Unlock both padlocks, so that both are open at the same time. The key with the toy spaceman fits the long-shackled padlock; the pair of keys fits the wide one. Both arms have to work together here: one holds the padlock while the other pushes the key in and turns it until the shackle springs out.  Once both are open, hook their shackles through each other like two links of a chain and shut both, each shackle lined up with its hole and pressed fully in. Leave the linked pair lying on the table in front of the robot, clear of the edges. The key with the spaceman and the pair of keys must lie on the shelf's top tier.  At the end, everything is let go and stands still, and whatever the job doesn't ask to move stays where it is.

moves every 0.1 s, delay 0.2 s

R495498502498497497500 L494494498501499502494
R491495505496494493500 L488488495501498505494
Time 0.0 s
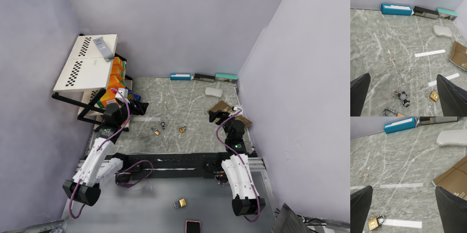C560 R565678368482513598594532513088 L456665372542512590586464465088

R484490509492490487500 L477477489502497509484
R477479511491486482500 L471462483505497511488
R467469515492479478495 L466448471507497514477
R463470517491475474495 L465447461507497517485
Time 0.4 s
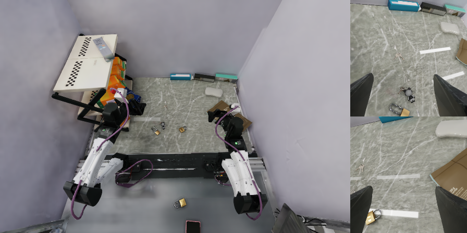C560 R563681370479523595595528514088 L451665371537516591589467469076

R460480518490472472493 L468456451504498519475
R457486517489470471500 L471465447501498520485
R454490515491468471495 L480477448499499519480
R452493514491467472500 L488485451497501517490
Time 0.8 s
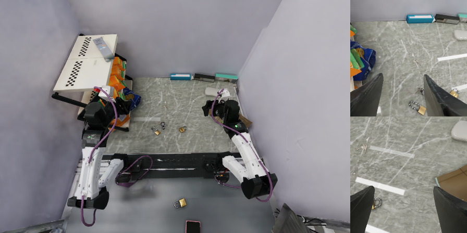C560 R551676378466542584594510533082 L439648362527512595595483475049

R451498512492466473500 L495493462497502513489
R450502511493465474500 L498498470496502510495
R448507508493464475495 L500499480498502506500
R446510506493463476495 L503497486499503504500
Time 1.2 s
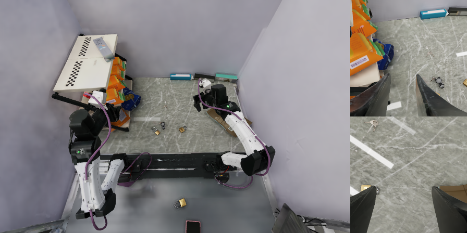C560 R536677384456562566579492560078 L433641349522515596598497479032

R444515502494461478494 L503495491501503502500
R443519498494461479500 L504492493502503502500
R443525492494460481500 L503490494503503501500
R443527488493459482500 L504490494503503501500
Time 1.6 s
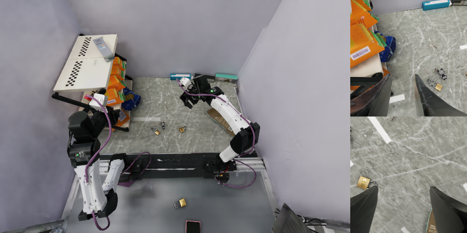C560 R519683388454577544551483584072 L432643346521520596598500478030

R444531483493459483495 L503490495503502501500
R445534480492459484495 L503494497
R448538473492459485494 L502498498
R450541468491458486500
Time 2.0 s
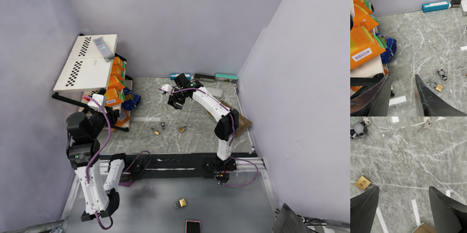C560 R501694387457588521514484598069 L432641345522518596597501477030

R454544463490459487491
R457546460490461488492
R463548463491466491483
R467549467491471492488
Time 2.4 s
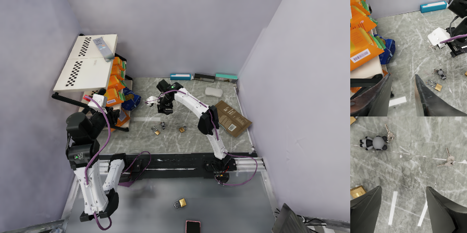C560 R485710381467594500475491596060 L433641345524517596597501476030

R476539478493481496490
R481528488495489499500
R491515491496494500500
R491505495497496502500
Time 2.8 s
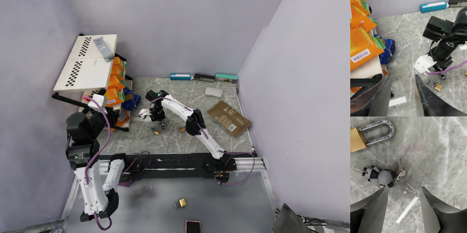C560 R475727374477596487451500587045 L433641345524517596597501476030

R492499495498497502500
R494497494497497502500
R497497491497497501500
R498496491497497501500
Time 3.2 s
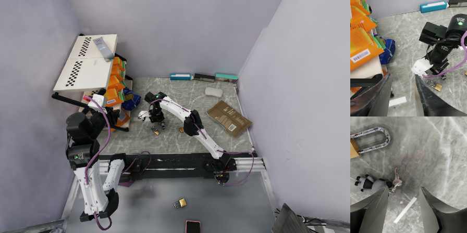C560 R473731375477596486449500586044 L433641344524517596597501476030

R498495490497498501500
R499496490496498501500
R499496491497498500500
R499496492497498500500
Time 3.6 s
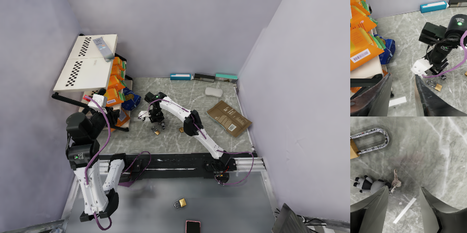C560 R472731375477596486449500586044 L433641344524517596597501476030

R499496494
R499499497
R501503499
R501503501
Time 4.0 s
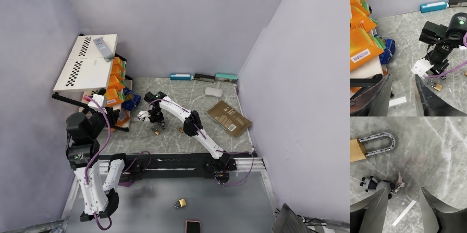C560 R472729373476596483447502585044 L433641344524517596597501476030

R500503502
R500501502
R500499502
R500499502
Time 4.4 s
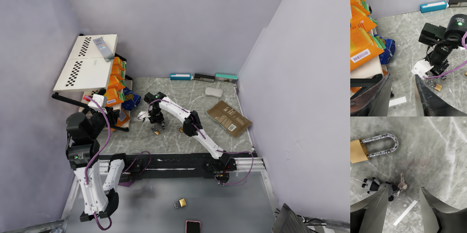C560 R472730372477596482447503585044 L433641344524517596597501476030

R500499502
R500499502
R500499502
R500499502
R500499502
R500499502
hold
R501501501501500500495
R501504500502500499495
R502508499502501497489
R503507499504501497492
R501503500506501497488
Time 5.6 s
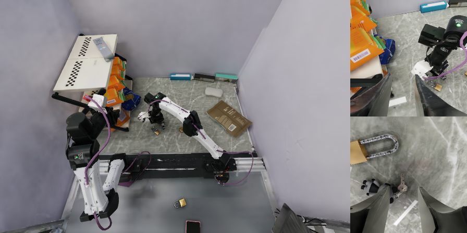C560 R473732372478596481447505585039 L433641344524517596597501476030

R501504499506501497493
R498494500506501499492
R497490501506502500500
R498487502505502501500
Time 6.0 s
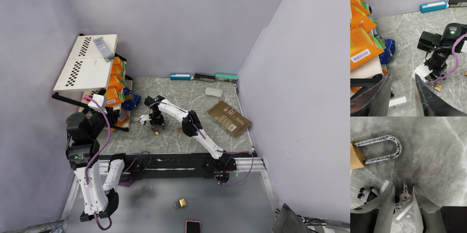C560 R474739371483597482447507584026 L433641344524517596597501476030

R500486501505502501500
R500486501504501501500
R500486501504501500500
R500486501504501500500
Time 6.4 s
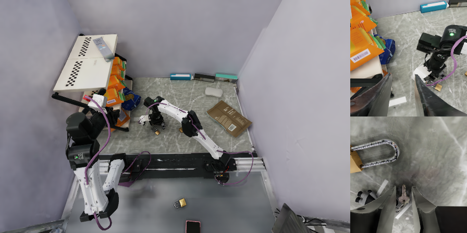C560 R474739371483597483447505585023 L433641344524517596597501476030

R499486500503501501500
R498487500503501501500
R499489499
R500496500
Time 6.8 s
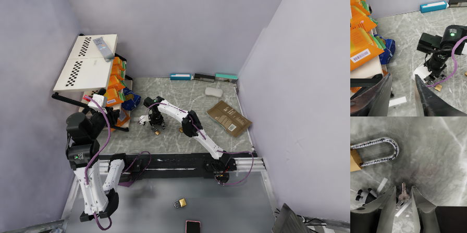C560 R474738372484598486448504585023 L433641344524517596597501476030

R501502500
R502506500
R502506499
R501506499
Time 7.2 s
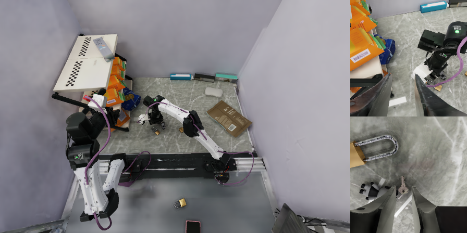C560 R473734372482598488448501586023 L433641344524517596597501476030

R501506499
R501504500
R501504500
R500504500
R500504500
R501504500
R500504500
R500504500
R500504500
R500504500
R500504500
R500504500
R500506500
R500508500
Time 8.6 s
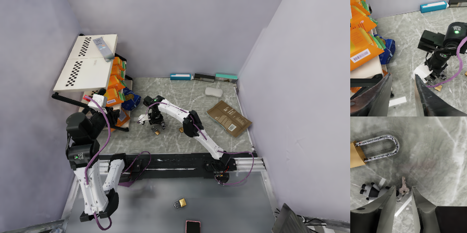C560 R473735371483598488448502586023 L433641344524517596597501476030

R500508500
R500510500
R501511499
R500509500
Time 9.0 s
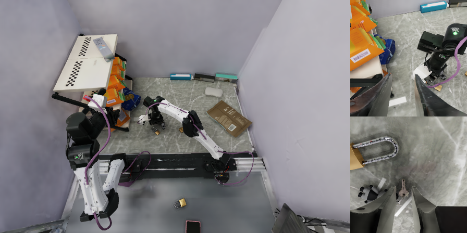C560 R473737371483598487448502586023 L433641344524517596597501476030

R499508500
R499506501
R500500500500500500500
hold
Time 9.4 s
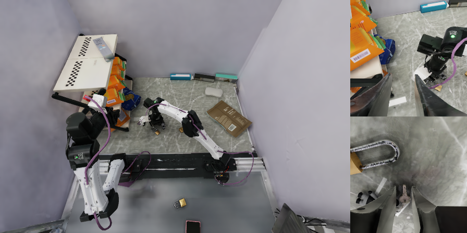C560 R474739371484598487448503586023 L433641344524517596597501476030

R500499500
R500498500
R500497500
R500497500
R499498500
R499499501
hold
R499499500
R499499500500500501495
R499499500500500500495
R500499500500500500491
R500499500500500500494
hold
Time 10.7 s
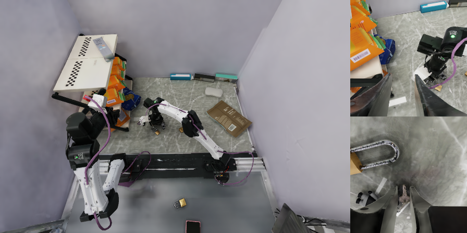C560 R474739371484598487448503586018 L433641344524517596597501476030

hold
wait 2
R499503500500500501495
R499505500500500501495
R500505500500500500495
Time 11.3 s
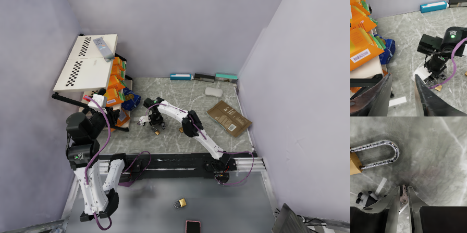C560 R474739371484598487448503586012 L433641344524517596597501476030

R501505499500500500495
R502505498499500499495
R503505498
R503505498
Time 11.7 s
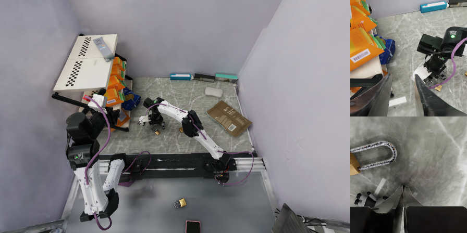C560 R473739372483598488448502586004 L433641344524517596597501476030

R503505498
R503507498499500499505
R503507498
R502506498
R503505498
R503505498
R503505498
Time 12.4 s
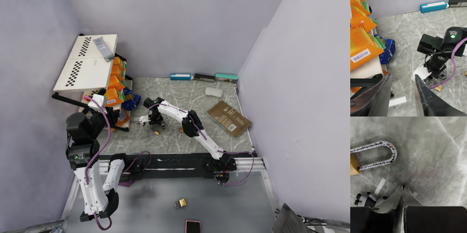C560 R473739372483598488448502586004 L433641344524517596597501476030

R503504498
R503503498
R500500500500500500500
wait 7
R500497500 L504501508500501496500
R500493500 L507502516499503492500
R502482499 L512503530498505485500
R503471498 L516502541497507480500
R503456499501500507500 L524506553495510473500
R502444500502499513500 L531508558494513468500
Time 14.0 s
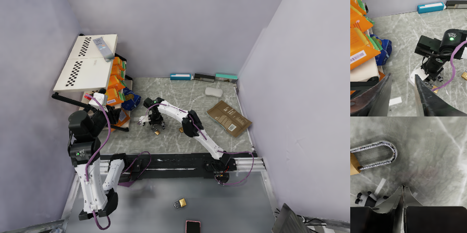C560 R473739371483598488448502586004 L434643349526518595597495475030

R494445508503498525500 L538510555493516464500
R480441520506496537500 L541508550493517463500
R470444533511494546500 L542508542493517463500
R466448538515492550500 L544509535492518463500
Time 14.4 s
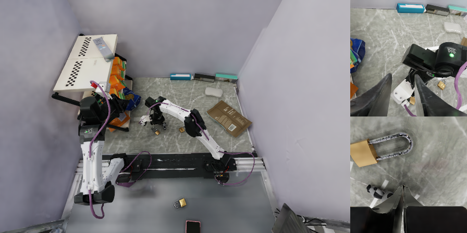C560 R476734369479597485448502586004 L441651366539520590589466470030

R468450533518489551500 L541515529488517464500
R470446528520487551500 L541518521486518464500
R475434523524485552500 L537527513481517465500
R481424520528484552500 L539526506481519466500
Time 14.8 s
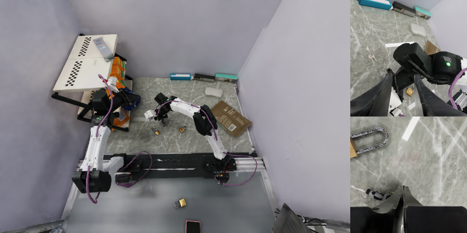C560 R474730376447584489450480584004 L452659378557514581567436463029

R492418511531483551500 L539521496482520468500
R500415504534482549500 L537527491479521470500
R509414493537480547500 L535533483475522473500
R517415485539480545500 L535526477478524474500
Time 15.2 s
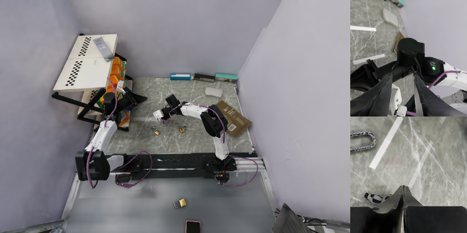C560 R475725378421561493456451575004 L462671381571509569539412472029

R525418473541479542500 L538519471480527478500
R531420464543479540500 L541518467482530481500
R534425457543480536500 L543522466484534487500
R536431452543481532500 L546518467489536491500
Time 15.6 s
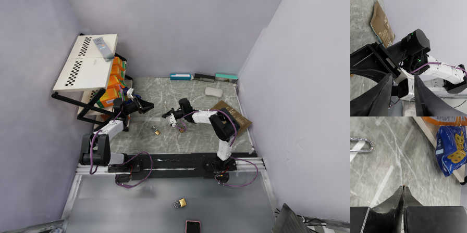C560 R483714372406533493469423555004 L472682377586506551513401490029

R532439455540484527500 L542510470496534495500
R529448459536486523500 L536503475501531496500
R521457468530489518500 L526495482505524497500
R517466476525492514500 L519496487505519497500
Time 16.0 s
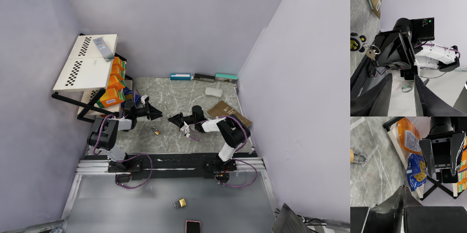C560 R494703359402512485484405527004 L485692368597504522503400505029

R511472485519495510500 L511496490503513498500
R507476492514497508500 L506496494502508499500
R504480497511499506500 L504494497501505499500
R503483499508500505500 L504494498501504499500
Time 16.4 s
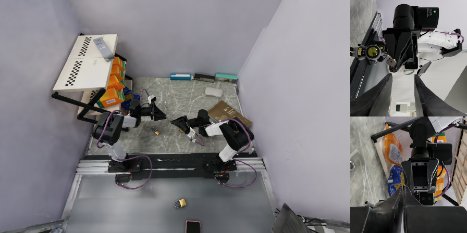C560 R498698352402505479493401510004 L490693364600502507502400501029

R503487500506500503500 L504494499501504499500
R503488501506500503500 L503495499501504500500
R502489501505500502500 L503496499500503500500
R501492501504500502500 L502499499
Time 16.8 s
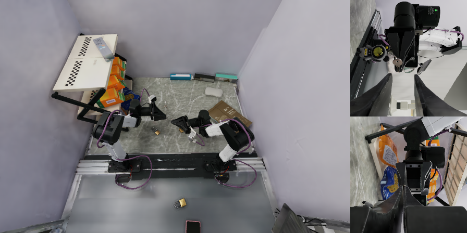C560 R498696351403503478496400505004 L490692364600501505501400500029

R500495501 L501502499
R499498501 L501502500
L500502501
hold
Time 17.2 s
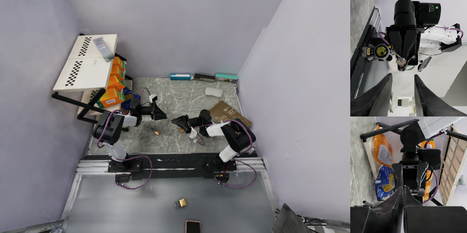C560 R499693351403502477497400502004 L491691363600501502501400499029

hold
hold
hold
hold
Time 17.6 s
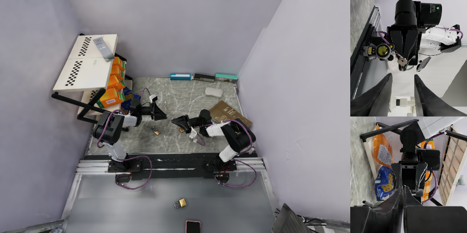C560 R499693351403502477497400502004 L491691363600501502501400501029

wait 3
L506500495501498501500
L513501489501496501500
L512501489502496501500
L513500486503494501500
L510498488504493501500
L510498489504493501500
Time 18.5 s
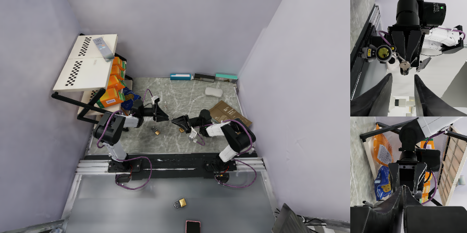C560 R499693351403502477498400501004 L494692361600502502502400502029

L510498492503494501500
L508500497503495501500
L507501500502496501500
L504500500502497500500
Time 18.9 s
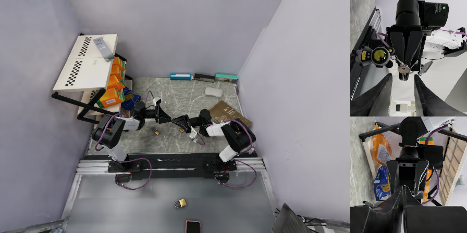C560 R499693352403502477498400501004 L498692359600503505503400501029

L502499503503497500500
L500499506503498500500
L500499507503498500500
L499499507503498500495
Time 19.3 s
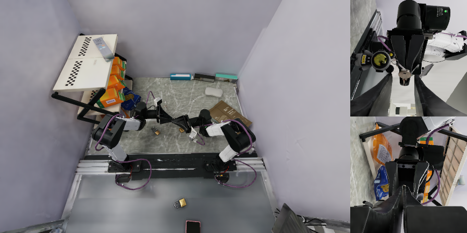C560 R499693352403502477498400501004 L500692359600504507504400502029

L499500505503498500495
L498500504
L498500504
L498500504
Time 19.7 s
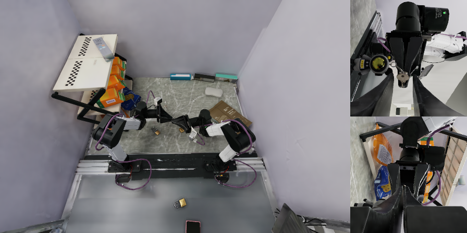C560 R499693352403502477498400501004 L500692360600504507504400501025

L499500504
L499500503501499500475
L499500502501499500475
L500500501500500500484
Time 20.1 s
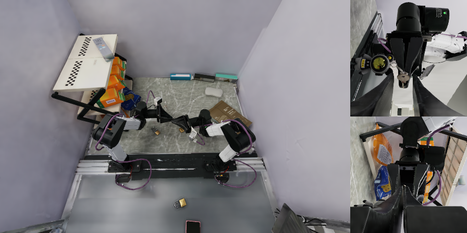C560 R499693352403502477498400501004 L500692360600504508504400500020

L500500501500500500486
L500500501500500500486
L500500501500500500486
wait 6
R500500500500500500514
R500500500500500500506
hold
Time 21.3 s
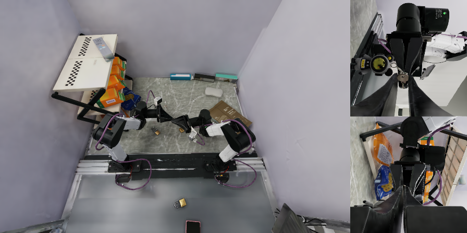C560 R499693352403502478498400502004 L500692360600504508504400499014

hold
hold
hold
hold
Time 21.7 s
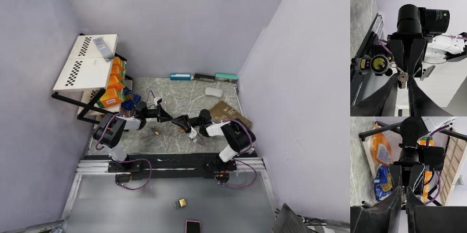C560 R499693352403502478498400501009 L500692361600504508504400499014

R507501502
R513501504
R518502512494502498500
R520504519489503496500
R502509528477505493500
R484513537467507490500
R470519540459509487500 L495492498
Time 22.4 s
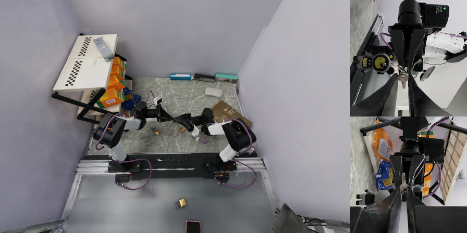C560 R503693356402502480497400504009 L500692361600504509504400499014

R465526540454512484500 L491484497
R464531534452514482500 L485471493
R465535533451515480500 L480457490
R467540528451517479507 L486442483502502499490
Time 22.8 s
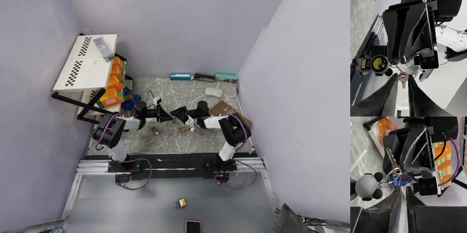C560 R495694368401506485490406532009 L499691361599505509505400501014

R469542524451518477507 L492436479500504499490
R471544517452518476509 L502436473498505500490
R472543514453518476500 L508440470495506500490
R476544507455520475507 L510446465493506501490
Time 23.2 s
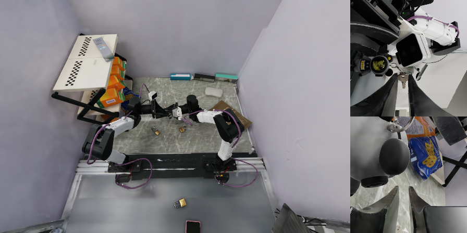C560 R484700377402518494483428567016 L494674359599502511502400495014

R476558505452525469500 L514441454495510500490
R476575499448531462507 L517441442498515498490
R480587492448531459500 L513437442503515496490
R492569486454529462507 L500458465500506498490
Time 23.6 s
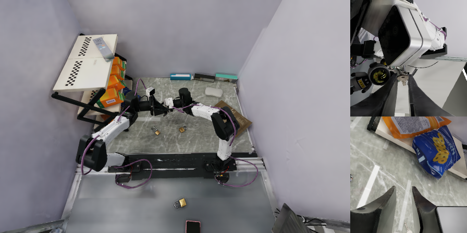C560 R474699381404527495482453587023 L496660354599505512505400501014

R497542489463528466505 L498481480494502501490
R498528485468528468508 L500495490493501502490
R500528477470527467505 L502499493494501502490
R504532469471527465507 L501497494497501500490
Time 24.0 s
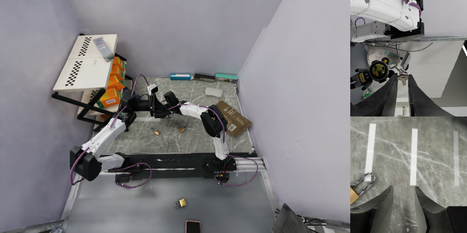C560 R467718379419558500498496600031 L497646343600500503501400496014

R508533465472528463505 L501495494
R516528463476529462508 L501494494
R522522461480530460505 L501494494
R528515460486530460508 L501495495
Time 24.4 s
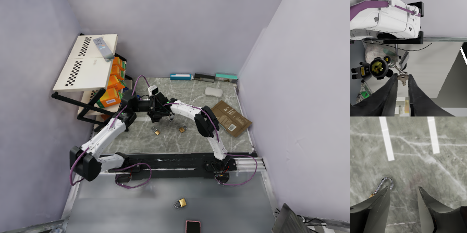C560 R462723373438579500522517596040 L497647342600502503502400499014

R531510460489530460505 L500495497
R530509469493522469507 L500497499
R527508480495515478500
R524508490497509486500
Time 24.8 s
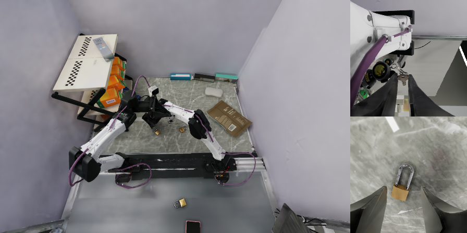C560 R464726363466594501550517585048 L497646341600501501501400500014

R516504496498506491500
R510503498499504494500
R507502498499503496500
R505502499500502497500
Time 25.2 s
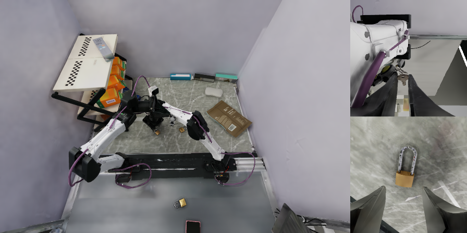C560 R468728360478597500558513580051 L497646340600501501501400500014

R503501499
R502501499
R500501500
hold
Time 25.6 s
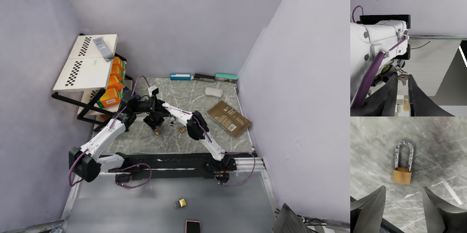C560 R470728360481598500561512579051 L497645341600501502501400500014

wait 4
R500506496500503495500 L500490501
R501510493500506490500 L500480501
R501515491500508487500 L500472501
R502517487500509485500 L500474501496501502490
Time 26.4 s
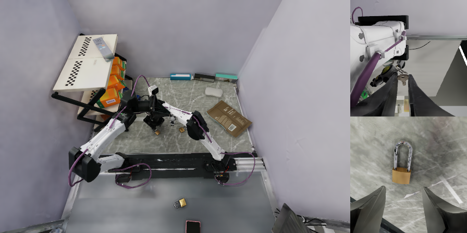C560 R470729360483598501562510578051 L497643341600500502500400498014

R504516487500507489500 L501480501494501504490
R505514492500505492500 L502483502492501505490
R506512495500503496500 L502483501492501505490
R505514498500502497500 L501483501493502505490
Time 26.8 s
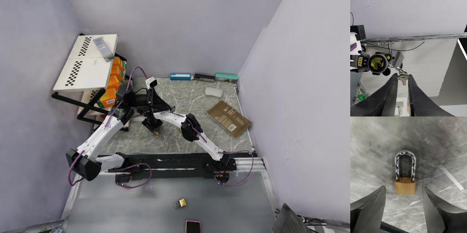C560 R469735358493600501567504574051 L497631341600498503498400493014

R505514497 L501493500493502504490
R503510498 L501503500493502504490
R502507499501500499492 L501513500493502504490
R502506499501500499492 L501513500494502504490
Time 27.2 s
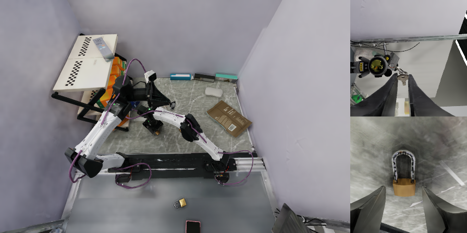C560 R470738357496600501569502573051 L497622342600498504498400494014

R503506499501500499493 L501512500494502503490
R501502499 L501511500495502503490
L501510500496502503490
R498497500 L501509500496502502490
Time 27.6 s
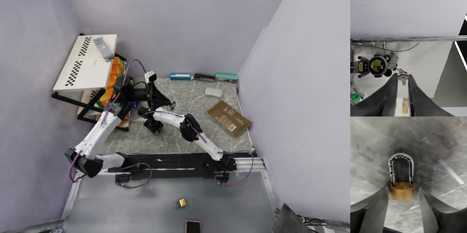C560 R471740357497600501569501572044 L497623342600500504500400497014

R498497500501500501460 L501507500498501502490
R498497500500500501460 L500504498
R498497499500500501470 L500503498
R498497499499500501472 L500502498
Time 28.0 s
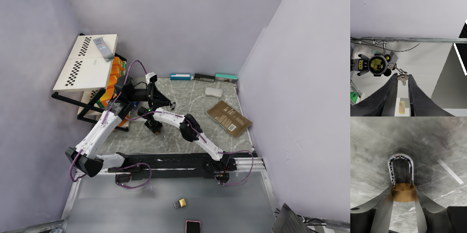C560 R471740357498600502569500572030 L498625342600502504502400501014

R498497499499500501471 L500501498
R498497499499500501471
R498497499
R498497499
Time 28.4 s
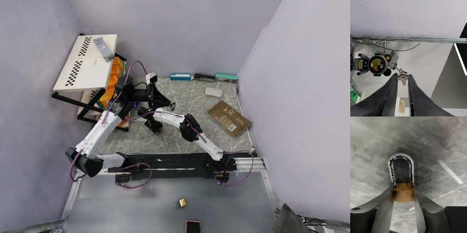C560 R471740357498600502569500572029 L498625342600502503502400501014

R498497499
R499497499
R499497500
R499497500
R498497500
R499498500
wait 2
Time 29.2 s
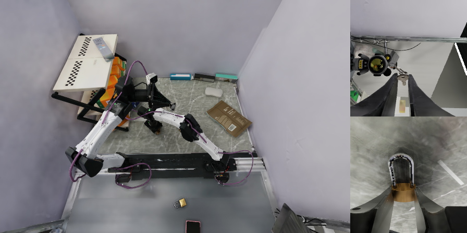C560 R470739357497600502569500572029 L498625342600503503503400500014

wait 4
R501496500
R501491500
R501480500500499501490
R500471502
R497457511500495513490
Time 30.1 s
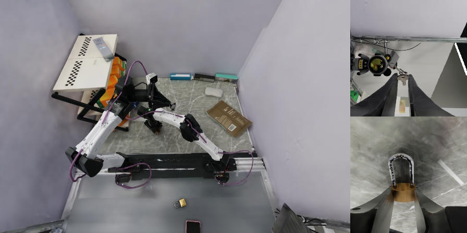C560 R470738357497600502569500572029 L498625342600503503503400500014

R496442519500490524490
R498432526503485533490
R498419534507483540490
R497414538513481544490
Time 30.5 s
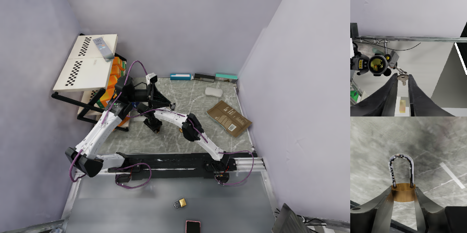C560 R470731356490599498566508575029 L498625342600502503502400500014

R495417533516479544490
R498424525519476542490
R500427521522475541490
R505428517526475539490
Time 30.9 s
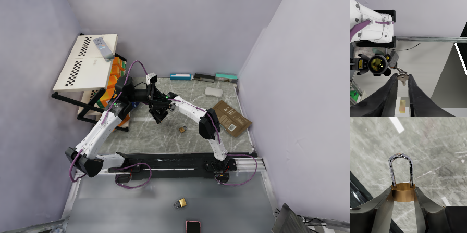C560 R474709365456590501550523583029 L498625342600502503502400500014

R509425515529476539490
R512423509533476538490 L500502500
R515424505536477537490 L500503501
R518427499538477534490 L500506500
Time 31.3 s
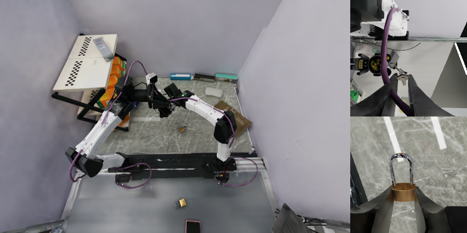C560 R480693368431572504527521594029 L498625342600502503502400500014

R520430496540478533490 L500507500
R523434491542479530490 L500510500
R526439487544479529490 L499511500
R527444481546480526490 L499511500
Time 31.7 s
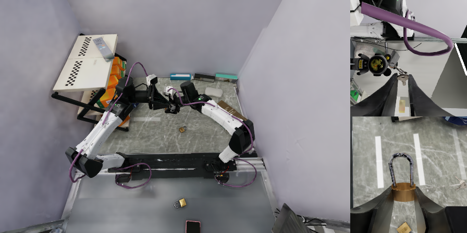C560 R488676366413549507508499600029 L498628342600503503503400501014

R528449477547481525490 L499511500
R529454473548482523490 L499510500
R530458470548483521490 L499510500
R530465467549484519490 L499510500
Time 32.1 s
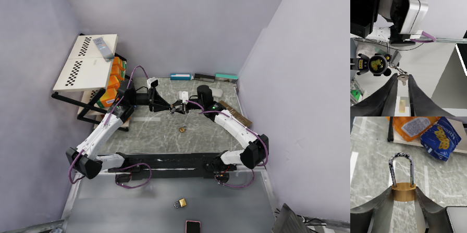C560 R498665359404526506496465594029 L498632342600503503503400502014

R530472463550485517490 L499511501
R529480460550486515490 L499511501
R529484459550487514490 L499511501
R525488458550488512490 L499511501
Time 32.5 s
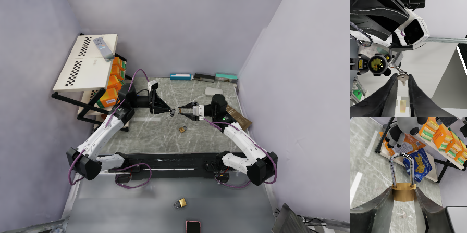C560 R508658349400509500494431572029 L498637341600503503503400502014

R521492458550489511490 L499510501
R506485460546490510490 L499510500
R494479463542492510490 L499510501
R483474476529496507490 L499508501
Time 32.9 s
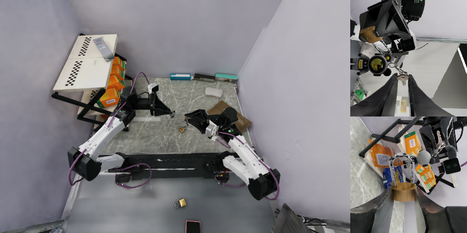C560 R516656336401500489496407536029 L498641341600503502503400502014

R476475487518500503490 L499507501
R479477502510506501490 L499504501
R482483510506509499490 L498503501
R488496515502509498490
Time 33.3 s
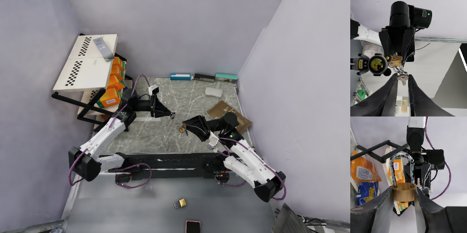C560 R511649324403498476500400509029 L498645341600503502503400502014

R493501515501508498490 L498499501
R497499514502507500490 L498499501
R498496511503506501490 L498499501
R498494509503505502490
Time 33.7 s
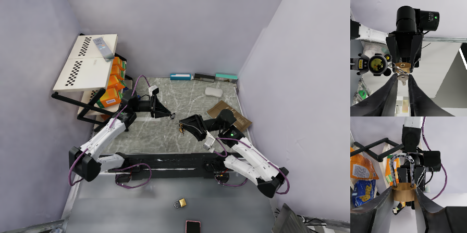C560 R508648324402500479498400508029 L498645341600503502503400501014

R498494508503504502490
R499493506503503501490
R499494504502502501490
R500494502
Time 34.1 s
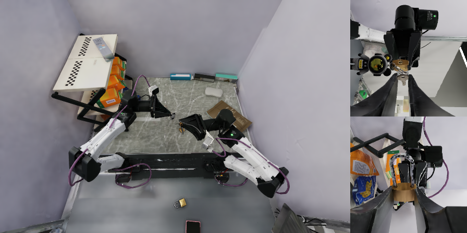C560 R508649326402501483498400507029 L498645341600502502502400500014

R500498500
hold
hold
R493499495500499501490
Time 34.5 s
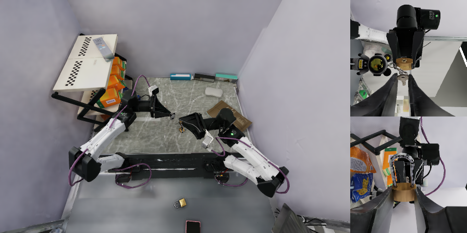C560 R507647327401500484499400506029 L497645341600502502502400500014

R486497492500500502490
R487497493
R487496497501502503490
R489494502501504503490
R489494502501503503490
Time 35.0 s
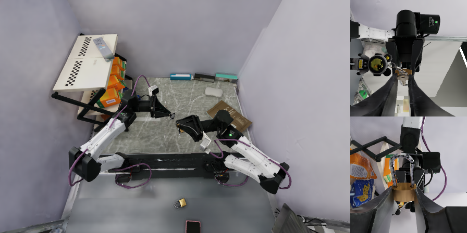C560 R504648323402500481499400506029 L497645341600502502502400500014

R489495502501502503490
R491493504502502503490
R492492504502502503490
R492492503502501503490
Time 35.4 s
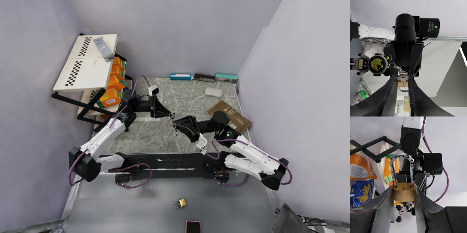C560 R500648323401500483499400507029 L497645341600502502502400500014

R492491503503501503490
R493491503503501503490
R495491501503501503490
R498490500503500504490
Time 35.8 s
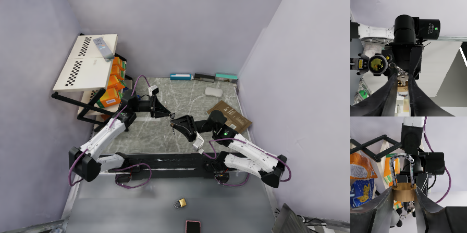C560 R497649325401500484498400507029 L497645341600502502502400500014

R500490500503500504490
R501490500502500504490
R501492500502500503490
R501493500502500503490
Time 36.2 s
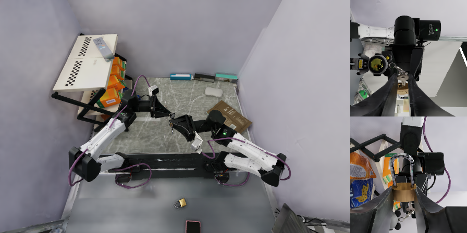C560 R496648325401500484499400507029 L497645341600502502502400500014

R500494500
R500495500
R500497500
hold
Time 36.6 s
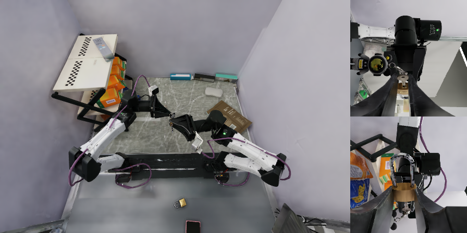C560 R496647325401498484501400505029 L497645341600502502502400500014

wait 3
R500502502
R499502504
R499503506
R498503506
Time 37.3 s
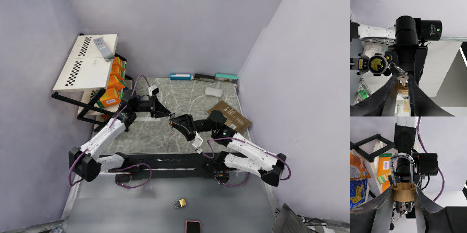C560 R496646325401497484502400504029 L497645341600502502502400500014

R500501505
R500500502
hold
R501499498
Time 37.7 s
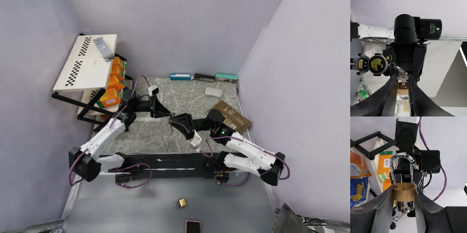C560 R495647327401498486502400505029 L497645341600502502502400500014

hold
hold
hold
hold
hold
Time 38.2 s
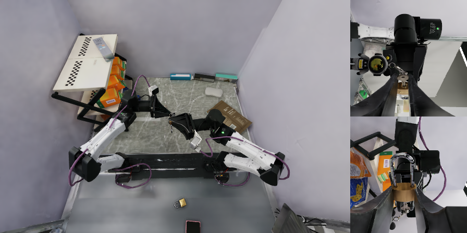C560 R495647327401498485502400504029 L497645341600502502502400500014

hold
R501501501
R501501502
R501501502
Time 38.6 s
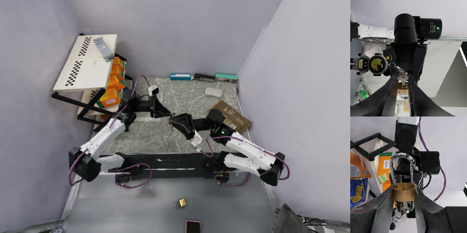C560 R496647327401498484502400504029 L497645341600502502502400500014

hold
hold
hold
hold
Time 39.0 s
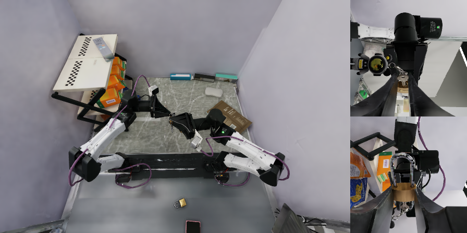C560 R496646327401497485502400504029 L497645341600502502502400500014

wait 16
R499502501
R498503501
R498503501
R498503501
R499502501
R499502500
R499502500
R499502500
hold
hold
hold
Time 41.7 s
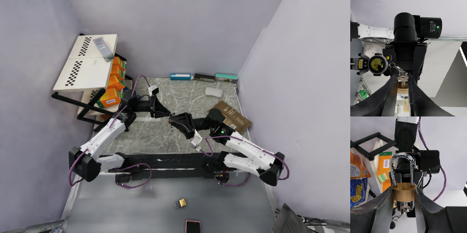C560 R495647327401497484502400504029 L497645341600502502502400500014

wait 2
R500499502
R499499504
R499499506
R499498507
R500496508
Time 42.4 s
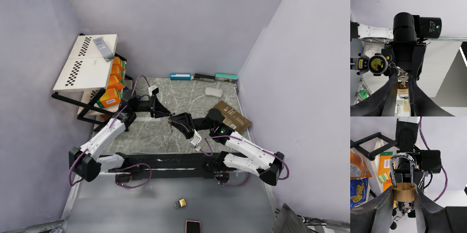C560 R495647328401498484502400505029 L497645341600502502502400500014

R501496508
R501496509
R501496510
R501496511
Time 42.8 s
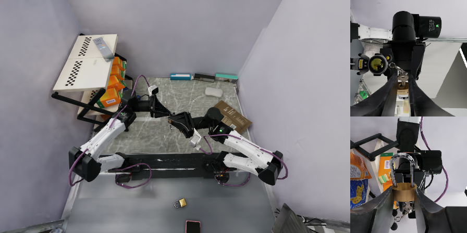C560 R495648329402498483502400504029 L497645342600502503502400500014

R501496512 L501499498
R500496514499503500490 L501499497
R500496515498504500490 L501499497
R500496515498504499490 L501499497
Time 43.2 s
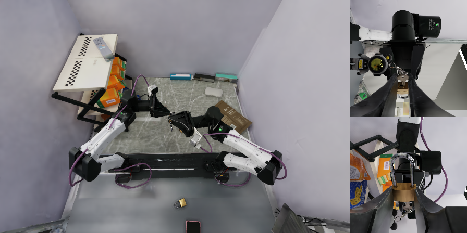C560 R495648329402497480502400503029 L497645342600502504502400500014

R501496515498505499490 L501499496
R501496515498506499490 L500499496
R501495515498506499490 L500499496
R500496515498507499490 L500499496
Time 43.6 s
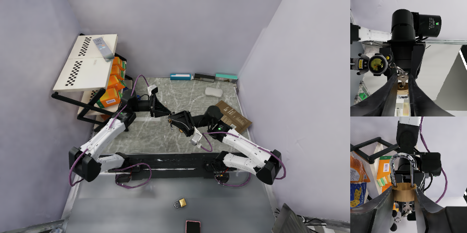C560 R495648329402497478502400503029 L497645342600503505503400500014

R500495515498507499490 L500499496
R500495514498507499490 L500499497
R500496514498507500490 L500499497
R500496514499507500490 L500499496
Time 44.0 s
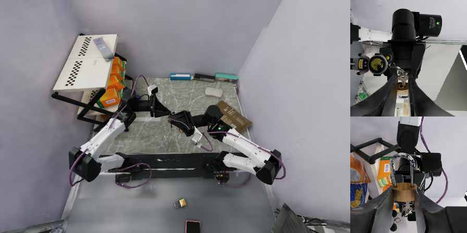C560 R495648329403498478501400504029 L497645343600503505503400500014

R500496514499507501490 L500499496
R500496514499507501490 L500499496
R500496510499507501490 L500499496
R500496507500507501490 L500499496
R500496504500507501490 L500499496
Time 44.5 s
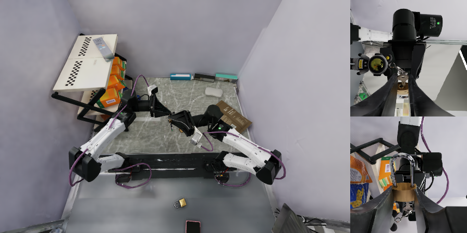C560 R495648329403498478501400505029 L497645343600503505503400500014

R500496501500507501490 L500499496
R500496500500507501490 L500499496
R501496498500506501490 L500499497
R501496497500506501490 L501499497
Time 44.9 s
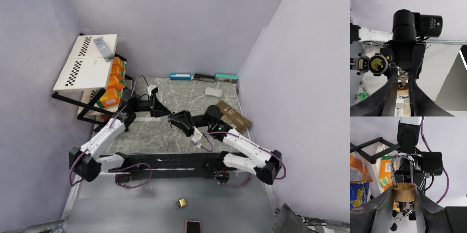C560 R495648329402498479501400505029 L497645342600503505503400500014

R501496496501505501490 L501499498
R502496497501504501490
R502496499501504501490
R502496500502504501490 L500499502
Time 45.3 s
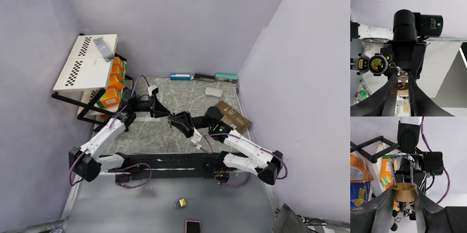C560 R495648328402499481500400506029 L497645341600503502502400500014

R501496500502503501490 L500499502
R501496500502503501490 L500499502
R501496500502503502490 L500499502
R501496500502503501490 L500499502
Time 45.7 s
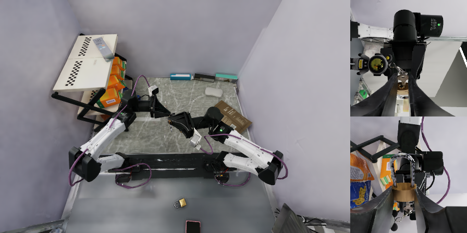C560 R495648328402499482500400507029 L497645341600502502502400500014

R502496500502502501490 L500499502
R502497500 L500499502
R501497499 L500499502
R500498499 L500499502
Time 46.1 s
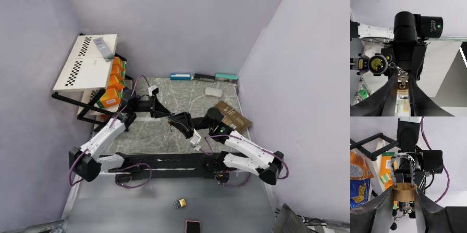C560 R495648328401499484500400506029 L497645341600502502502400500014

R500498499 L500499502
R500498498 L500499502
R500498499 L500499502
R500498499 L500499502
R500498499
R500498499 L500499502
R500498499
R500498499
R500498499
R500498499
R500498498
R500499498
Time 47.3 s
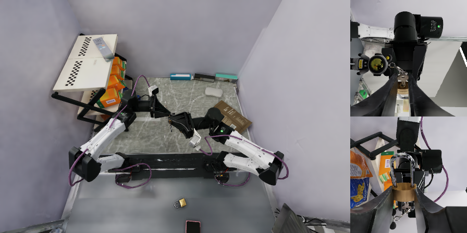C560 R495647328401498485501400505029 L497645341600502502502400500014

R500499498
R500499498
R499499500
R499499501
R498499503
R498500505
R498500506
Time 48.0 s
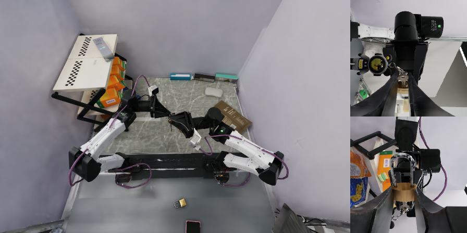C560 R495647329401498485501400504029 L497645341600502502502400500014

R499500505
R500501504
R500501504
R500500505
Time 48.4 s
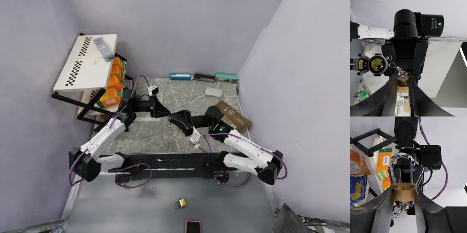C560 R495647331401498485501400504029 L497645341600502503502400500014

R500501506
R500501506
R500501507
R500501508
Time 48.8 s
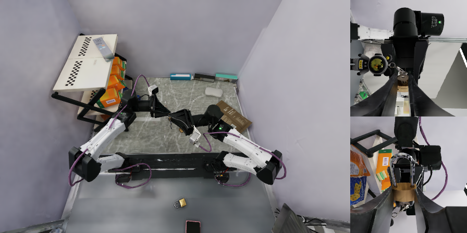C560 R495647332401498484502400504029 L497645342600502503502400500014

R500501508
R500501506
R500501506
R500501506498502500490
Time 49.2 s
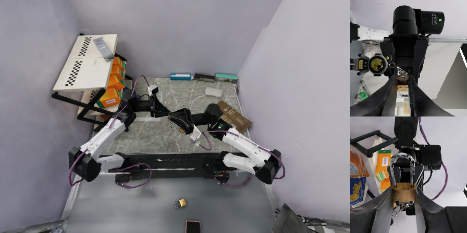C560 R495647333402498482502400503029 L497645342600502504502400500014

R500500506498502500490
R500501506498502500490
R500501506498502500490
R500501506498502500490 L500501498
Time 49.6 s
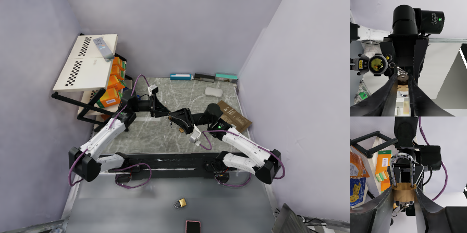C560 R495647333402498482502400503029 L497645342600502504502400500014

R500501505 L500501498
R500501505 L500501497
R500501505 L500501497
R500501504 L500501497
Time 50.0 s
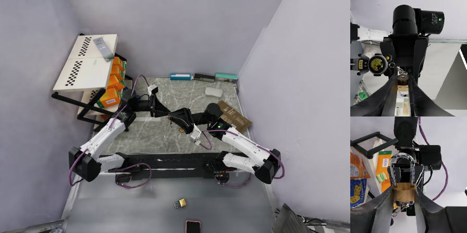C560 R495647333402497481502400505029 L497645342600502504502400500014

R500501504 L500501497
R500501504 L500501497
R500501504 L500501497
R500501504 L500501498
R500501504499503505490 L500501498500502495490
R500501504499503511490 L500500498501501490490
R500503504498503516490 L500502498501501487490
R500504504497503518490 L500503497501501485490
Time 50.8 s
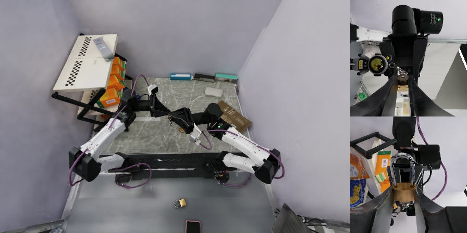C560 R495646333402495481504400505029 L497644342600500504500400499014

R500499504497503521490 L500497498502501483490
R500496503497504522490 L499494497503501482490
R501495501497504522490 L499493495503501482490
R501496500496504522490 L499494494502501482490
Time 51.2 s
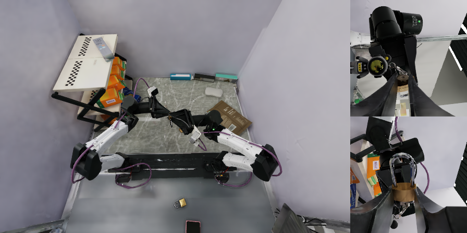C560 R494647334404481481519402505029 L497646343599488505488401499014

R501497500496503516490 L500495494501501486490
R502498500496503511490 L501495494500501490490
R502498500496502506490 L501496493500501494490
R501501500496502503490 L501498494499500496490
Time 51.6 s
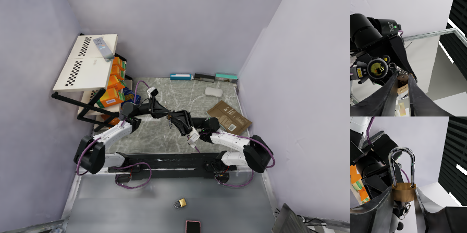C560 R494646334408464482536407505029 L497645343597474504474403496014

R501504502496503502490 L500502496
R500505503496503501490 L500503497
R500505503496503501490 L500503497
R500503504497503500490
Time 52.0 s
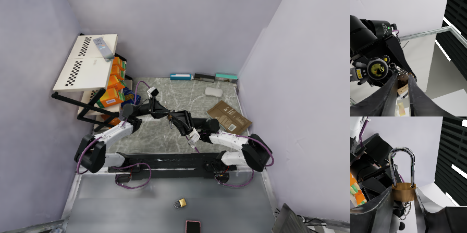C560 R494645333410461482539408506029 L497644342596471503471404495014

R500502504498503500490 L500499498
R500502504 L500498499
R500502504 L500499498
R500502504 L500499498
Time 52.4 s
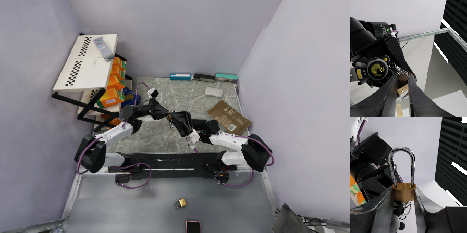C560 R494646333410459484540409508029 L497645342595470504470405497014

R500502503 L500499498
R500502503499501496490 L500499498501501503490
R500502503500501492490 L500499498501501506490
R500502502500501486490 L501499498500501511490
R500502501502501481490 L500499497500501515490
R499500500503499476490 L500498497501502519490
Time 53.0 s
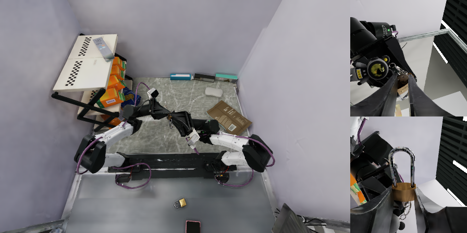C560 R494646333409461485538408509029 L497645342596472505472404499014

R497500499504497472490 L498498496502502522490
R497504498504497472490 L498502496501503522490
R497510498502496472490 L497509496500503522490
R497516497500496476490 L498516495498504519490
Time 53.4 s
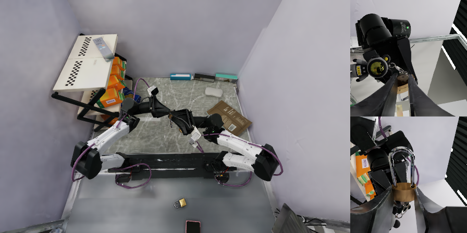C560 R495643334404477487523403505029 L498642343599485506485401499014

R498517497499495480490 L498517495497504517490
R499515495498495486490 L498515493498504512490
R499510494499494491490 L498511492499504508490
R499506493499494494490 L498506491500504505490
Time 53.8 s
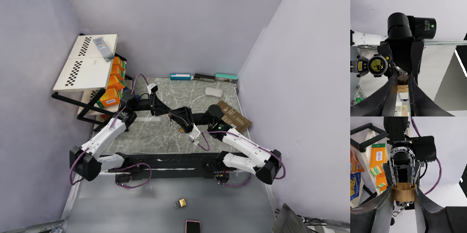C560 R495645335401495488505400504029 L498643344600499507499400500014

R500502493499494496490 L498502491500504503490
R500499493499494497490 L498500492501504503490
R500498493499494498490 L498498491501504502490
R500498493499494498490 L498498491501504502490
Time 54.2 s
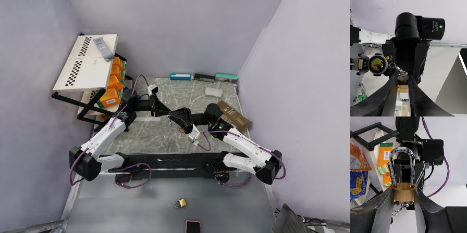C560 R495647335401500488500400504029 L498646344600503507503400502014

R500496493500494499490 L498497492501504502490
R499496493500494499490 L498497492501504501490
R499496492500494499490 L498496493502504501490
R499496491500494499490 L498496494502504501490
R498496490500494499490 L498496496502504501490
R498496488500494499490 L497496497502504501490
R499496486500494499490 L497496499502504501490
R499496484500495499490 L497496501502504501490
R499495483500494499490 L497496503502504501490
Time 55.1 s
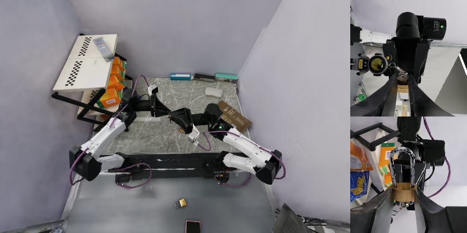C560 R495648335401501488499400505029 L498646344600504506504400502014

R500495481500494499490 L497495504502503501490
R500495480500493499490 L497495506503501501490
R501494478501492500490 L496494507
R501494478501491500490 L496494508503499501490
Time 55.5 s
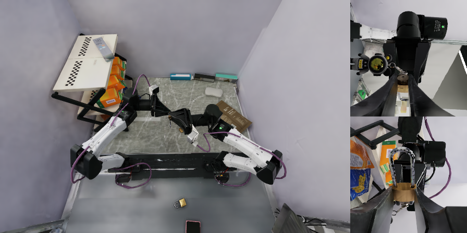C560 R494648335400501491498400506029 L498647344600504502504400503014

R501494478501491500490 L496494509
R501495477501490500490 L496495510502498501490
R501495478501490500490 L496496509502498501490
R501495478501489500490 L496496509502497501490
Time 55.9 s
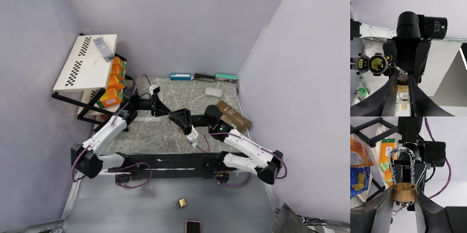C560 R494648335400501493498400505029 L498646344600504500504400502014

R501495478501489500490 L496496509502497501490
R501495477501489500490 L495495509502497501490
R502495478501489500490 L496496508502497501490
R502496479500489500490 L497496508501497500490
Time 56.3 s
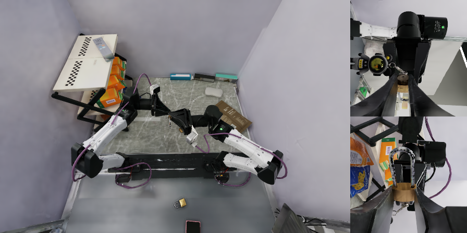C560 R494648335400501494498400505029 L498646343600504499504400502014

R502496480500489499490 L497497508500496500490
R502497481500490499490 L497498508500496500490
R502497482500490499490 L497498508500496500490
R502497483500491500490 L497498508500496500490
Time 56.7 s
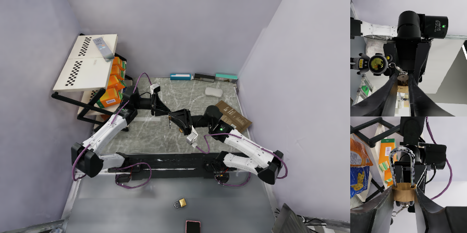C560 R494648334400501493498400505029 L498646343600505498505400500014

R501497483500491500490 L497498508500496500490
R500496483500491500490 L497498507500496500490
R499496483500491500490 L498497507500496500490
R498496482500491500490 L498498507500496500490
R498496481500492500490 L498497507500496500490
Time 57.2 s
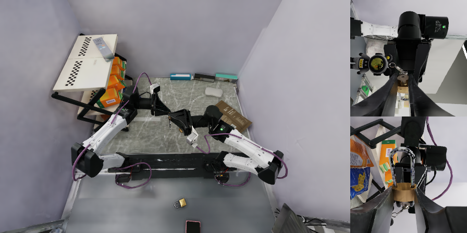C560 R494648333400502492498400505029 L498646344600505498505400500014

R498497480500492500490 L499498507500496500490
R499497479500491500490 L499499506500496500490
R500498480500491500490 L500499505
R499498484500492500490 L502501500
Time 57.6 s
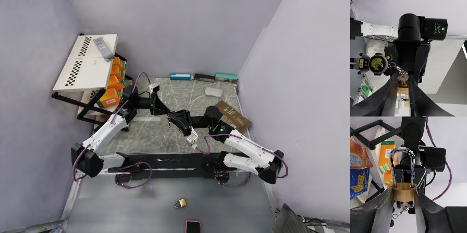C560 R494647332400501492498400504029 L497645345600505499505400500014

R498498485500492500490 L503501498
R498498486500492500490 L502501498
R498497487500493501490 L501501497
R499496488501493501490 L501501497
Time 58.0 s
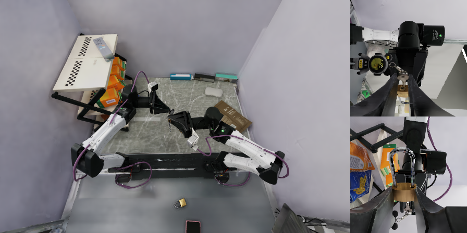C560 R494648330400502491497400505029 L496645346600505503505400500014

R499496488501493501490 L501501497
R499496489501494501490 L501501497
R499496491501495501490 L501501497
R499496493501496501490 L500501498
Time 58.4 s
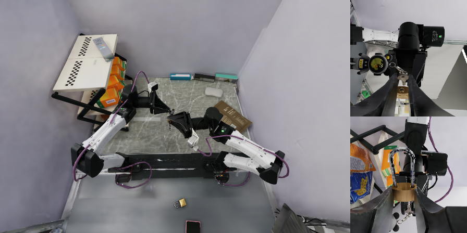C560 R494648329401503489497400505029 L497645346600505503505400500014

R500496497501497501490
R500496499
R500496501
R500497503
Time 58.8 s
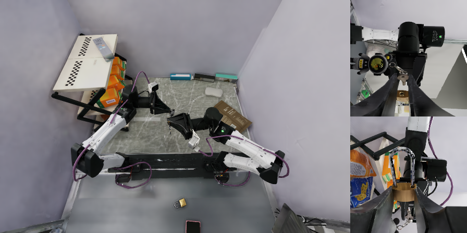C560 R494648327401503485497400505029 L497645346600505502505400500014

R500499504
R499500503
R499500502
R499501502
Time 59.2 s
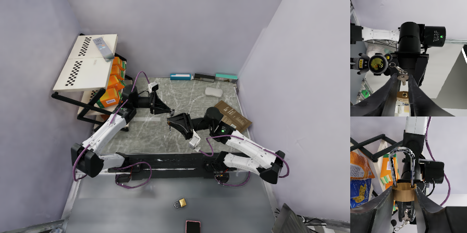C560 R494647326401502483497400504029 L497645346600505502505400500014

R499501502
R499501502
R499501502
R499501502
hold
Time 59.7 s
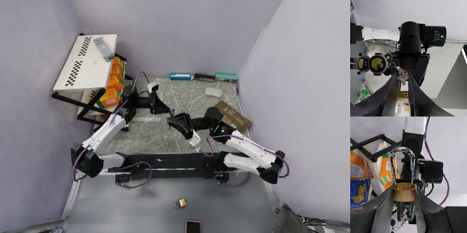C560 R494646326401502483498400504029 L497645346600505502505400500014

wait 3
L500496507503497500490
L499491513507494501490
R497504505496502498490 L498483525514489502490
R494507509492504496490 L496475534521484503490
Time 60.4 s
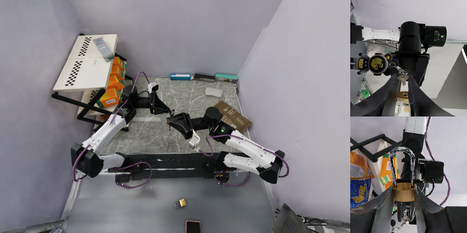C560 R494647326401502483497400504029 L497645346600505503505400500014

R488512517485506491490 L492467545527479506490
R484518524479509488490 L488469553530475509490
R480526530471512483490 L483472557530473512490
R478535533466514479490 L479475557530472515490
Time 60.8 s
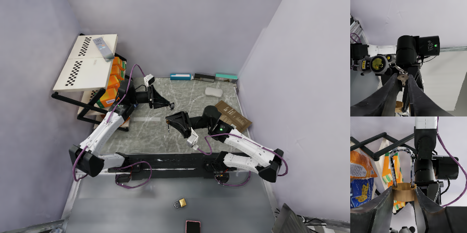C560 R491647329401504485495401510029 L496637353599504517507402482014

R479542534462516477490 L473477555529472518490
R481546534462517476490 L469477552529472521490
R485551530461519476490 L463478548528472524490
R487552527462519476490 L458480545527472525490
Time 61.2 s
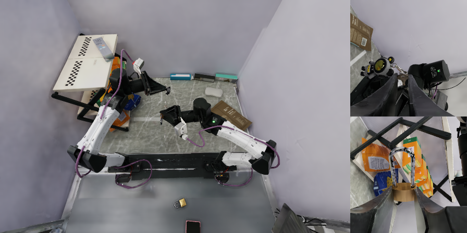C560 R484652339402517495483409537029 L490626367590505542525413457014

R489553525462521476490 L453482540525472528490
R491553522463521476490 L449484537523472529490
R494555519464522476490 L445484532521472532490
R497556515465523476490 L442485528519472533490
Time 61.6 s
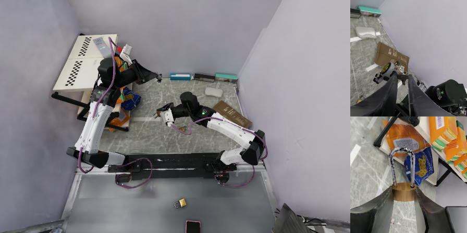C560 R478664350407536504476431568029 L479617379575506566553434446014

R500557512466524475490 L436486523517471535490
R501557509467525475490 L432487519514471535490
R504557507468526475490 L425490517510470535490
R506557504469527475490 L420492516507469533490
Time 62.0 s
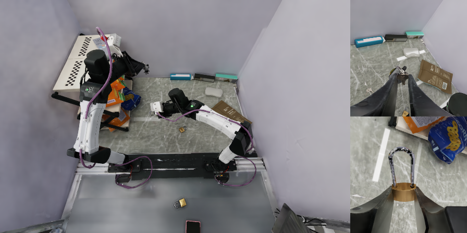C560 R474679359420559509484463591029 L461608386550507586583468454014

R510557502471529474490 L416498517502469528490
R512556500473530473490 L415503519498470522490
R515555497475530472490 L415506520496471515490
R517555495476530472490 L417508519495473509490
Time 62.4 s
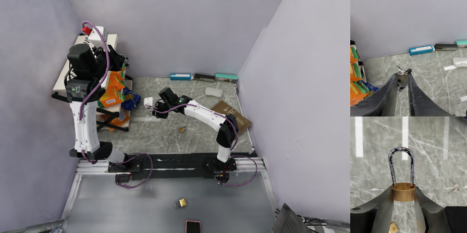C560 R473694364437577511504489599029 L437603390520509598598493481014

R521555494478531471490 L419509514495474505490
R524554492479532470490 L420505510496476503490
R527553490482533468490 L421503503497476503490
R529551488484533467490 L421502499498477502490
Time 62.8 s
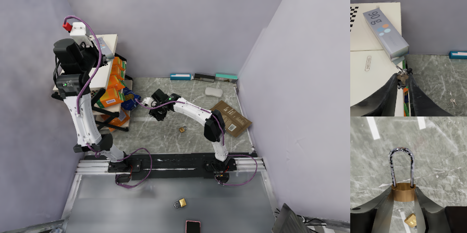C560 R474708367456589510527503596029 L414605394494513599600499506014

R530549485487529470490 L432509494496480502490
R530547484489525472490 L442512491495483501490
R527543483492517479490 L465520491493489500490
R520538485495511485490 L482526492491494499490
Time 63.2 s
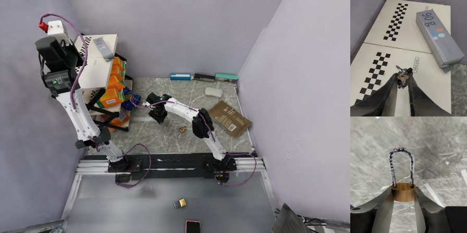C560 R477723368480598506554506584029 L390605393470515594595499530014

R515530486497506490490 L493533493489497498490
R513527486497503492490 L497525488492498499490
R512524486497501493490 L498515485494498500490
R511522487497500493490 L498514486494498500490
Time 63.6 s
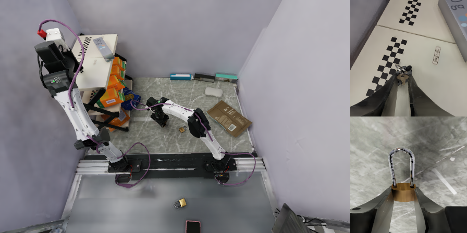C560 R480733368490599504564503577029 L384615392465526590593499537014

R512520486497500493490 L496510490496499501490
R512518486496500493490 L496514492495499500490
R513517485496500492490 L496511493496499500490
R513514485496500492490 L497504494
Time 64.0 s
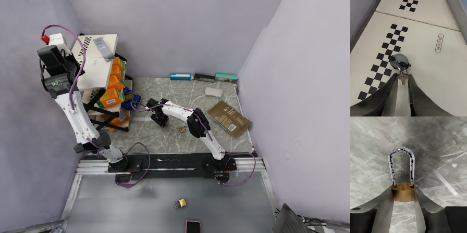C560 R480735368490599505565503576029 L385620388465531588593500537014

R514514485496500492490 L498500495
R514513485496500492490 L498499495
R514512485496500492490 L498497495
R513511486496500493490 L498497496
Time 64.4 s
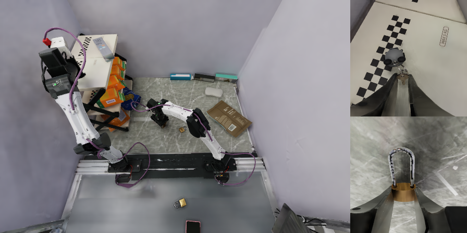C560 R480736368490599505565503576029 L385623388465534587593500538014

R511508488497500494490 L498496496
R508504492498500496490 L498495497
R506501497 L499496498
R503499500 L500497499
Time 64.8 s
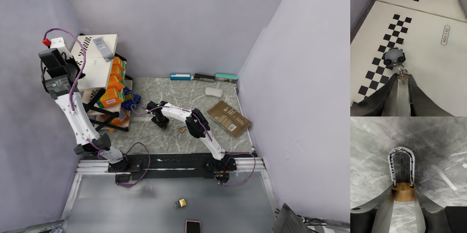C560 R482739365494600503565502576029 L384623387464534587592500538014

R501498501 L500497500
L500497500
L500497500
L500497500
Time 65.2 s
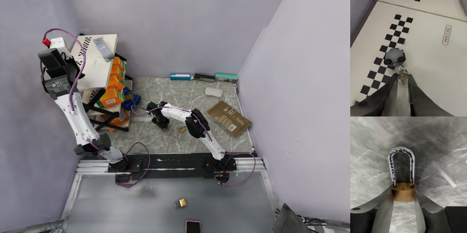C560 R483740364496600502565501576029 L384623387464534587592501538014

R500499501 L500497500
R500499501 L500498500
R500499501
R499499501
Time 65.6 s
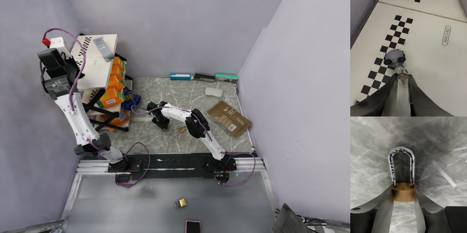C560 R483740364496600502565501576029 L384622386464533587592501538014

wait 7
L500500500499500500505
hold
hold
L500503501
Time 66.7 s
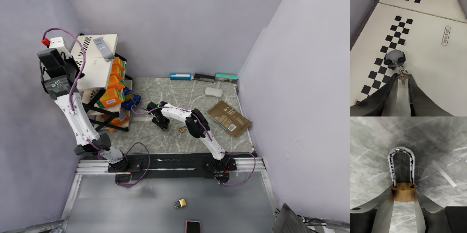C560 R483740364496600502565501576029 L384622386464533587592501538014

L500507502
R500499500500500500506 L500506502498500499514
L499506502498500499509
L499505502498500500507
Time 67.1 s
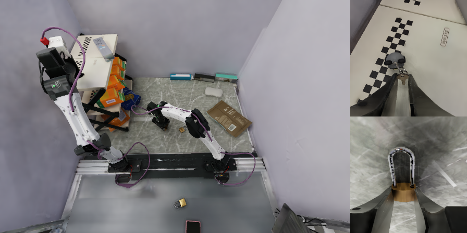C560 R483740364496600502565501576029 L384621386464532587592501538015

L499504502
L500502501
hold
hold
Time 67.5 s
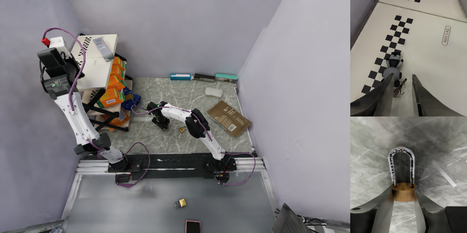C560 R483740364496600502565501576029 L384622386464534587592501538024

R499497501500500501515 L500497499501499500518
R499496501500500501515 L500496499502499501518
R500481505501501501512 L505483497507499503514
R499466508502502502500 L510469495512500505500
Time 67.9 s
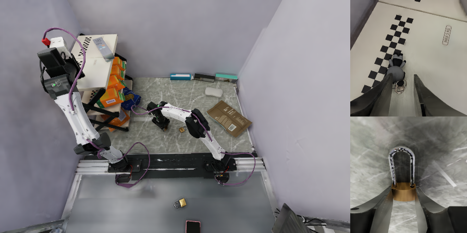C560 R483740364496600502565501576037 L384622386464534587592502538034

R500464527506507505500 L522464497515503506500
R501468546510512509500 L534462499516507506500
R507478561513517510500 L552470503514513504500
R509482571516520511500 L562478509511517502500
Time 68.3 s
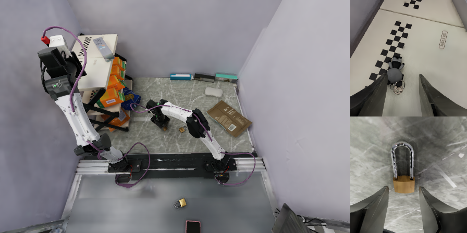C560 R482735367495600503566501575043 L386618387463528589593503537041

R502481575519521513500 L570488510508520501500
R496481576521520515500 L573493509507521500500
R492481575521519515500 L573495503506522499500
R492484575521519515500 L573492497507522499500
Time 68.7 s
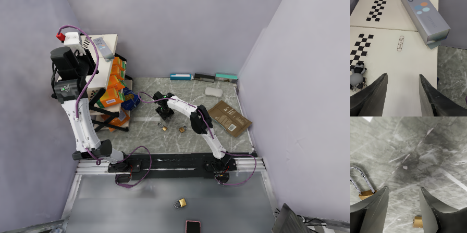C560 R488734384491599514579498562043 L406614389481521596598503519041

R494487569519517513500 L571489491508521498500
R495495562516516511500 L571490487508521498500
R496502548512512508500 L561491485507519497500
R495504539509510506500 L551492485507516497500
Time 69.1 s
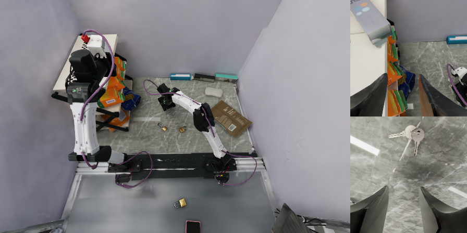C560 R488727405483592534589499546043 L432615389508519598600503491041

R494502527507506505500 L537492488506511497500
R493499521506505504500 L529493490505509497500
R495499516506503503500 L517491493504505497500
R495500515505503503500 L508493496504502497500
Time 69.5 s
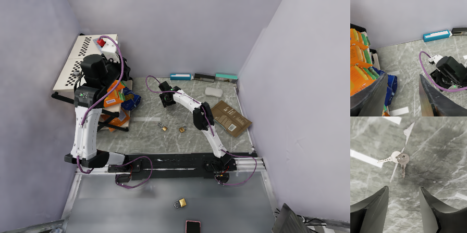C560 R488729411483591538591500541043 L445615386522516596597503477041

R495500515505502503500 L504493497503501497500
R496500513504502502500 L504493497503501497500
R497501512504502502500 L504493496503501497500
R498502509502502501500 L503493496503501497500
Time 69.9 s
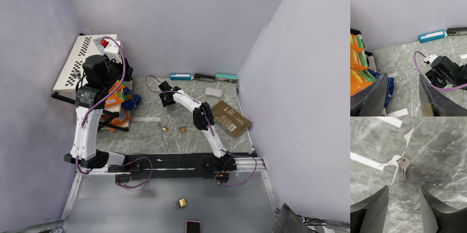C560 R487728412482590540592501540043 L447615386524515596597503475041

R500501506 L503494497503501497500
R500500503 L502496497502500498500
L502497499
R500499498
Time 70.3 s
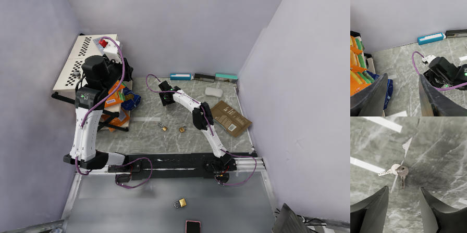C560 R487729415481588543592501538043 L448613385525513596597502475041

R500499498 L500502502
R500500498 L499502502
R500500498 L499502502
R500500498 L499502502
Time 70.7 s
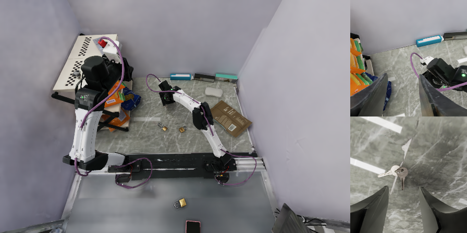C560 R487729415481588543593501538043 L448613384525512596597502474041

R500500498 L500502502
R500500498 L500502502
R500500498 L500502502
R500500498 L500502501
R501501498 L500502501
R500500498 L500502501
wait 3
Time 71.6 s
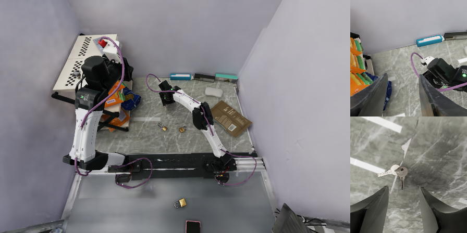C560 R487729415482588543593501538043 L448613385525512596597502475041

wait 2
R500503499501499500491
R499506498501499500491
R500507498501499500493
R500509497500499500494
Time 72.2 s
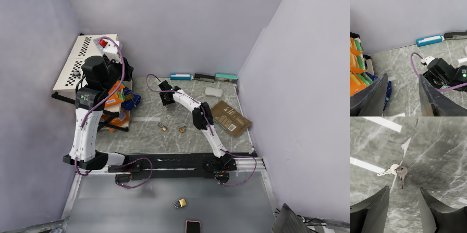C560 R487729415482588543593501538038 L448613385525512596597502475041

R500508498501498501494
R499506498
R498508497502498501494
R497504498502498501495
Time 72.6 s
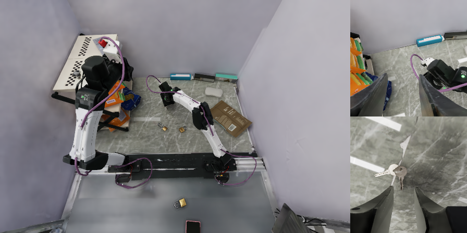C560 R488732414483589542593500538030 L448613385525512596597502475041

R496499499503498502500
R496499499503497502500
R496502497502497502500
R496502497502497502500
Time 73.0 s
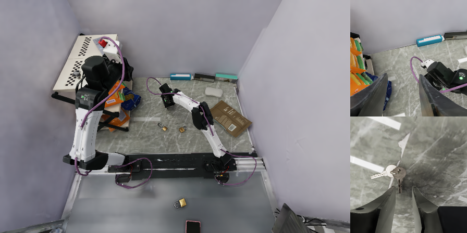C560 R488735414483589542593500538025 L448613385525512596597502475041

R495500499503497502500
R495500499503497502500
R495500499503497502500
R496501498502497502500
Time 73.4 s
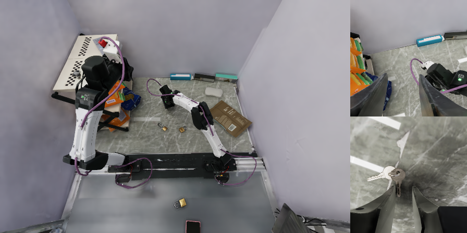C560 R488738414483589542593500538025 L448613385525512596597502475041

R497504497502497501500
R498506495
R500500500500500500500
R500500500
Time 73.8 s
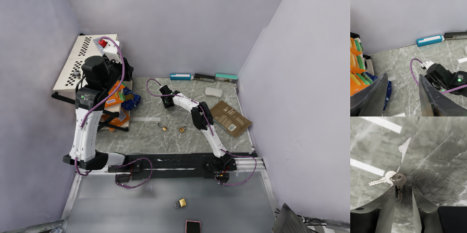C560 R487738415481588544593501538025 L448613385525512596597502475041

hold
hold
R500503500
R500504499
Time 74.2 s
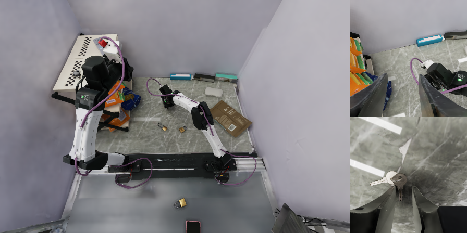C560 R487737415481588544593501538025 L448613385525512596597502475041

R500504499
R500502500
hold
hold
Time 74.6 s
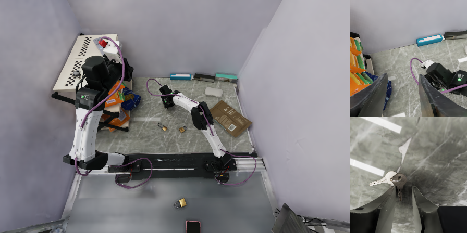C560 R487738415482588544593501538025 L448613385525512596597502475041

hold
R499499498
R499499495
R499501494
R499504493
R499507493
R499508493
R500507492500500500495
R501508491500500500495
R502508490499500500490
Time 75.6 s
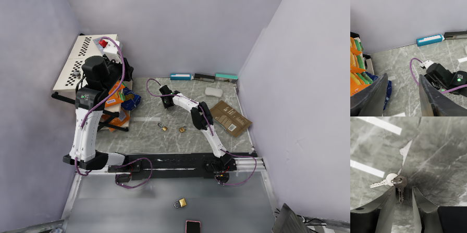C560 R487738416481587545593501538024 L448613385525512596597502475041

R502508489498499500493
R501508488497499499495
R501508488497499499500
R501508488496499499500
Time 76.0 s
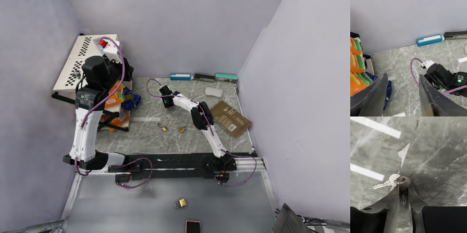C560 R487738416481586547593500537014 L448613385525512596597502475041

R501508488496499499500
R502507488496499499495
R502506489496499498495
R501506489496499499494
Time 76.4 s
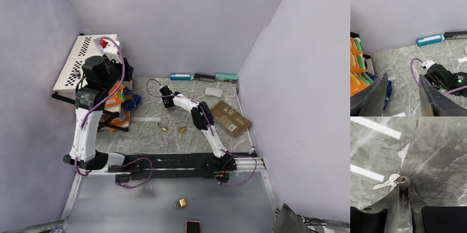C560 R487738416481586548593500537013 L448613385525512596597502475041

R501506489496499499495
R501506489496498499495
R501506489496499499495
R501506489496499499495
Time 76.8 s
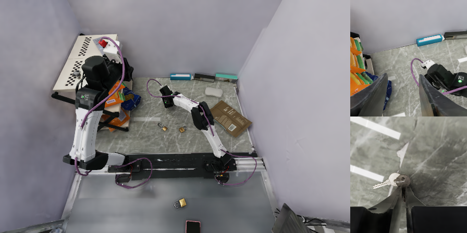C560 R487738416481586548593500537007 L448613385525512596597502475041

R501506489496499499505
R501505489496499499500
R501504489496499499500
R501504489496499499500
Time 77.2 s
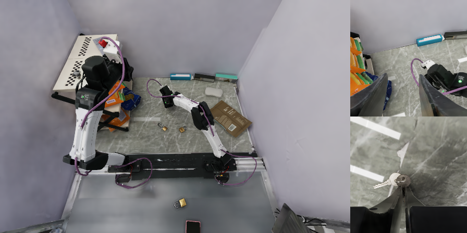C560 R487738416481586548593500537006 L448613385525512596597502475041

R501503489496499498500
R501503489496499498500
R501503489496499499500
R501502489496499499500
R501502489496499498500
R500500500500500500500
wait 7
R501499499
R502498498
R503496496
R504495494
R508494488
R512494483
R515494479
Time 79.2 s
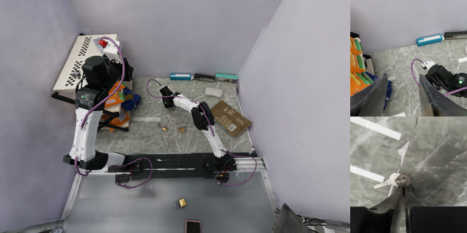C560 R487738415481585548593500537006 L448613385525512596597502475041

R515494478
R514493480
R513493481
R513493482
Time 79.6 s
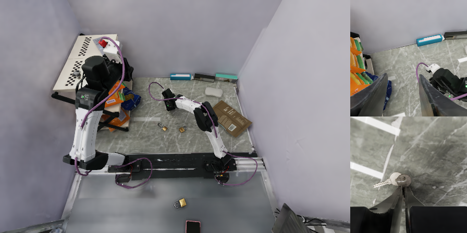C560 R492738408481586547593500537006 L448613385525512596597502475041

R512493482
R512492482
R512492482
R512492482
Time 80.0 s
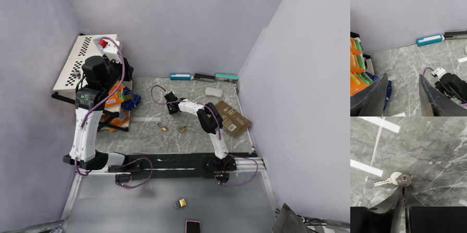C560 R497738401481587546593500537006 L448613385525512596597502475041

R512492483
R510492486503501502500
R509493489503501502500
R506494494503501502500
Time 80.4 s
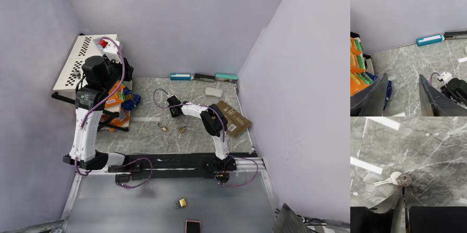C560 R501738394481587546593500538006 L448613385525512596597502475041

R504494497503501501500
R502495499
R502495499
R502495500
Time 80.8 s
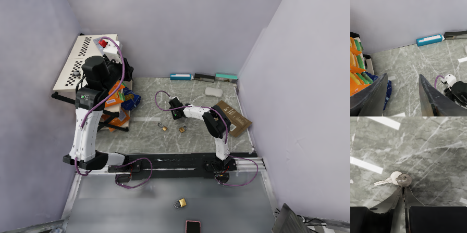C560 R503738391481587546593501538006 L448613385525512596597502475041

R502495501
R501495501
R501495501
R501495501
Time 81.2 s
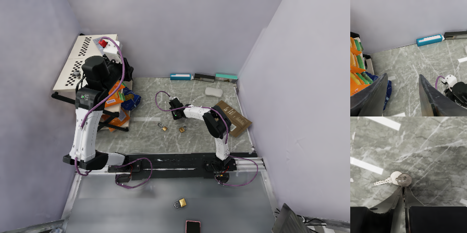C560 R503738391480586546593501538006 L448613385525512596597502475041

R501495502
R501495503
R501496503
R501496503
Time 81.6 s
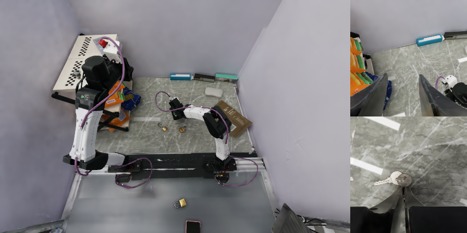C560 R504738390481586547593501537006 L448613385525512596597502475041

R500496503
R500496503
R499496503
R499496503
R499496503
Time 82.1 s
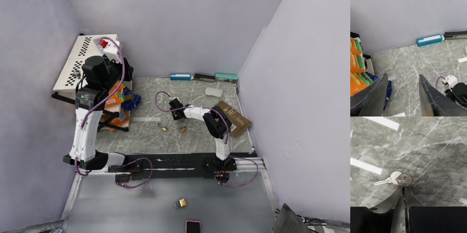C560 R504738390481586547593500537006 L448613385525512596597502475041

R498496503
R498496503
R498496503
R498497503
R498497503
R498498503
R499498503
R498498502
R498498502
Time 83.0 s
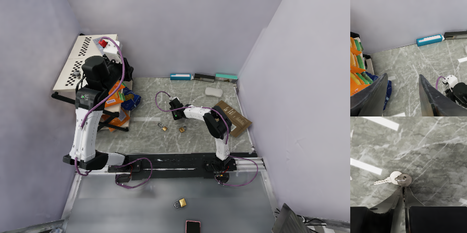C560 R504738390481586547593500537006 L448613385525512596597502475041

R498498502
R498498502
R498498502
R498498502501500501514
R498498502
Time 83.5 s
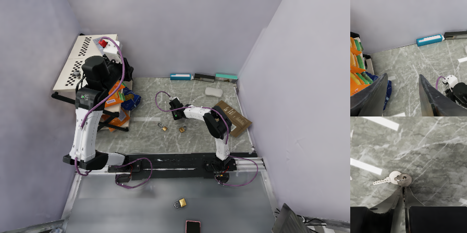C560 R504738390481586547593500537006 L448613385525512596597502475041

R498498502
R498498502500500501491
R499499501500500501491
R499499501500500501492
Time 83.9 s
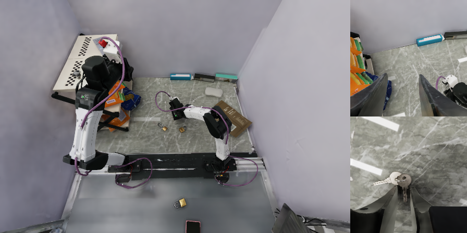C560 R504737390481586547593500537018 L448613385525512596597502475041

R498499500
hold
hold
hold
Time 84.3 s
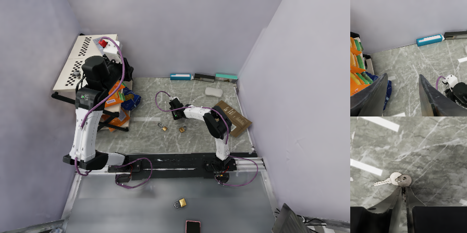C560 R504737391481586548593500537008 L448613385525512596597502475041

hold
R499495500500499500507
R499490500500499500507
R498484499499492499511
R498480497498485497506
R497485493497474493507
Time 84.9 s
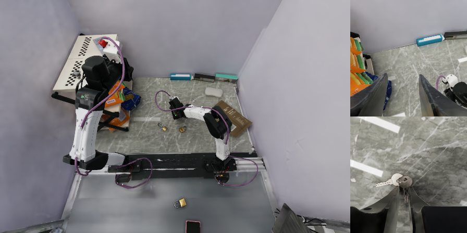C560 R503735391480585549593501537015 L448613385525512596597502475041

R497493491496465490500
R499502489495459487505
R500507488494455486500
R500511487494454485505
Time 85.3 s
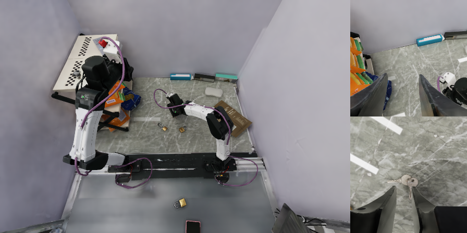C560 R499728392471584545583498555023 L448613385525512596597502475041

R499517486493452485500
R500525484491452483506
R501531482490452482500
R503533481489452482506
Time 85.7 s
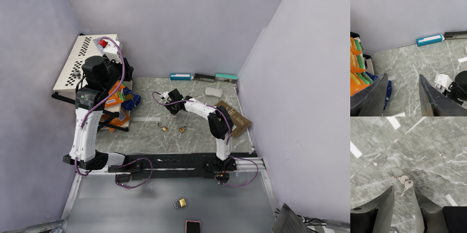C560 R496721391462586535555490583028 L448613385525512596597502475041

R504531480489452482500
R504528480489452483506
R504528478489452483500
R505529476488452483506
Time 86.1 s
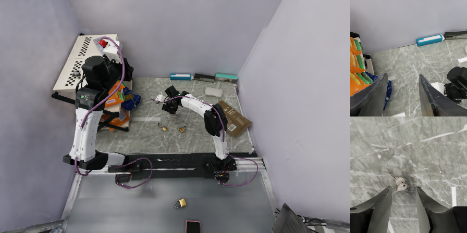C560 R494722391463591519515486598035 L448613385525512596597502475041

R505529474487453483500
R506529474487457484500
R507529472487461484500
R508529470486469486500
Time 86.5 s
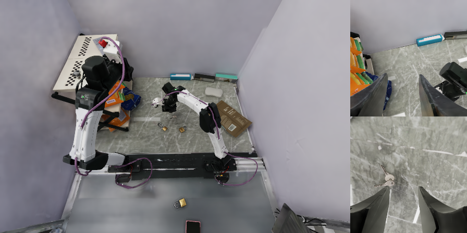C560 R493721392468595506474485596041 L448613385525512596597502475041

R508529471486475487500
R509529473487483490500
R509529476487489491500
R509529477488493492500
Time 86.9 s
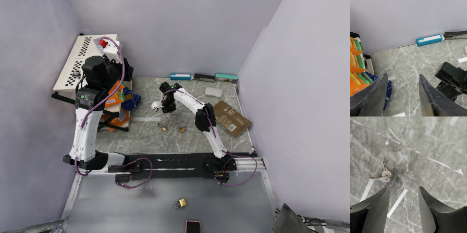C560 R493721390475597498449489585041 L448613385525512596597502475041

R508528478488495493500
R506528480488496493500
R506528480488496493500
R506526482489497494500
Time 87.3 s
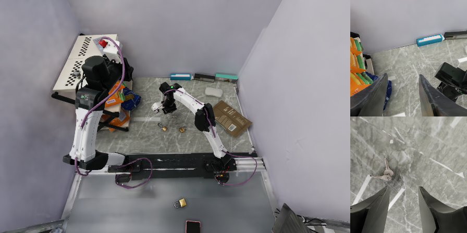C560 R494721389477597496445490583041 L448613385525512596597502475041

R504518486492498496500
R503506492496499499500
R502499496
R502499498
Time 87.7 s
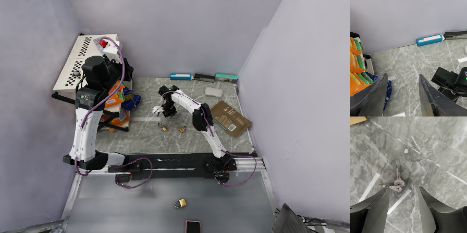C560 R495728385482597486442501582041 L448613385525512596597502475041

R502499499
R502499499
R502498500
R501497501
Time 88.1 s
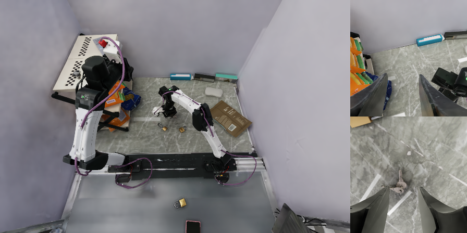C560 R495729384482597485442502581041 L448613385525512596597502475041

R499495502
R499494503
R499494503
R499494503
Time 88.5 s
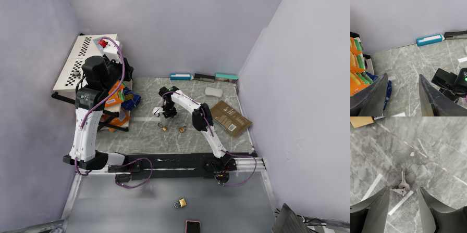C560 R496729384483597484442504581041 L448613385525512596597502475041

R499494503
R499494503
R499495503
R499495503
R499495503
R499497502
R499498502
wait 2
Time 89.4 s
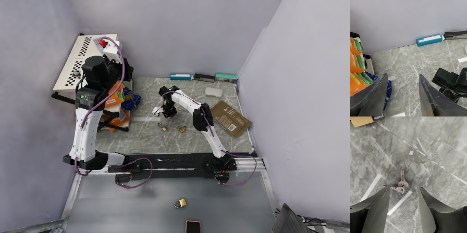C560 R495728384482597485442502581041 L448613385525512596597502475041

hold
R500503501
R500505501
R502510501501500500495
R503515499500500499495
R505518498499499498490
R504518499500499499491
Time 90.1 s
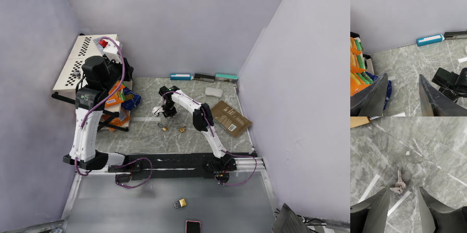C560 R495729384481597486442501581038 L448613385525512596597502475041

R504516500500499499491
R505516499
R503509500
R503507500
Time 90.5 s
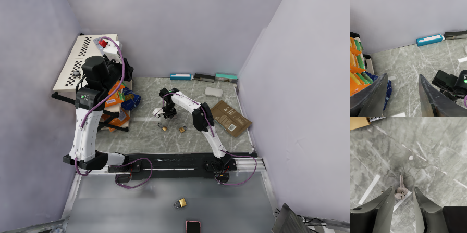C560 R496733384482597485442501581027 L448613385525512596597502475041

R504506499
R505506498
R505506498
R505505498
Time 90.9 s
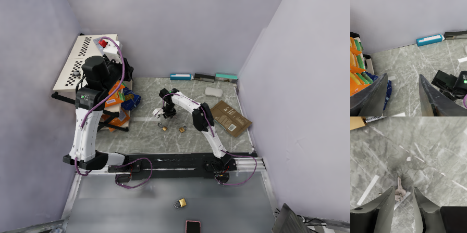C560 R495733384481597486442500581026 L448613385525512596597502475041

R503502500
R502501501
R502500501
R502500501
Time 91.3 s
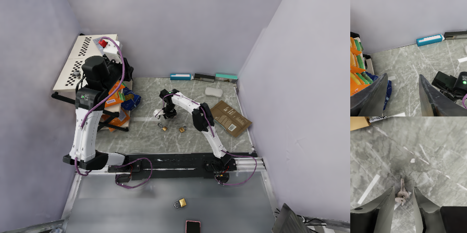C560 R496735383482597485441502581026 L448613385525512596597502475041

R502500501
hold
hold
hold
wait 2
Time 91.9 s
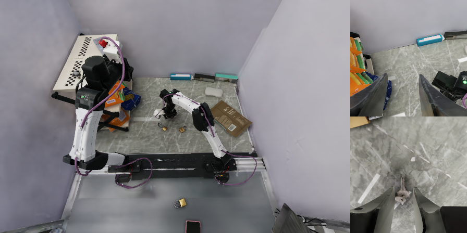C560 R496735384483597485441502581026 L448613385525512596597502475041

R500502500
R501505500
R501508500
R501509500
R500508501
R499507501
R498506502
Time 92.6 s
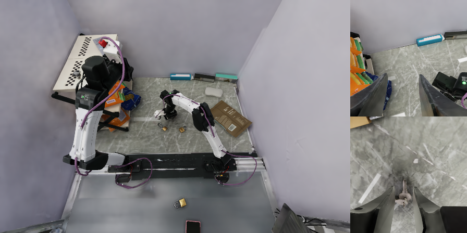C560 R497737383483597485441503581026 L448613385525512596597502475041

R498506502
R498507502
R499508501
R499509501
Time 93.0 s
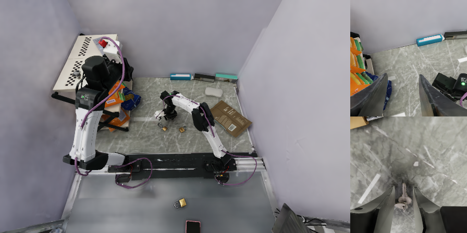C560 R497739383483597485441502581026 L448613385525512596597502475041

R499510500
R499512501
R500500500
R500500500500500500500
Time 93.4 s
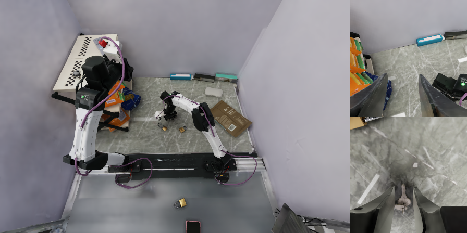C560 R497739383483597486441501581026 L448613385525512596597502475041

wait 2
R499502501
R499504501
R499506501
R500507500
R500508500500500500495
R501508499499500499495
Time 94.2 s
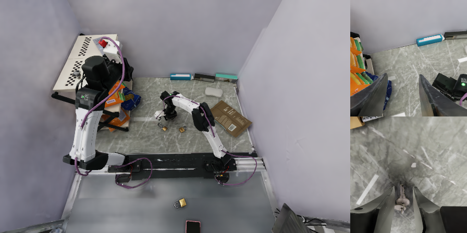C560 R497739384482597486441500581026 L448613385525512596597502475041

R500508499499500499490
R500508500499500499492
R500508500499500500494
R500508500
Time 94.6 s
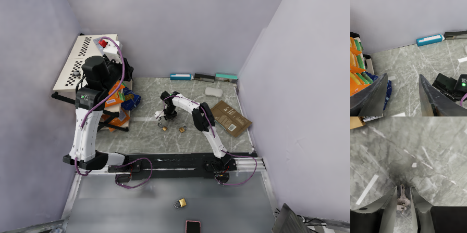C560 R497739384482597487441500581018 L448613385525512596597502475041

R500508499
R501508499
R502507498
R501508498499500499495
R501508498499500499495
R501508499499500499494
R501508499499500499495
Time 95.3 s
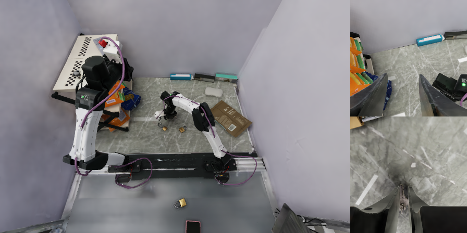C560 R497739384482597487441500581012 L448613385525512596597502475041

R501508499499500499495
R501508498499500499495
R502508498
R502508497
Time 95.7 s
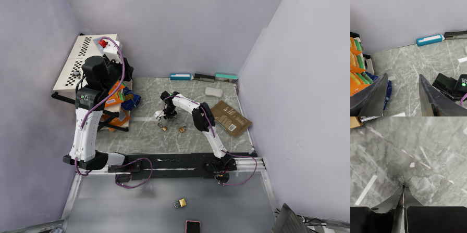C560 R497739384481597487441499581004 L448613385525512596597502475041

R502507498498500499505
R502505498
R502504498
R502504498
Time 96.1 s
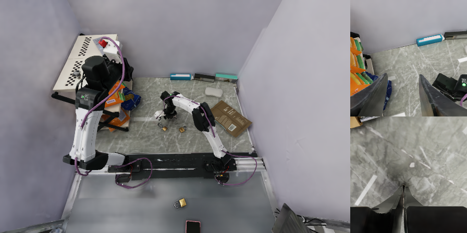C560 R497739384481597487441499581004 L448613385525512596597502475041

R501504498
R501504498
R501504498
R501503499
R501503499
R500500500500500500500
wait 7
R500497500 L505505505499502496500
R500493500 L510509510498504492500
R501483499 L519518520496506486500
R503473498 L527522526495509480500
R503457497502500505500 L535530531494512472500
R500444498505500512500 L540536534492514467500
R486445504509500524500 L542541531490516463500
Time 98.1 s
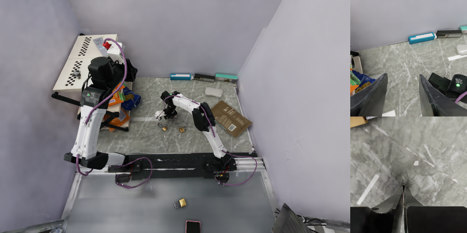C560 R498739383482597486441501581004 L452620389530515594595491471041

R472445510513500535500 L542539526490517462500
R458449518518498543500 L538538518489518461500
R450454523520496547500 L536538512488519462500
R450453521522493548500 L531540503486519463500
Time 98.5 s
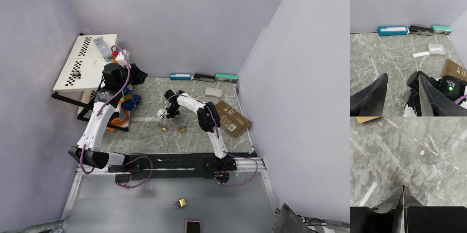C560 R499733382470594487443493582004 L462638397545516588584459465041

R452446519524491549500 L528541496485520464500
R457433513527489549500 L524542485483520465500
R460422509530487550500 L520542479482521466500
R468413501532484549500 L516541469480521468496
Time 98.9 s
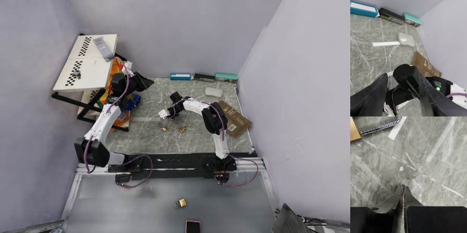C560 R492734384441580495449467579004 L470655398561513578560428465041

R475410493534483549500 L513540463479521470500
R485409482535481546500 L511538456478522472495
R493408473536479545500 L509537451478523474500
R501408461538478542500 L514534448479526478500
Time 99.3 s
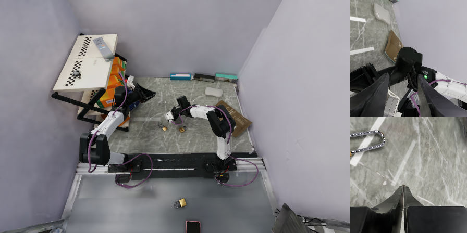C560 R487726382416555500459437566004 L473672389575510565531408477038

R509408453540477540500 L519531446480530481500
R515414445540477536500 L530523452485534487500
R519419442540478533500 L538519457490537492500
R519430446537481527500 L541515464495536495500
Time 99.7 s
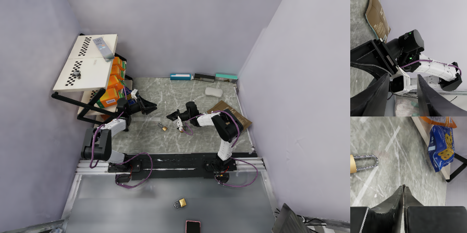C560 R490715371404526495474414545004 L476684376589505546508400496037

R519440450533483523500 L537511470499533497500
R515449460528487518500 L526504481502525497500
R512457468523490515500 L519501485503519498500
R507465479518493511500 L511500489502512499500
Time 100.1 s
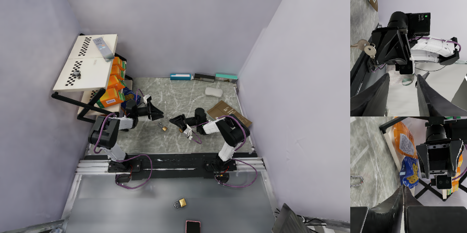C560 R496703357402508483489403519004 L487691366599503516503400503037

R504470486514496508500 L507499493501508499500
R502475492510498506500 L504499496500505499500
R502477494508499505500 L503500498500504500500
R502480495507500505500 L504500499499503500500
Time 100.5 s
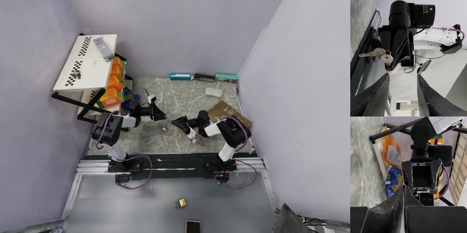C560 R498699352403503477495400508004 L490691364600502505502400500037

R501481496507500505500 L504501499499503500500
R501483496506500504500 L503501499498503500500
R500489498503500502500 L502502499
R500495498
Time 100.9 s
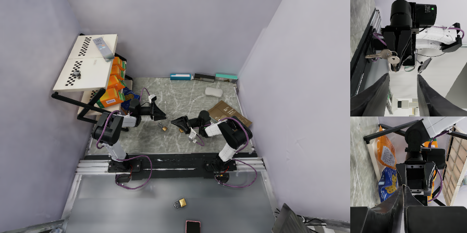C560 R498695351403501477498400502004 L490691363600501504501400499037

hold
R499503500
R499504500
R499504500
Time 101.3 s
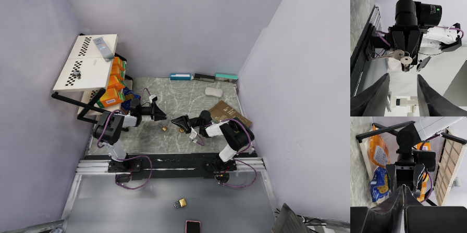C560 R498692351403500477500400499004 L490691363600501502501400501037

R500504500
R500504501
R500503501
R500502500
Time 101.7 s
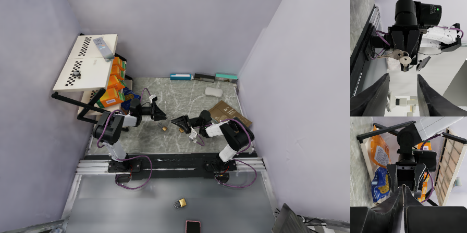C560 R498693351403500477500400500004 L490691363600501502501400501037

hold
hold
hold
hold
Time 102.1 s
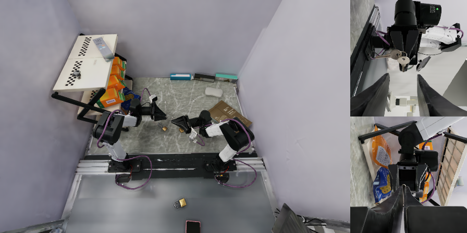C560 R498693351403501477499400501004 L490691363600501502501400501037

L507500495
L513500491501499500500
L513500491
L513501492501498500495
L510501494501497500495
L510501493501496500500
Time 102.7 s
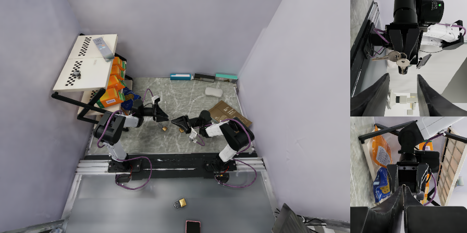C560 R498693351403501477499400501004 L494691361600501499501400501036

L510501495501497500500
L508501498501496500500
L507500501501496500500
L504500505501497500500
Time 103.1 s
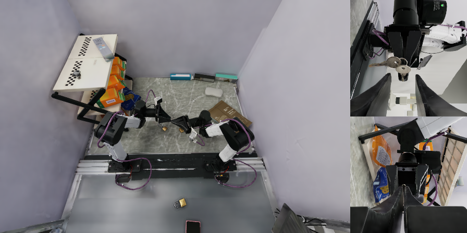C560 R498693351403501477499400501004 L498691359600501499502400501032

L502500508501497500500
L500500510501497500500
L500500509
L499501508
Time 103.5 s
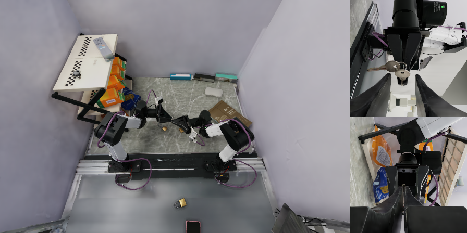C560 R498693351403501477499400501004 L499691359600501499501400501032

L498502506
L498502506
L498502506
L498502506500497500468
L498502505500497500468
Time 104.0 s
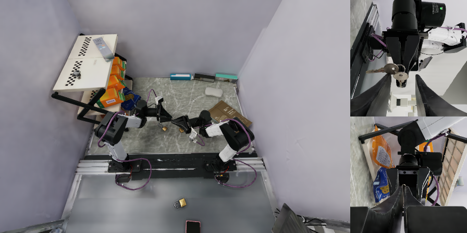C560 R498693351403501477499400501004 L500691360600501499501400500032

L499502504500498500479
L499501503501498500483
L499501503501498500483
L499501503501498500483
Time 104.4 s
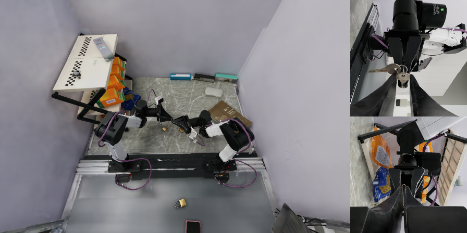C560 R498693351403501477499400501004 L500691360600501500501400501018

L500501503
L500501503
L500500503
L500500503
L500500503
L500500502
L500500502
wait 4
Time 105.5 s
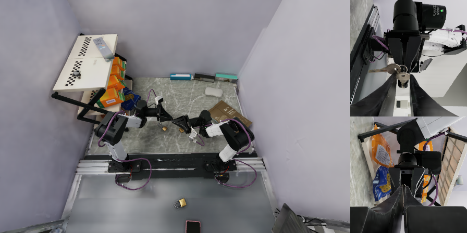C560 R498693351403501478499400501004 L500691360600501501501400500018

hold
R500501499500500500514
R500501499500500500505
hold
R499500500500500500495 L501500493499504500490
L501500490499506500490
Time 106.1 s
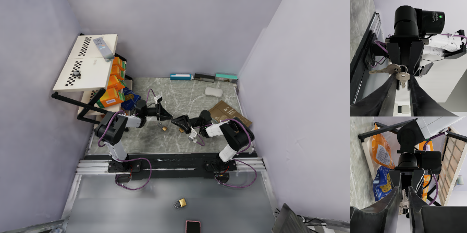C560 R499693351403501477499400501011 L500692363600502506502400499018

L500500490499506500490
L500500491499505500490
R505500502500500500505 L500500492499505500490
R511500504500500500505 L500500494499503500490
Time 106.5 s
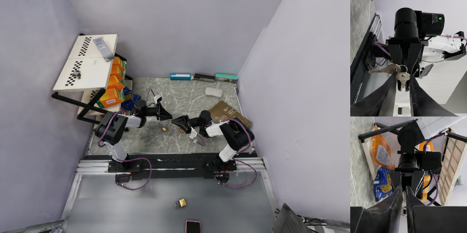C560 R499693351403501477499400501008 L499692363600502506502400499018

R520502511495502499500 L500500496
R527504517490503498500 L501500498
R519508522480506495500
R507510522471507493500
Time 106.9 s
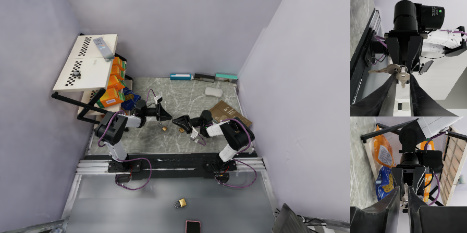C560 R501694352403501477498400504013 L499692362600501503502400499018

R496510522465508492500 L497493499
R491512527461510491500 L492485498
R489512531459512491500 L486471495
R488513531458514490500 L480458493
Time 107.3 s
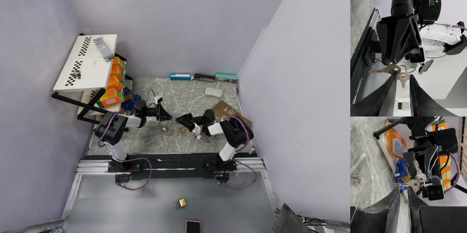C560 R505698357402503482492405531013 L499692361600502502502400499018

R490515529458515490500 L483443488
R491516527458515489500 L490437485
R491517526458516490500 L500435480496500501490
R492517526458516489500 L507435478495500501490
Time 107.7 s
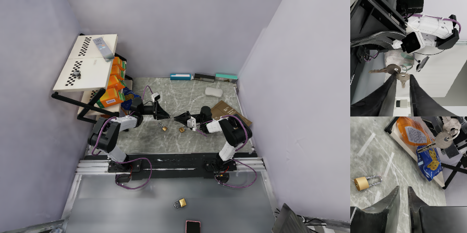C560 R502702362401507491488425566013 L495680358600500502501400496018

R493518522458517490505 L509440473494499502490
R494516520458517490505 L508445472493498503490
R495516517459518490506 L504454475493496503490
R495515516459518490500 L501461478493495503490
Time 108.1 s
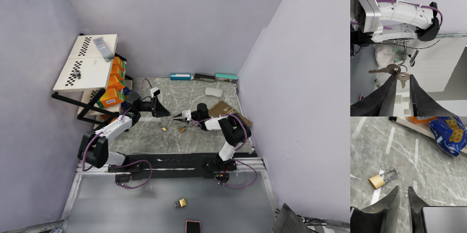C560 R500708367401516500493459591015 L497660349600499498499400494018

R495514515460518490505 L500473485494495503490
R495514514461519490500 L500481490494495502490
R497513512462520490505 L500488497495495502490
R498512509462521490500 L500493501496495501490
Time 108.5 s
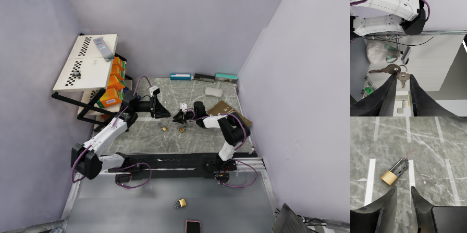C560 R499713370404528506506499600021 L497648341600500498500400496018

R499510508463522490505 L499493502498496501490
R498509508464522490500 L499491502500496500490
R498508508465523490506 L499491501500497500490
R499507507465524489500 L499490501501497499490
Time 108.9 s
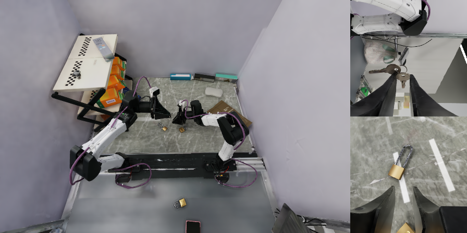C560 R499719371410541510526534590027 L497648340600502499502400500018

R501506506466526489506 L499490501
R502505505467526488500 L499493500
R502505504468527488505 L500497501
R502505504468527488500
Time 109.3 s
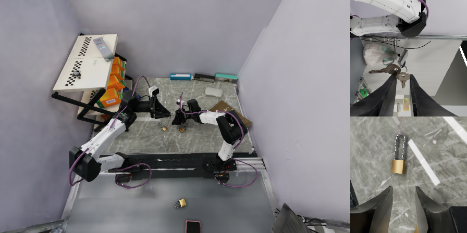C560 R499723371418556512549559565033 L497646341600502501502400500018

R504503503470529487506
R505502502472530486500
R507500501473531485506
R507500501474531484500
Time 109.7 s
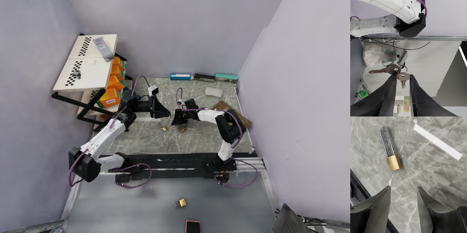C560 R500726370429569510569567528039 L497645341600501502501400500018

R509500501476532483506
R511500500477533482500
R514500498478534481506
R516498498479535480500
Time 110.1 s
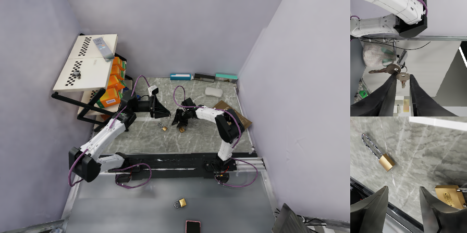C560 R503728369444582508582557490045 L497645341600501502501400500018

R518497498481536479506
R520497497482536478500
R523495496485535476506
R525494496488535475500
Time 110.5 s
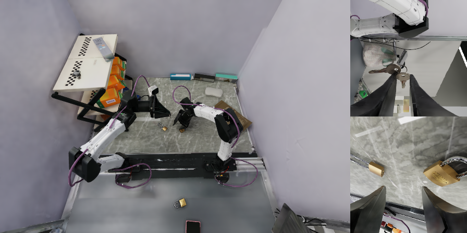C560 R507730367462592504581536453052 L497645341600501502501400500018

R525493497490531477505
R523492497492528479500
R520493498494522483500
R516494499496517485500
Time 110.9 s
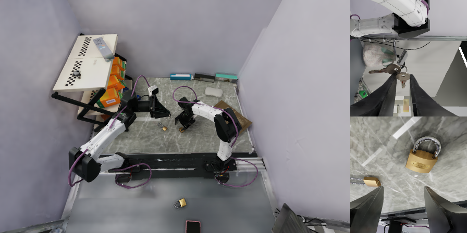C560 R513729365481598499567512427058 L497645341600501502501400500018

R511495500498510490500
R507495502500506493500
R505495504501503496500
R503494505502501497500
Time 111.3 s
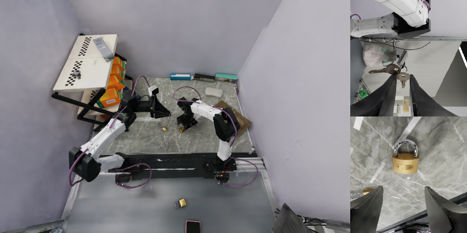C560 R517729364493600496555500417059 L497645341600501502501400500018

R502494505502500497500
R502494505502500497500
R502495505
R501497503
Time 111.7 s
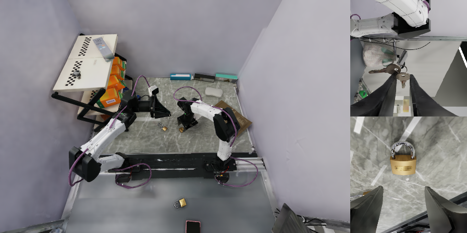C560 R518729364495600496554499416059 L497645341600501502501400500018

hold
hold
hold
hold
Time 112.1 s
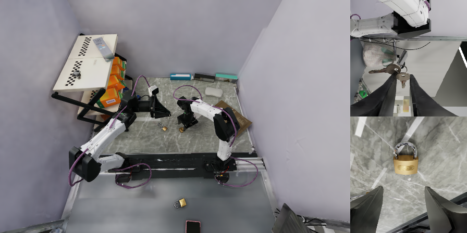C560 R518728365497600497554499416059 L497645341600501502501400500018

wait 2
R500510500
R501520500500501501500
R501526500
R502531498
R502531498
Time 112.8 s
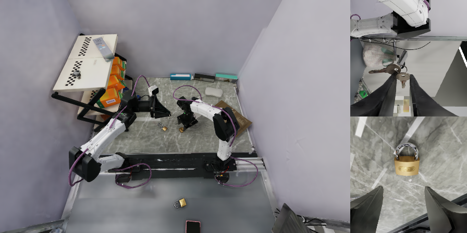C560 R518729366496600497554500416059 L497645341600501502501400500018

R501529499
R501521500
R501515499
R502509499501501502492
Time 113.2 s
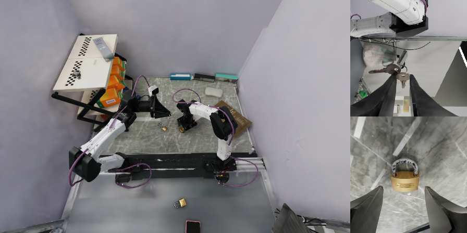C560 R518737365497600497554499416059 L497645341600501502501400500018

R502507498500501501492
R504507496500501501493
R503506496
R503505497
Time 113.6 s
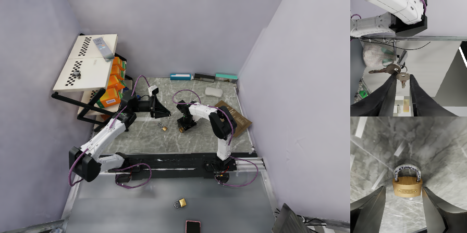C560 R518738366496600498554500416051 L497645341600501502501400500018

hold
R499498502501500501460
R499498501501500501460
R500498499500500501461
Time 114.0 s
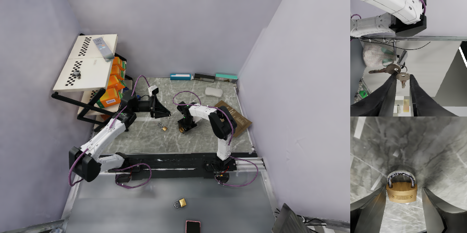C560 R519740365497600497553499415045 L497645341600501502501400500018

R500498499500500501464
R500498499500500501464
R500498499500500500464
R500498499
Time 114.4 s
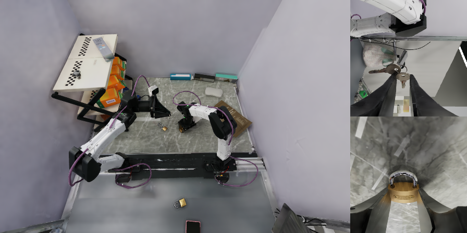C560 R519740365496600498553500415036 L497645341600501502501400500018

R500498499
R500498499
R500498499
R500498499
R500498499
R501498500
R501498500
R501498500
R500498499
R499498500
R499498501
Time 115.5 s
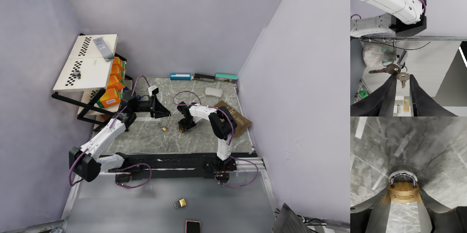C560 R519740365496600497553500415036 L497645341600501502501400500018

R499498502
R499499502
R499499501
R499499501
R499499501
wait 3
R499495501
R499490501
R499480501
R499471502500499501490
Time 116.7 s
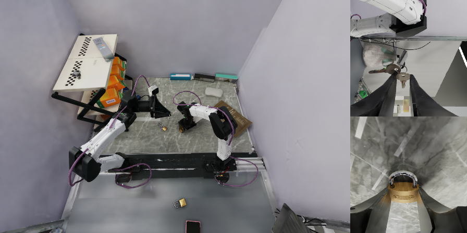C560 R519740364496600497553499415036 L497645341600501502501400500018

R496462501504489507490
R494457497507479513490
R494458492509470517490
R495462489510465518490
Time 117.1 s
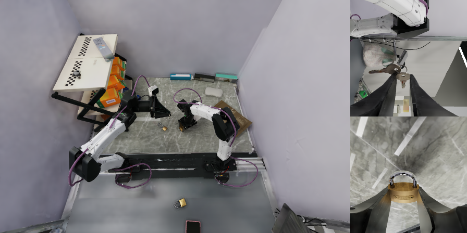C560 R518732365494600499556503417036 L497645341600501502501400500018

R498472488512462517490
R498479488513461516490
R496479491517460516490
R495476493520460517490
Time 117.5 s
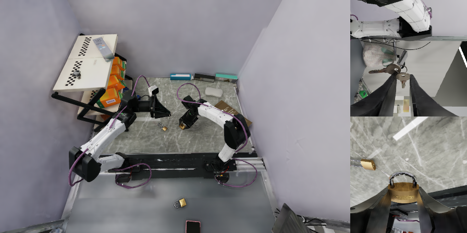C560 R517718361477597505575521438036 L497645341600501502501400500018

R494475495523460517490
R495476496525461517490
R495477498527462516490
R495478498528462515490
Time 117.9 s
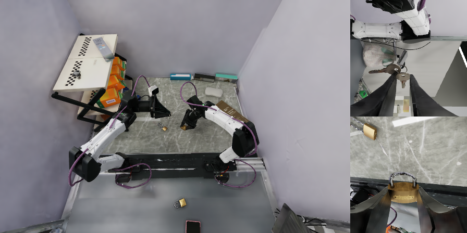C560 R517709356460591510587541471036 L497645341600501502501400500018

R495478499530463514490
R494477500532464514490
R495478501534465513490
R494477502535465513490
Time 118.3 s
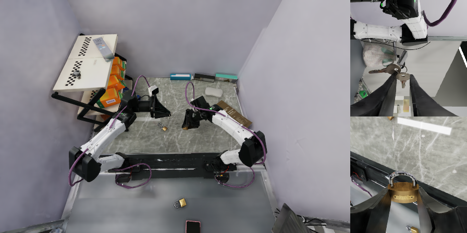C560 R517702352446583514584553510036 L497645341600501502501400500018

R494477503537466512490
R494476503538467512490
R494477502539468511490
R493475502540469511490
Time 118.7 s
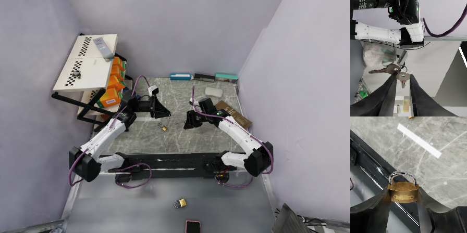C560 R519695349433572519570552549036 L497645341600501502501400500018

R493475503542470510490
R493475503543471510490
R493474503544472509490
R493473503544473509490
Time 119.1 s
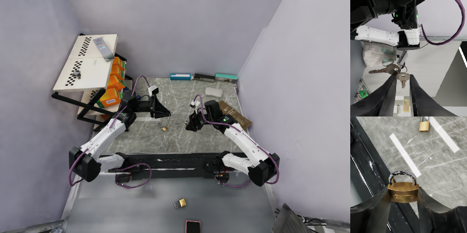C560 R520688345423560522550535580036 L497645341600501502501400500018

R493472502545474509490
R493472501546476508490
R494472500546477508490
R493471499547477508490
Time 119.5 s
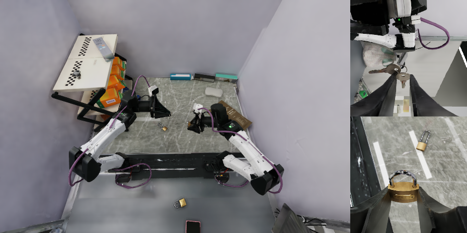C560 R521683342415547523528505596036 L497645341600501502501400500018

R494470498547478507490
R494471496548479507490
R495470494548480507490
R495471493549481507490
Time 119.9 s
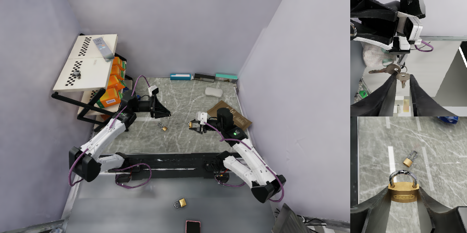C560 R522677339408534522511468594036 L497645341600501502501400500018

R496471492549483506490
R495471491549483506490
R495471489549484506490
R495471488549485506490
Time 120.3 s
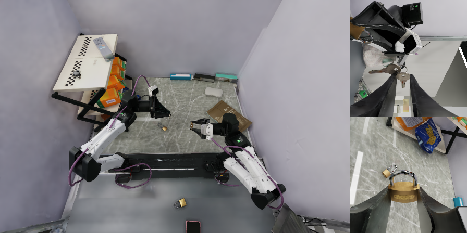C560 R523671335404521518500433574036 L497645341600501502501400500018

R494470486549487506490
R493468485549488506490
R484461486544489506490
R475455487540490506490
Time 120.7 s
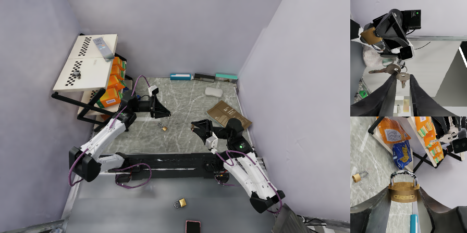C560 R523664330401510513496408540036 L497645341600501502501400500018

R468458494528494504490
R467455505520500504490
R474458513515505505490
R479465516511508505490
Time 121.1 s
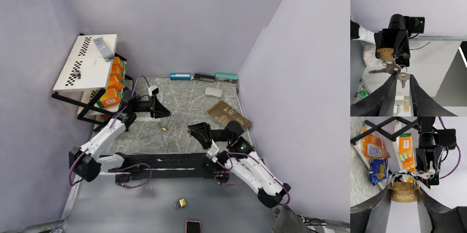C560 R517657321400505498494401511036 L497645341600501502501400500018

R487473516509508505490
R491476512508506506490
R495477511507505506490
R495478510507503506490
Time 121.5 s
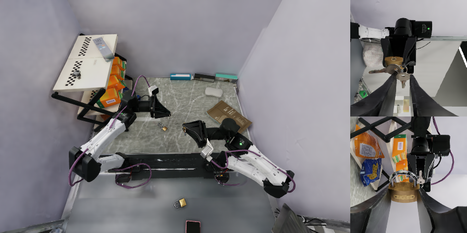C560 R511653322400507500493400506036 L497645341600501502501400500018

R494479508506502506490
R494479507506501506490
R496478505506501506490
R497482504506501505490
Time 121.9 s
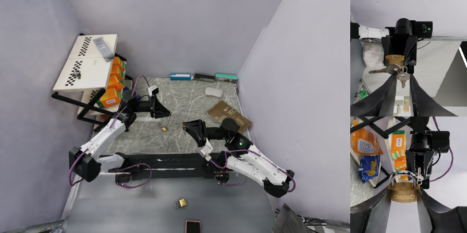C560 R511652324400506503494400505036 L497645341600501502501400500018

R499486502504501504490
R500492500503500503490
R500495499
R500498498
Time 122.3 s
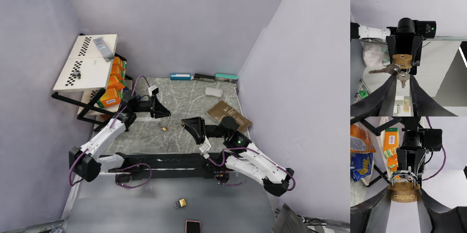C560 R510648326400503504497400501036 L497645341600501502501400500018

hold
R500502498
R500502499
R500502499
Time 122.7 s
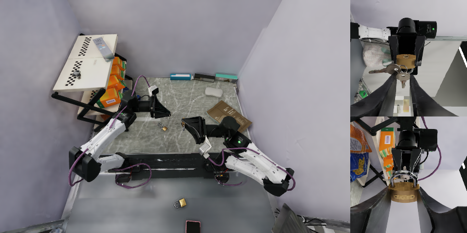C560 R510647326400501504499400499036 L497645341600501502501400500018

R500502499
R500502499
R500502499
R500502499
R500502499
R500502500
R500502500
R500503500
R500502500
R491502498
R481502495
R474501494499500499490
R475498499
R479495507500506501490
R485490509502507503490
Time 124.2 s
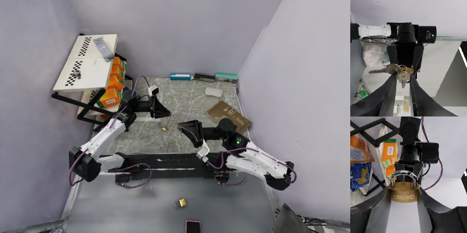C560 R505649320400503498496400501036 L497645341600501502501400500018

R489485508503506504490
R490483508503505505490
R491484508503504505490
R492487508502503505490
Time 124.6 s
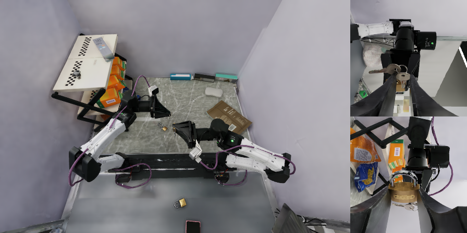C560 R499651321400507500493400503036 L497645341600501502501400500018

R491488508502502505490
R491487507502502505490
R492487506503502505490
R495486505503502505490
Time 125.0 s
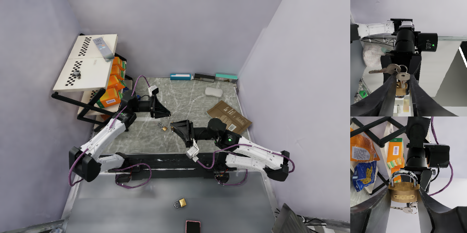C560 R497651322400507502493400503036 L497645341600501502501400500018

R497485504503502505490
R498485503502501505490
R498486503502501505490
R498487503502501504490
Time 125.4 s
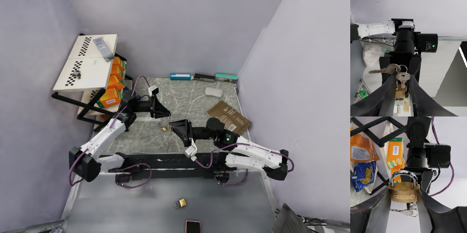C560 R496651323400507502493400503036 L497645341600501502501400500018

R498488503502501504490
R499489503502501503490
R500492502502501503490
R500496502
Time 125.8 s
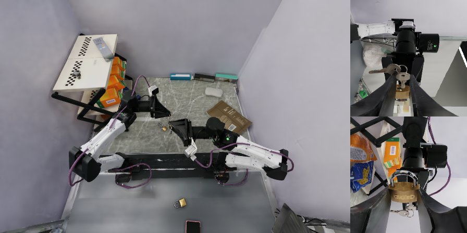C560 R495649323400505502495400502036 L497645341600501502501400500018

R500499502
hold
R500503501
R500503501
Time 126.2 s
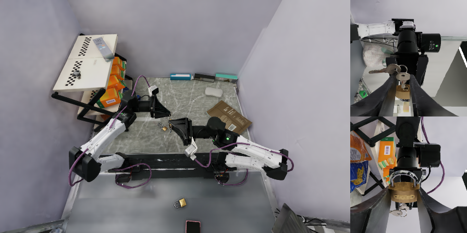C560 R495647323400502503498400500036 L497645341600501502501400500018

R500503501
R500503500
R500503500
R500504500
R500503500
R500503500
R500503499
R500503500
R500503500
R500503500
R500503500
R500503500
R499504503
R498505505
R497506505
R497505505
R498503502
R499502499
R499501498
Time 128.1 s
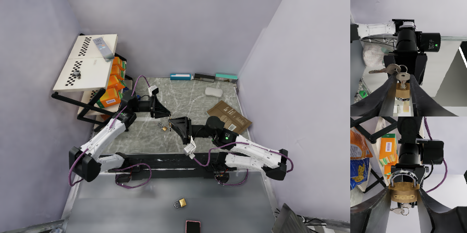C560 R495648326400503505497400501036 L497645341600501502501400500018

R499501498
R499501498
hold
hold
hold
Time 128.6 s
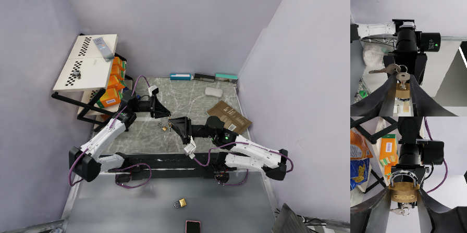C560 R495648325400503504497400501036 L497645341600501502501400500018

hold
hold
hold
hold
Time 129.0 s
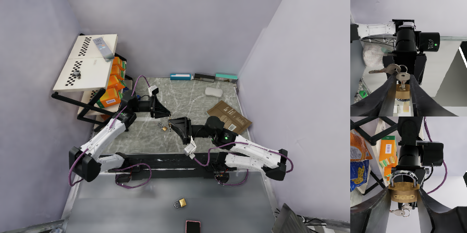C560 R494648325400503503497400500036 L497645341600501502501400500018

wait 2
R499500503
R499500504
R498499506
R499497505
R499496505
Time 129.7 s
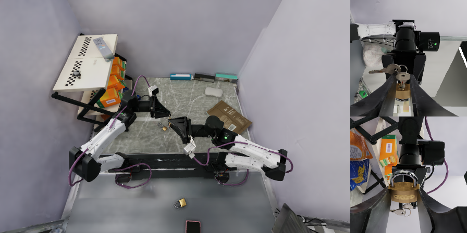C560 R494649326400503504497400501036 L497645341600501502501400500018

R500495506
R501494507
R501494508
R501494509 L499500498
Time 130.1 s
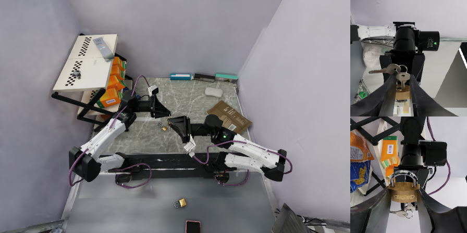C560 R494649327400504501496400501036 L497645341600501503501400500018

R501494511 L499500497
R501494512500503501490 L499500497
R502494514500504501490 L499500497
R502494515500505501490 L500500496
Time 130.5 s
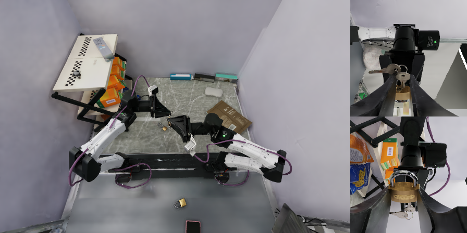C560 R494649327400503499497400501036 L497645342600501504501400500018

R502494517500506501490 L500500496
R502494519500506500490 L500500496
R502494521500507500490 L500500496
R502493520500508500490 L500500496
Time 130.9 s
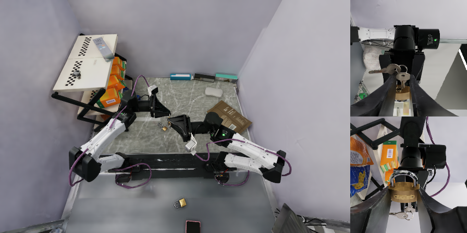C560 R494649327400503496497400500036 L497645342600501504501400500018

R502493520500509500490 L500500495
R502493519500509500490 L500499495
R502493519500510500490 L500499494
R502493519500510501490 L500499495
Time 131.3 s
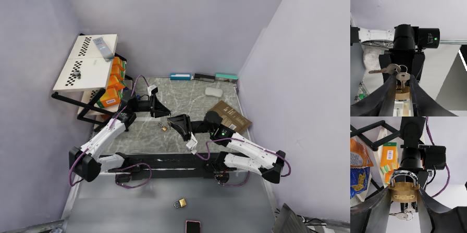C560 R494650328400503494497400500036 L497646343600501505501400500018

R503493519499510501490 L500499494
R503493519500510501490 L501499495
R503493519499510501490 L501499494
R502493515499510501490 L501499494
R502493512500510501490 L500499494
R501493509499510500490 L500499494
R501493506499510501490 L500499494
R502493506499509500490 L500499494
R503493504500508500490 L501499495
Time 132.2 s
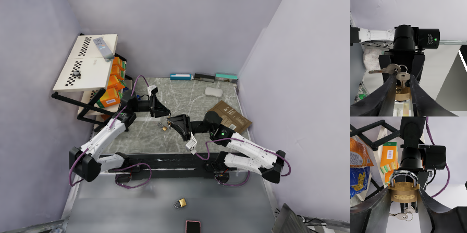C560 R493650328400503495497400500036 L497646343600501505501400500018

R503493502500508500490 L501499497
R504493502500508500490 L501499497
R504493501500508501490
R504493500500507501490
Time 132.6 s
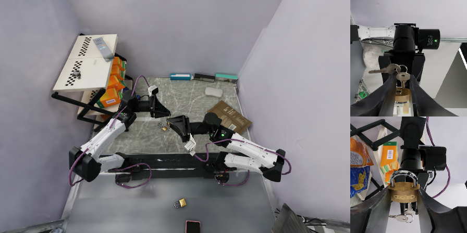C560 R493650327400503496497400500036 L497646341600501503501400500018

R504492497500505501490 L498499507500496500490
R505491495500503501490 L498499509500495500490
R505491495 L498499510500495500490
R505491494 L499499509500495500490
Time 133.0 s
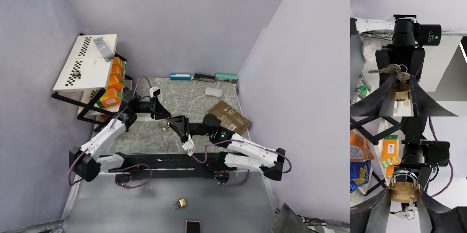C560 R492650328400504503496400501036 L498646339600501498501400500018

R505490493 L499499508500495500490
R505490493 L499499508500496500490
R505489493 L499499506500497500490
R504488494501499503490 L499499504
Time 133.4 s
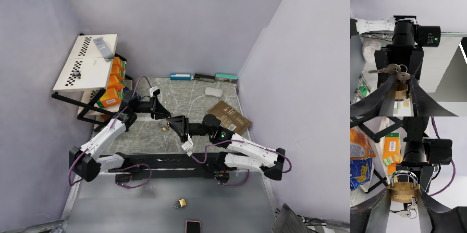C560 R492651328400505504495400502036 L498646339600501499501400500018

R503487496502499504490 L500499502
R502487498502500504490
R501488499502500503490
R501490500501500503490 L500499498
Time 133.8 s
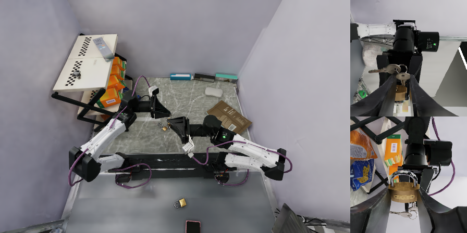C560 R493651327400506503494400502036 L498646341600502502502400501018

R499497501 L501499497
R496508502 L501499497
R495512502498499497490 L501499497
R496512502498499497490 L500499498
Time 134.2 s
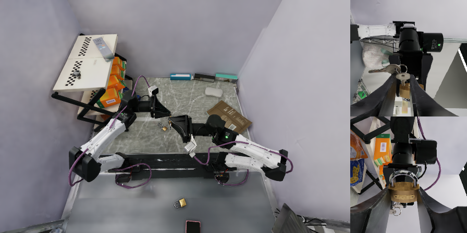C560 R495645326400500504500400499036 L497646341600502503502400501018

R496513502498499497490
R497511500499499497490
R498510500
R498509500
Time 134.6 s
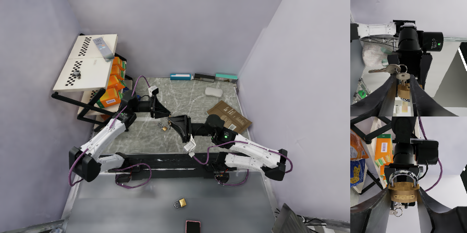C560 R494646327400501504499400500036 L497646341600502502502400501018

R499509500
R499507500
R500505500
hold
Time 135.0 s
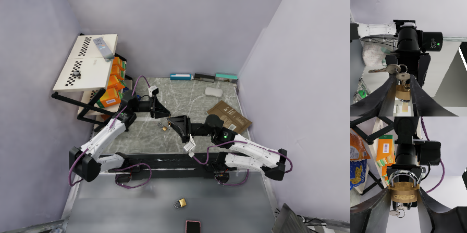C560 R494647327400502503498400500036 L497646341600502502502400501018

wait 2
R500502501
R500503502
R500502502
R500501502
R500500501
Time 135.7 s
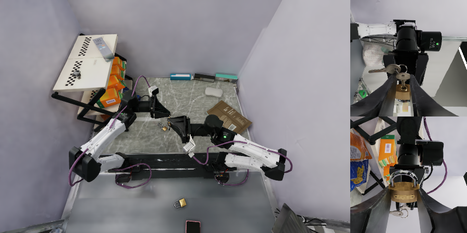C560 R493648327400503503497400500036 L497646341600502502502400501018

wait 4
R501499502
R501498503
R501498503
R501498501
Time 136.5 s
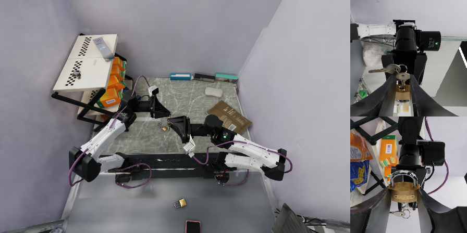C560 R493648327400503502497400501037 L497645341600501502501400500018

R501497501
R501497501
R500497501
R500497501
R501497501
R501497501
R500498501
R500497501
R501497501
R501497501
R500497501
R500497501
R501497501
R500497501
R500497501
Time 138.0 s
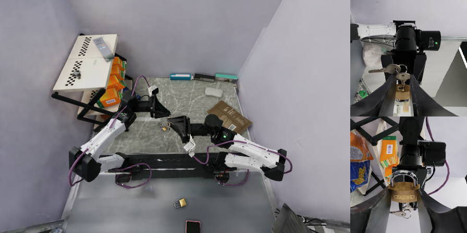C560 R493649327400504502496400501037 L497645341600501502501400500018

R500497501
R501497501
R501497501
R501497500
R501498500
R501498500
hold
hold
R501498501
R501497501
R501496501
R501497501
R501497500
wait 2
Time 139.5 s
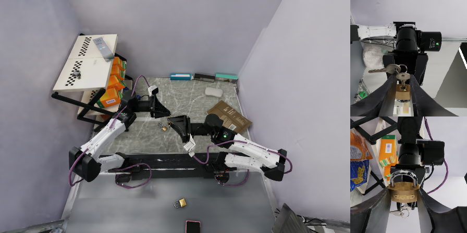C560 R494648327400503503497400501037 L497645341600501503501400500018

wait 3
R501499502
R501499504
R501500506
R500500507
R500500509 L500500498
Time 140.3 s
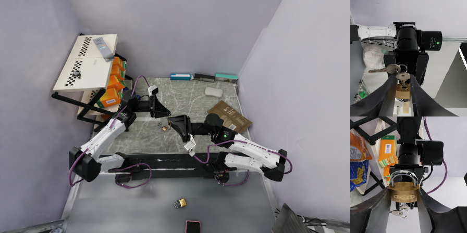C560 R494647327400503502497400500037 L497645342600501503501400500018

R499501510 L500499497
R499501512 L500500497
R498500511 L501501498
R498500510
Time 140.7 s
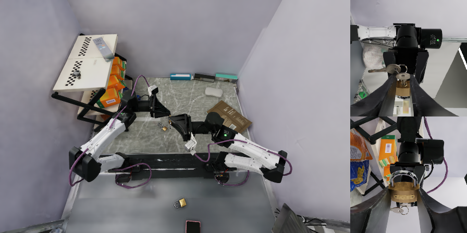C560 R495647329400503501497400501037 L497645342600501503501400500018

R498500511
R498500513
R498500515500503501490
R498500516500504501490
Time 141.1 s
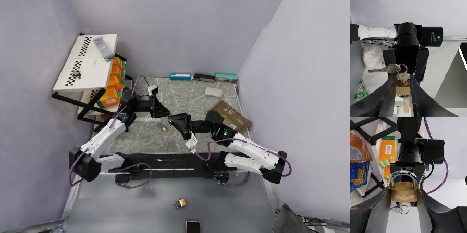C560 R495647329400504499496400501037 L497645342600501503501400500018

R498500518500505501490 L500501498
R498500517500505501490 L500501497
R498500517500506501490 L500501497
R498499516500506501490 L500501497
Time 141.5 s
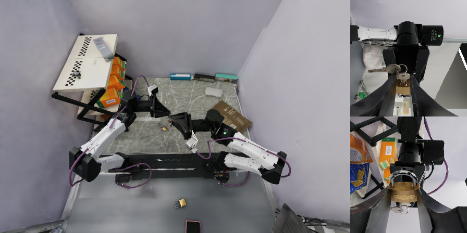C560 R495647330400504497496400501037 L497645342600501504501400500018

R498500516500507501490 L500501497
R498500515500507501490 L500500497
R498500515500507501490 L500501497
R498500515500507501490 L500501497
R498500515500506501490 L500500497
R499500515500505501490 L500500497
R499500514500505501490 L500501497
R500500514500503501490 L500500496
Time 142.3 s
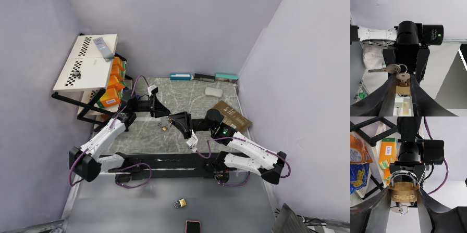C560 R495647330400504497496400501037 L497645342600501504501400500018

R500500513500502501490 L500501496
R500500514 L500501496
R500500514 L500501495
R500500515500504501490 L500501495
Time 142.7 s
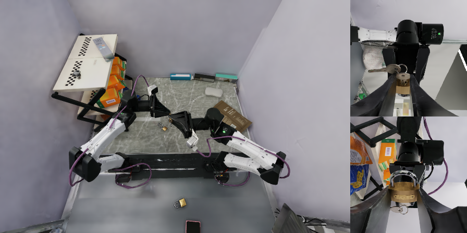C560 R495647331400503495497400501037 L497645342600501505501400500018

R500500515500504500490 L500501495
R500500515500505500490 L500501495
R500500515500505500490 L500501495
R500500514500506501490 L500501495
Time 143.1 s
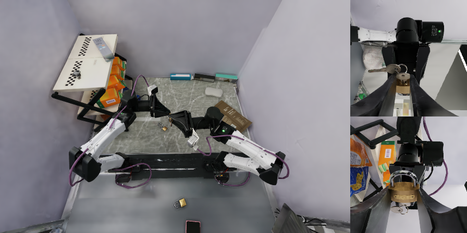C560 R495647331400503492497400501037 L497645342600501505501400500018

R500501514500506501490 L500501496
R500501513500506501490 L500501495
R500501513500506501490 L500501495
R500501513500506501490 L500501495
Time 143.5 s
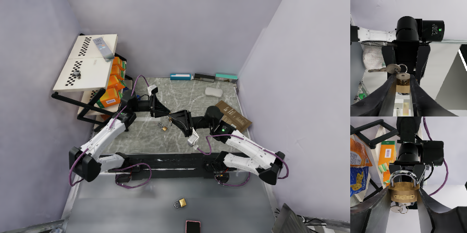C560 R495647332400503492497400501037 L497645342600501505501400500018

R500501512500506500490 L500501495
R500501512500506500490 L500501495
R500501512500506500490 L500501495
R501501512500505500490 L500501495
R501501512500504500490 L500501496
R501501512500503500490 L500501496
R501501512 L500501496
R501501511 L500501496
R501501511500502500490 L500501495
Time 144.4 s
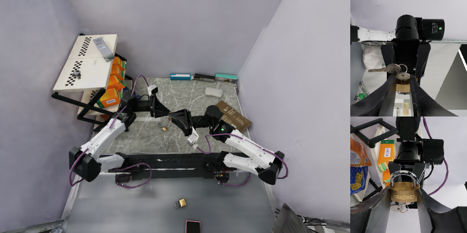C560 R495647333400503492497400501037 L497645343600501505501400500018

R501501511 L500501494
R500501511 L500501494
R500501511499503500490 L500501493500504501490
R500501511499504500490 L499501492500504501490
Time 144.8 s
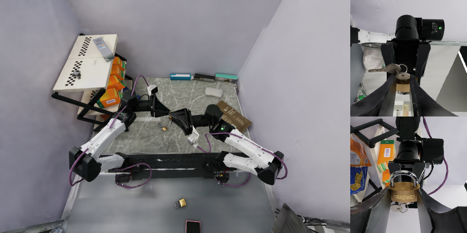C560 R495647334400502491498400500037 L497645343600501506501400500018

R500501510499504500490 L499501492500504501490
R500501510499504500490 L500501492500504501490
R500501510500504500490 L499500492500504500490
R500501510500504500490 L499500492500504500490
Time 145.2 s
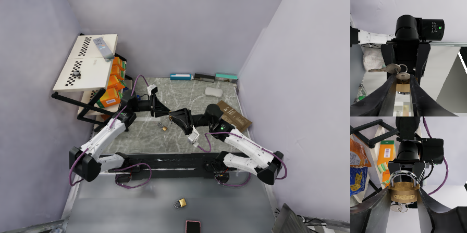C560 R495647334400502491498400501037 L498645343600501507501400500018

R500501510500504500490 L499501492500504500490
R500501510500504500490 L499501491500504500490
R500501510500504500490 L500501491500504500490
R500501510500504500490 L499501491500504500490
R500501510499504505490 L499500491500505498490
R500500510499504510490 L499500491501505495490
R500501510499504515490 L499501491501505492490
R500505509498504517490 L500505491500505491490
R500505509497504518490 L500505491500505491490
R500502509497505520490 L500502491501505490490
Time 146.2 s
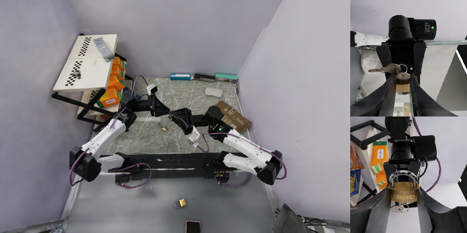C560 R495646334401494490506400500037 L497644344600496507496400498018

R501502510496505520490 L500501491501505490490
R501502510495506520490 L500502491501504490490
R501503510494506520490 L500502491501504490490
R501503510493506520490 L500502491500504490490
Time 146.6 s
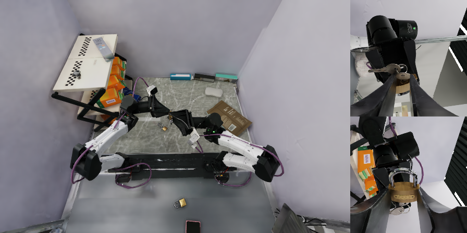C560 R494646334404476488524403500036 L497645344599487507487401497018

R502504510493507515490 L501503491499504493490
R502505511493507509490 L502504492498504495490
R503505511493507504490 L502505492498504498490
R502507511493507501490 L502506492498504499490
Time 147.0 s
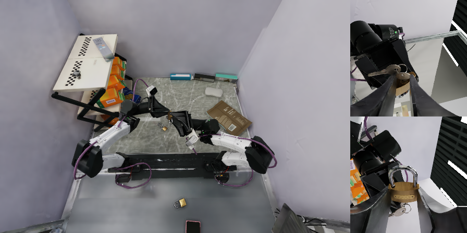C560 R494645334409460487540408500037 L497644343597478506478403494018

R501509512493507500490 L501508493497504500490
R501510512493507500490 L501509493497503501490
R501510512493507500490 L501509493497503501490
R501510512493507500490 L501509493498503501490
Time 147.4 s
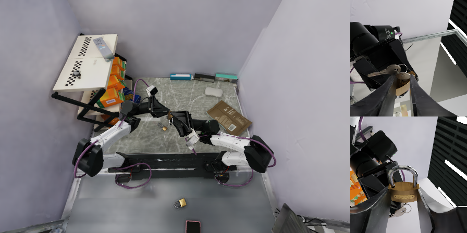C560 R494644334410458487542409501037 L497643343597476505476403494018

R501510511493507497490 L501509493497503503490
R501510511494507494490 L501509493497503504490
R500510511494507489490 L501509493497503507490
R500510510495507484490 L501509493497503510490
R500509509497507479490 L500506492498503512490
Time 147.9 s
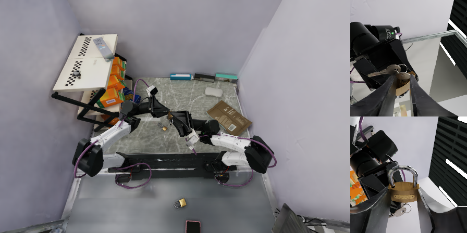C560 R494644334409460488541409502037 L497643343597477506477403495018

R499506507499505475490 L500504491499504514490
R498508507500504472490 L499505490500504515490
R498512506500504471490 L499510491500504516490
R498517506499504472490 L499516491498505516490
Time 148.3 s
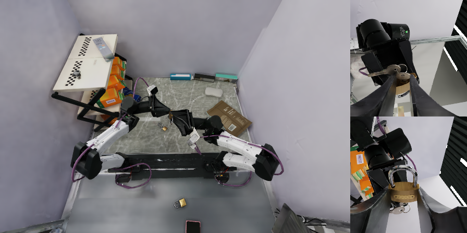C560 R495643334404474491526404502037 L498642344599485507485401499018

R498521505499504474490 L499520490497506515490
R499522504499503479490 L499521489496506513490
R500520503500502483490 L499519488497506511490
R500516502500502488490 L499516488498506508490
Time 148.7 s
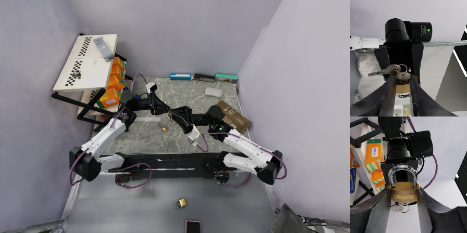C560 R495643335400495493505400501037 L498641345600496509496400498018

R500511502501501493490 L499510488499506505490
R500508502501501496490 L499507488499506503490
R500506502501502497490 L499505488499506503490
R500504502 L499504488499506502490
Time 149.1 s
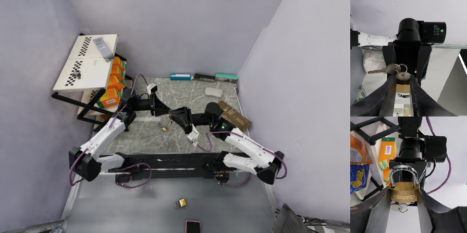C560 R495646335400505493495400501037 L498644345600502509502400500018

R500503503 L499503488500506502490
R500503503 L499502488500506501490
R500502503 L499502488500506501490
R500502502 L499502489500506501490
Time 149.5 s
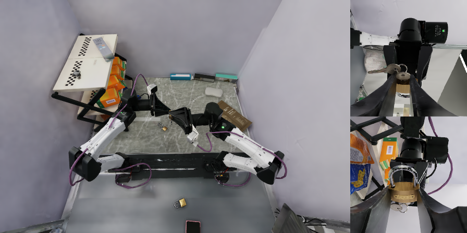C560 R495647335400506493494400501037 L498645344600503509503400500018

R499502502 L499502489500506501490
R498503501 L499502490500506501490
R497503500 L499502492500506501490
R497503498 L498502493499506501490
R498503496 L498501495499506501490
R498503495 L498502497499506501490
R499503493 L499502499499505501490
R500504491 L499502500500504501490
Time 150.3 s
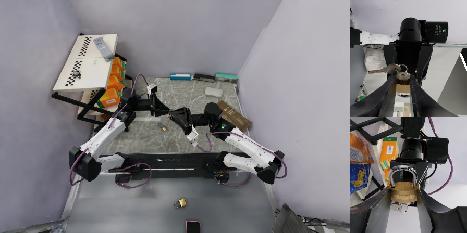C560 R495647335400506494494400501037 L497645344600503507503400500018

R500504489 L499502502500503501490
R500504488 L498502504
R500504487 L498502506
R500505486500497499490 L498503507
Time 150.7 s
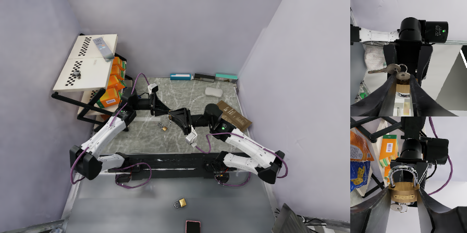C560 R494647335400506496494400501037 L497645344600503504503400500018

R501505485500497499490 L498503508
R501505484500496499490 L498503508
R501505483500495499490 L497503508
R501505483500495499490 L497503508
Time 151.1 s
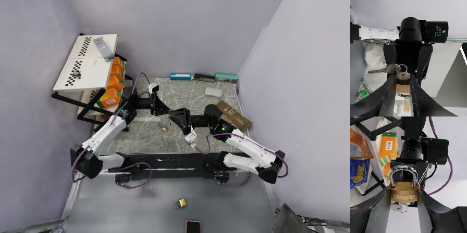C560 R494647335400506499494400501037 L497645344600503502503400500018

R501505484500495499490 L497503509
R501505484500495499490 L497503509
R502505484500495499490 L498503509
R502505484500495499490 L498503508
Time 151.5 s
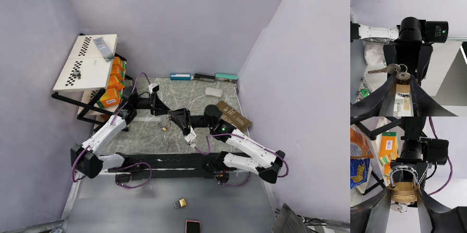C560 R494647335400506499494400501037 L497645344600503501503400500018

R502505485500495499490 L498503507
R502505486500495499490 L498503507499497501490
R502504488500495499490 L499502507499497501490
R502503489499495499490 L499501508499496500490
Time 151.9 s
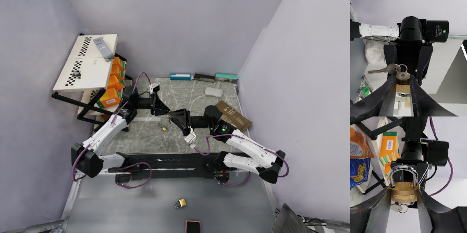C560 R494647334400507500493400501037 L497645344600504499504400500018

R502502490499496499490 L499500508499496500490
R502502491499496499490 L499500508500496500490
R501502491500496499490 L499500507500496500490
R500502491500496499490 L499500507500496500490
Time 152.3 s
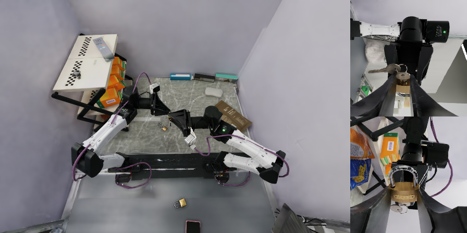C560 R494647333400507499493400501037 L497646344600504498504400500018

R499501490500496500490 L499499507500496500490
R498501490499496500490 L499499508500496500490
R498501488499496500490 L499499508500496500490
R497501487499496500490 L499500508500495500490
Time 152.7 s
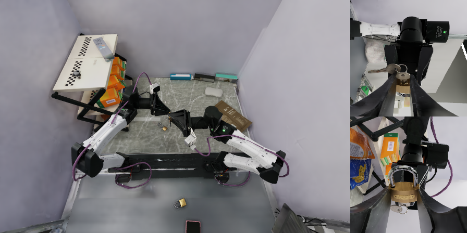C560 R494648333400507499493400500037 L497646344600504498504400500018

R498502487499496500490 L499500507500496500490
R498502487499495499490 L500500507499496500490
R499502487499495499490 L500500506499496500490
R499502486499494499490 L500500506500496500490
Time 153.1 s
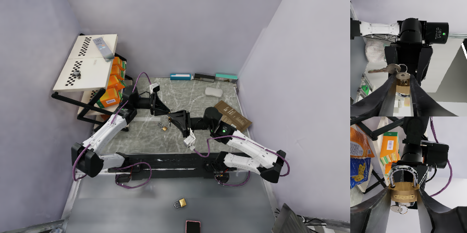C560 R494647333400507501493400500037 L497645344600504498504400500018

R499502486499494499490 L500500506500496500490
R499502486499494499490 L500500506500496500490
R499502486499493500490 L500500506499496500490
R499502486499493500490 L500500506499496500490
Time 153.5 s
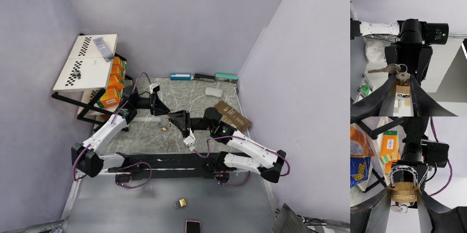C560 R494647333400507502493400500037 L497645344600504498504400500018

R499502486499493500490 L500500506500496500490
R499502486499493500490 L500500506499496500490
R499502486499493500490 L500500506499496500490
R499502486499493499490 L500500506500496500490
R499502486499493499490 L500500506499496500490
R498502485499493500490 L500500506500496500490
R498502485499493500490 L500500506500496500490
R497502484499493500490 L500500506500496500490
R496502483499493499490 L500500506499496500490
R496502482499493500490 L500500506499496500490
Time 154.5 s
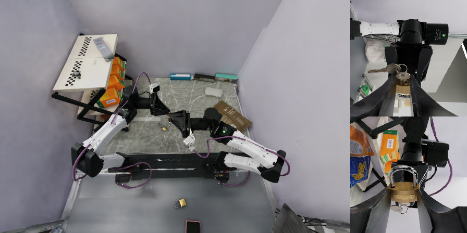C560 R494647333400507503493400500037 L497645344600504498504400500018

R496502482499492499490 L500500506499496500490
R496502481499491499490 L500500506500496500490
R496502480499491500490 L500500506499496500490
R497502480499491500490 L500500506500496500490
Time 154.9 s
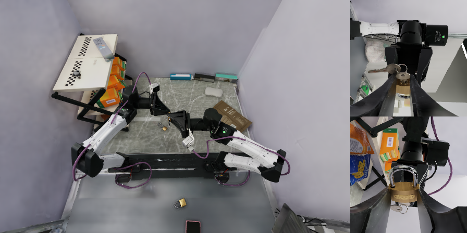C560 R494647333400507504493400500037 L497645344600504498504400500018

R497502480499491500490 L500500506500496500490
R497502480499490500490 L500500505500497500490
R497502480499490499490 L500500505500497500490
R497502480499490499490 L500500505500497500490
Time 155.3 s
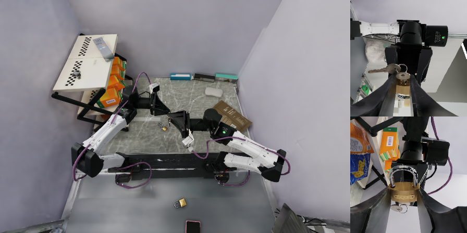C560 R494647333400507505493400500037 L497645344600504498504400500018

R497502480498490500490 L500500505500497500490
R497502480498490499490 L500500505499497500490
R497502480499490499490 L500500505499497500490
R497502480499490500490 L500500505500497500490
R496502479499490500490 L500500505500497500490
R496502479498490499490 L500500505500497500490
R495502478499490499490 L500500505500497500490
R495502477499489499490 L500500505500497500490
R495502476499489499490 L500500505500497500490
R495502474498489500490 L501500505499497500490
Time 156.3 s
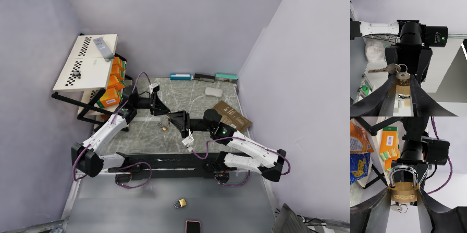C560 R493647333400507506493400500037 L497645344600504498504400500018

R495502474498488500490 L501500505500497500490
R495502474498488499490 L501500505500497500490
R495502474499487499490 L501501505500497500490
R496502474499487499490 L501501506499497500490
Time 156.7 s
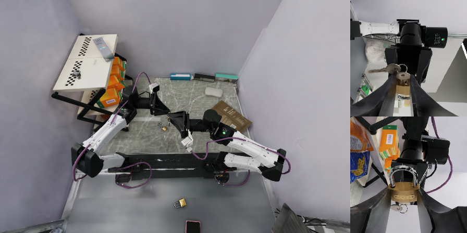C560 R493647333401507508493400500037 L497645344600504498504400500018

R496502474498487499490 L501501505499497500490
R496502474498487499490 L501501506499496500490
R496502474498487499490 L501501506500497500490
R496502474498487499490 L501501506500497500490
R496502474498487499490 L501501506500497500490
R496502474499487499490 L501501505500497500490
R495502474499487499490 L501501505499497500490
R494502473498487499490 L501501505499497500490
R494502472498487499490 L501501506500497500490
R493502471498487499490 L501501505500497500490
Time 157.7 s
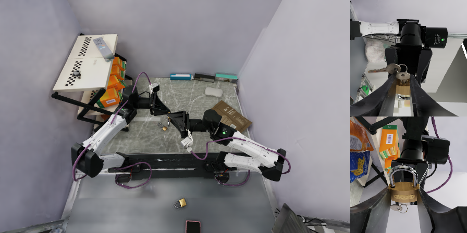C560 R493647333401507508493400500037 L497645344600504498504400500018

R493502470498487499490 L501501506500497500490
R494502469498486499490 L501501506499496500490
R494502470498486499490 L501501506499496500490
R494503470498485499490 L501501507499496500490
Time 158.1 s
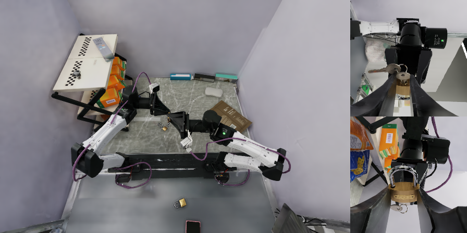C560 R493647333401507509493400500037 L497645343600504497504400499018

R494503470498485499490 L501501507499496500490
R494503470498485499490 L501502507499496500490
R494503470498485499490 L501502507499496500490
R494503470498485499490 L501502507499496500490
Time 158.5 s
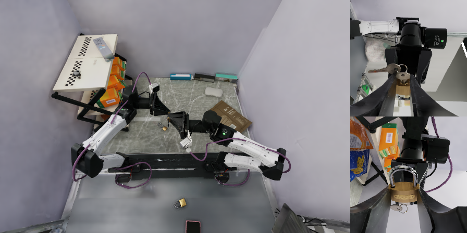C560 R493647332401507510493400499037 L497645343600504497504400499018

R494503470498485499490 L501502507499496500490
R495503470498485499490 L501502507499496500490
R495503470498485499490 L501502507499496500490
R495503470498485499490 L501502507499496500490
R494503469498485499490 L501502507499496500490
R494503469498485499490 L501502507499496500490
R493503468498484499490 L501502507499496500490
R493503467498484499490 L501502508499496500490
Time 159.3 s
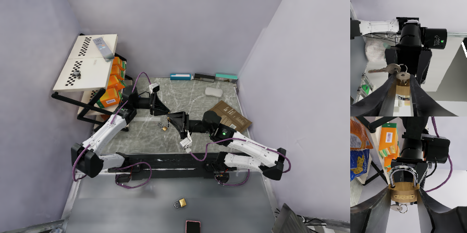C560 R493647332401507510493400499037 L497645343600504497504400499018

R493503466498484499490 L501502508499496500490
R493503465498484499490 L502502508499496500490
R493503466498484499490 L502502508499495500490
R494503466498484499490 L502502509499495500490
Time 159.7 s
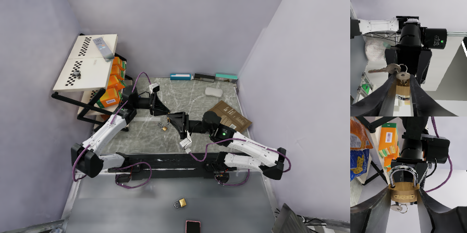C560 R493647332401507511493400499037 L496645343600504496504400499018

R494503466498484499490 L502502510499495501490
R494503467498483499490 L502502510499495501490
R494504467498483499490 L502502510499495501490
R494504467498483499490 L502502510499495500490
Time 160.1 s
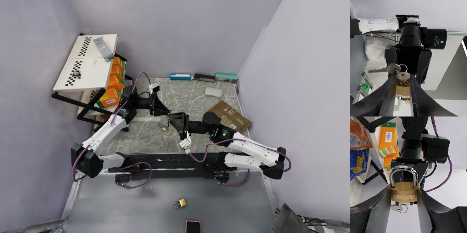C560 R492647332401507511493400499037 L496645343600503496503400499018

R494503467498483499490 L502502510499495500490
R494503467498483499490 L502502510499495500490
R494503467498483499490 L502502510499495500490
R494504467498483499490 L502502510499495500490
R494503467498483499490 L502502510499495500490
R493503466498483499490 L502502510499495500490
R493503465498483499490 L502502510499495500490
R493503464498483499490 L502502510500495500490
R493503463498483499490 L502502510500494500490
R493504463498483499490 L502502510500494500490
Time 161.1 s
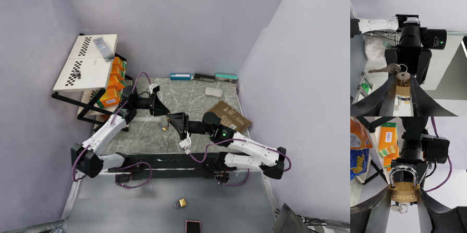C560 R492647331401507512493400499037 L496645342600504496504400500018

R494504463498483499490 L502503511500494501490
R494504463498482499490 L502503511499494501490
R494504464498482499490 L503503511499494501490
R494504464498482499490 L503503511499494501490
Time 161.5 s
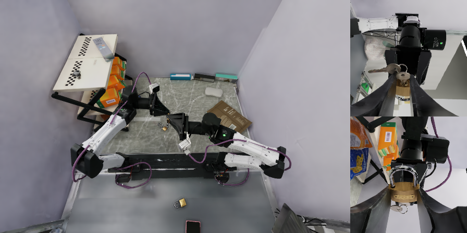C560 R492647331401507512493400499037 L496645342600503496503400499018

R494504465498482499490 L503503512499494501490
R494504465498482499490 L503503512499494501490
R494504465498482499490 L503503512499494501490
R494504466498482499490 L503503511499494501490
R494504466498483499490 L503503512499494501490
R494504466498483499490 L503503512499494501490
R494504466498483499490 L503503512499494501490
R494504467498483499490 L503503511499494501490
R494505467498483499490 L503503511499494501490
R494504468498483499490 L503503511499494501490
R494504468498483499490 L503503511499494501490
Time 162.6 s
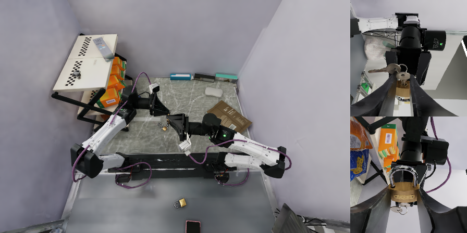C560 R492647330401507511493400499037 L496645342600503496503400500018

R494504468498483499490 L503503511499494501490
R493504470498484499490 L502503508500496500490
R494507484498490498490 L503501492500505500490
R494510496497495497490 L503499484501509499490
R495510501498498497490 L502498483501510499490
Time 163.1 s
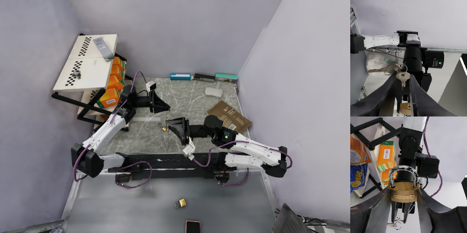C560 R492645322400505499495400498037 L496646350599505510505400501018

R496509504498500497490 L502498484501509499490
R497507505498502498490 L500498487501508499490
R499504505 L500498491501505499490
R500502504 L499499495501503499490
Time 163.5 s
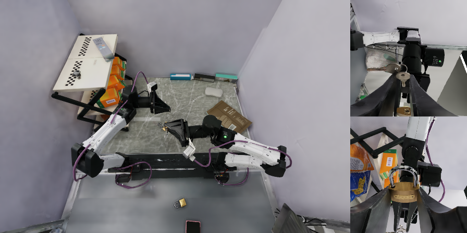C560 R491647320400507494493400499037 L497646348600505506505400501018

R500500504 L500499498
R500500503
R500500503
R500500502
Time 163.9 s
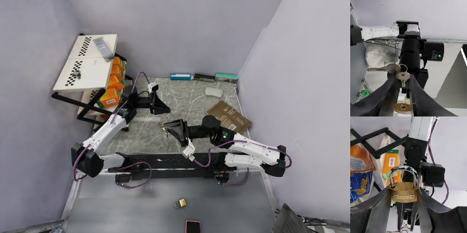C560 R490648320400507494493400500037 L497645346600504502504400500018

R500500502
hold
L500502501
L500502501
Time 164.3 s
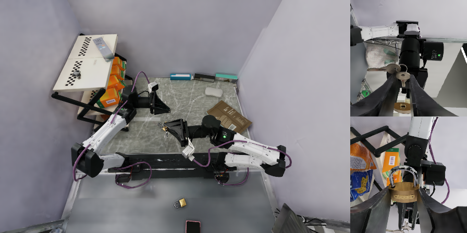C560 R490648320400507495492400500037 L497645346600504502504400499018

L500502501
L499497507503496501490
L499493514507493502490
R498502504496500500490 L497484525514488503490
R495505509492500500490 L495475535521483504490
R491511518484501500490 L490467546528477506490
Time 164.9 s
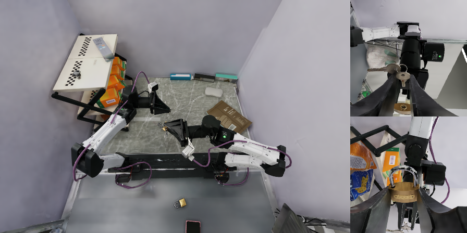C560 R490648321400508495492400501037 L497645347600504504504400498018

R488514524478502500490 L484466553531473509490
R487518528471501501490 L478468556532471512490
R487519530466500502490 L474470556532470515490
R490520532463500503490 L468474553531470519490
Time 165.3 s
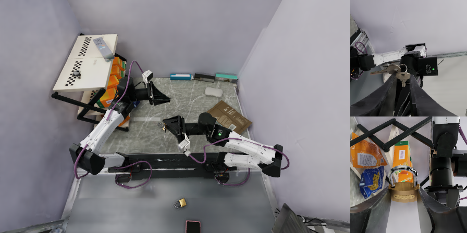C560 R488653328401510500490402516037 L496635358597504523510404475018

R492520531461499504490 L463475550531469522490
R495519529460498505490 L457476546530469525490
R498519527460498506490 L452477543528469527490
R502520526461497505490 L446478538526470529490
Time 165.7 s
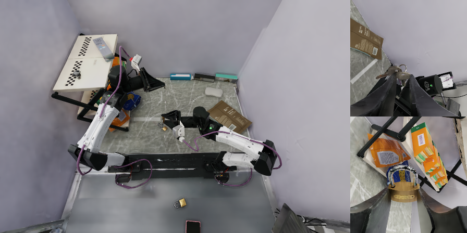C560 R485663341401511503492414551037 L489625372587505549532418453018

R505521525461497505490 L442479534524470531490
R509521523461497505490 L437481527522470533490
R512522522461497505490 L434481521520470535490
R515522518461497505490 L428483516517470537490
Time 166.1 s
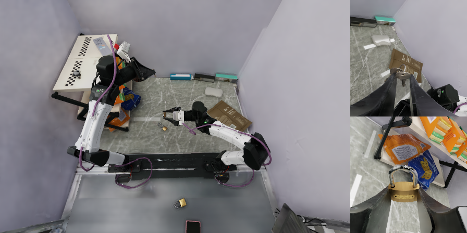C560 R486672353401509504497440580037 L476616383569507572562443447018

R517521517462497505490 L423484512514469537490
R517517511467496504490 L415489511509468535490
R516514508471496504490 L410494509505467533490
R513508502478495503490 L407501511501468526490
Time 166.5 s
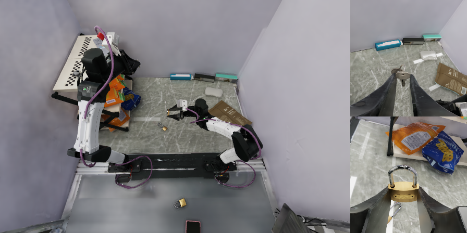C560 R491681362400507505503476597036 L457608388544508589588475459018

R510505499484495503490 L408506511498469519490
R505501496490495502490 L409509509496471512490
R502499494495496501490 L412507507497472508490
R501499494497496500490 L421506500497476505490
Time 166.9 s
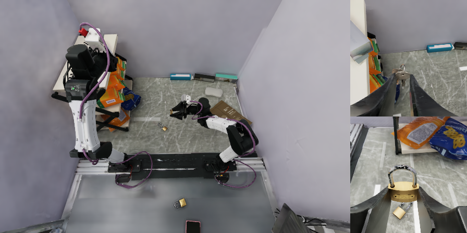C560 R495684366400505503503498600036 L430608392512513598599496489018

R501500495498497500490 L429505494497479504490
R501500496 L455512489493486502490
R501500496 L475519486490492501490
R501500497 L491522485488496501490
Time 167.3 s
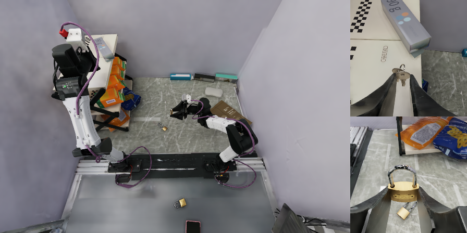C560 R496684365400504501501501600037 L406612393486517597599499514018

L496522483488498501490
L496519484490499501490
L496515485492499501490
L496511487494498501490
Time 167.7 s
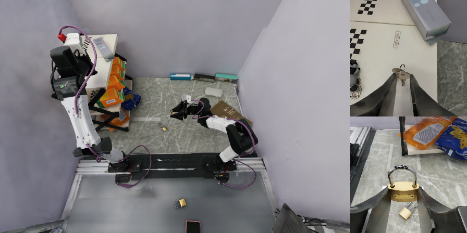C560 R496684364400504499500502600037 L403618390482528594598500518018

L497506487496499501490
L497501488498499502490
L496499489
L497497489
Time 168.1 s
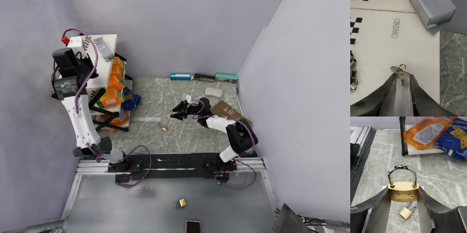C560 R496684364400504499499502600037 L403622389483534593598500518018

L496496489
L496495489
L497495490
L498496494
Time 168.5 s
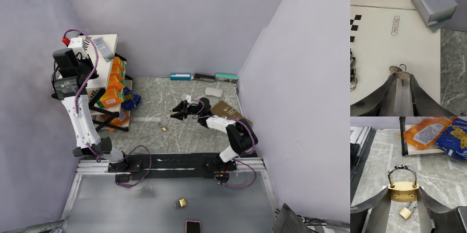C560 R496684364400504499499502600037 L403623389483535592598501518018

L499498498
hold
L499501502
L499501502
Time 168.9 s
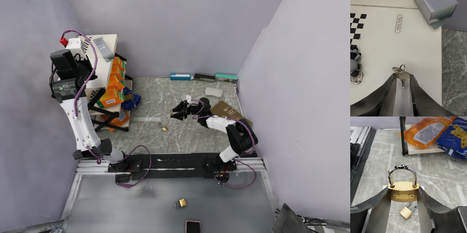C560 R496684364400504499499502600037 L402621386482534592598502519018

L499501502
L499501502
L499501502
L499501502
L499501502
L500501502
L500501502
L500501502
hold
L500501502
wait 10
L500499500500500500514
L500499500500500500508
L500499500500500500507
hold
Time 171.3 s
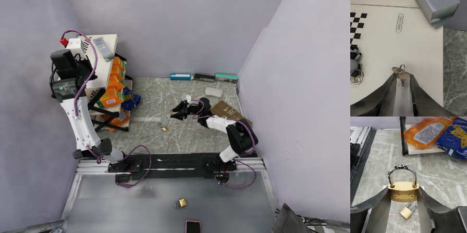C560 R496684364400504499499502600037 L402622386481534592598502519022

hold
L500498499
L500498499
L501494499502500500517
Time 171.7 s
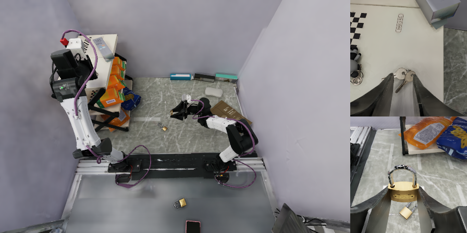C560 R496684364400504499499502600037 L402622387481535592598502519025

L503491499504500500517
L510478497510501501512
L516466496516501502500
L533466497517506501500
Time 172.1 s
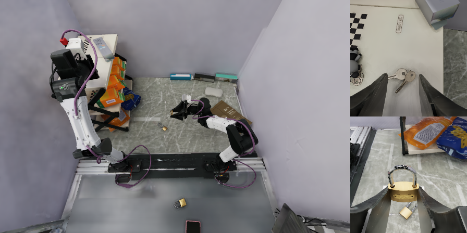C560 R496684364400504499499502600037 L402622387481534592598502519041

L548470497515511500500
L563480498512517499500
L572489501509520498500
L577499501506522496500
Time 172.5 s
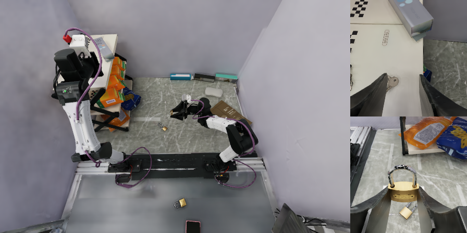C560 R496684364400504499499502600037 L412614387488521597599503511042

L579501498506523495500
L576507502505522488500
L573511506504522481500
L567518514500521472500
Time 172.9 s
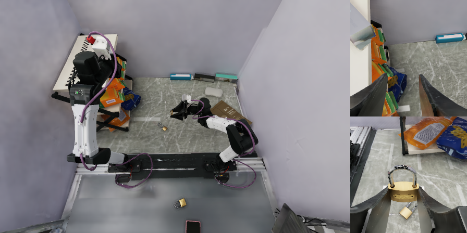C560 R496684364400504499499502600037 L436616389513518597599501486042

L565524519497522466500
L553520516496519467480
L544513510496517470480
L536507505497515473473
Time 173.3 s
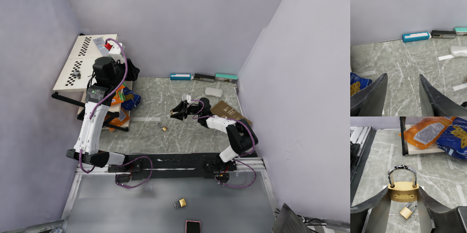C560 R496684364400504499499502600037 L454626394533517593593480471039

L532510505496515475486
L533526505490517472500
L535537504485520468508
L533546498481522466519
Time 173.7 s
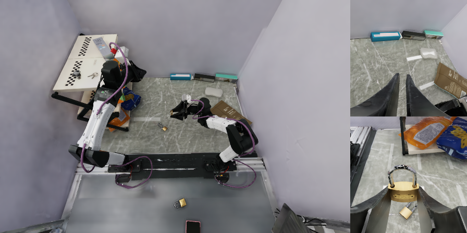C560 R496684364400504499499502600037 L464632397548511587581457461009

L532549492478524465517
L528546481477525465518
L525540474477525466511
L519539464476526468518
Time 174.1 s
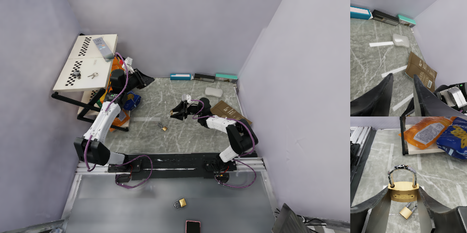C560 R496684364400504499499502600037 L472649398564512576558428463028

L515539458475526469511
L512540450473528473523
L512540444472530475516
L517535443475534481530
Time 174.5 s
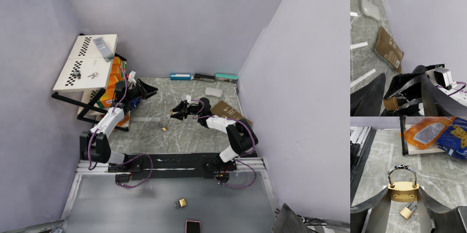C560 R496684364400504499499502600037 L477665390580508559527407476049

L522532442479537486520
L525524451487537491516
L528519457493535495500
L524514463497530497500
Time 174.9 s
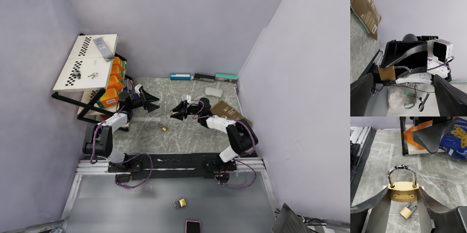C560 R496684364400504499499502600037 L481677377594504535505400497081

L518509470499524498500
L510501480501516499500
L505497487502510499500
L503496491501507499500
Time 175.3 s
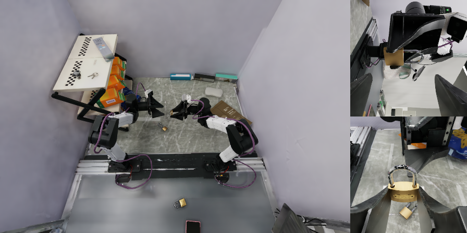C560 R496684364400504499499502600037 L487683369600502510501400502083

L502497492500505500500
L502498493499504500500
L503499494498504500500
L502499494498503500500
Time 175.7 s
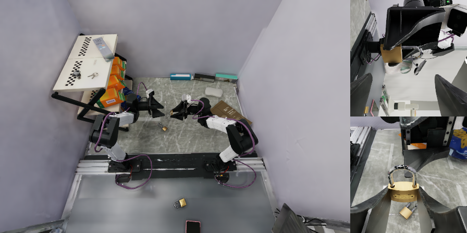C560 R496684364400504499499502600037 L487682368600501506501400499083

L502499496
hold
hold
hold
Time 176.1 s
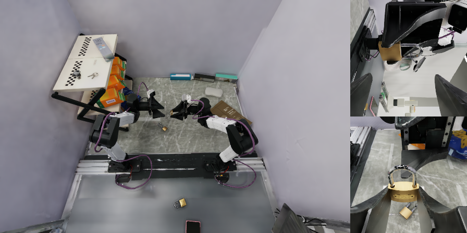C560 R496684364400504499499502600037 L488682366600500503500400500083

hold
L504500501
L508500501
L516501502500499501500
L521502504499498502500
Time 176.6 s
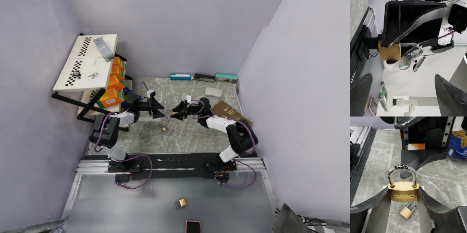C560 R496684364400504499499502600037 L488682366600500502500400500083

L524503506499496502500
L525505508499495502500
L521507509500495502495
L516508510500495502495
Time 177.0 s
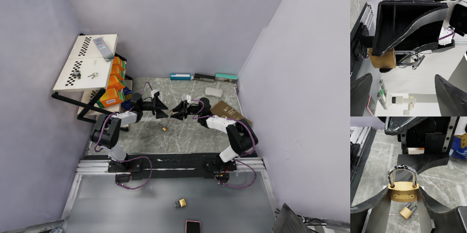C560 R496684364400504499499502600037 L495680364600501499501400501083

L511506510501495501495
L510505507502496501500
R498500498 L509504506502496501493
R497500498 L508504506502496501494
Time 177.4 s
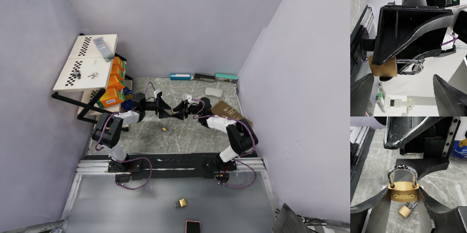C560 R497684365400504500500502600037 L498681365600502500502400503078

R497500498 L508503506502496500495
R497500498 L508501506503496500500
R497500498 L508501506503496500500
R497500498 L508501506503496500500
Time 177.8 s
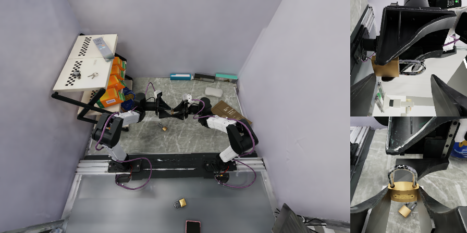C560 R497684365400504500500502600037 L498682365600503500503400504073

R497500498 L508501506503496500493
R497500498 L508501506503496500493
R497500498 L508501506504496500494
R497501498 L508499506504496500500
R497501498 L508499505505496499500
R497501498 L508499505505496499500
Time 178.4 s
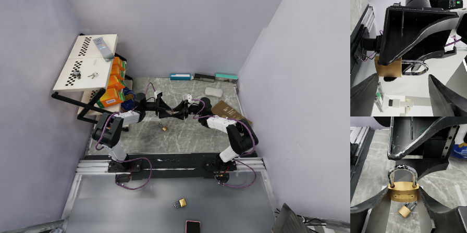C560 R497684365400504500501502600037 L498683365600503500503400505066

R497501498 L507500505505496499492
R497501498 L507500505505496499492
R497501498 L507501505505496499487
R497503498 L507500505505496499492
R497503498 L507500505505496499494
R496505498 L507499505505496499500
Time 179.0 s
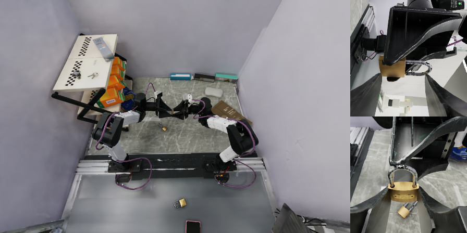C560 R497683365400504501501501600037 L498683366600504500504400506055

R496505498 L507499505505496499500
R496505498 L507499505505496499500
R497505498 L507499505505496499500
R497505498 L507499505506496499500
R496505498 L507499505505496499500
R496505498 L507499505505496499500
R496505498 L502499505505496499500
R496505497 L497499504505496499500
R497505498 L493498504506496499508
R496505498 L489498504506496499508
R497504498 L489497504506495499518
R498504500 L491497503505496499513
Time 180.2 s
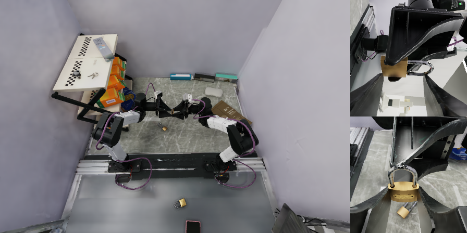C560 R497683365400504500500501600037 L498683366600504500504400506056

R501504503 L493497502505496499521
R501504503 L494497500505496499513
R501503503 L494498500505497499509
R501503503 L494498500505497499500
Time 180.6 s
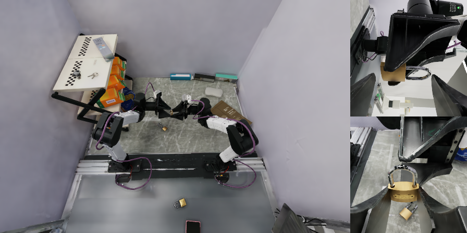C560 R496683363400504499499501600037 L498683366600503501503400505079

R501502503 L494498500505497499500
R501500502 L495498500504497500500
L500498500504498500500
R500498501 L505499501
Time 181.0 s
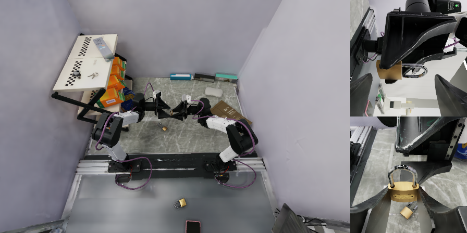C560 R496685363400504499499502600037 L497683366600503502503400504083

R500498501 L509502501
L511504502
L514503501
L515503501
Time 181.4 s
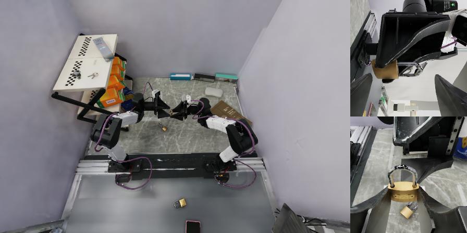C560 R496685363400505499499503600037 L496682367600502504502400500083

L512503502
L509503504
L507503504
L507503504
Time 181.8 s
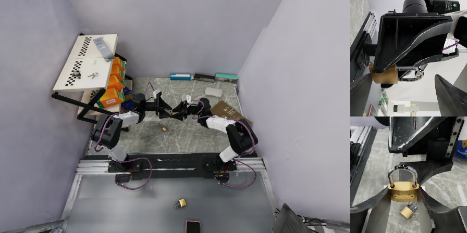C560 R496685363400505499499503600037 L499682366600503505503400500083

L507503504
L507503503
L506503503
L504503503
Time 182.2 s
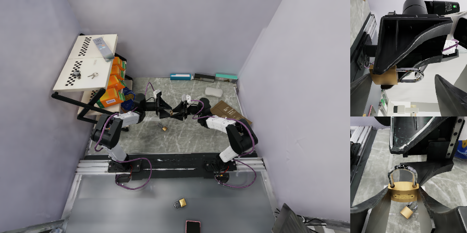C560 R496685363400505499499503600037 L499682366600503505503400500083

L502502502
hold
hold
hold
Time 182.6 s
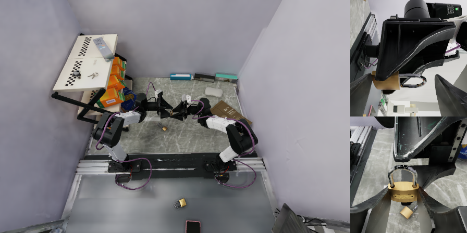C560 R496685363400505499499503600037 L500683367600503504503400500083

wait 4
L500501500499500500493
L500501500499500500493
L500502500499500500486
L500503500499500500491
L500503500500500500485
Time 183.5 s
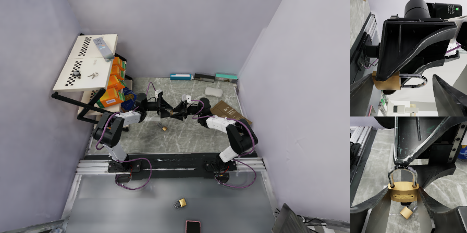C560 R496684364400504499499502600037 L501683367600503504503400500076

L499504500500500500491
L499503499500500500485
L499503499500500500489
L499502499500500499491
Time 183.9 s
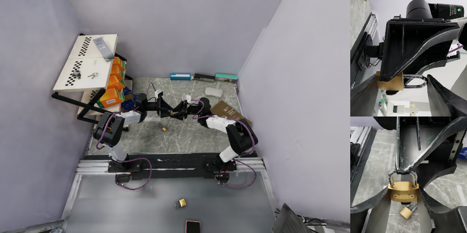C560 R496684364400504499499502600037 L501684367600503504503400501061

L499501498500500499494
L499501498500500499494
L499501498500500500494
L499501498500500500504
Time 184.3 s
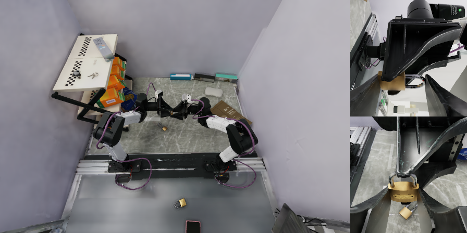C560 R496684364400504499499502600037 L501684367600503504503400501057

L499501498
L499501498
L499501498
L499501498
L499501499
hold
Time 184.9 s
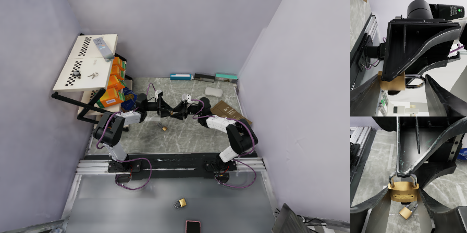C560 R496684364400504499499502600037 L501684367600503505503400501057

hold
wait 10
L499501499500500500514
hold
hold
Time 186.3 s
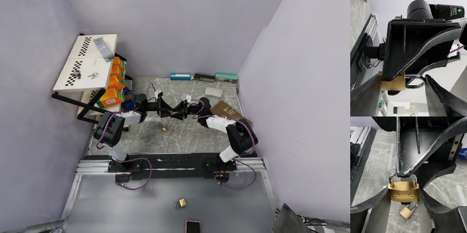C560 R496684364400504499499502600037 L501684367600503505503400501058

L500496501500500499490
L501495502501500499489
L501495502501500499491
R500497500 L501496502
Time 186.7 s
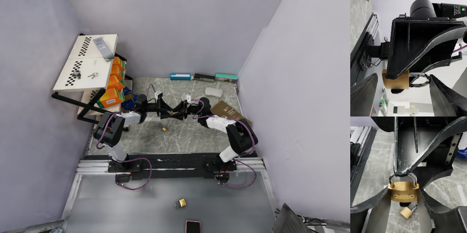C560 R496685364400505499499503600037 L500685367600504505504400501065

R500497501 L501496502
R500497501 L501496502
R500497501 L501497502500500499514
R500497500 L501497502500500499514
L500498502500500499511
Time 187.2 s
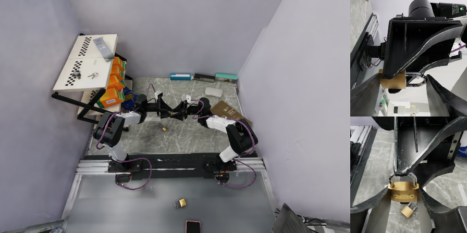C560 R496685364400505499499503600037 L500685367600503505503400501062

L501498502
L500499502
L500500501
R508501501 L489502501499500501500
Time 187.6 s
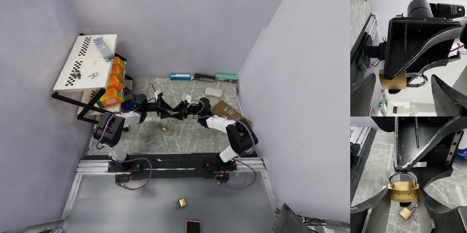C560 R496684364400504499499501600037 L501684367600503505503400501074

R517501501 L478504502498499502500
R531501501500500500490 L486511513489494506478
R543502499501500500490 L498518523480488510478
R543506498513500498490 L514527525474485515483
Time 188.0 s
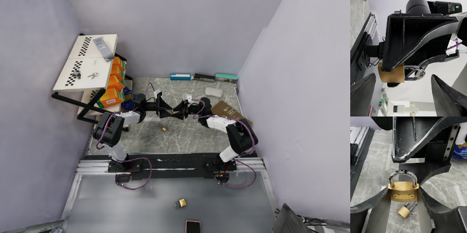C560 R498684366400504501501502600037 L498684368600503506503400501071

R538510499523501497490 L523534528471482519500
R525515501532502494490 L523546525469481524500
R516521503535503492490 L519559522467480528500
R509523506537503490490 L512567514467480532500
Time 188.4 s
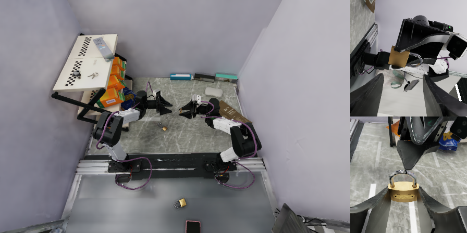C560 R511686368400505508507491599037 L501686376598514516511403521052

R508524508538504489490 L505570507469481535500
R508524510537505488490 L498569497471483538500
R508525509536505487490 L492568490473485540500
R507521507532504487490 L484566482474487542500
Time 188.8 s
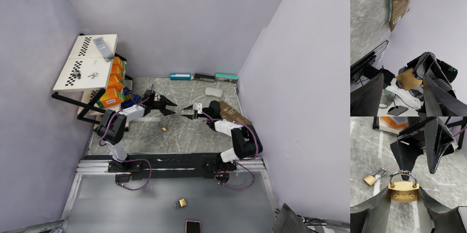C560 R514692370401509513508457590037 L507699382587543524527417549052

R507519505529503487490 L477564475476489544500
R505515502522502489490 L468559468477492546500
R504512499517501491490 L462553462478494547500
R501510496510499494490 L455544458480496547500
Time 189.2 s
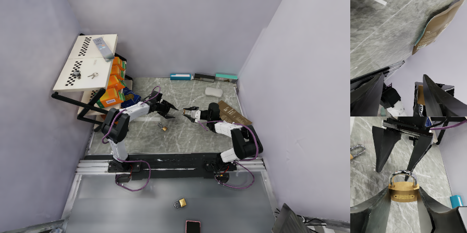C560 R516698375404515523506431572037 L506713380565573521544441568052

R500507494505498496490 L450538455481498547500
R499505493502498498490 L449530456484500544500
R498505492 L450523458485502540500
R498504492 L456517464488502533500
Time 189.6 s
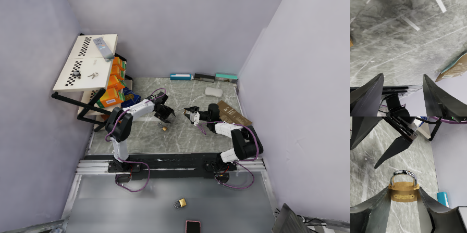C560 R517700376405517526503422563037 L499722373533594511557471577052

R498504492 L461512469489502528500
R498503493 L470510475492502521500
R499502495 L477508480493502515500
R499502497 L482507483494502512500
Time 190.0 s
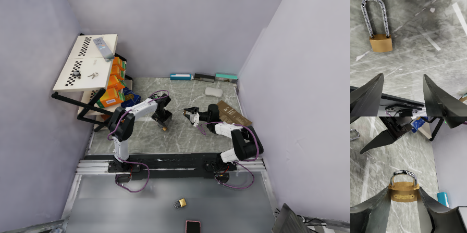C560 R517701375405518526503422563037 L492725367510599504562490578052

R499501498 L485506485495501510500
L486506486495501509500
L487506486495501508500
L488505487495501507500
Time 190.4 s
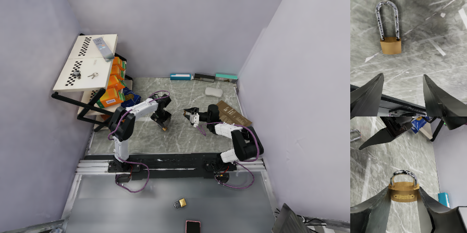C560 R517701374405518526502422563037 L490725366506600503563494578052

L491504490496501506500
L494503493497501504500
L497502496
hold
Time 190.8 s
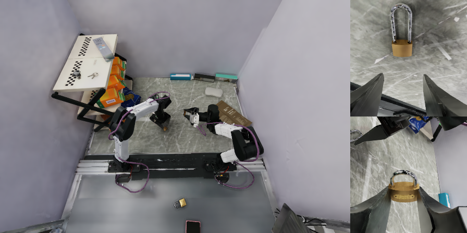C560 R517701374405518525502422563037 L487726363500600499564501577052

hold
hold
hold
L500508505501501498500
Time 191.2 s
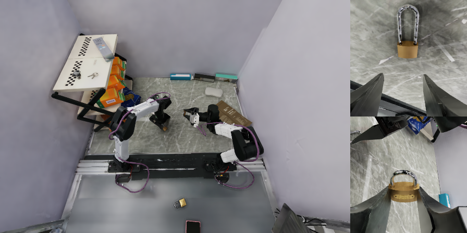C560 R517701374405518525502423563037 L487727363498600498564503577052

L499517509
L499524509
L498529507501501499500
L497529503
L498526504
L498519505
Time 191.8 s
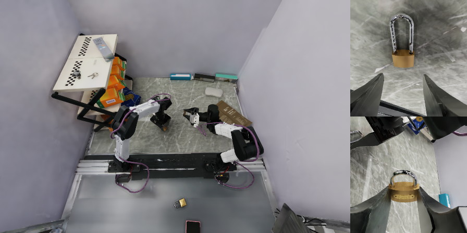C560 R517701374405518525502423563037 L487732364498600498565503576052

L498513505
L497508504501500499491
L496506502501500499491
L496506501500500499494
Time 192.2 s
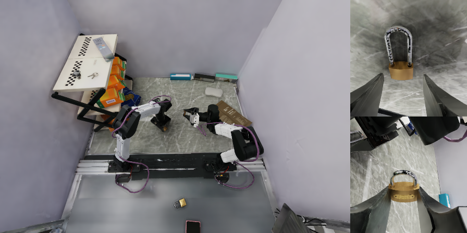C560 R517701374405518525502423563037 L488736364499600499565502576051

L495506501
L496504501
L499502501
L501501500500500499460
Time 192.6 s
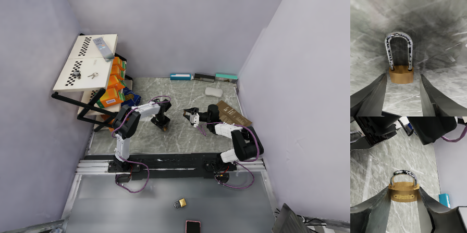C560 R517701374405518525502423563037 L487738364499600499565501576043

L501500499500500500460
L501500499500500500469
L501500499500500500472
L500500499500500500472
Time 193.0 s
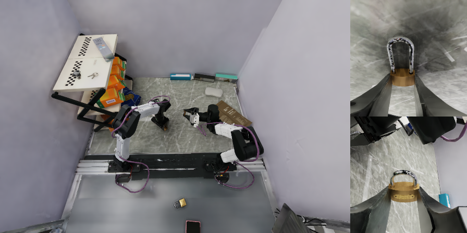C560 R517701374405518525502423563037 L486738365499600499565501576029

L500500499500500500472
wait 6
L499495499
L499490500
L500480500499500499490
L501470500
L510452498495500488490
L521435500492501477490
R494502502 L527421500491502467490
R488504503499501500490 L529414498490503462490
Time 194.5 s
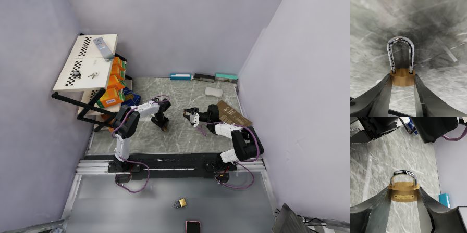C560 R517701374405518525502423563037 L486735364501600495565503576029

R478507507 L526419494491504464490
R472510512497504501490 L524424491492505467490
R466511518497506502490 L519437491495505473490
R462507523498507503490 L516445492497504478490
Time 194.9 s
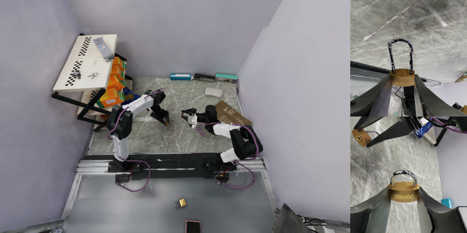C560 R512704372404519522499423564037 L492717365529595487564491577029

R464502525500508504490 L512456494499503484490
R468499525501508504490 L510463497501502488490
R477496522502508504490 L508468499502502490490
R483495519502507504490 L507471500503502492490
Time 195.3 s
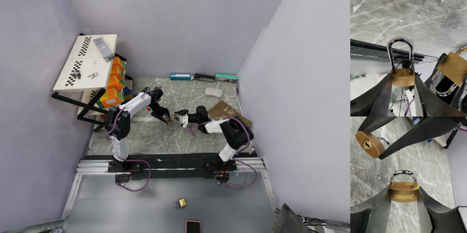C560 R500710374405521521499427568037 L494709363542588480563486576029

R491493516502507504490 L506472501503501492490
R496492514502506503490 L506472502503501493490
R499492512502505503490 L505475502503501493490
R499492511502504502490 L503483500502501496490
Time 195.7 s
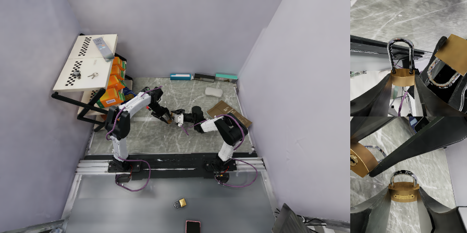C560 R495711377405520524502427568037 L495706363545587480564485576029

R499492510502503502490 L501493498
R499493510502503502490 L500502498
R499494508502502502490 L500504500
R500497505 L500504501
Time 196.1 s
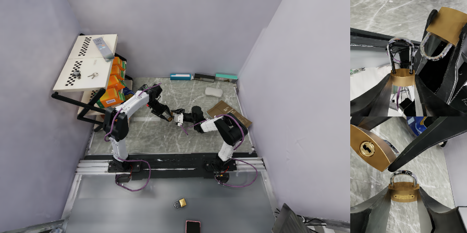C560 R495710378405519526504427568037 L496700363549585482563479575029

R501500503 L500504501
L500504501
L500504501
L500504501
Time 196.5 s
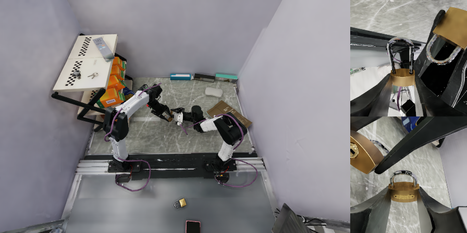C560 R495709379405517527506426567037 L496700363549585482563479575029

L500504501
L500504501
L500504501
L500504502
L500504501
L500504501
L500503501
hold
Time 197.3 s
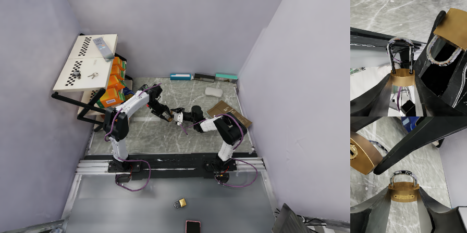C560 R495709379405517527506426567037 L496700363549585481563480575029

hold
hold
hold
hold
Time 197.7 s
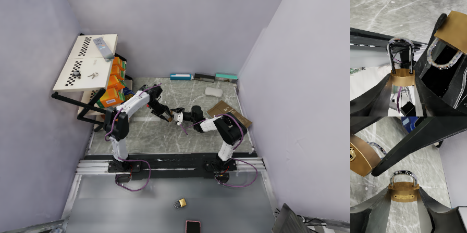C560 R495709379405517527506426567037 L496701363549585481563480575029

R498499500
R496499500501499499490
R493497500501498498490
R491498500502498497490
R489500497501497495490
R487501494501496494490
R488504492501497494490
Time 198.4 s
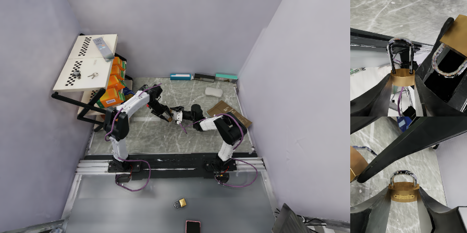C560 R493706381405516527506424565037 L496701363549585481563481575029

R491505491501497495490
R493506490501498496490
R494506489501499497490
R496506490
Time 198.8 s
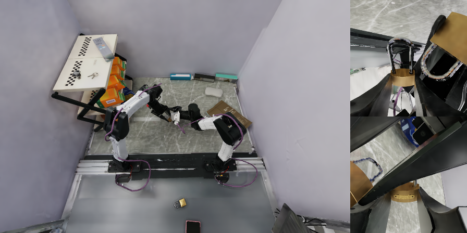C560 R490707380405519525501424564037 L496701363549585481563481575029

R498508489
R500510488499499499490
R501513486498499500490
R502515485498500500490
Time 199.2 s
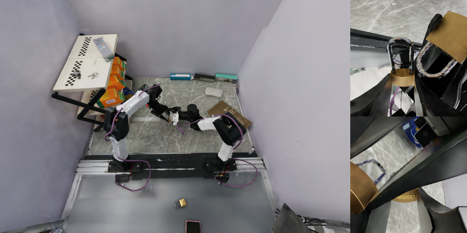C560 R489707379406520526501423564037 L495701363548586481563481575029

R503517484497501501490
R504518485494504501490
R506517486493506501490
R506517486491507501490
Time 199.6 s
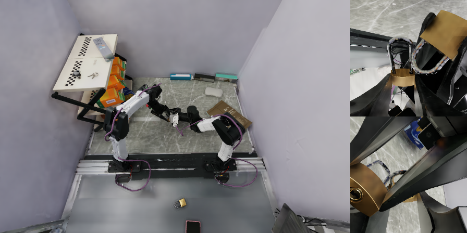C560 R489708378406519527503423563037 L495701363548586481563481575029

R506516487491508501490
R507514489492508501490
R507513490493508501490
R507511491494507501490
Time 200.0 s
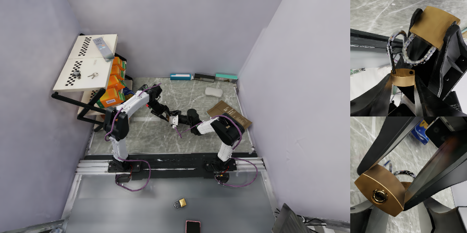C560 R489711375407519531508427568037 L495701364548586481563481575029

R506509491495506501490
R505508492496504500490
R505507492497502500490
R505506492
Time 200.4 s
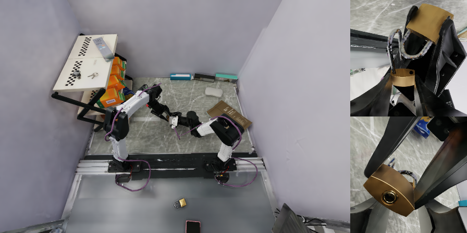C560 R490713375409519537513430570037 L495701364548586482563481575029

R505506492
R504505493
R501501495
R500497497
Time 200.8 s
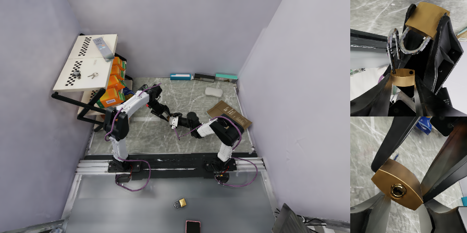C560 R491715374410521538514431571037 L495701364548586481563481575029

R499495499
R500496500
R500496500
R500496500
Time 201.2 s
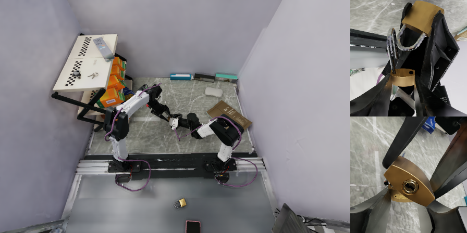C560 R491715373410521537514432572037 L496701364549585481563481575029

R500496500
R500497500
R500497500
hold
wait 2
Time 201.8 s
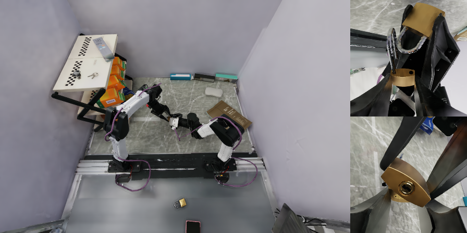C560 R491714373410520537514431571037 L496701364549585481563480575029

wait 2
R502501500498503500490
R503501499495505501490
R506501498491509502490
R508501497488513503490
R512502497484517503490
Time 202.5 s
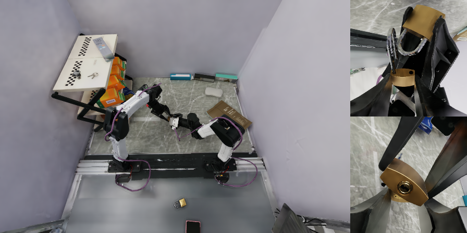C560 R491714373410520539516432572037 L496701364549585481563480575029

R515504496481520503490
R516505494480519502490
R517507492481518502490
R517509490481516501490
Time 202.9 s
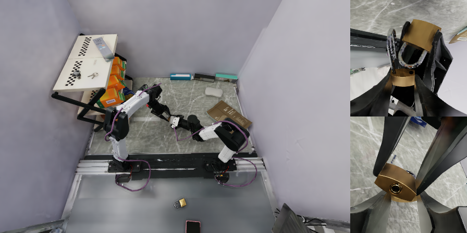C560 R493710371415520548529441576037 L496701364549585481563480575029

R517510489481515501490
R512510490484513501490 L497501502
R508510490486511501490 L495503504
R503511491489508501490 L494504505502498503490
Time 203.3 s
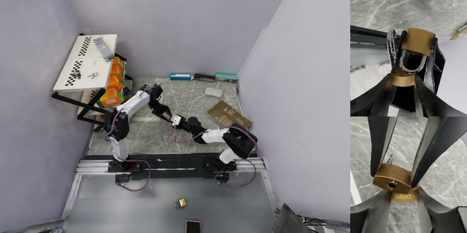C560 R496709368421524556541454578037 L497700362551584479564480574029

R500511491492506500490 L493504505502498503490
R497509491494505500490 L494504506502498503490
R495508491495503501490 L494504505502498502490
R495507491495502501490 L495504506502498502490
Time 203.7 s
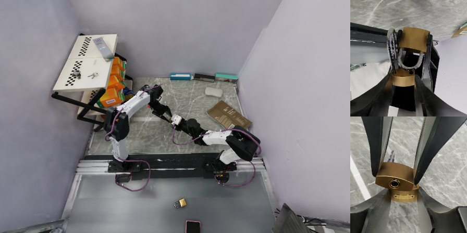C560 R497710366425528561549461578037 L498700361551583478564480574029

R494506492496501501490 L496503506503498502490
R494506492496500501490 L496503507503498501490
R494505493497499501490 L496503507503498501490
R494505493 L496503508503498501490
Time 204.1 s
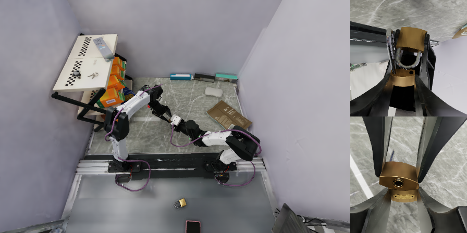C560 R496710364428528563552463577037 L497700361550584478564482574029

R494504494 L497503507503498501490
R494504494 L496503507503498501490
R495504495 L497503507503498501490
R495504495 L497503508503498501490
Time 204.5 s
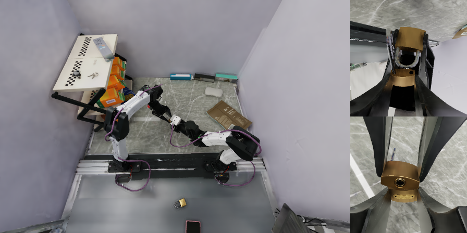C560 R496710364428529563553465577037 L497700361550584477564482574029

R495504495 L496503508503498501490
R495504495 L497503507503499501490
R495504495 L497503508503499501490
R495504496 L497503508504498501490
R496504496 L497503508504498501490
R496504496 L497503508504498501490
R496503496 L497503508504498501490
R496504498 L497503508504499501490
R497504500 L497503508504499501490
R497505503500497499490 L497503508504499501490
R498505505501497498490 L497503508504498501490
R499505508502496498490 L498503507503499501490
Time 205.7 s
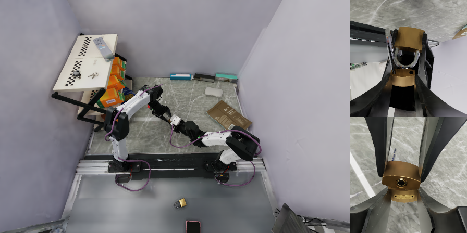C560 R496711363428529563553465577037 L497700361550584477564482574029

R502505513503497497490 L504498495
R506507513503498496490 L509495485495503496490
R509508511504499495490 L510495483494503496490
R509505506503499495490 L509495484495503496490
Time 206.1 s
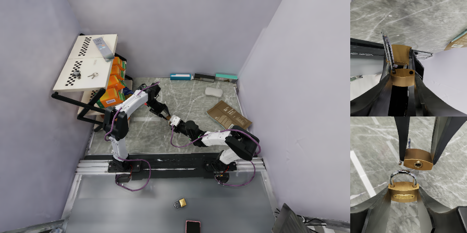C560 R495711363425528560550465579037 L493702368546588487562479576029

R509504503503499496490 L506495488495502497490
R509502503502500497490 L503495492496501497490
R510499503502501497490 L500496496
R509497504502501498490 L499497498
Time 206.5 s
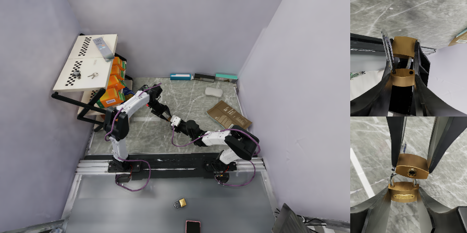C560 R496712363424529558547463580037 L496702364548586483563479575029

R509498504501501498490 L499498500
R508503504500502497490 L498499501
R508504505500502497490 L498499502
R508504505500502497490 L498499502
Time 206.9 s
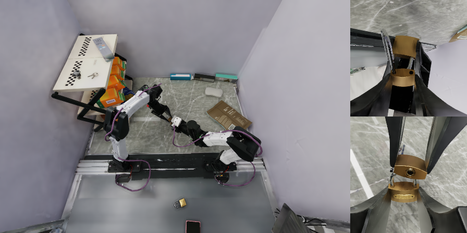C560 R496710362424528558547462580037 L496701363550585481563480575029

R507504505500502497490 L499499502
R507504505500502497490 L499499502
R505503503500501497490 L499499502
R503503502 L499500502
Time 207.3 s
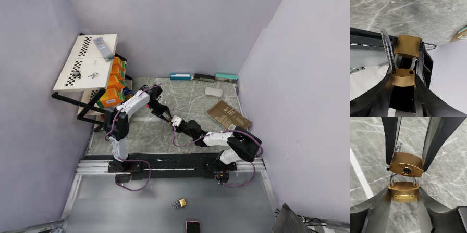C560 R497711363424529559547462579037 L496701363549585480563480575029

hold
hold
hold
hold
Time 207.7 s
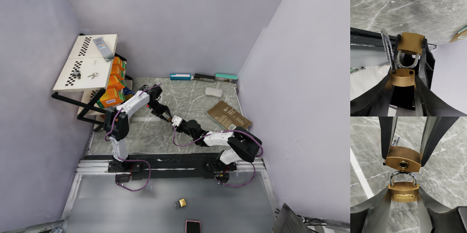C560 R499712364426531559547461579037 L496701363549585480563480575029

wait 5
R498499500
R497499499
R496500498499501502490
R494501497499501502490
R492501496498502503490
R490501494497503504490
R489501493496503505490
R489501494496504505490
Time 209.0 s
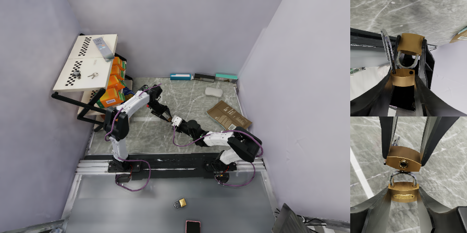C560 R498712363426531559547461579037 L496701363549585481563480575029

R490501496496504505490
R490500497497504505490
R491499498498504505490
R492498499498503504490
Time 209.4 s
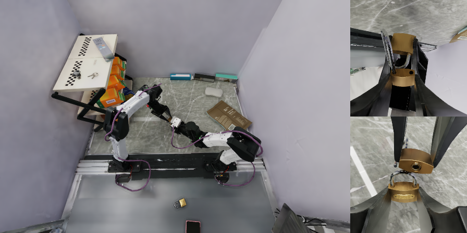C560 R496712361426531560549465580037 L496701363549585481563480575029

R493498500499503504490
R493498501499502503490
R493498501500502503490
R493498500
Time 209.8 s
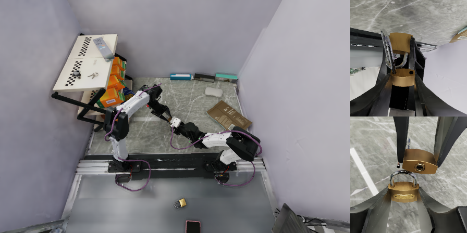C560 R496713360427531561552467579037 L496701363549585481563480575029

R494497500
R495495501
R497493502
R497495502
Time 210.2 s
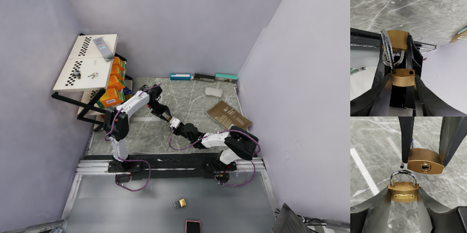C560 R495713360427531561553468579037 L496701363549585481563480575029

R498497501
hold
hold
hold
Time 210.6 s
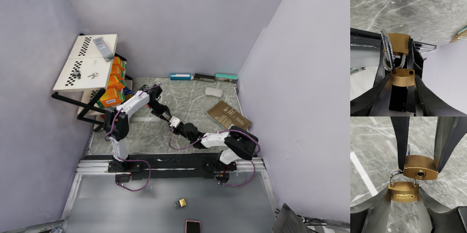C560 R494712361427528562554468578037 L496701363549585481563480575029

hold
R500501500
R499501500
R497502500
R497502500
R496503500
R496502501
R495502503
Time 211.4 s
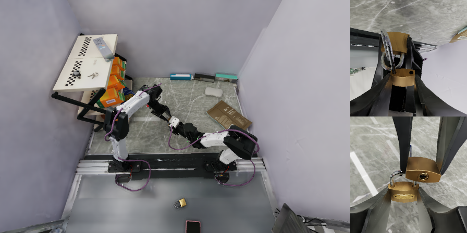C560 R493712361427529562554468578037 L496701363549585481563480575029

R495501505
R496500505
R496499506
R497499505
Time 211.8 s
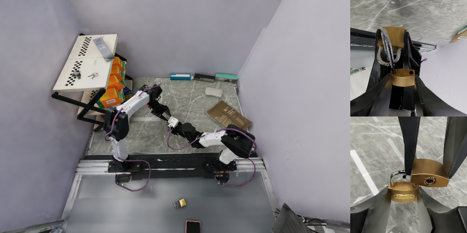C560 R492714361427530561553468579037 L496701363549585481563480575029

R497498505
R498498505
R499497505
R500497504
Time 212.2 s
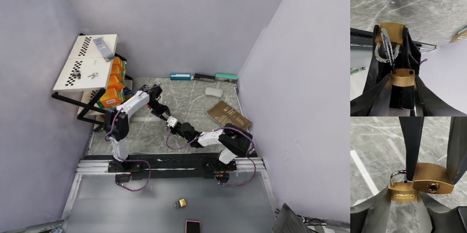C560 R491715362427530561553468579037 L496701363549585481563480575029

R501497503
R501497503
R501497503
R501498502
R500498501
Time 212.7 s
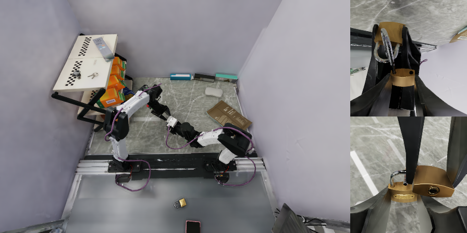C560 R490715362427530561553468579037 L496701363549585481563480575029

hold
hold
hold
hold
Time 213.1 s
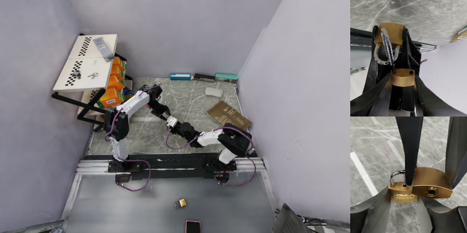C560 R490714362427529562553468578037 L496701363549585481563480575029

R501501504
R501502506
R502502509
R501503509
R499502509505495498490 L500499500499502497490
R496502509510491497490 L499498500498504494490
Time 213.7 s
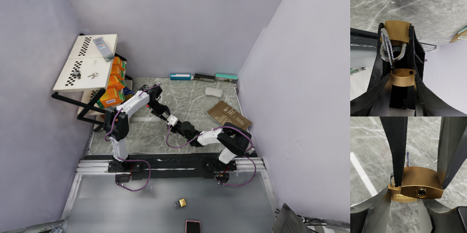C560 R491714365428529563555469577037 L496701363549585481563480575029

R495501510514488495490 L498497500497506491490
R495500510516486495490 L499497499495508488490
R495498509517485494490 L500498498494509487490
R496500509517485493490 L502499497492510487490
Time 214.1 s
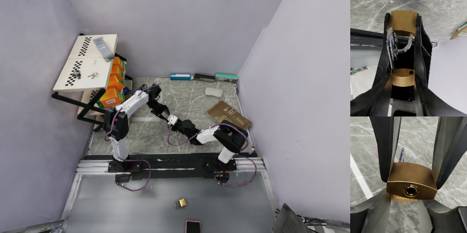C560 R491715368425526561550462578037 L495700364552583481565477573029

R496501507517485493490 L502501496493510489490
R496500505517485494490 L502502495496510490490
R496499504518486495490 L501502494498510491490
R496498503518486496490 L501502494499510492490
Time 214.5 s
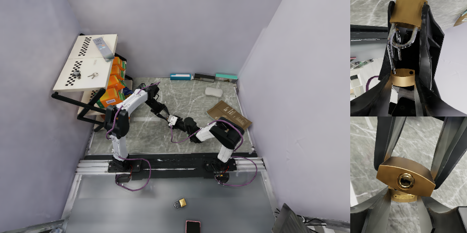C560 R491715372419521555538449577037 L494699364558577475568471567029

R496497503517486496490 L500503495499510492490
R497496503517486495490 L500504496499510493490
R497495503517486495490 L500504497499510493490
R497496503517486494490 L500504497500510493490
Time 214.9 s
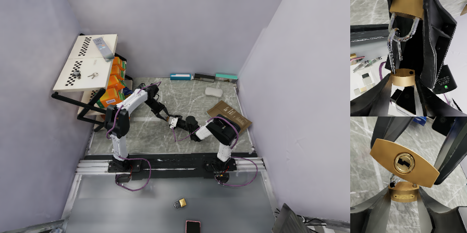C560 R490715374414517548527436572037 L493699363561575473572463559029

R496497501516484495490 L500505497501510494490
R495498500515484495490 L500506496502509496490
R495498499514483495490 L501506497503509497490
R495498498514483495490 L501506497503508497490
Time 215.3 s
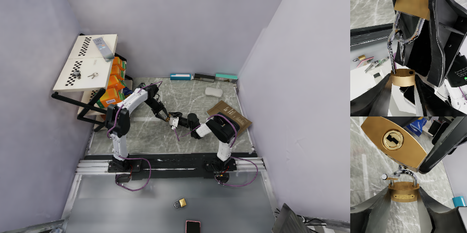C560 R490714377409513540517425564037 L492699362562573471575456550029

R496499497513483494490 L500506498504508498490
R496502496512483493490 L500507498505508498490
R497505495511483491490 L500507498506509499490
R496508494510483490490 L500507498507509499490
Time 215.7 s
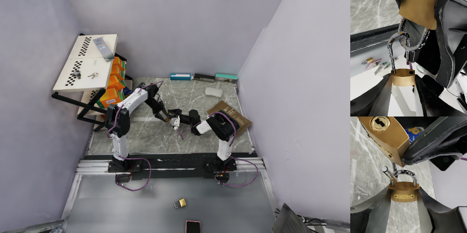C560 R490710379405510529508416553037 L492699362562573471577452542029

R497509494508485487490 L500507498508509501490
R498509493506486485490 L501507498508510503490
R499508492505487483490 L502506498509510504490
R501503491505488483490 L502504498509511504490
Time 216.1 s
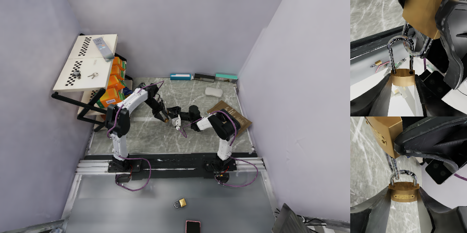C560 R489709381402513518496409542037 L491700362560575472579449533029

R502499490505488483490 L501504498509510505490
R502499489505489482490 L500505497508510505490
R503503488502491486490 L500505495505508505490
R504504487499494490490 L501503494502506503490
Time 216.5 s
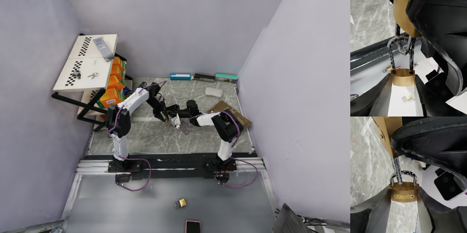C560 R488709382404525511480408534037 L490701362556579475583448521029

R505505486498496494490 L502502494500504502490
R505503487497497496490 L502501496499503502490
R504499488497497497490 L502501497
R503498489497497498490 L502501497
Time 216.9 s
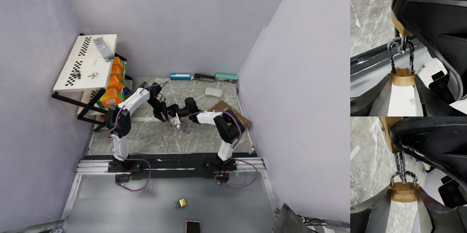C560 R488710381406533508471409530037 L490702362553581476585449515029

R502497490497498498490 L502502497
R501499492498498499490 L501504498
R500503494497498499490 L500504500
R500504495 L500504501
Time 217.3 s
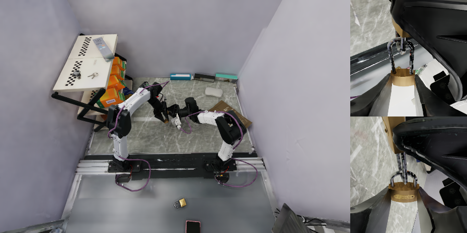C560 R489709380406535507469410530037 L491701361552582475585450513029

R499503497 L500505501
R499502498 L500504501
L500502501
hold
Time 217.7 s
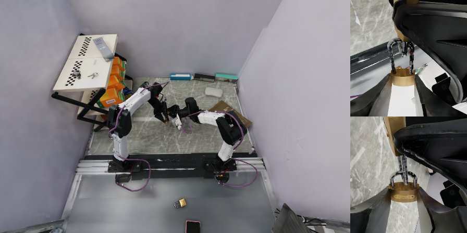C560 R490709379407536505468411532037 L491702361551582474586451514029

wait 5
R499500500
R499500498
R499499496
R500499496
R500499496
R501499496
R500500496
R501500496
R501500496
R501500496
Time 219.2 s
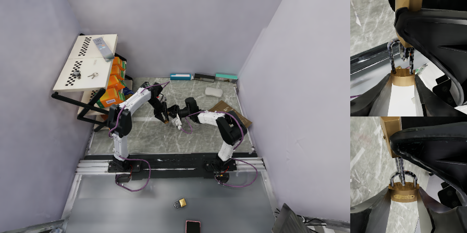C560 R489709379406535504468411531037 L491702361551582474586451514029

R501501497
hold
R501502501
R501502502
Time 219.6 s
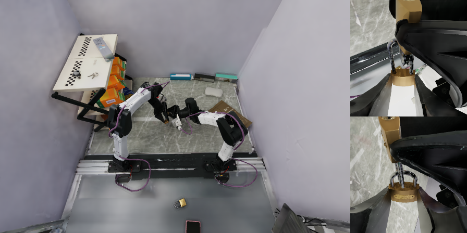C560 R489709377406535504468410531037 L491702361551582474586451514029

R501502502
R501502502
hold
hold
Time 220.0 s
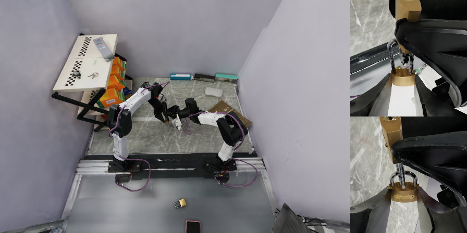C560 R489709377406535504468411531037 L491702361551582474586451514029

hold
R500501499
R500500497
R500500495
R500499494
R499497494
R499495496
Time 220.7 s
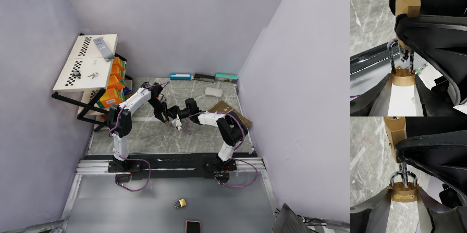C560 R490710377407536505468411532037 L491702361551582474586451514029

R499495498
R498496498
R498496498
R498496497
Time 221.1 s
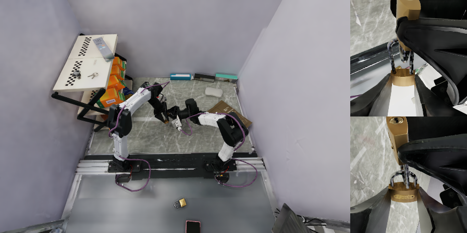C560 R490710376407536505467411532037 L491702361551582474586451514029

R498496498
R498497498
R499498498
R499498498
R499499498
R499499498
R499499498
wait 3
R500499497
R499499496
R499499494
R499499494
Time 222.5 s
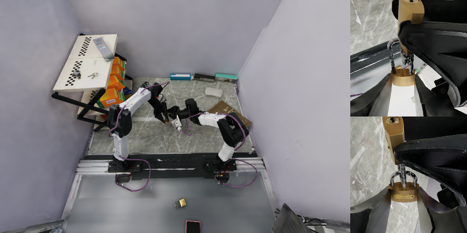C560 R490709376407536506468411532037 L490702361551582473586451514029

R499499495
R499499496 L501502503
R498500497 L501502503
R498500496 L500502503
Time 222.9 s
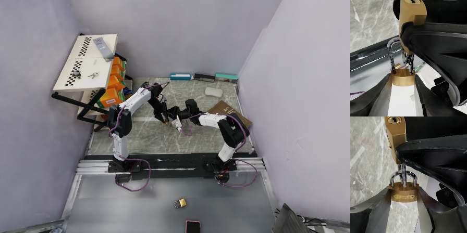C560 R490708375407535506468411531037 L490702360551581472586451515029

R498500497 L500502503
R498500497 L500502503
R499500497 L500502503
R499500497 L501502503
R499500498 L501501503
R499500498 L501501502
R499500498 L501501502
R499500498 L501501502
R499500498 L501501502
R499500498 L501501502
R499500498 L501501502
R500501497 L501501502
R501503496 L500501502
R502505496 L500501502
R503506495 L500501502
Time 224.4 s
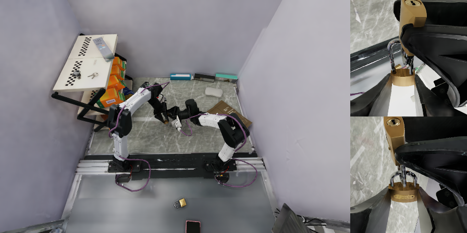C560 R490708375407536506468411531037 L490702360551582473586452515029

R504507495
R505509495
R505510495 L501500502
R506511495 L501500502
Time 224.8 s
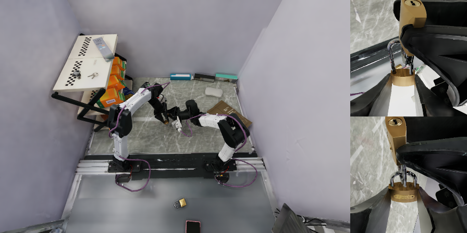C560 R490709375406535507469410530037 L491702360550582472587452514029

R506512494 L501500503
R507514494497499499490 L500500503
R508515494497499498490 L500500503
R508516494496499498490 L499500504
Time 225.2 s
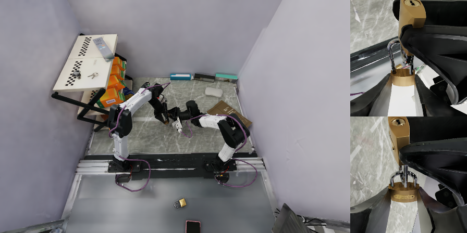C560 R490709375406534508470409529037 L491702359550582472587452514029

R508517494496499498490 L499500504
R509517494496498498490 L499500504
R509518493496498498490 L499499504
R509517493496498498490 L499499504
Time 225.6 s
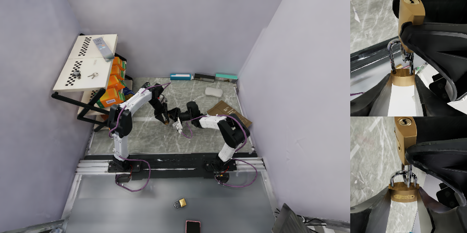C560 R491710374406533508470409528037 L491702359550582472587452513029

R508516494496498498490 L499499504
R507515494495498498490 L498499504
R506515495495498497490 L498499502
R507515495495498497490 L498499502
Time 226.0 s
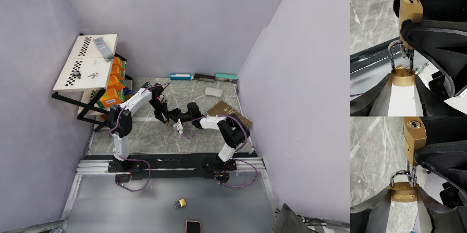C560 R492711374406533508470409528037 L491702360550582473587452513029

R507515495495498497490 L498498501
R507515495495498497490 L498498501
R506515495495499497490 L499498500
R506515495495499497490 L499498500
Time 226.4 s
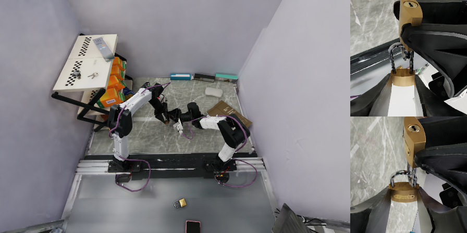C560 R492711374406533508471408527037 L491702360550582474587451513029

R506515495494499497490 L498499500
R506515495494499497490 L498499500
R504512498494499497490 L498499500
R501509499494499497490 L498499500
R500507502494499497490 L498499500
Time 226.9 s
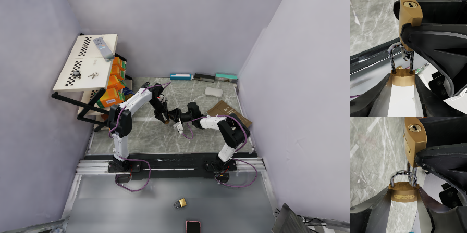C560 R492711373406533508471408527037 L491702360550582473586451513029

R498505506494499497490 L498499500
R497503509495499497490 L498499500
R496502513495499498490
R495500515497500499490
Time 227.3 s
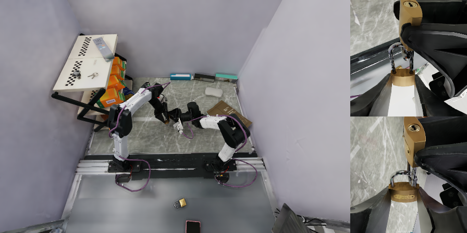C560 R492710374406534507470409528037 L491702360551582473586451513029

R494499518
R495499517 L500500497
R496499516 L501500496
R497499515 L502499495
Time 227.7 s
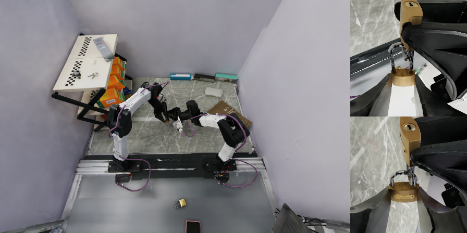C560 R491710375407535505468411532037 L490702361551582474586451514029

R497499515 L502499495
R497499515 L501499496
R498499514 L500499496
R500498512502502500490 L500499495
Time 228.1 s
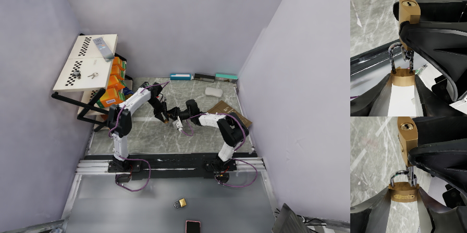C560 R490710375406535503468411532037 L490702362551582475586451514029

R502498510502503499490 L499499494
R502499508502503499490 L499499494
R503501507501503499490 L499499494
R503503506501503499490 L499499494
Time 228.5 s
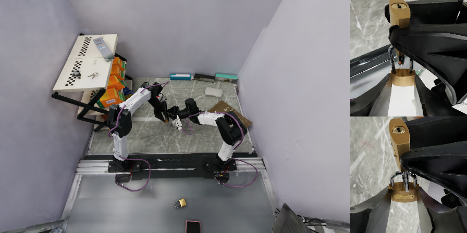C560 R489710376406534502468411531037 L491702362552582476586450513029

R503503506501503499490 L499499495
R503502505501503499490 L499499495
R502502504501503499490 L500499495
R501501503 L500499496
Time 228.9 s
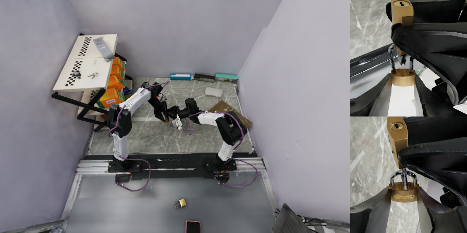C560 R489710377406534502468410531037 L491702362552582476586450513029

R501501502 L500499497
hold
hold
hold
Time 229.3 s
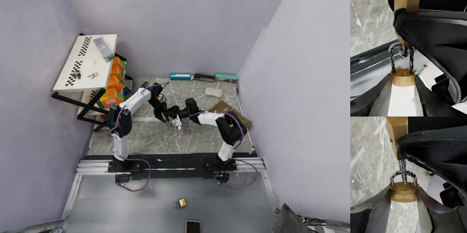C560 R490710378406535505468411531037 L491702361551582474586451514029

hold
hold
R500501498
R500501498
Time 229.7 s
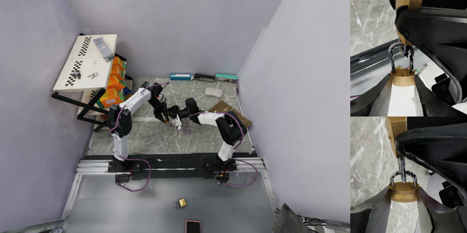C560 R490710378406535505468410531037 L491702361551582474586451514029

R500501498
R500502498
R501502498
R503504498500502497490 L501502501502502497490
R504505498502504495490 L501505501503504495490
R506507499503506493490 L502507501504507493490
R508506499504508492490 L502508501505508491490
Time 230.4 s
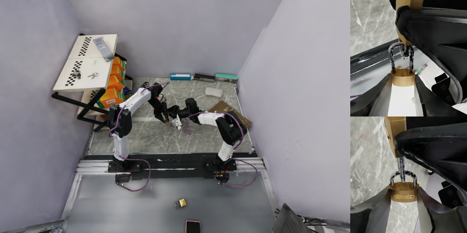C560 R490710379407535506468410531037 L490702361551582474586451514029

R508503499505509491490 L503507502505509490490
R509501499505510491490 L502508501505509489490
R509500500506510491490 L503508502505510489490
R510501501506510491490 L503509501505510489490
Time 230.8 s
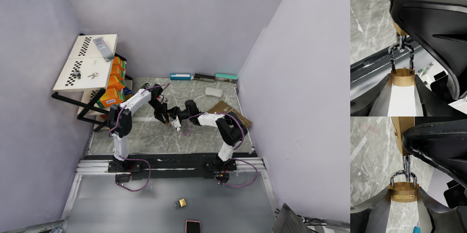C560 R492714379410541513464412531037 L491705361553581474584446506029

R510502501506510491490 L503509501504510489490
R511503501506510490490 L503510501504510489490
R512506500506511489490 L503514501503510488490
R513510500506512487490 L504519501503511487490
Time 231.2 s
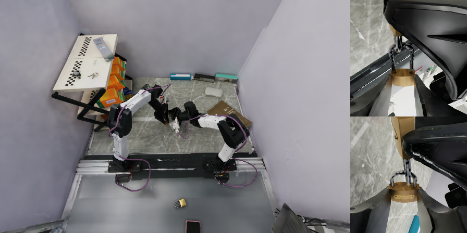C560 R493715379414546522461413530037 L491707361556578474580441495029

R514515499505512486490 L505524500503512486490
R514517499505513486490 L505526501503512486490
R515516500506513486490 L506526501504512486490
R515515501506513486490 L506525502504512485490
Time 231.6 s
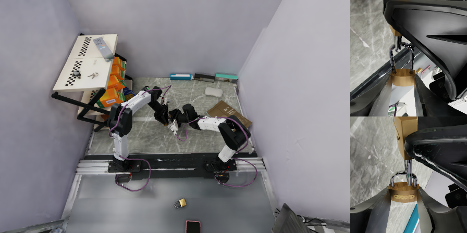C560 R495718379421553531455416529037 L490711361560575472575435485029

R515514501506513486490 L506524502504512485490
R515514502506513486490 L505524502504512485490
R512518501505510490490 L504527501503509488490
R510522501503507493490 L503530500501506491490
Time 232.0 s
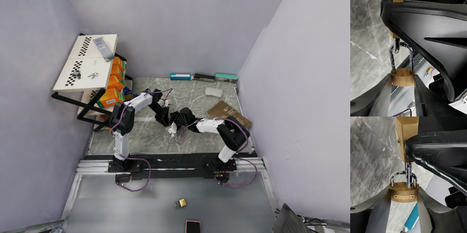C560 R498723379431560541448420530037 L491717361563571469566429474029

R507527502502504496490 L502533501500503494490
R503529503502503497490 L502535502499502495490
R502523503502503498490 L502529502499501496490
R502517502502502498490 L502523501499500496490
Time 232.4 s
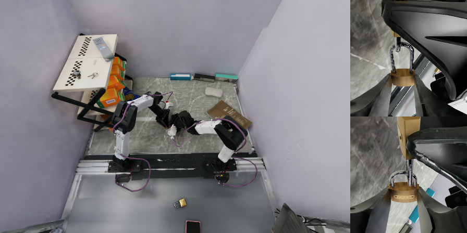C560 R500729378437563545445423531037 L491724361565568466560427468029

R502511502502502499490 L502517500499500496490
R502510502 L501516500498500496490
R501508502 L501513500498500497490
R502506501 L501511500497500497490
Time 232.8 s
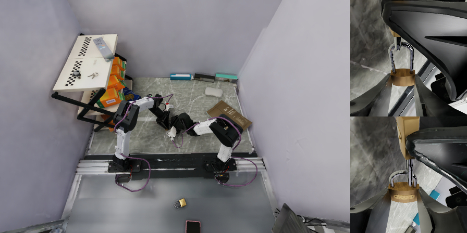C560 R500734378438563546444423531037 L491730361566568467559427467029

R502504501 L501509499497500497490
R502502501 L500508499497500497490
R502502501 L500508499497500497490
R502503501 L500508499497500497490
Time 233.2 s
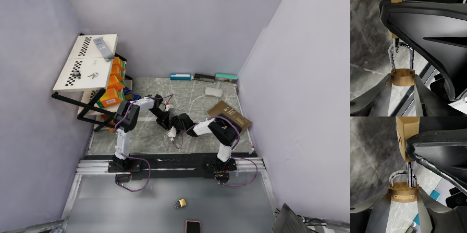C560 R500735379438563546445423531037 L492731362566568467559426467029

R501503500 L500508498497500498490
L500506498
L499502499
R499497501
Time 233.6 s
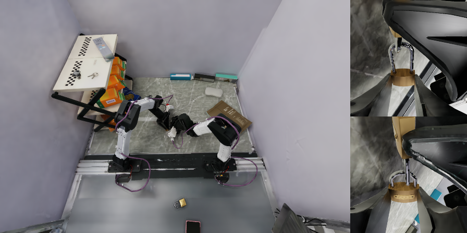C560 R501736379439564547444423532037 L492733361567566465557424468029

R499497501
R499498500
R499498500
hold
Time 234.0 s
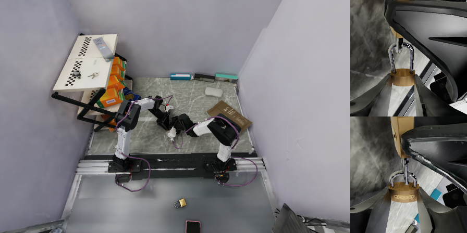C560 R501736379439564548444423531037 L492733361568565465557424469029

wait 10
R500499500501500500514 L500500500500500501514
R500499500501500500506 L500500500500500500510
R500499501500500500505 L500500500501500500510
hold
hold
hold
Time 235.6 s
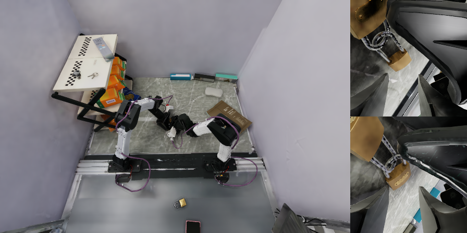C560 R501736379439563549444423530042 L492733361567565465557424469039

hold
R502499498499500500507 L499497503
R504497497499500500507 L497494504
R507494495499500500506 L494491506
R509491493 L492487507
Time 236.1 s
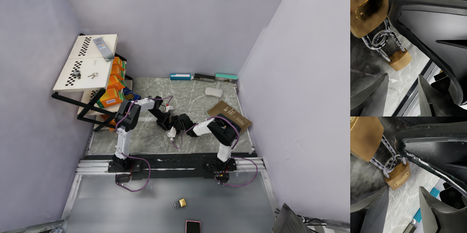C560 R501736379439563549444423530045 L492733360567565464557424470039

R514485490 L489479508
R517482488 L488471510
R519478485498500498500 L487463511503501499500
R520477483497499497500 L486458510503501499500
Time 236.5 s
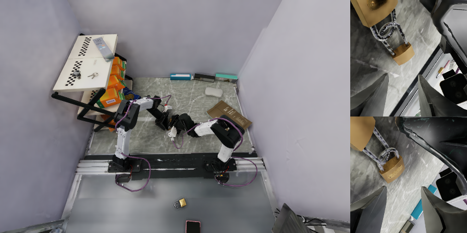C560 R502731378438561550446421529049 L489732361567565464558424472039

R520477478496499497500 L486453502503502500500
R520477472495499496500 L487450493502502500500
R518482470495500495500 L489453487
R516487470494500495500 L491456485
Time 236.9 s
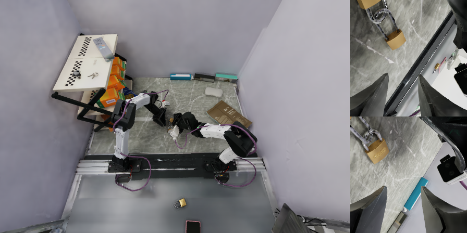C560 R505718375437558551448419527049 L485723364568564465557423471039

R512498475493500494500 L493465488
R511504481493501494500 L495473490
R509508489494502495500 L496482494
R507507493495502496500 L497487498
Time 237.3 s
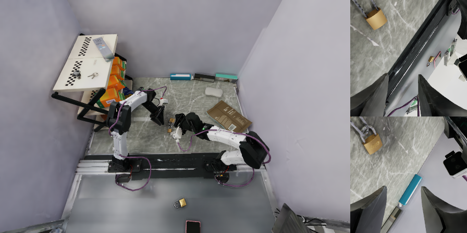C560 R508710367436558549447419526049 L483712360568564465557423471039

R504505497497502498500 L498491500
R503503498497502498500 L499492501
R502502499498502499500 L499492501503501500500
R502501499 L499492502503501500500
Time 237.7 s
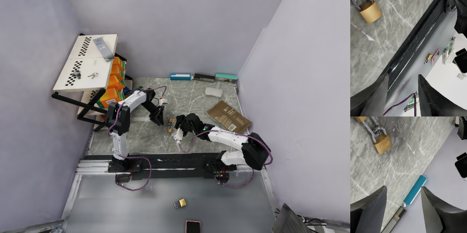C560 R509711365438562548444422528049 L482710358568564464557423471039

L499492502503501500500
L500493502503501500500
R499497501 L500496501
R498496501
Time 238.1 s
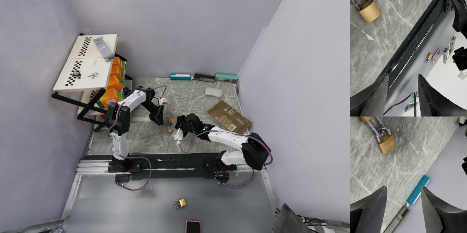C560 R510712365439564547443423530049 L482709359568565465557424470039

R498496501
R498496501
R498496502
R499497501
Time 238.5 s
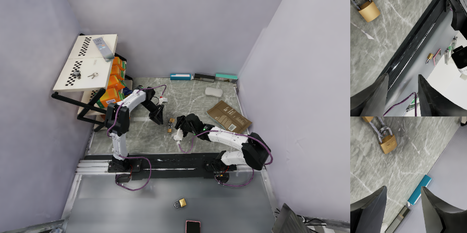C560 R510712365440564547443424531049 L482708359567565465557424469039

R499498501
hold
hold
hold
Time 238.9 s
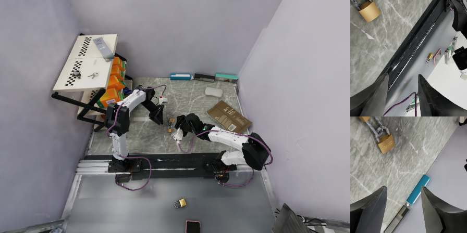C560 R510711365439563548444423531049 L482708359567565465557424469039

hold
hold
hold
hold
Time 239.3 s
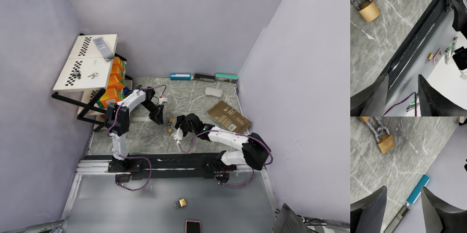C560 R510711365439563548444423531049 L482708359567565465557424469039

hold
hold
hold
hold
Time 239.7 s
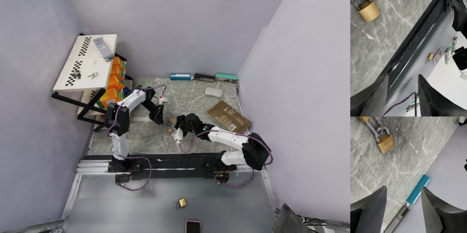C560 R510711365439563548444423531049 L482708359567565465557424469039

hold
hold
hold
hold
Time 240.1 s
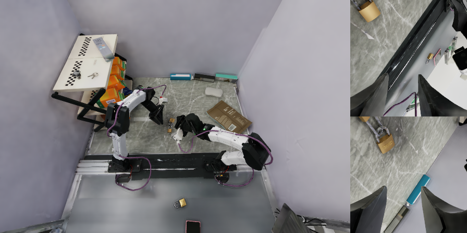C560 R510711365439563548444423531049 L482708359567565465557424469039

done
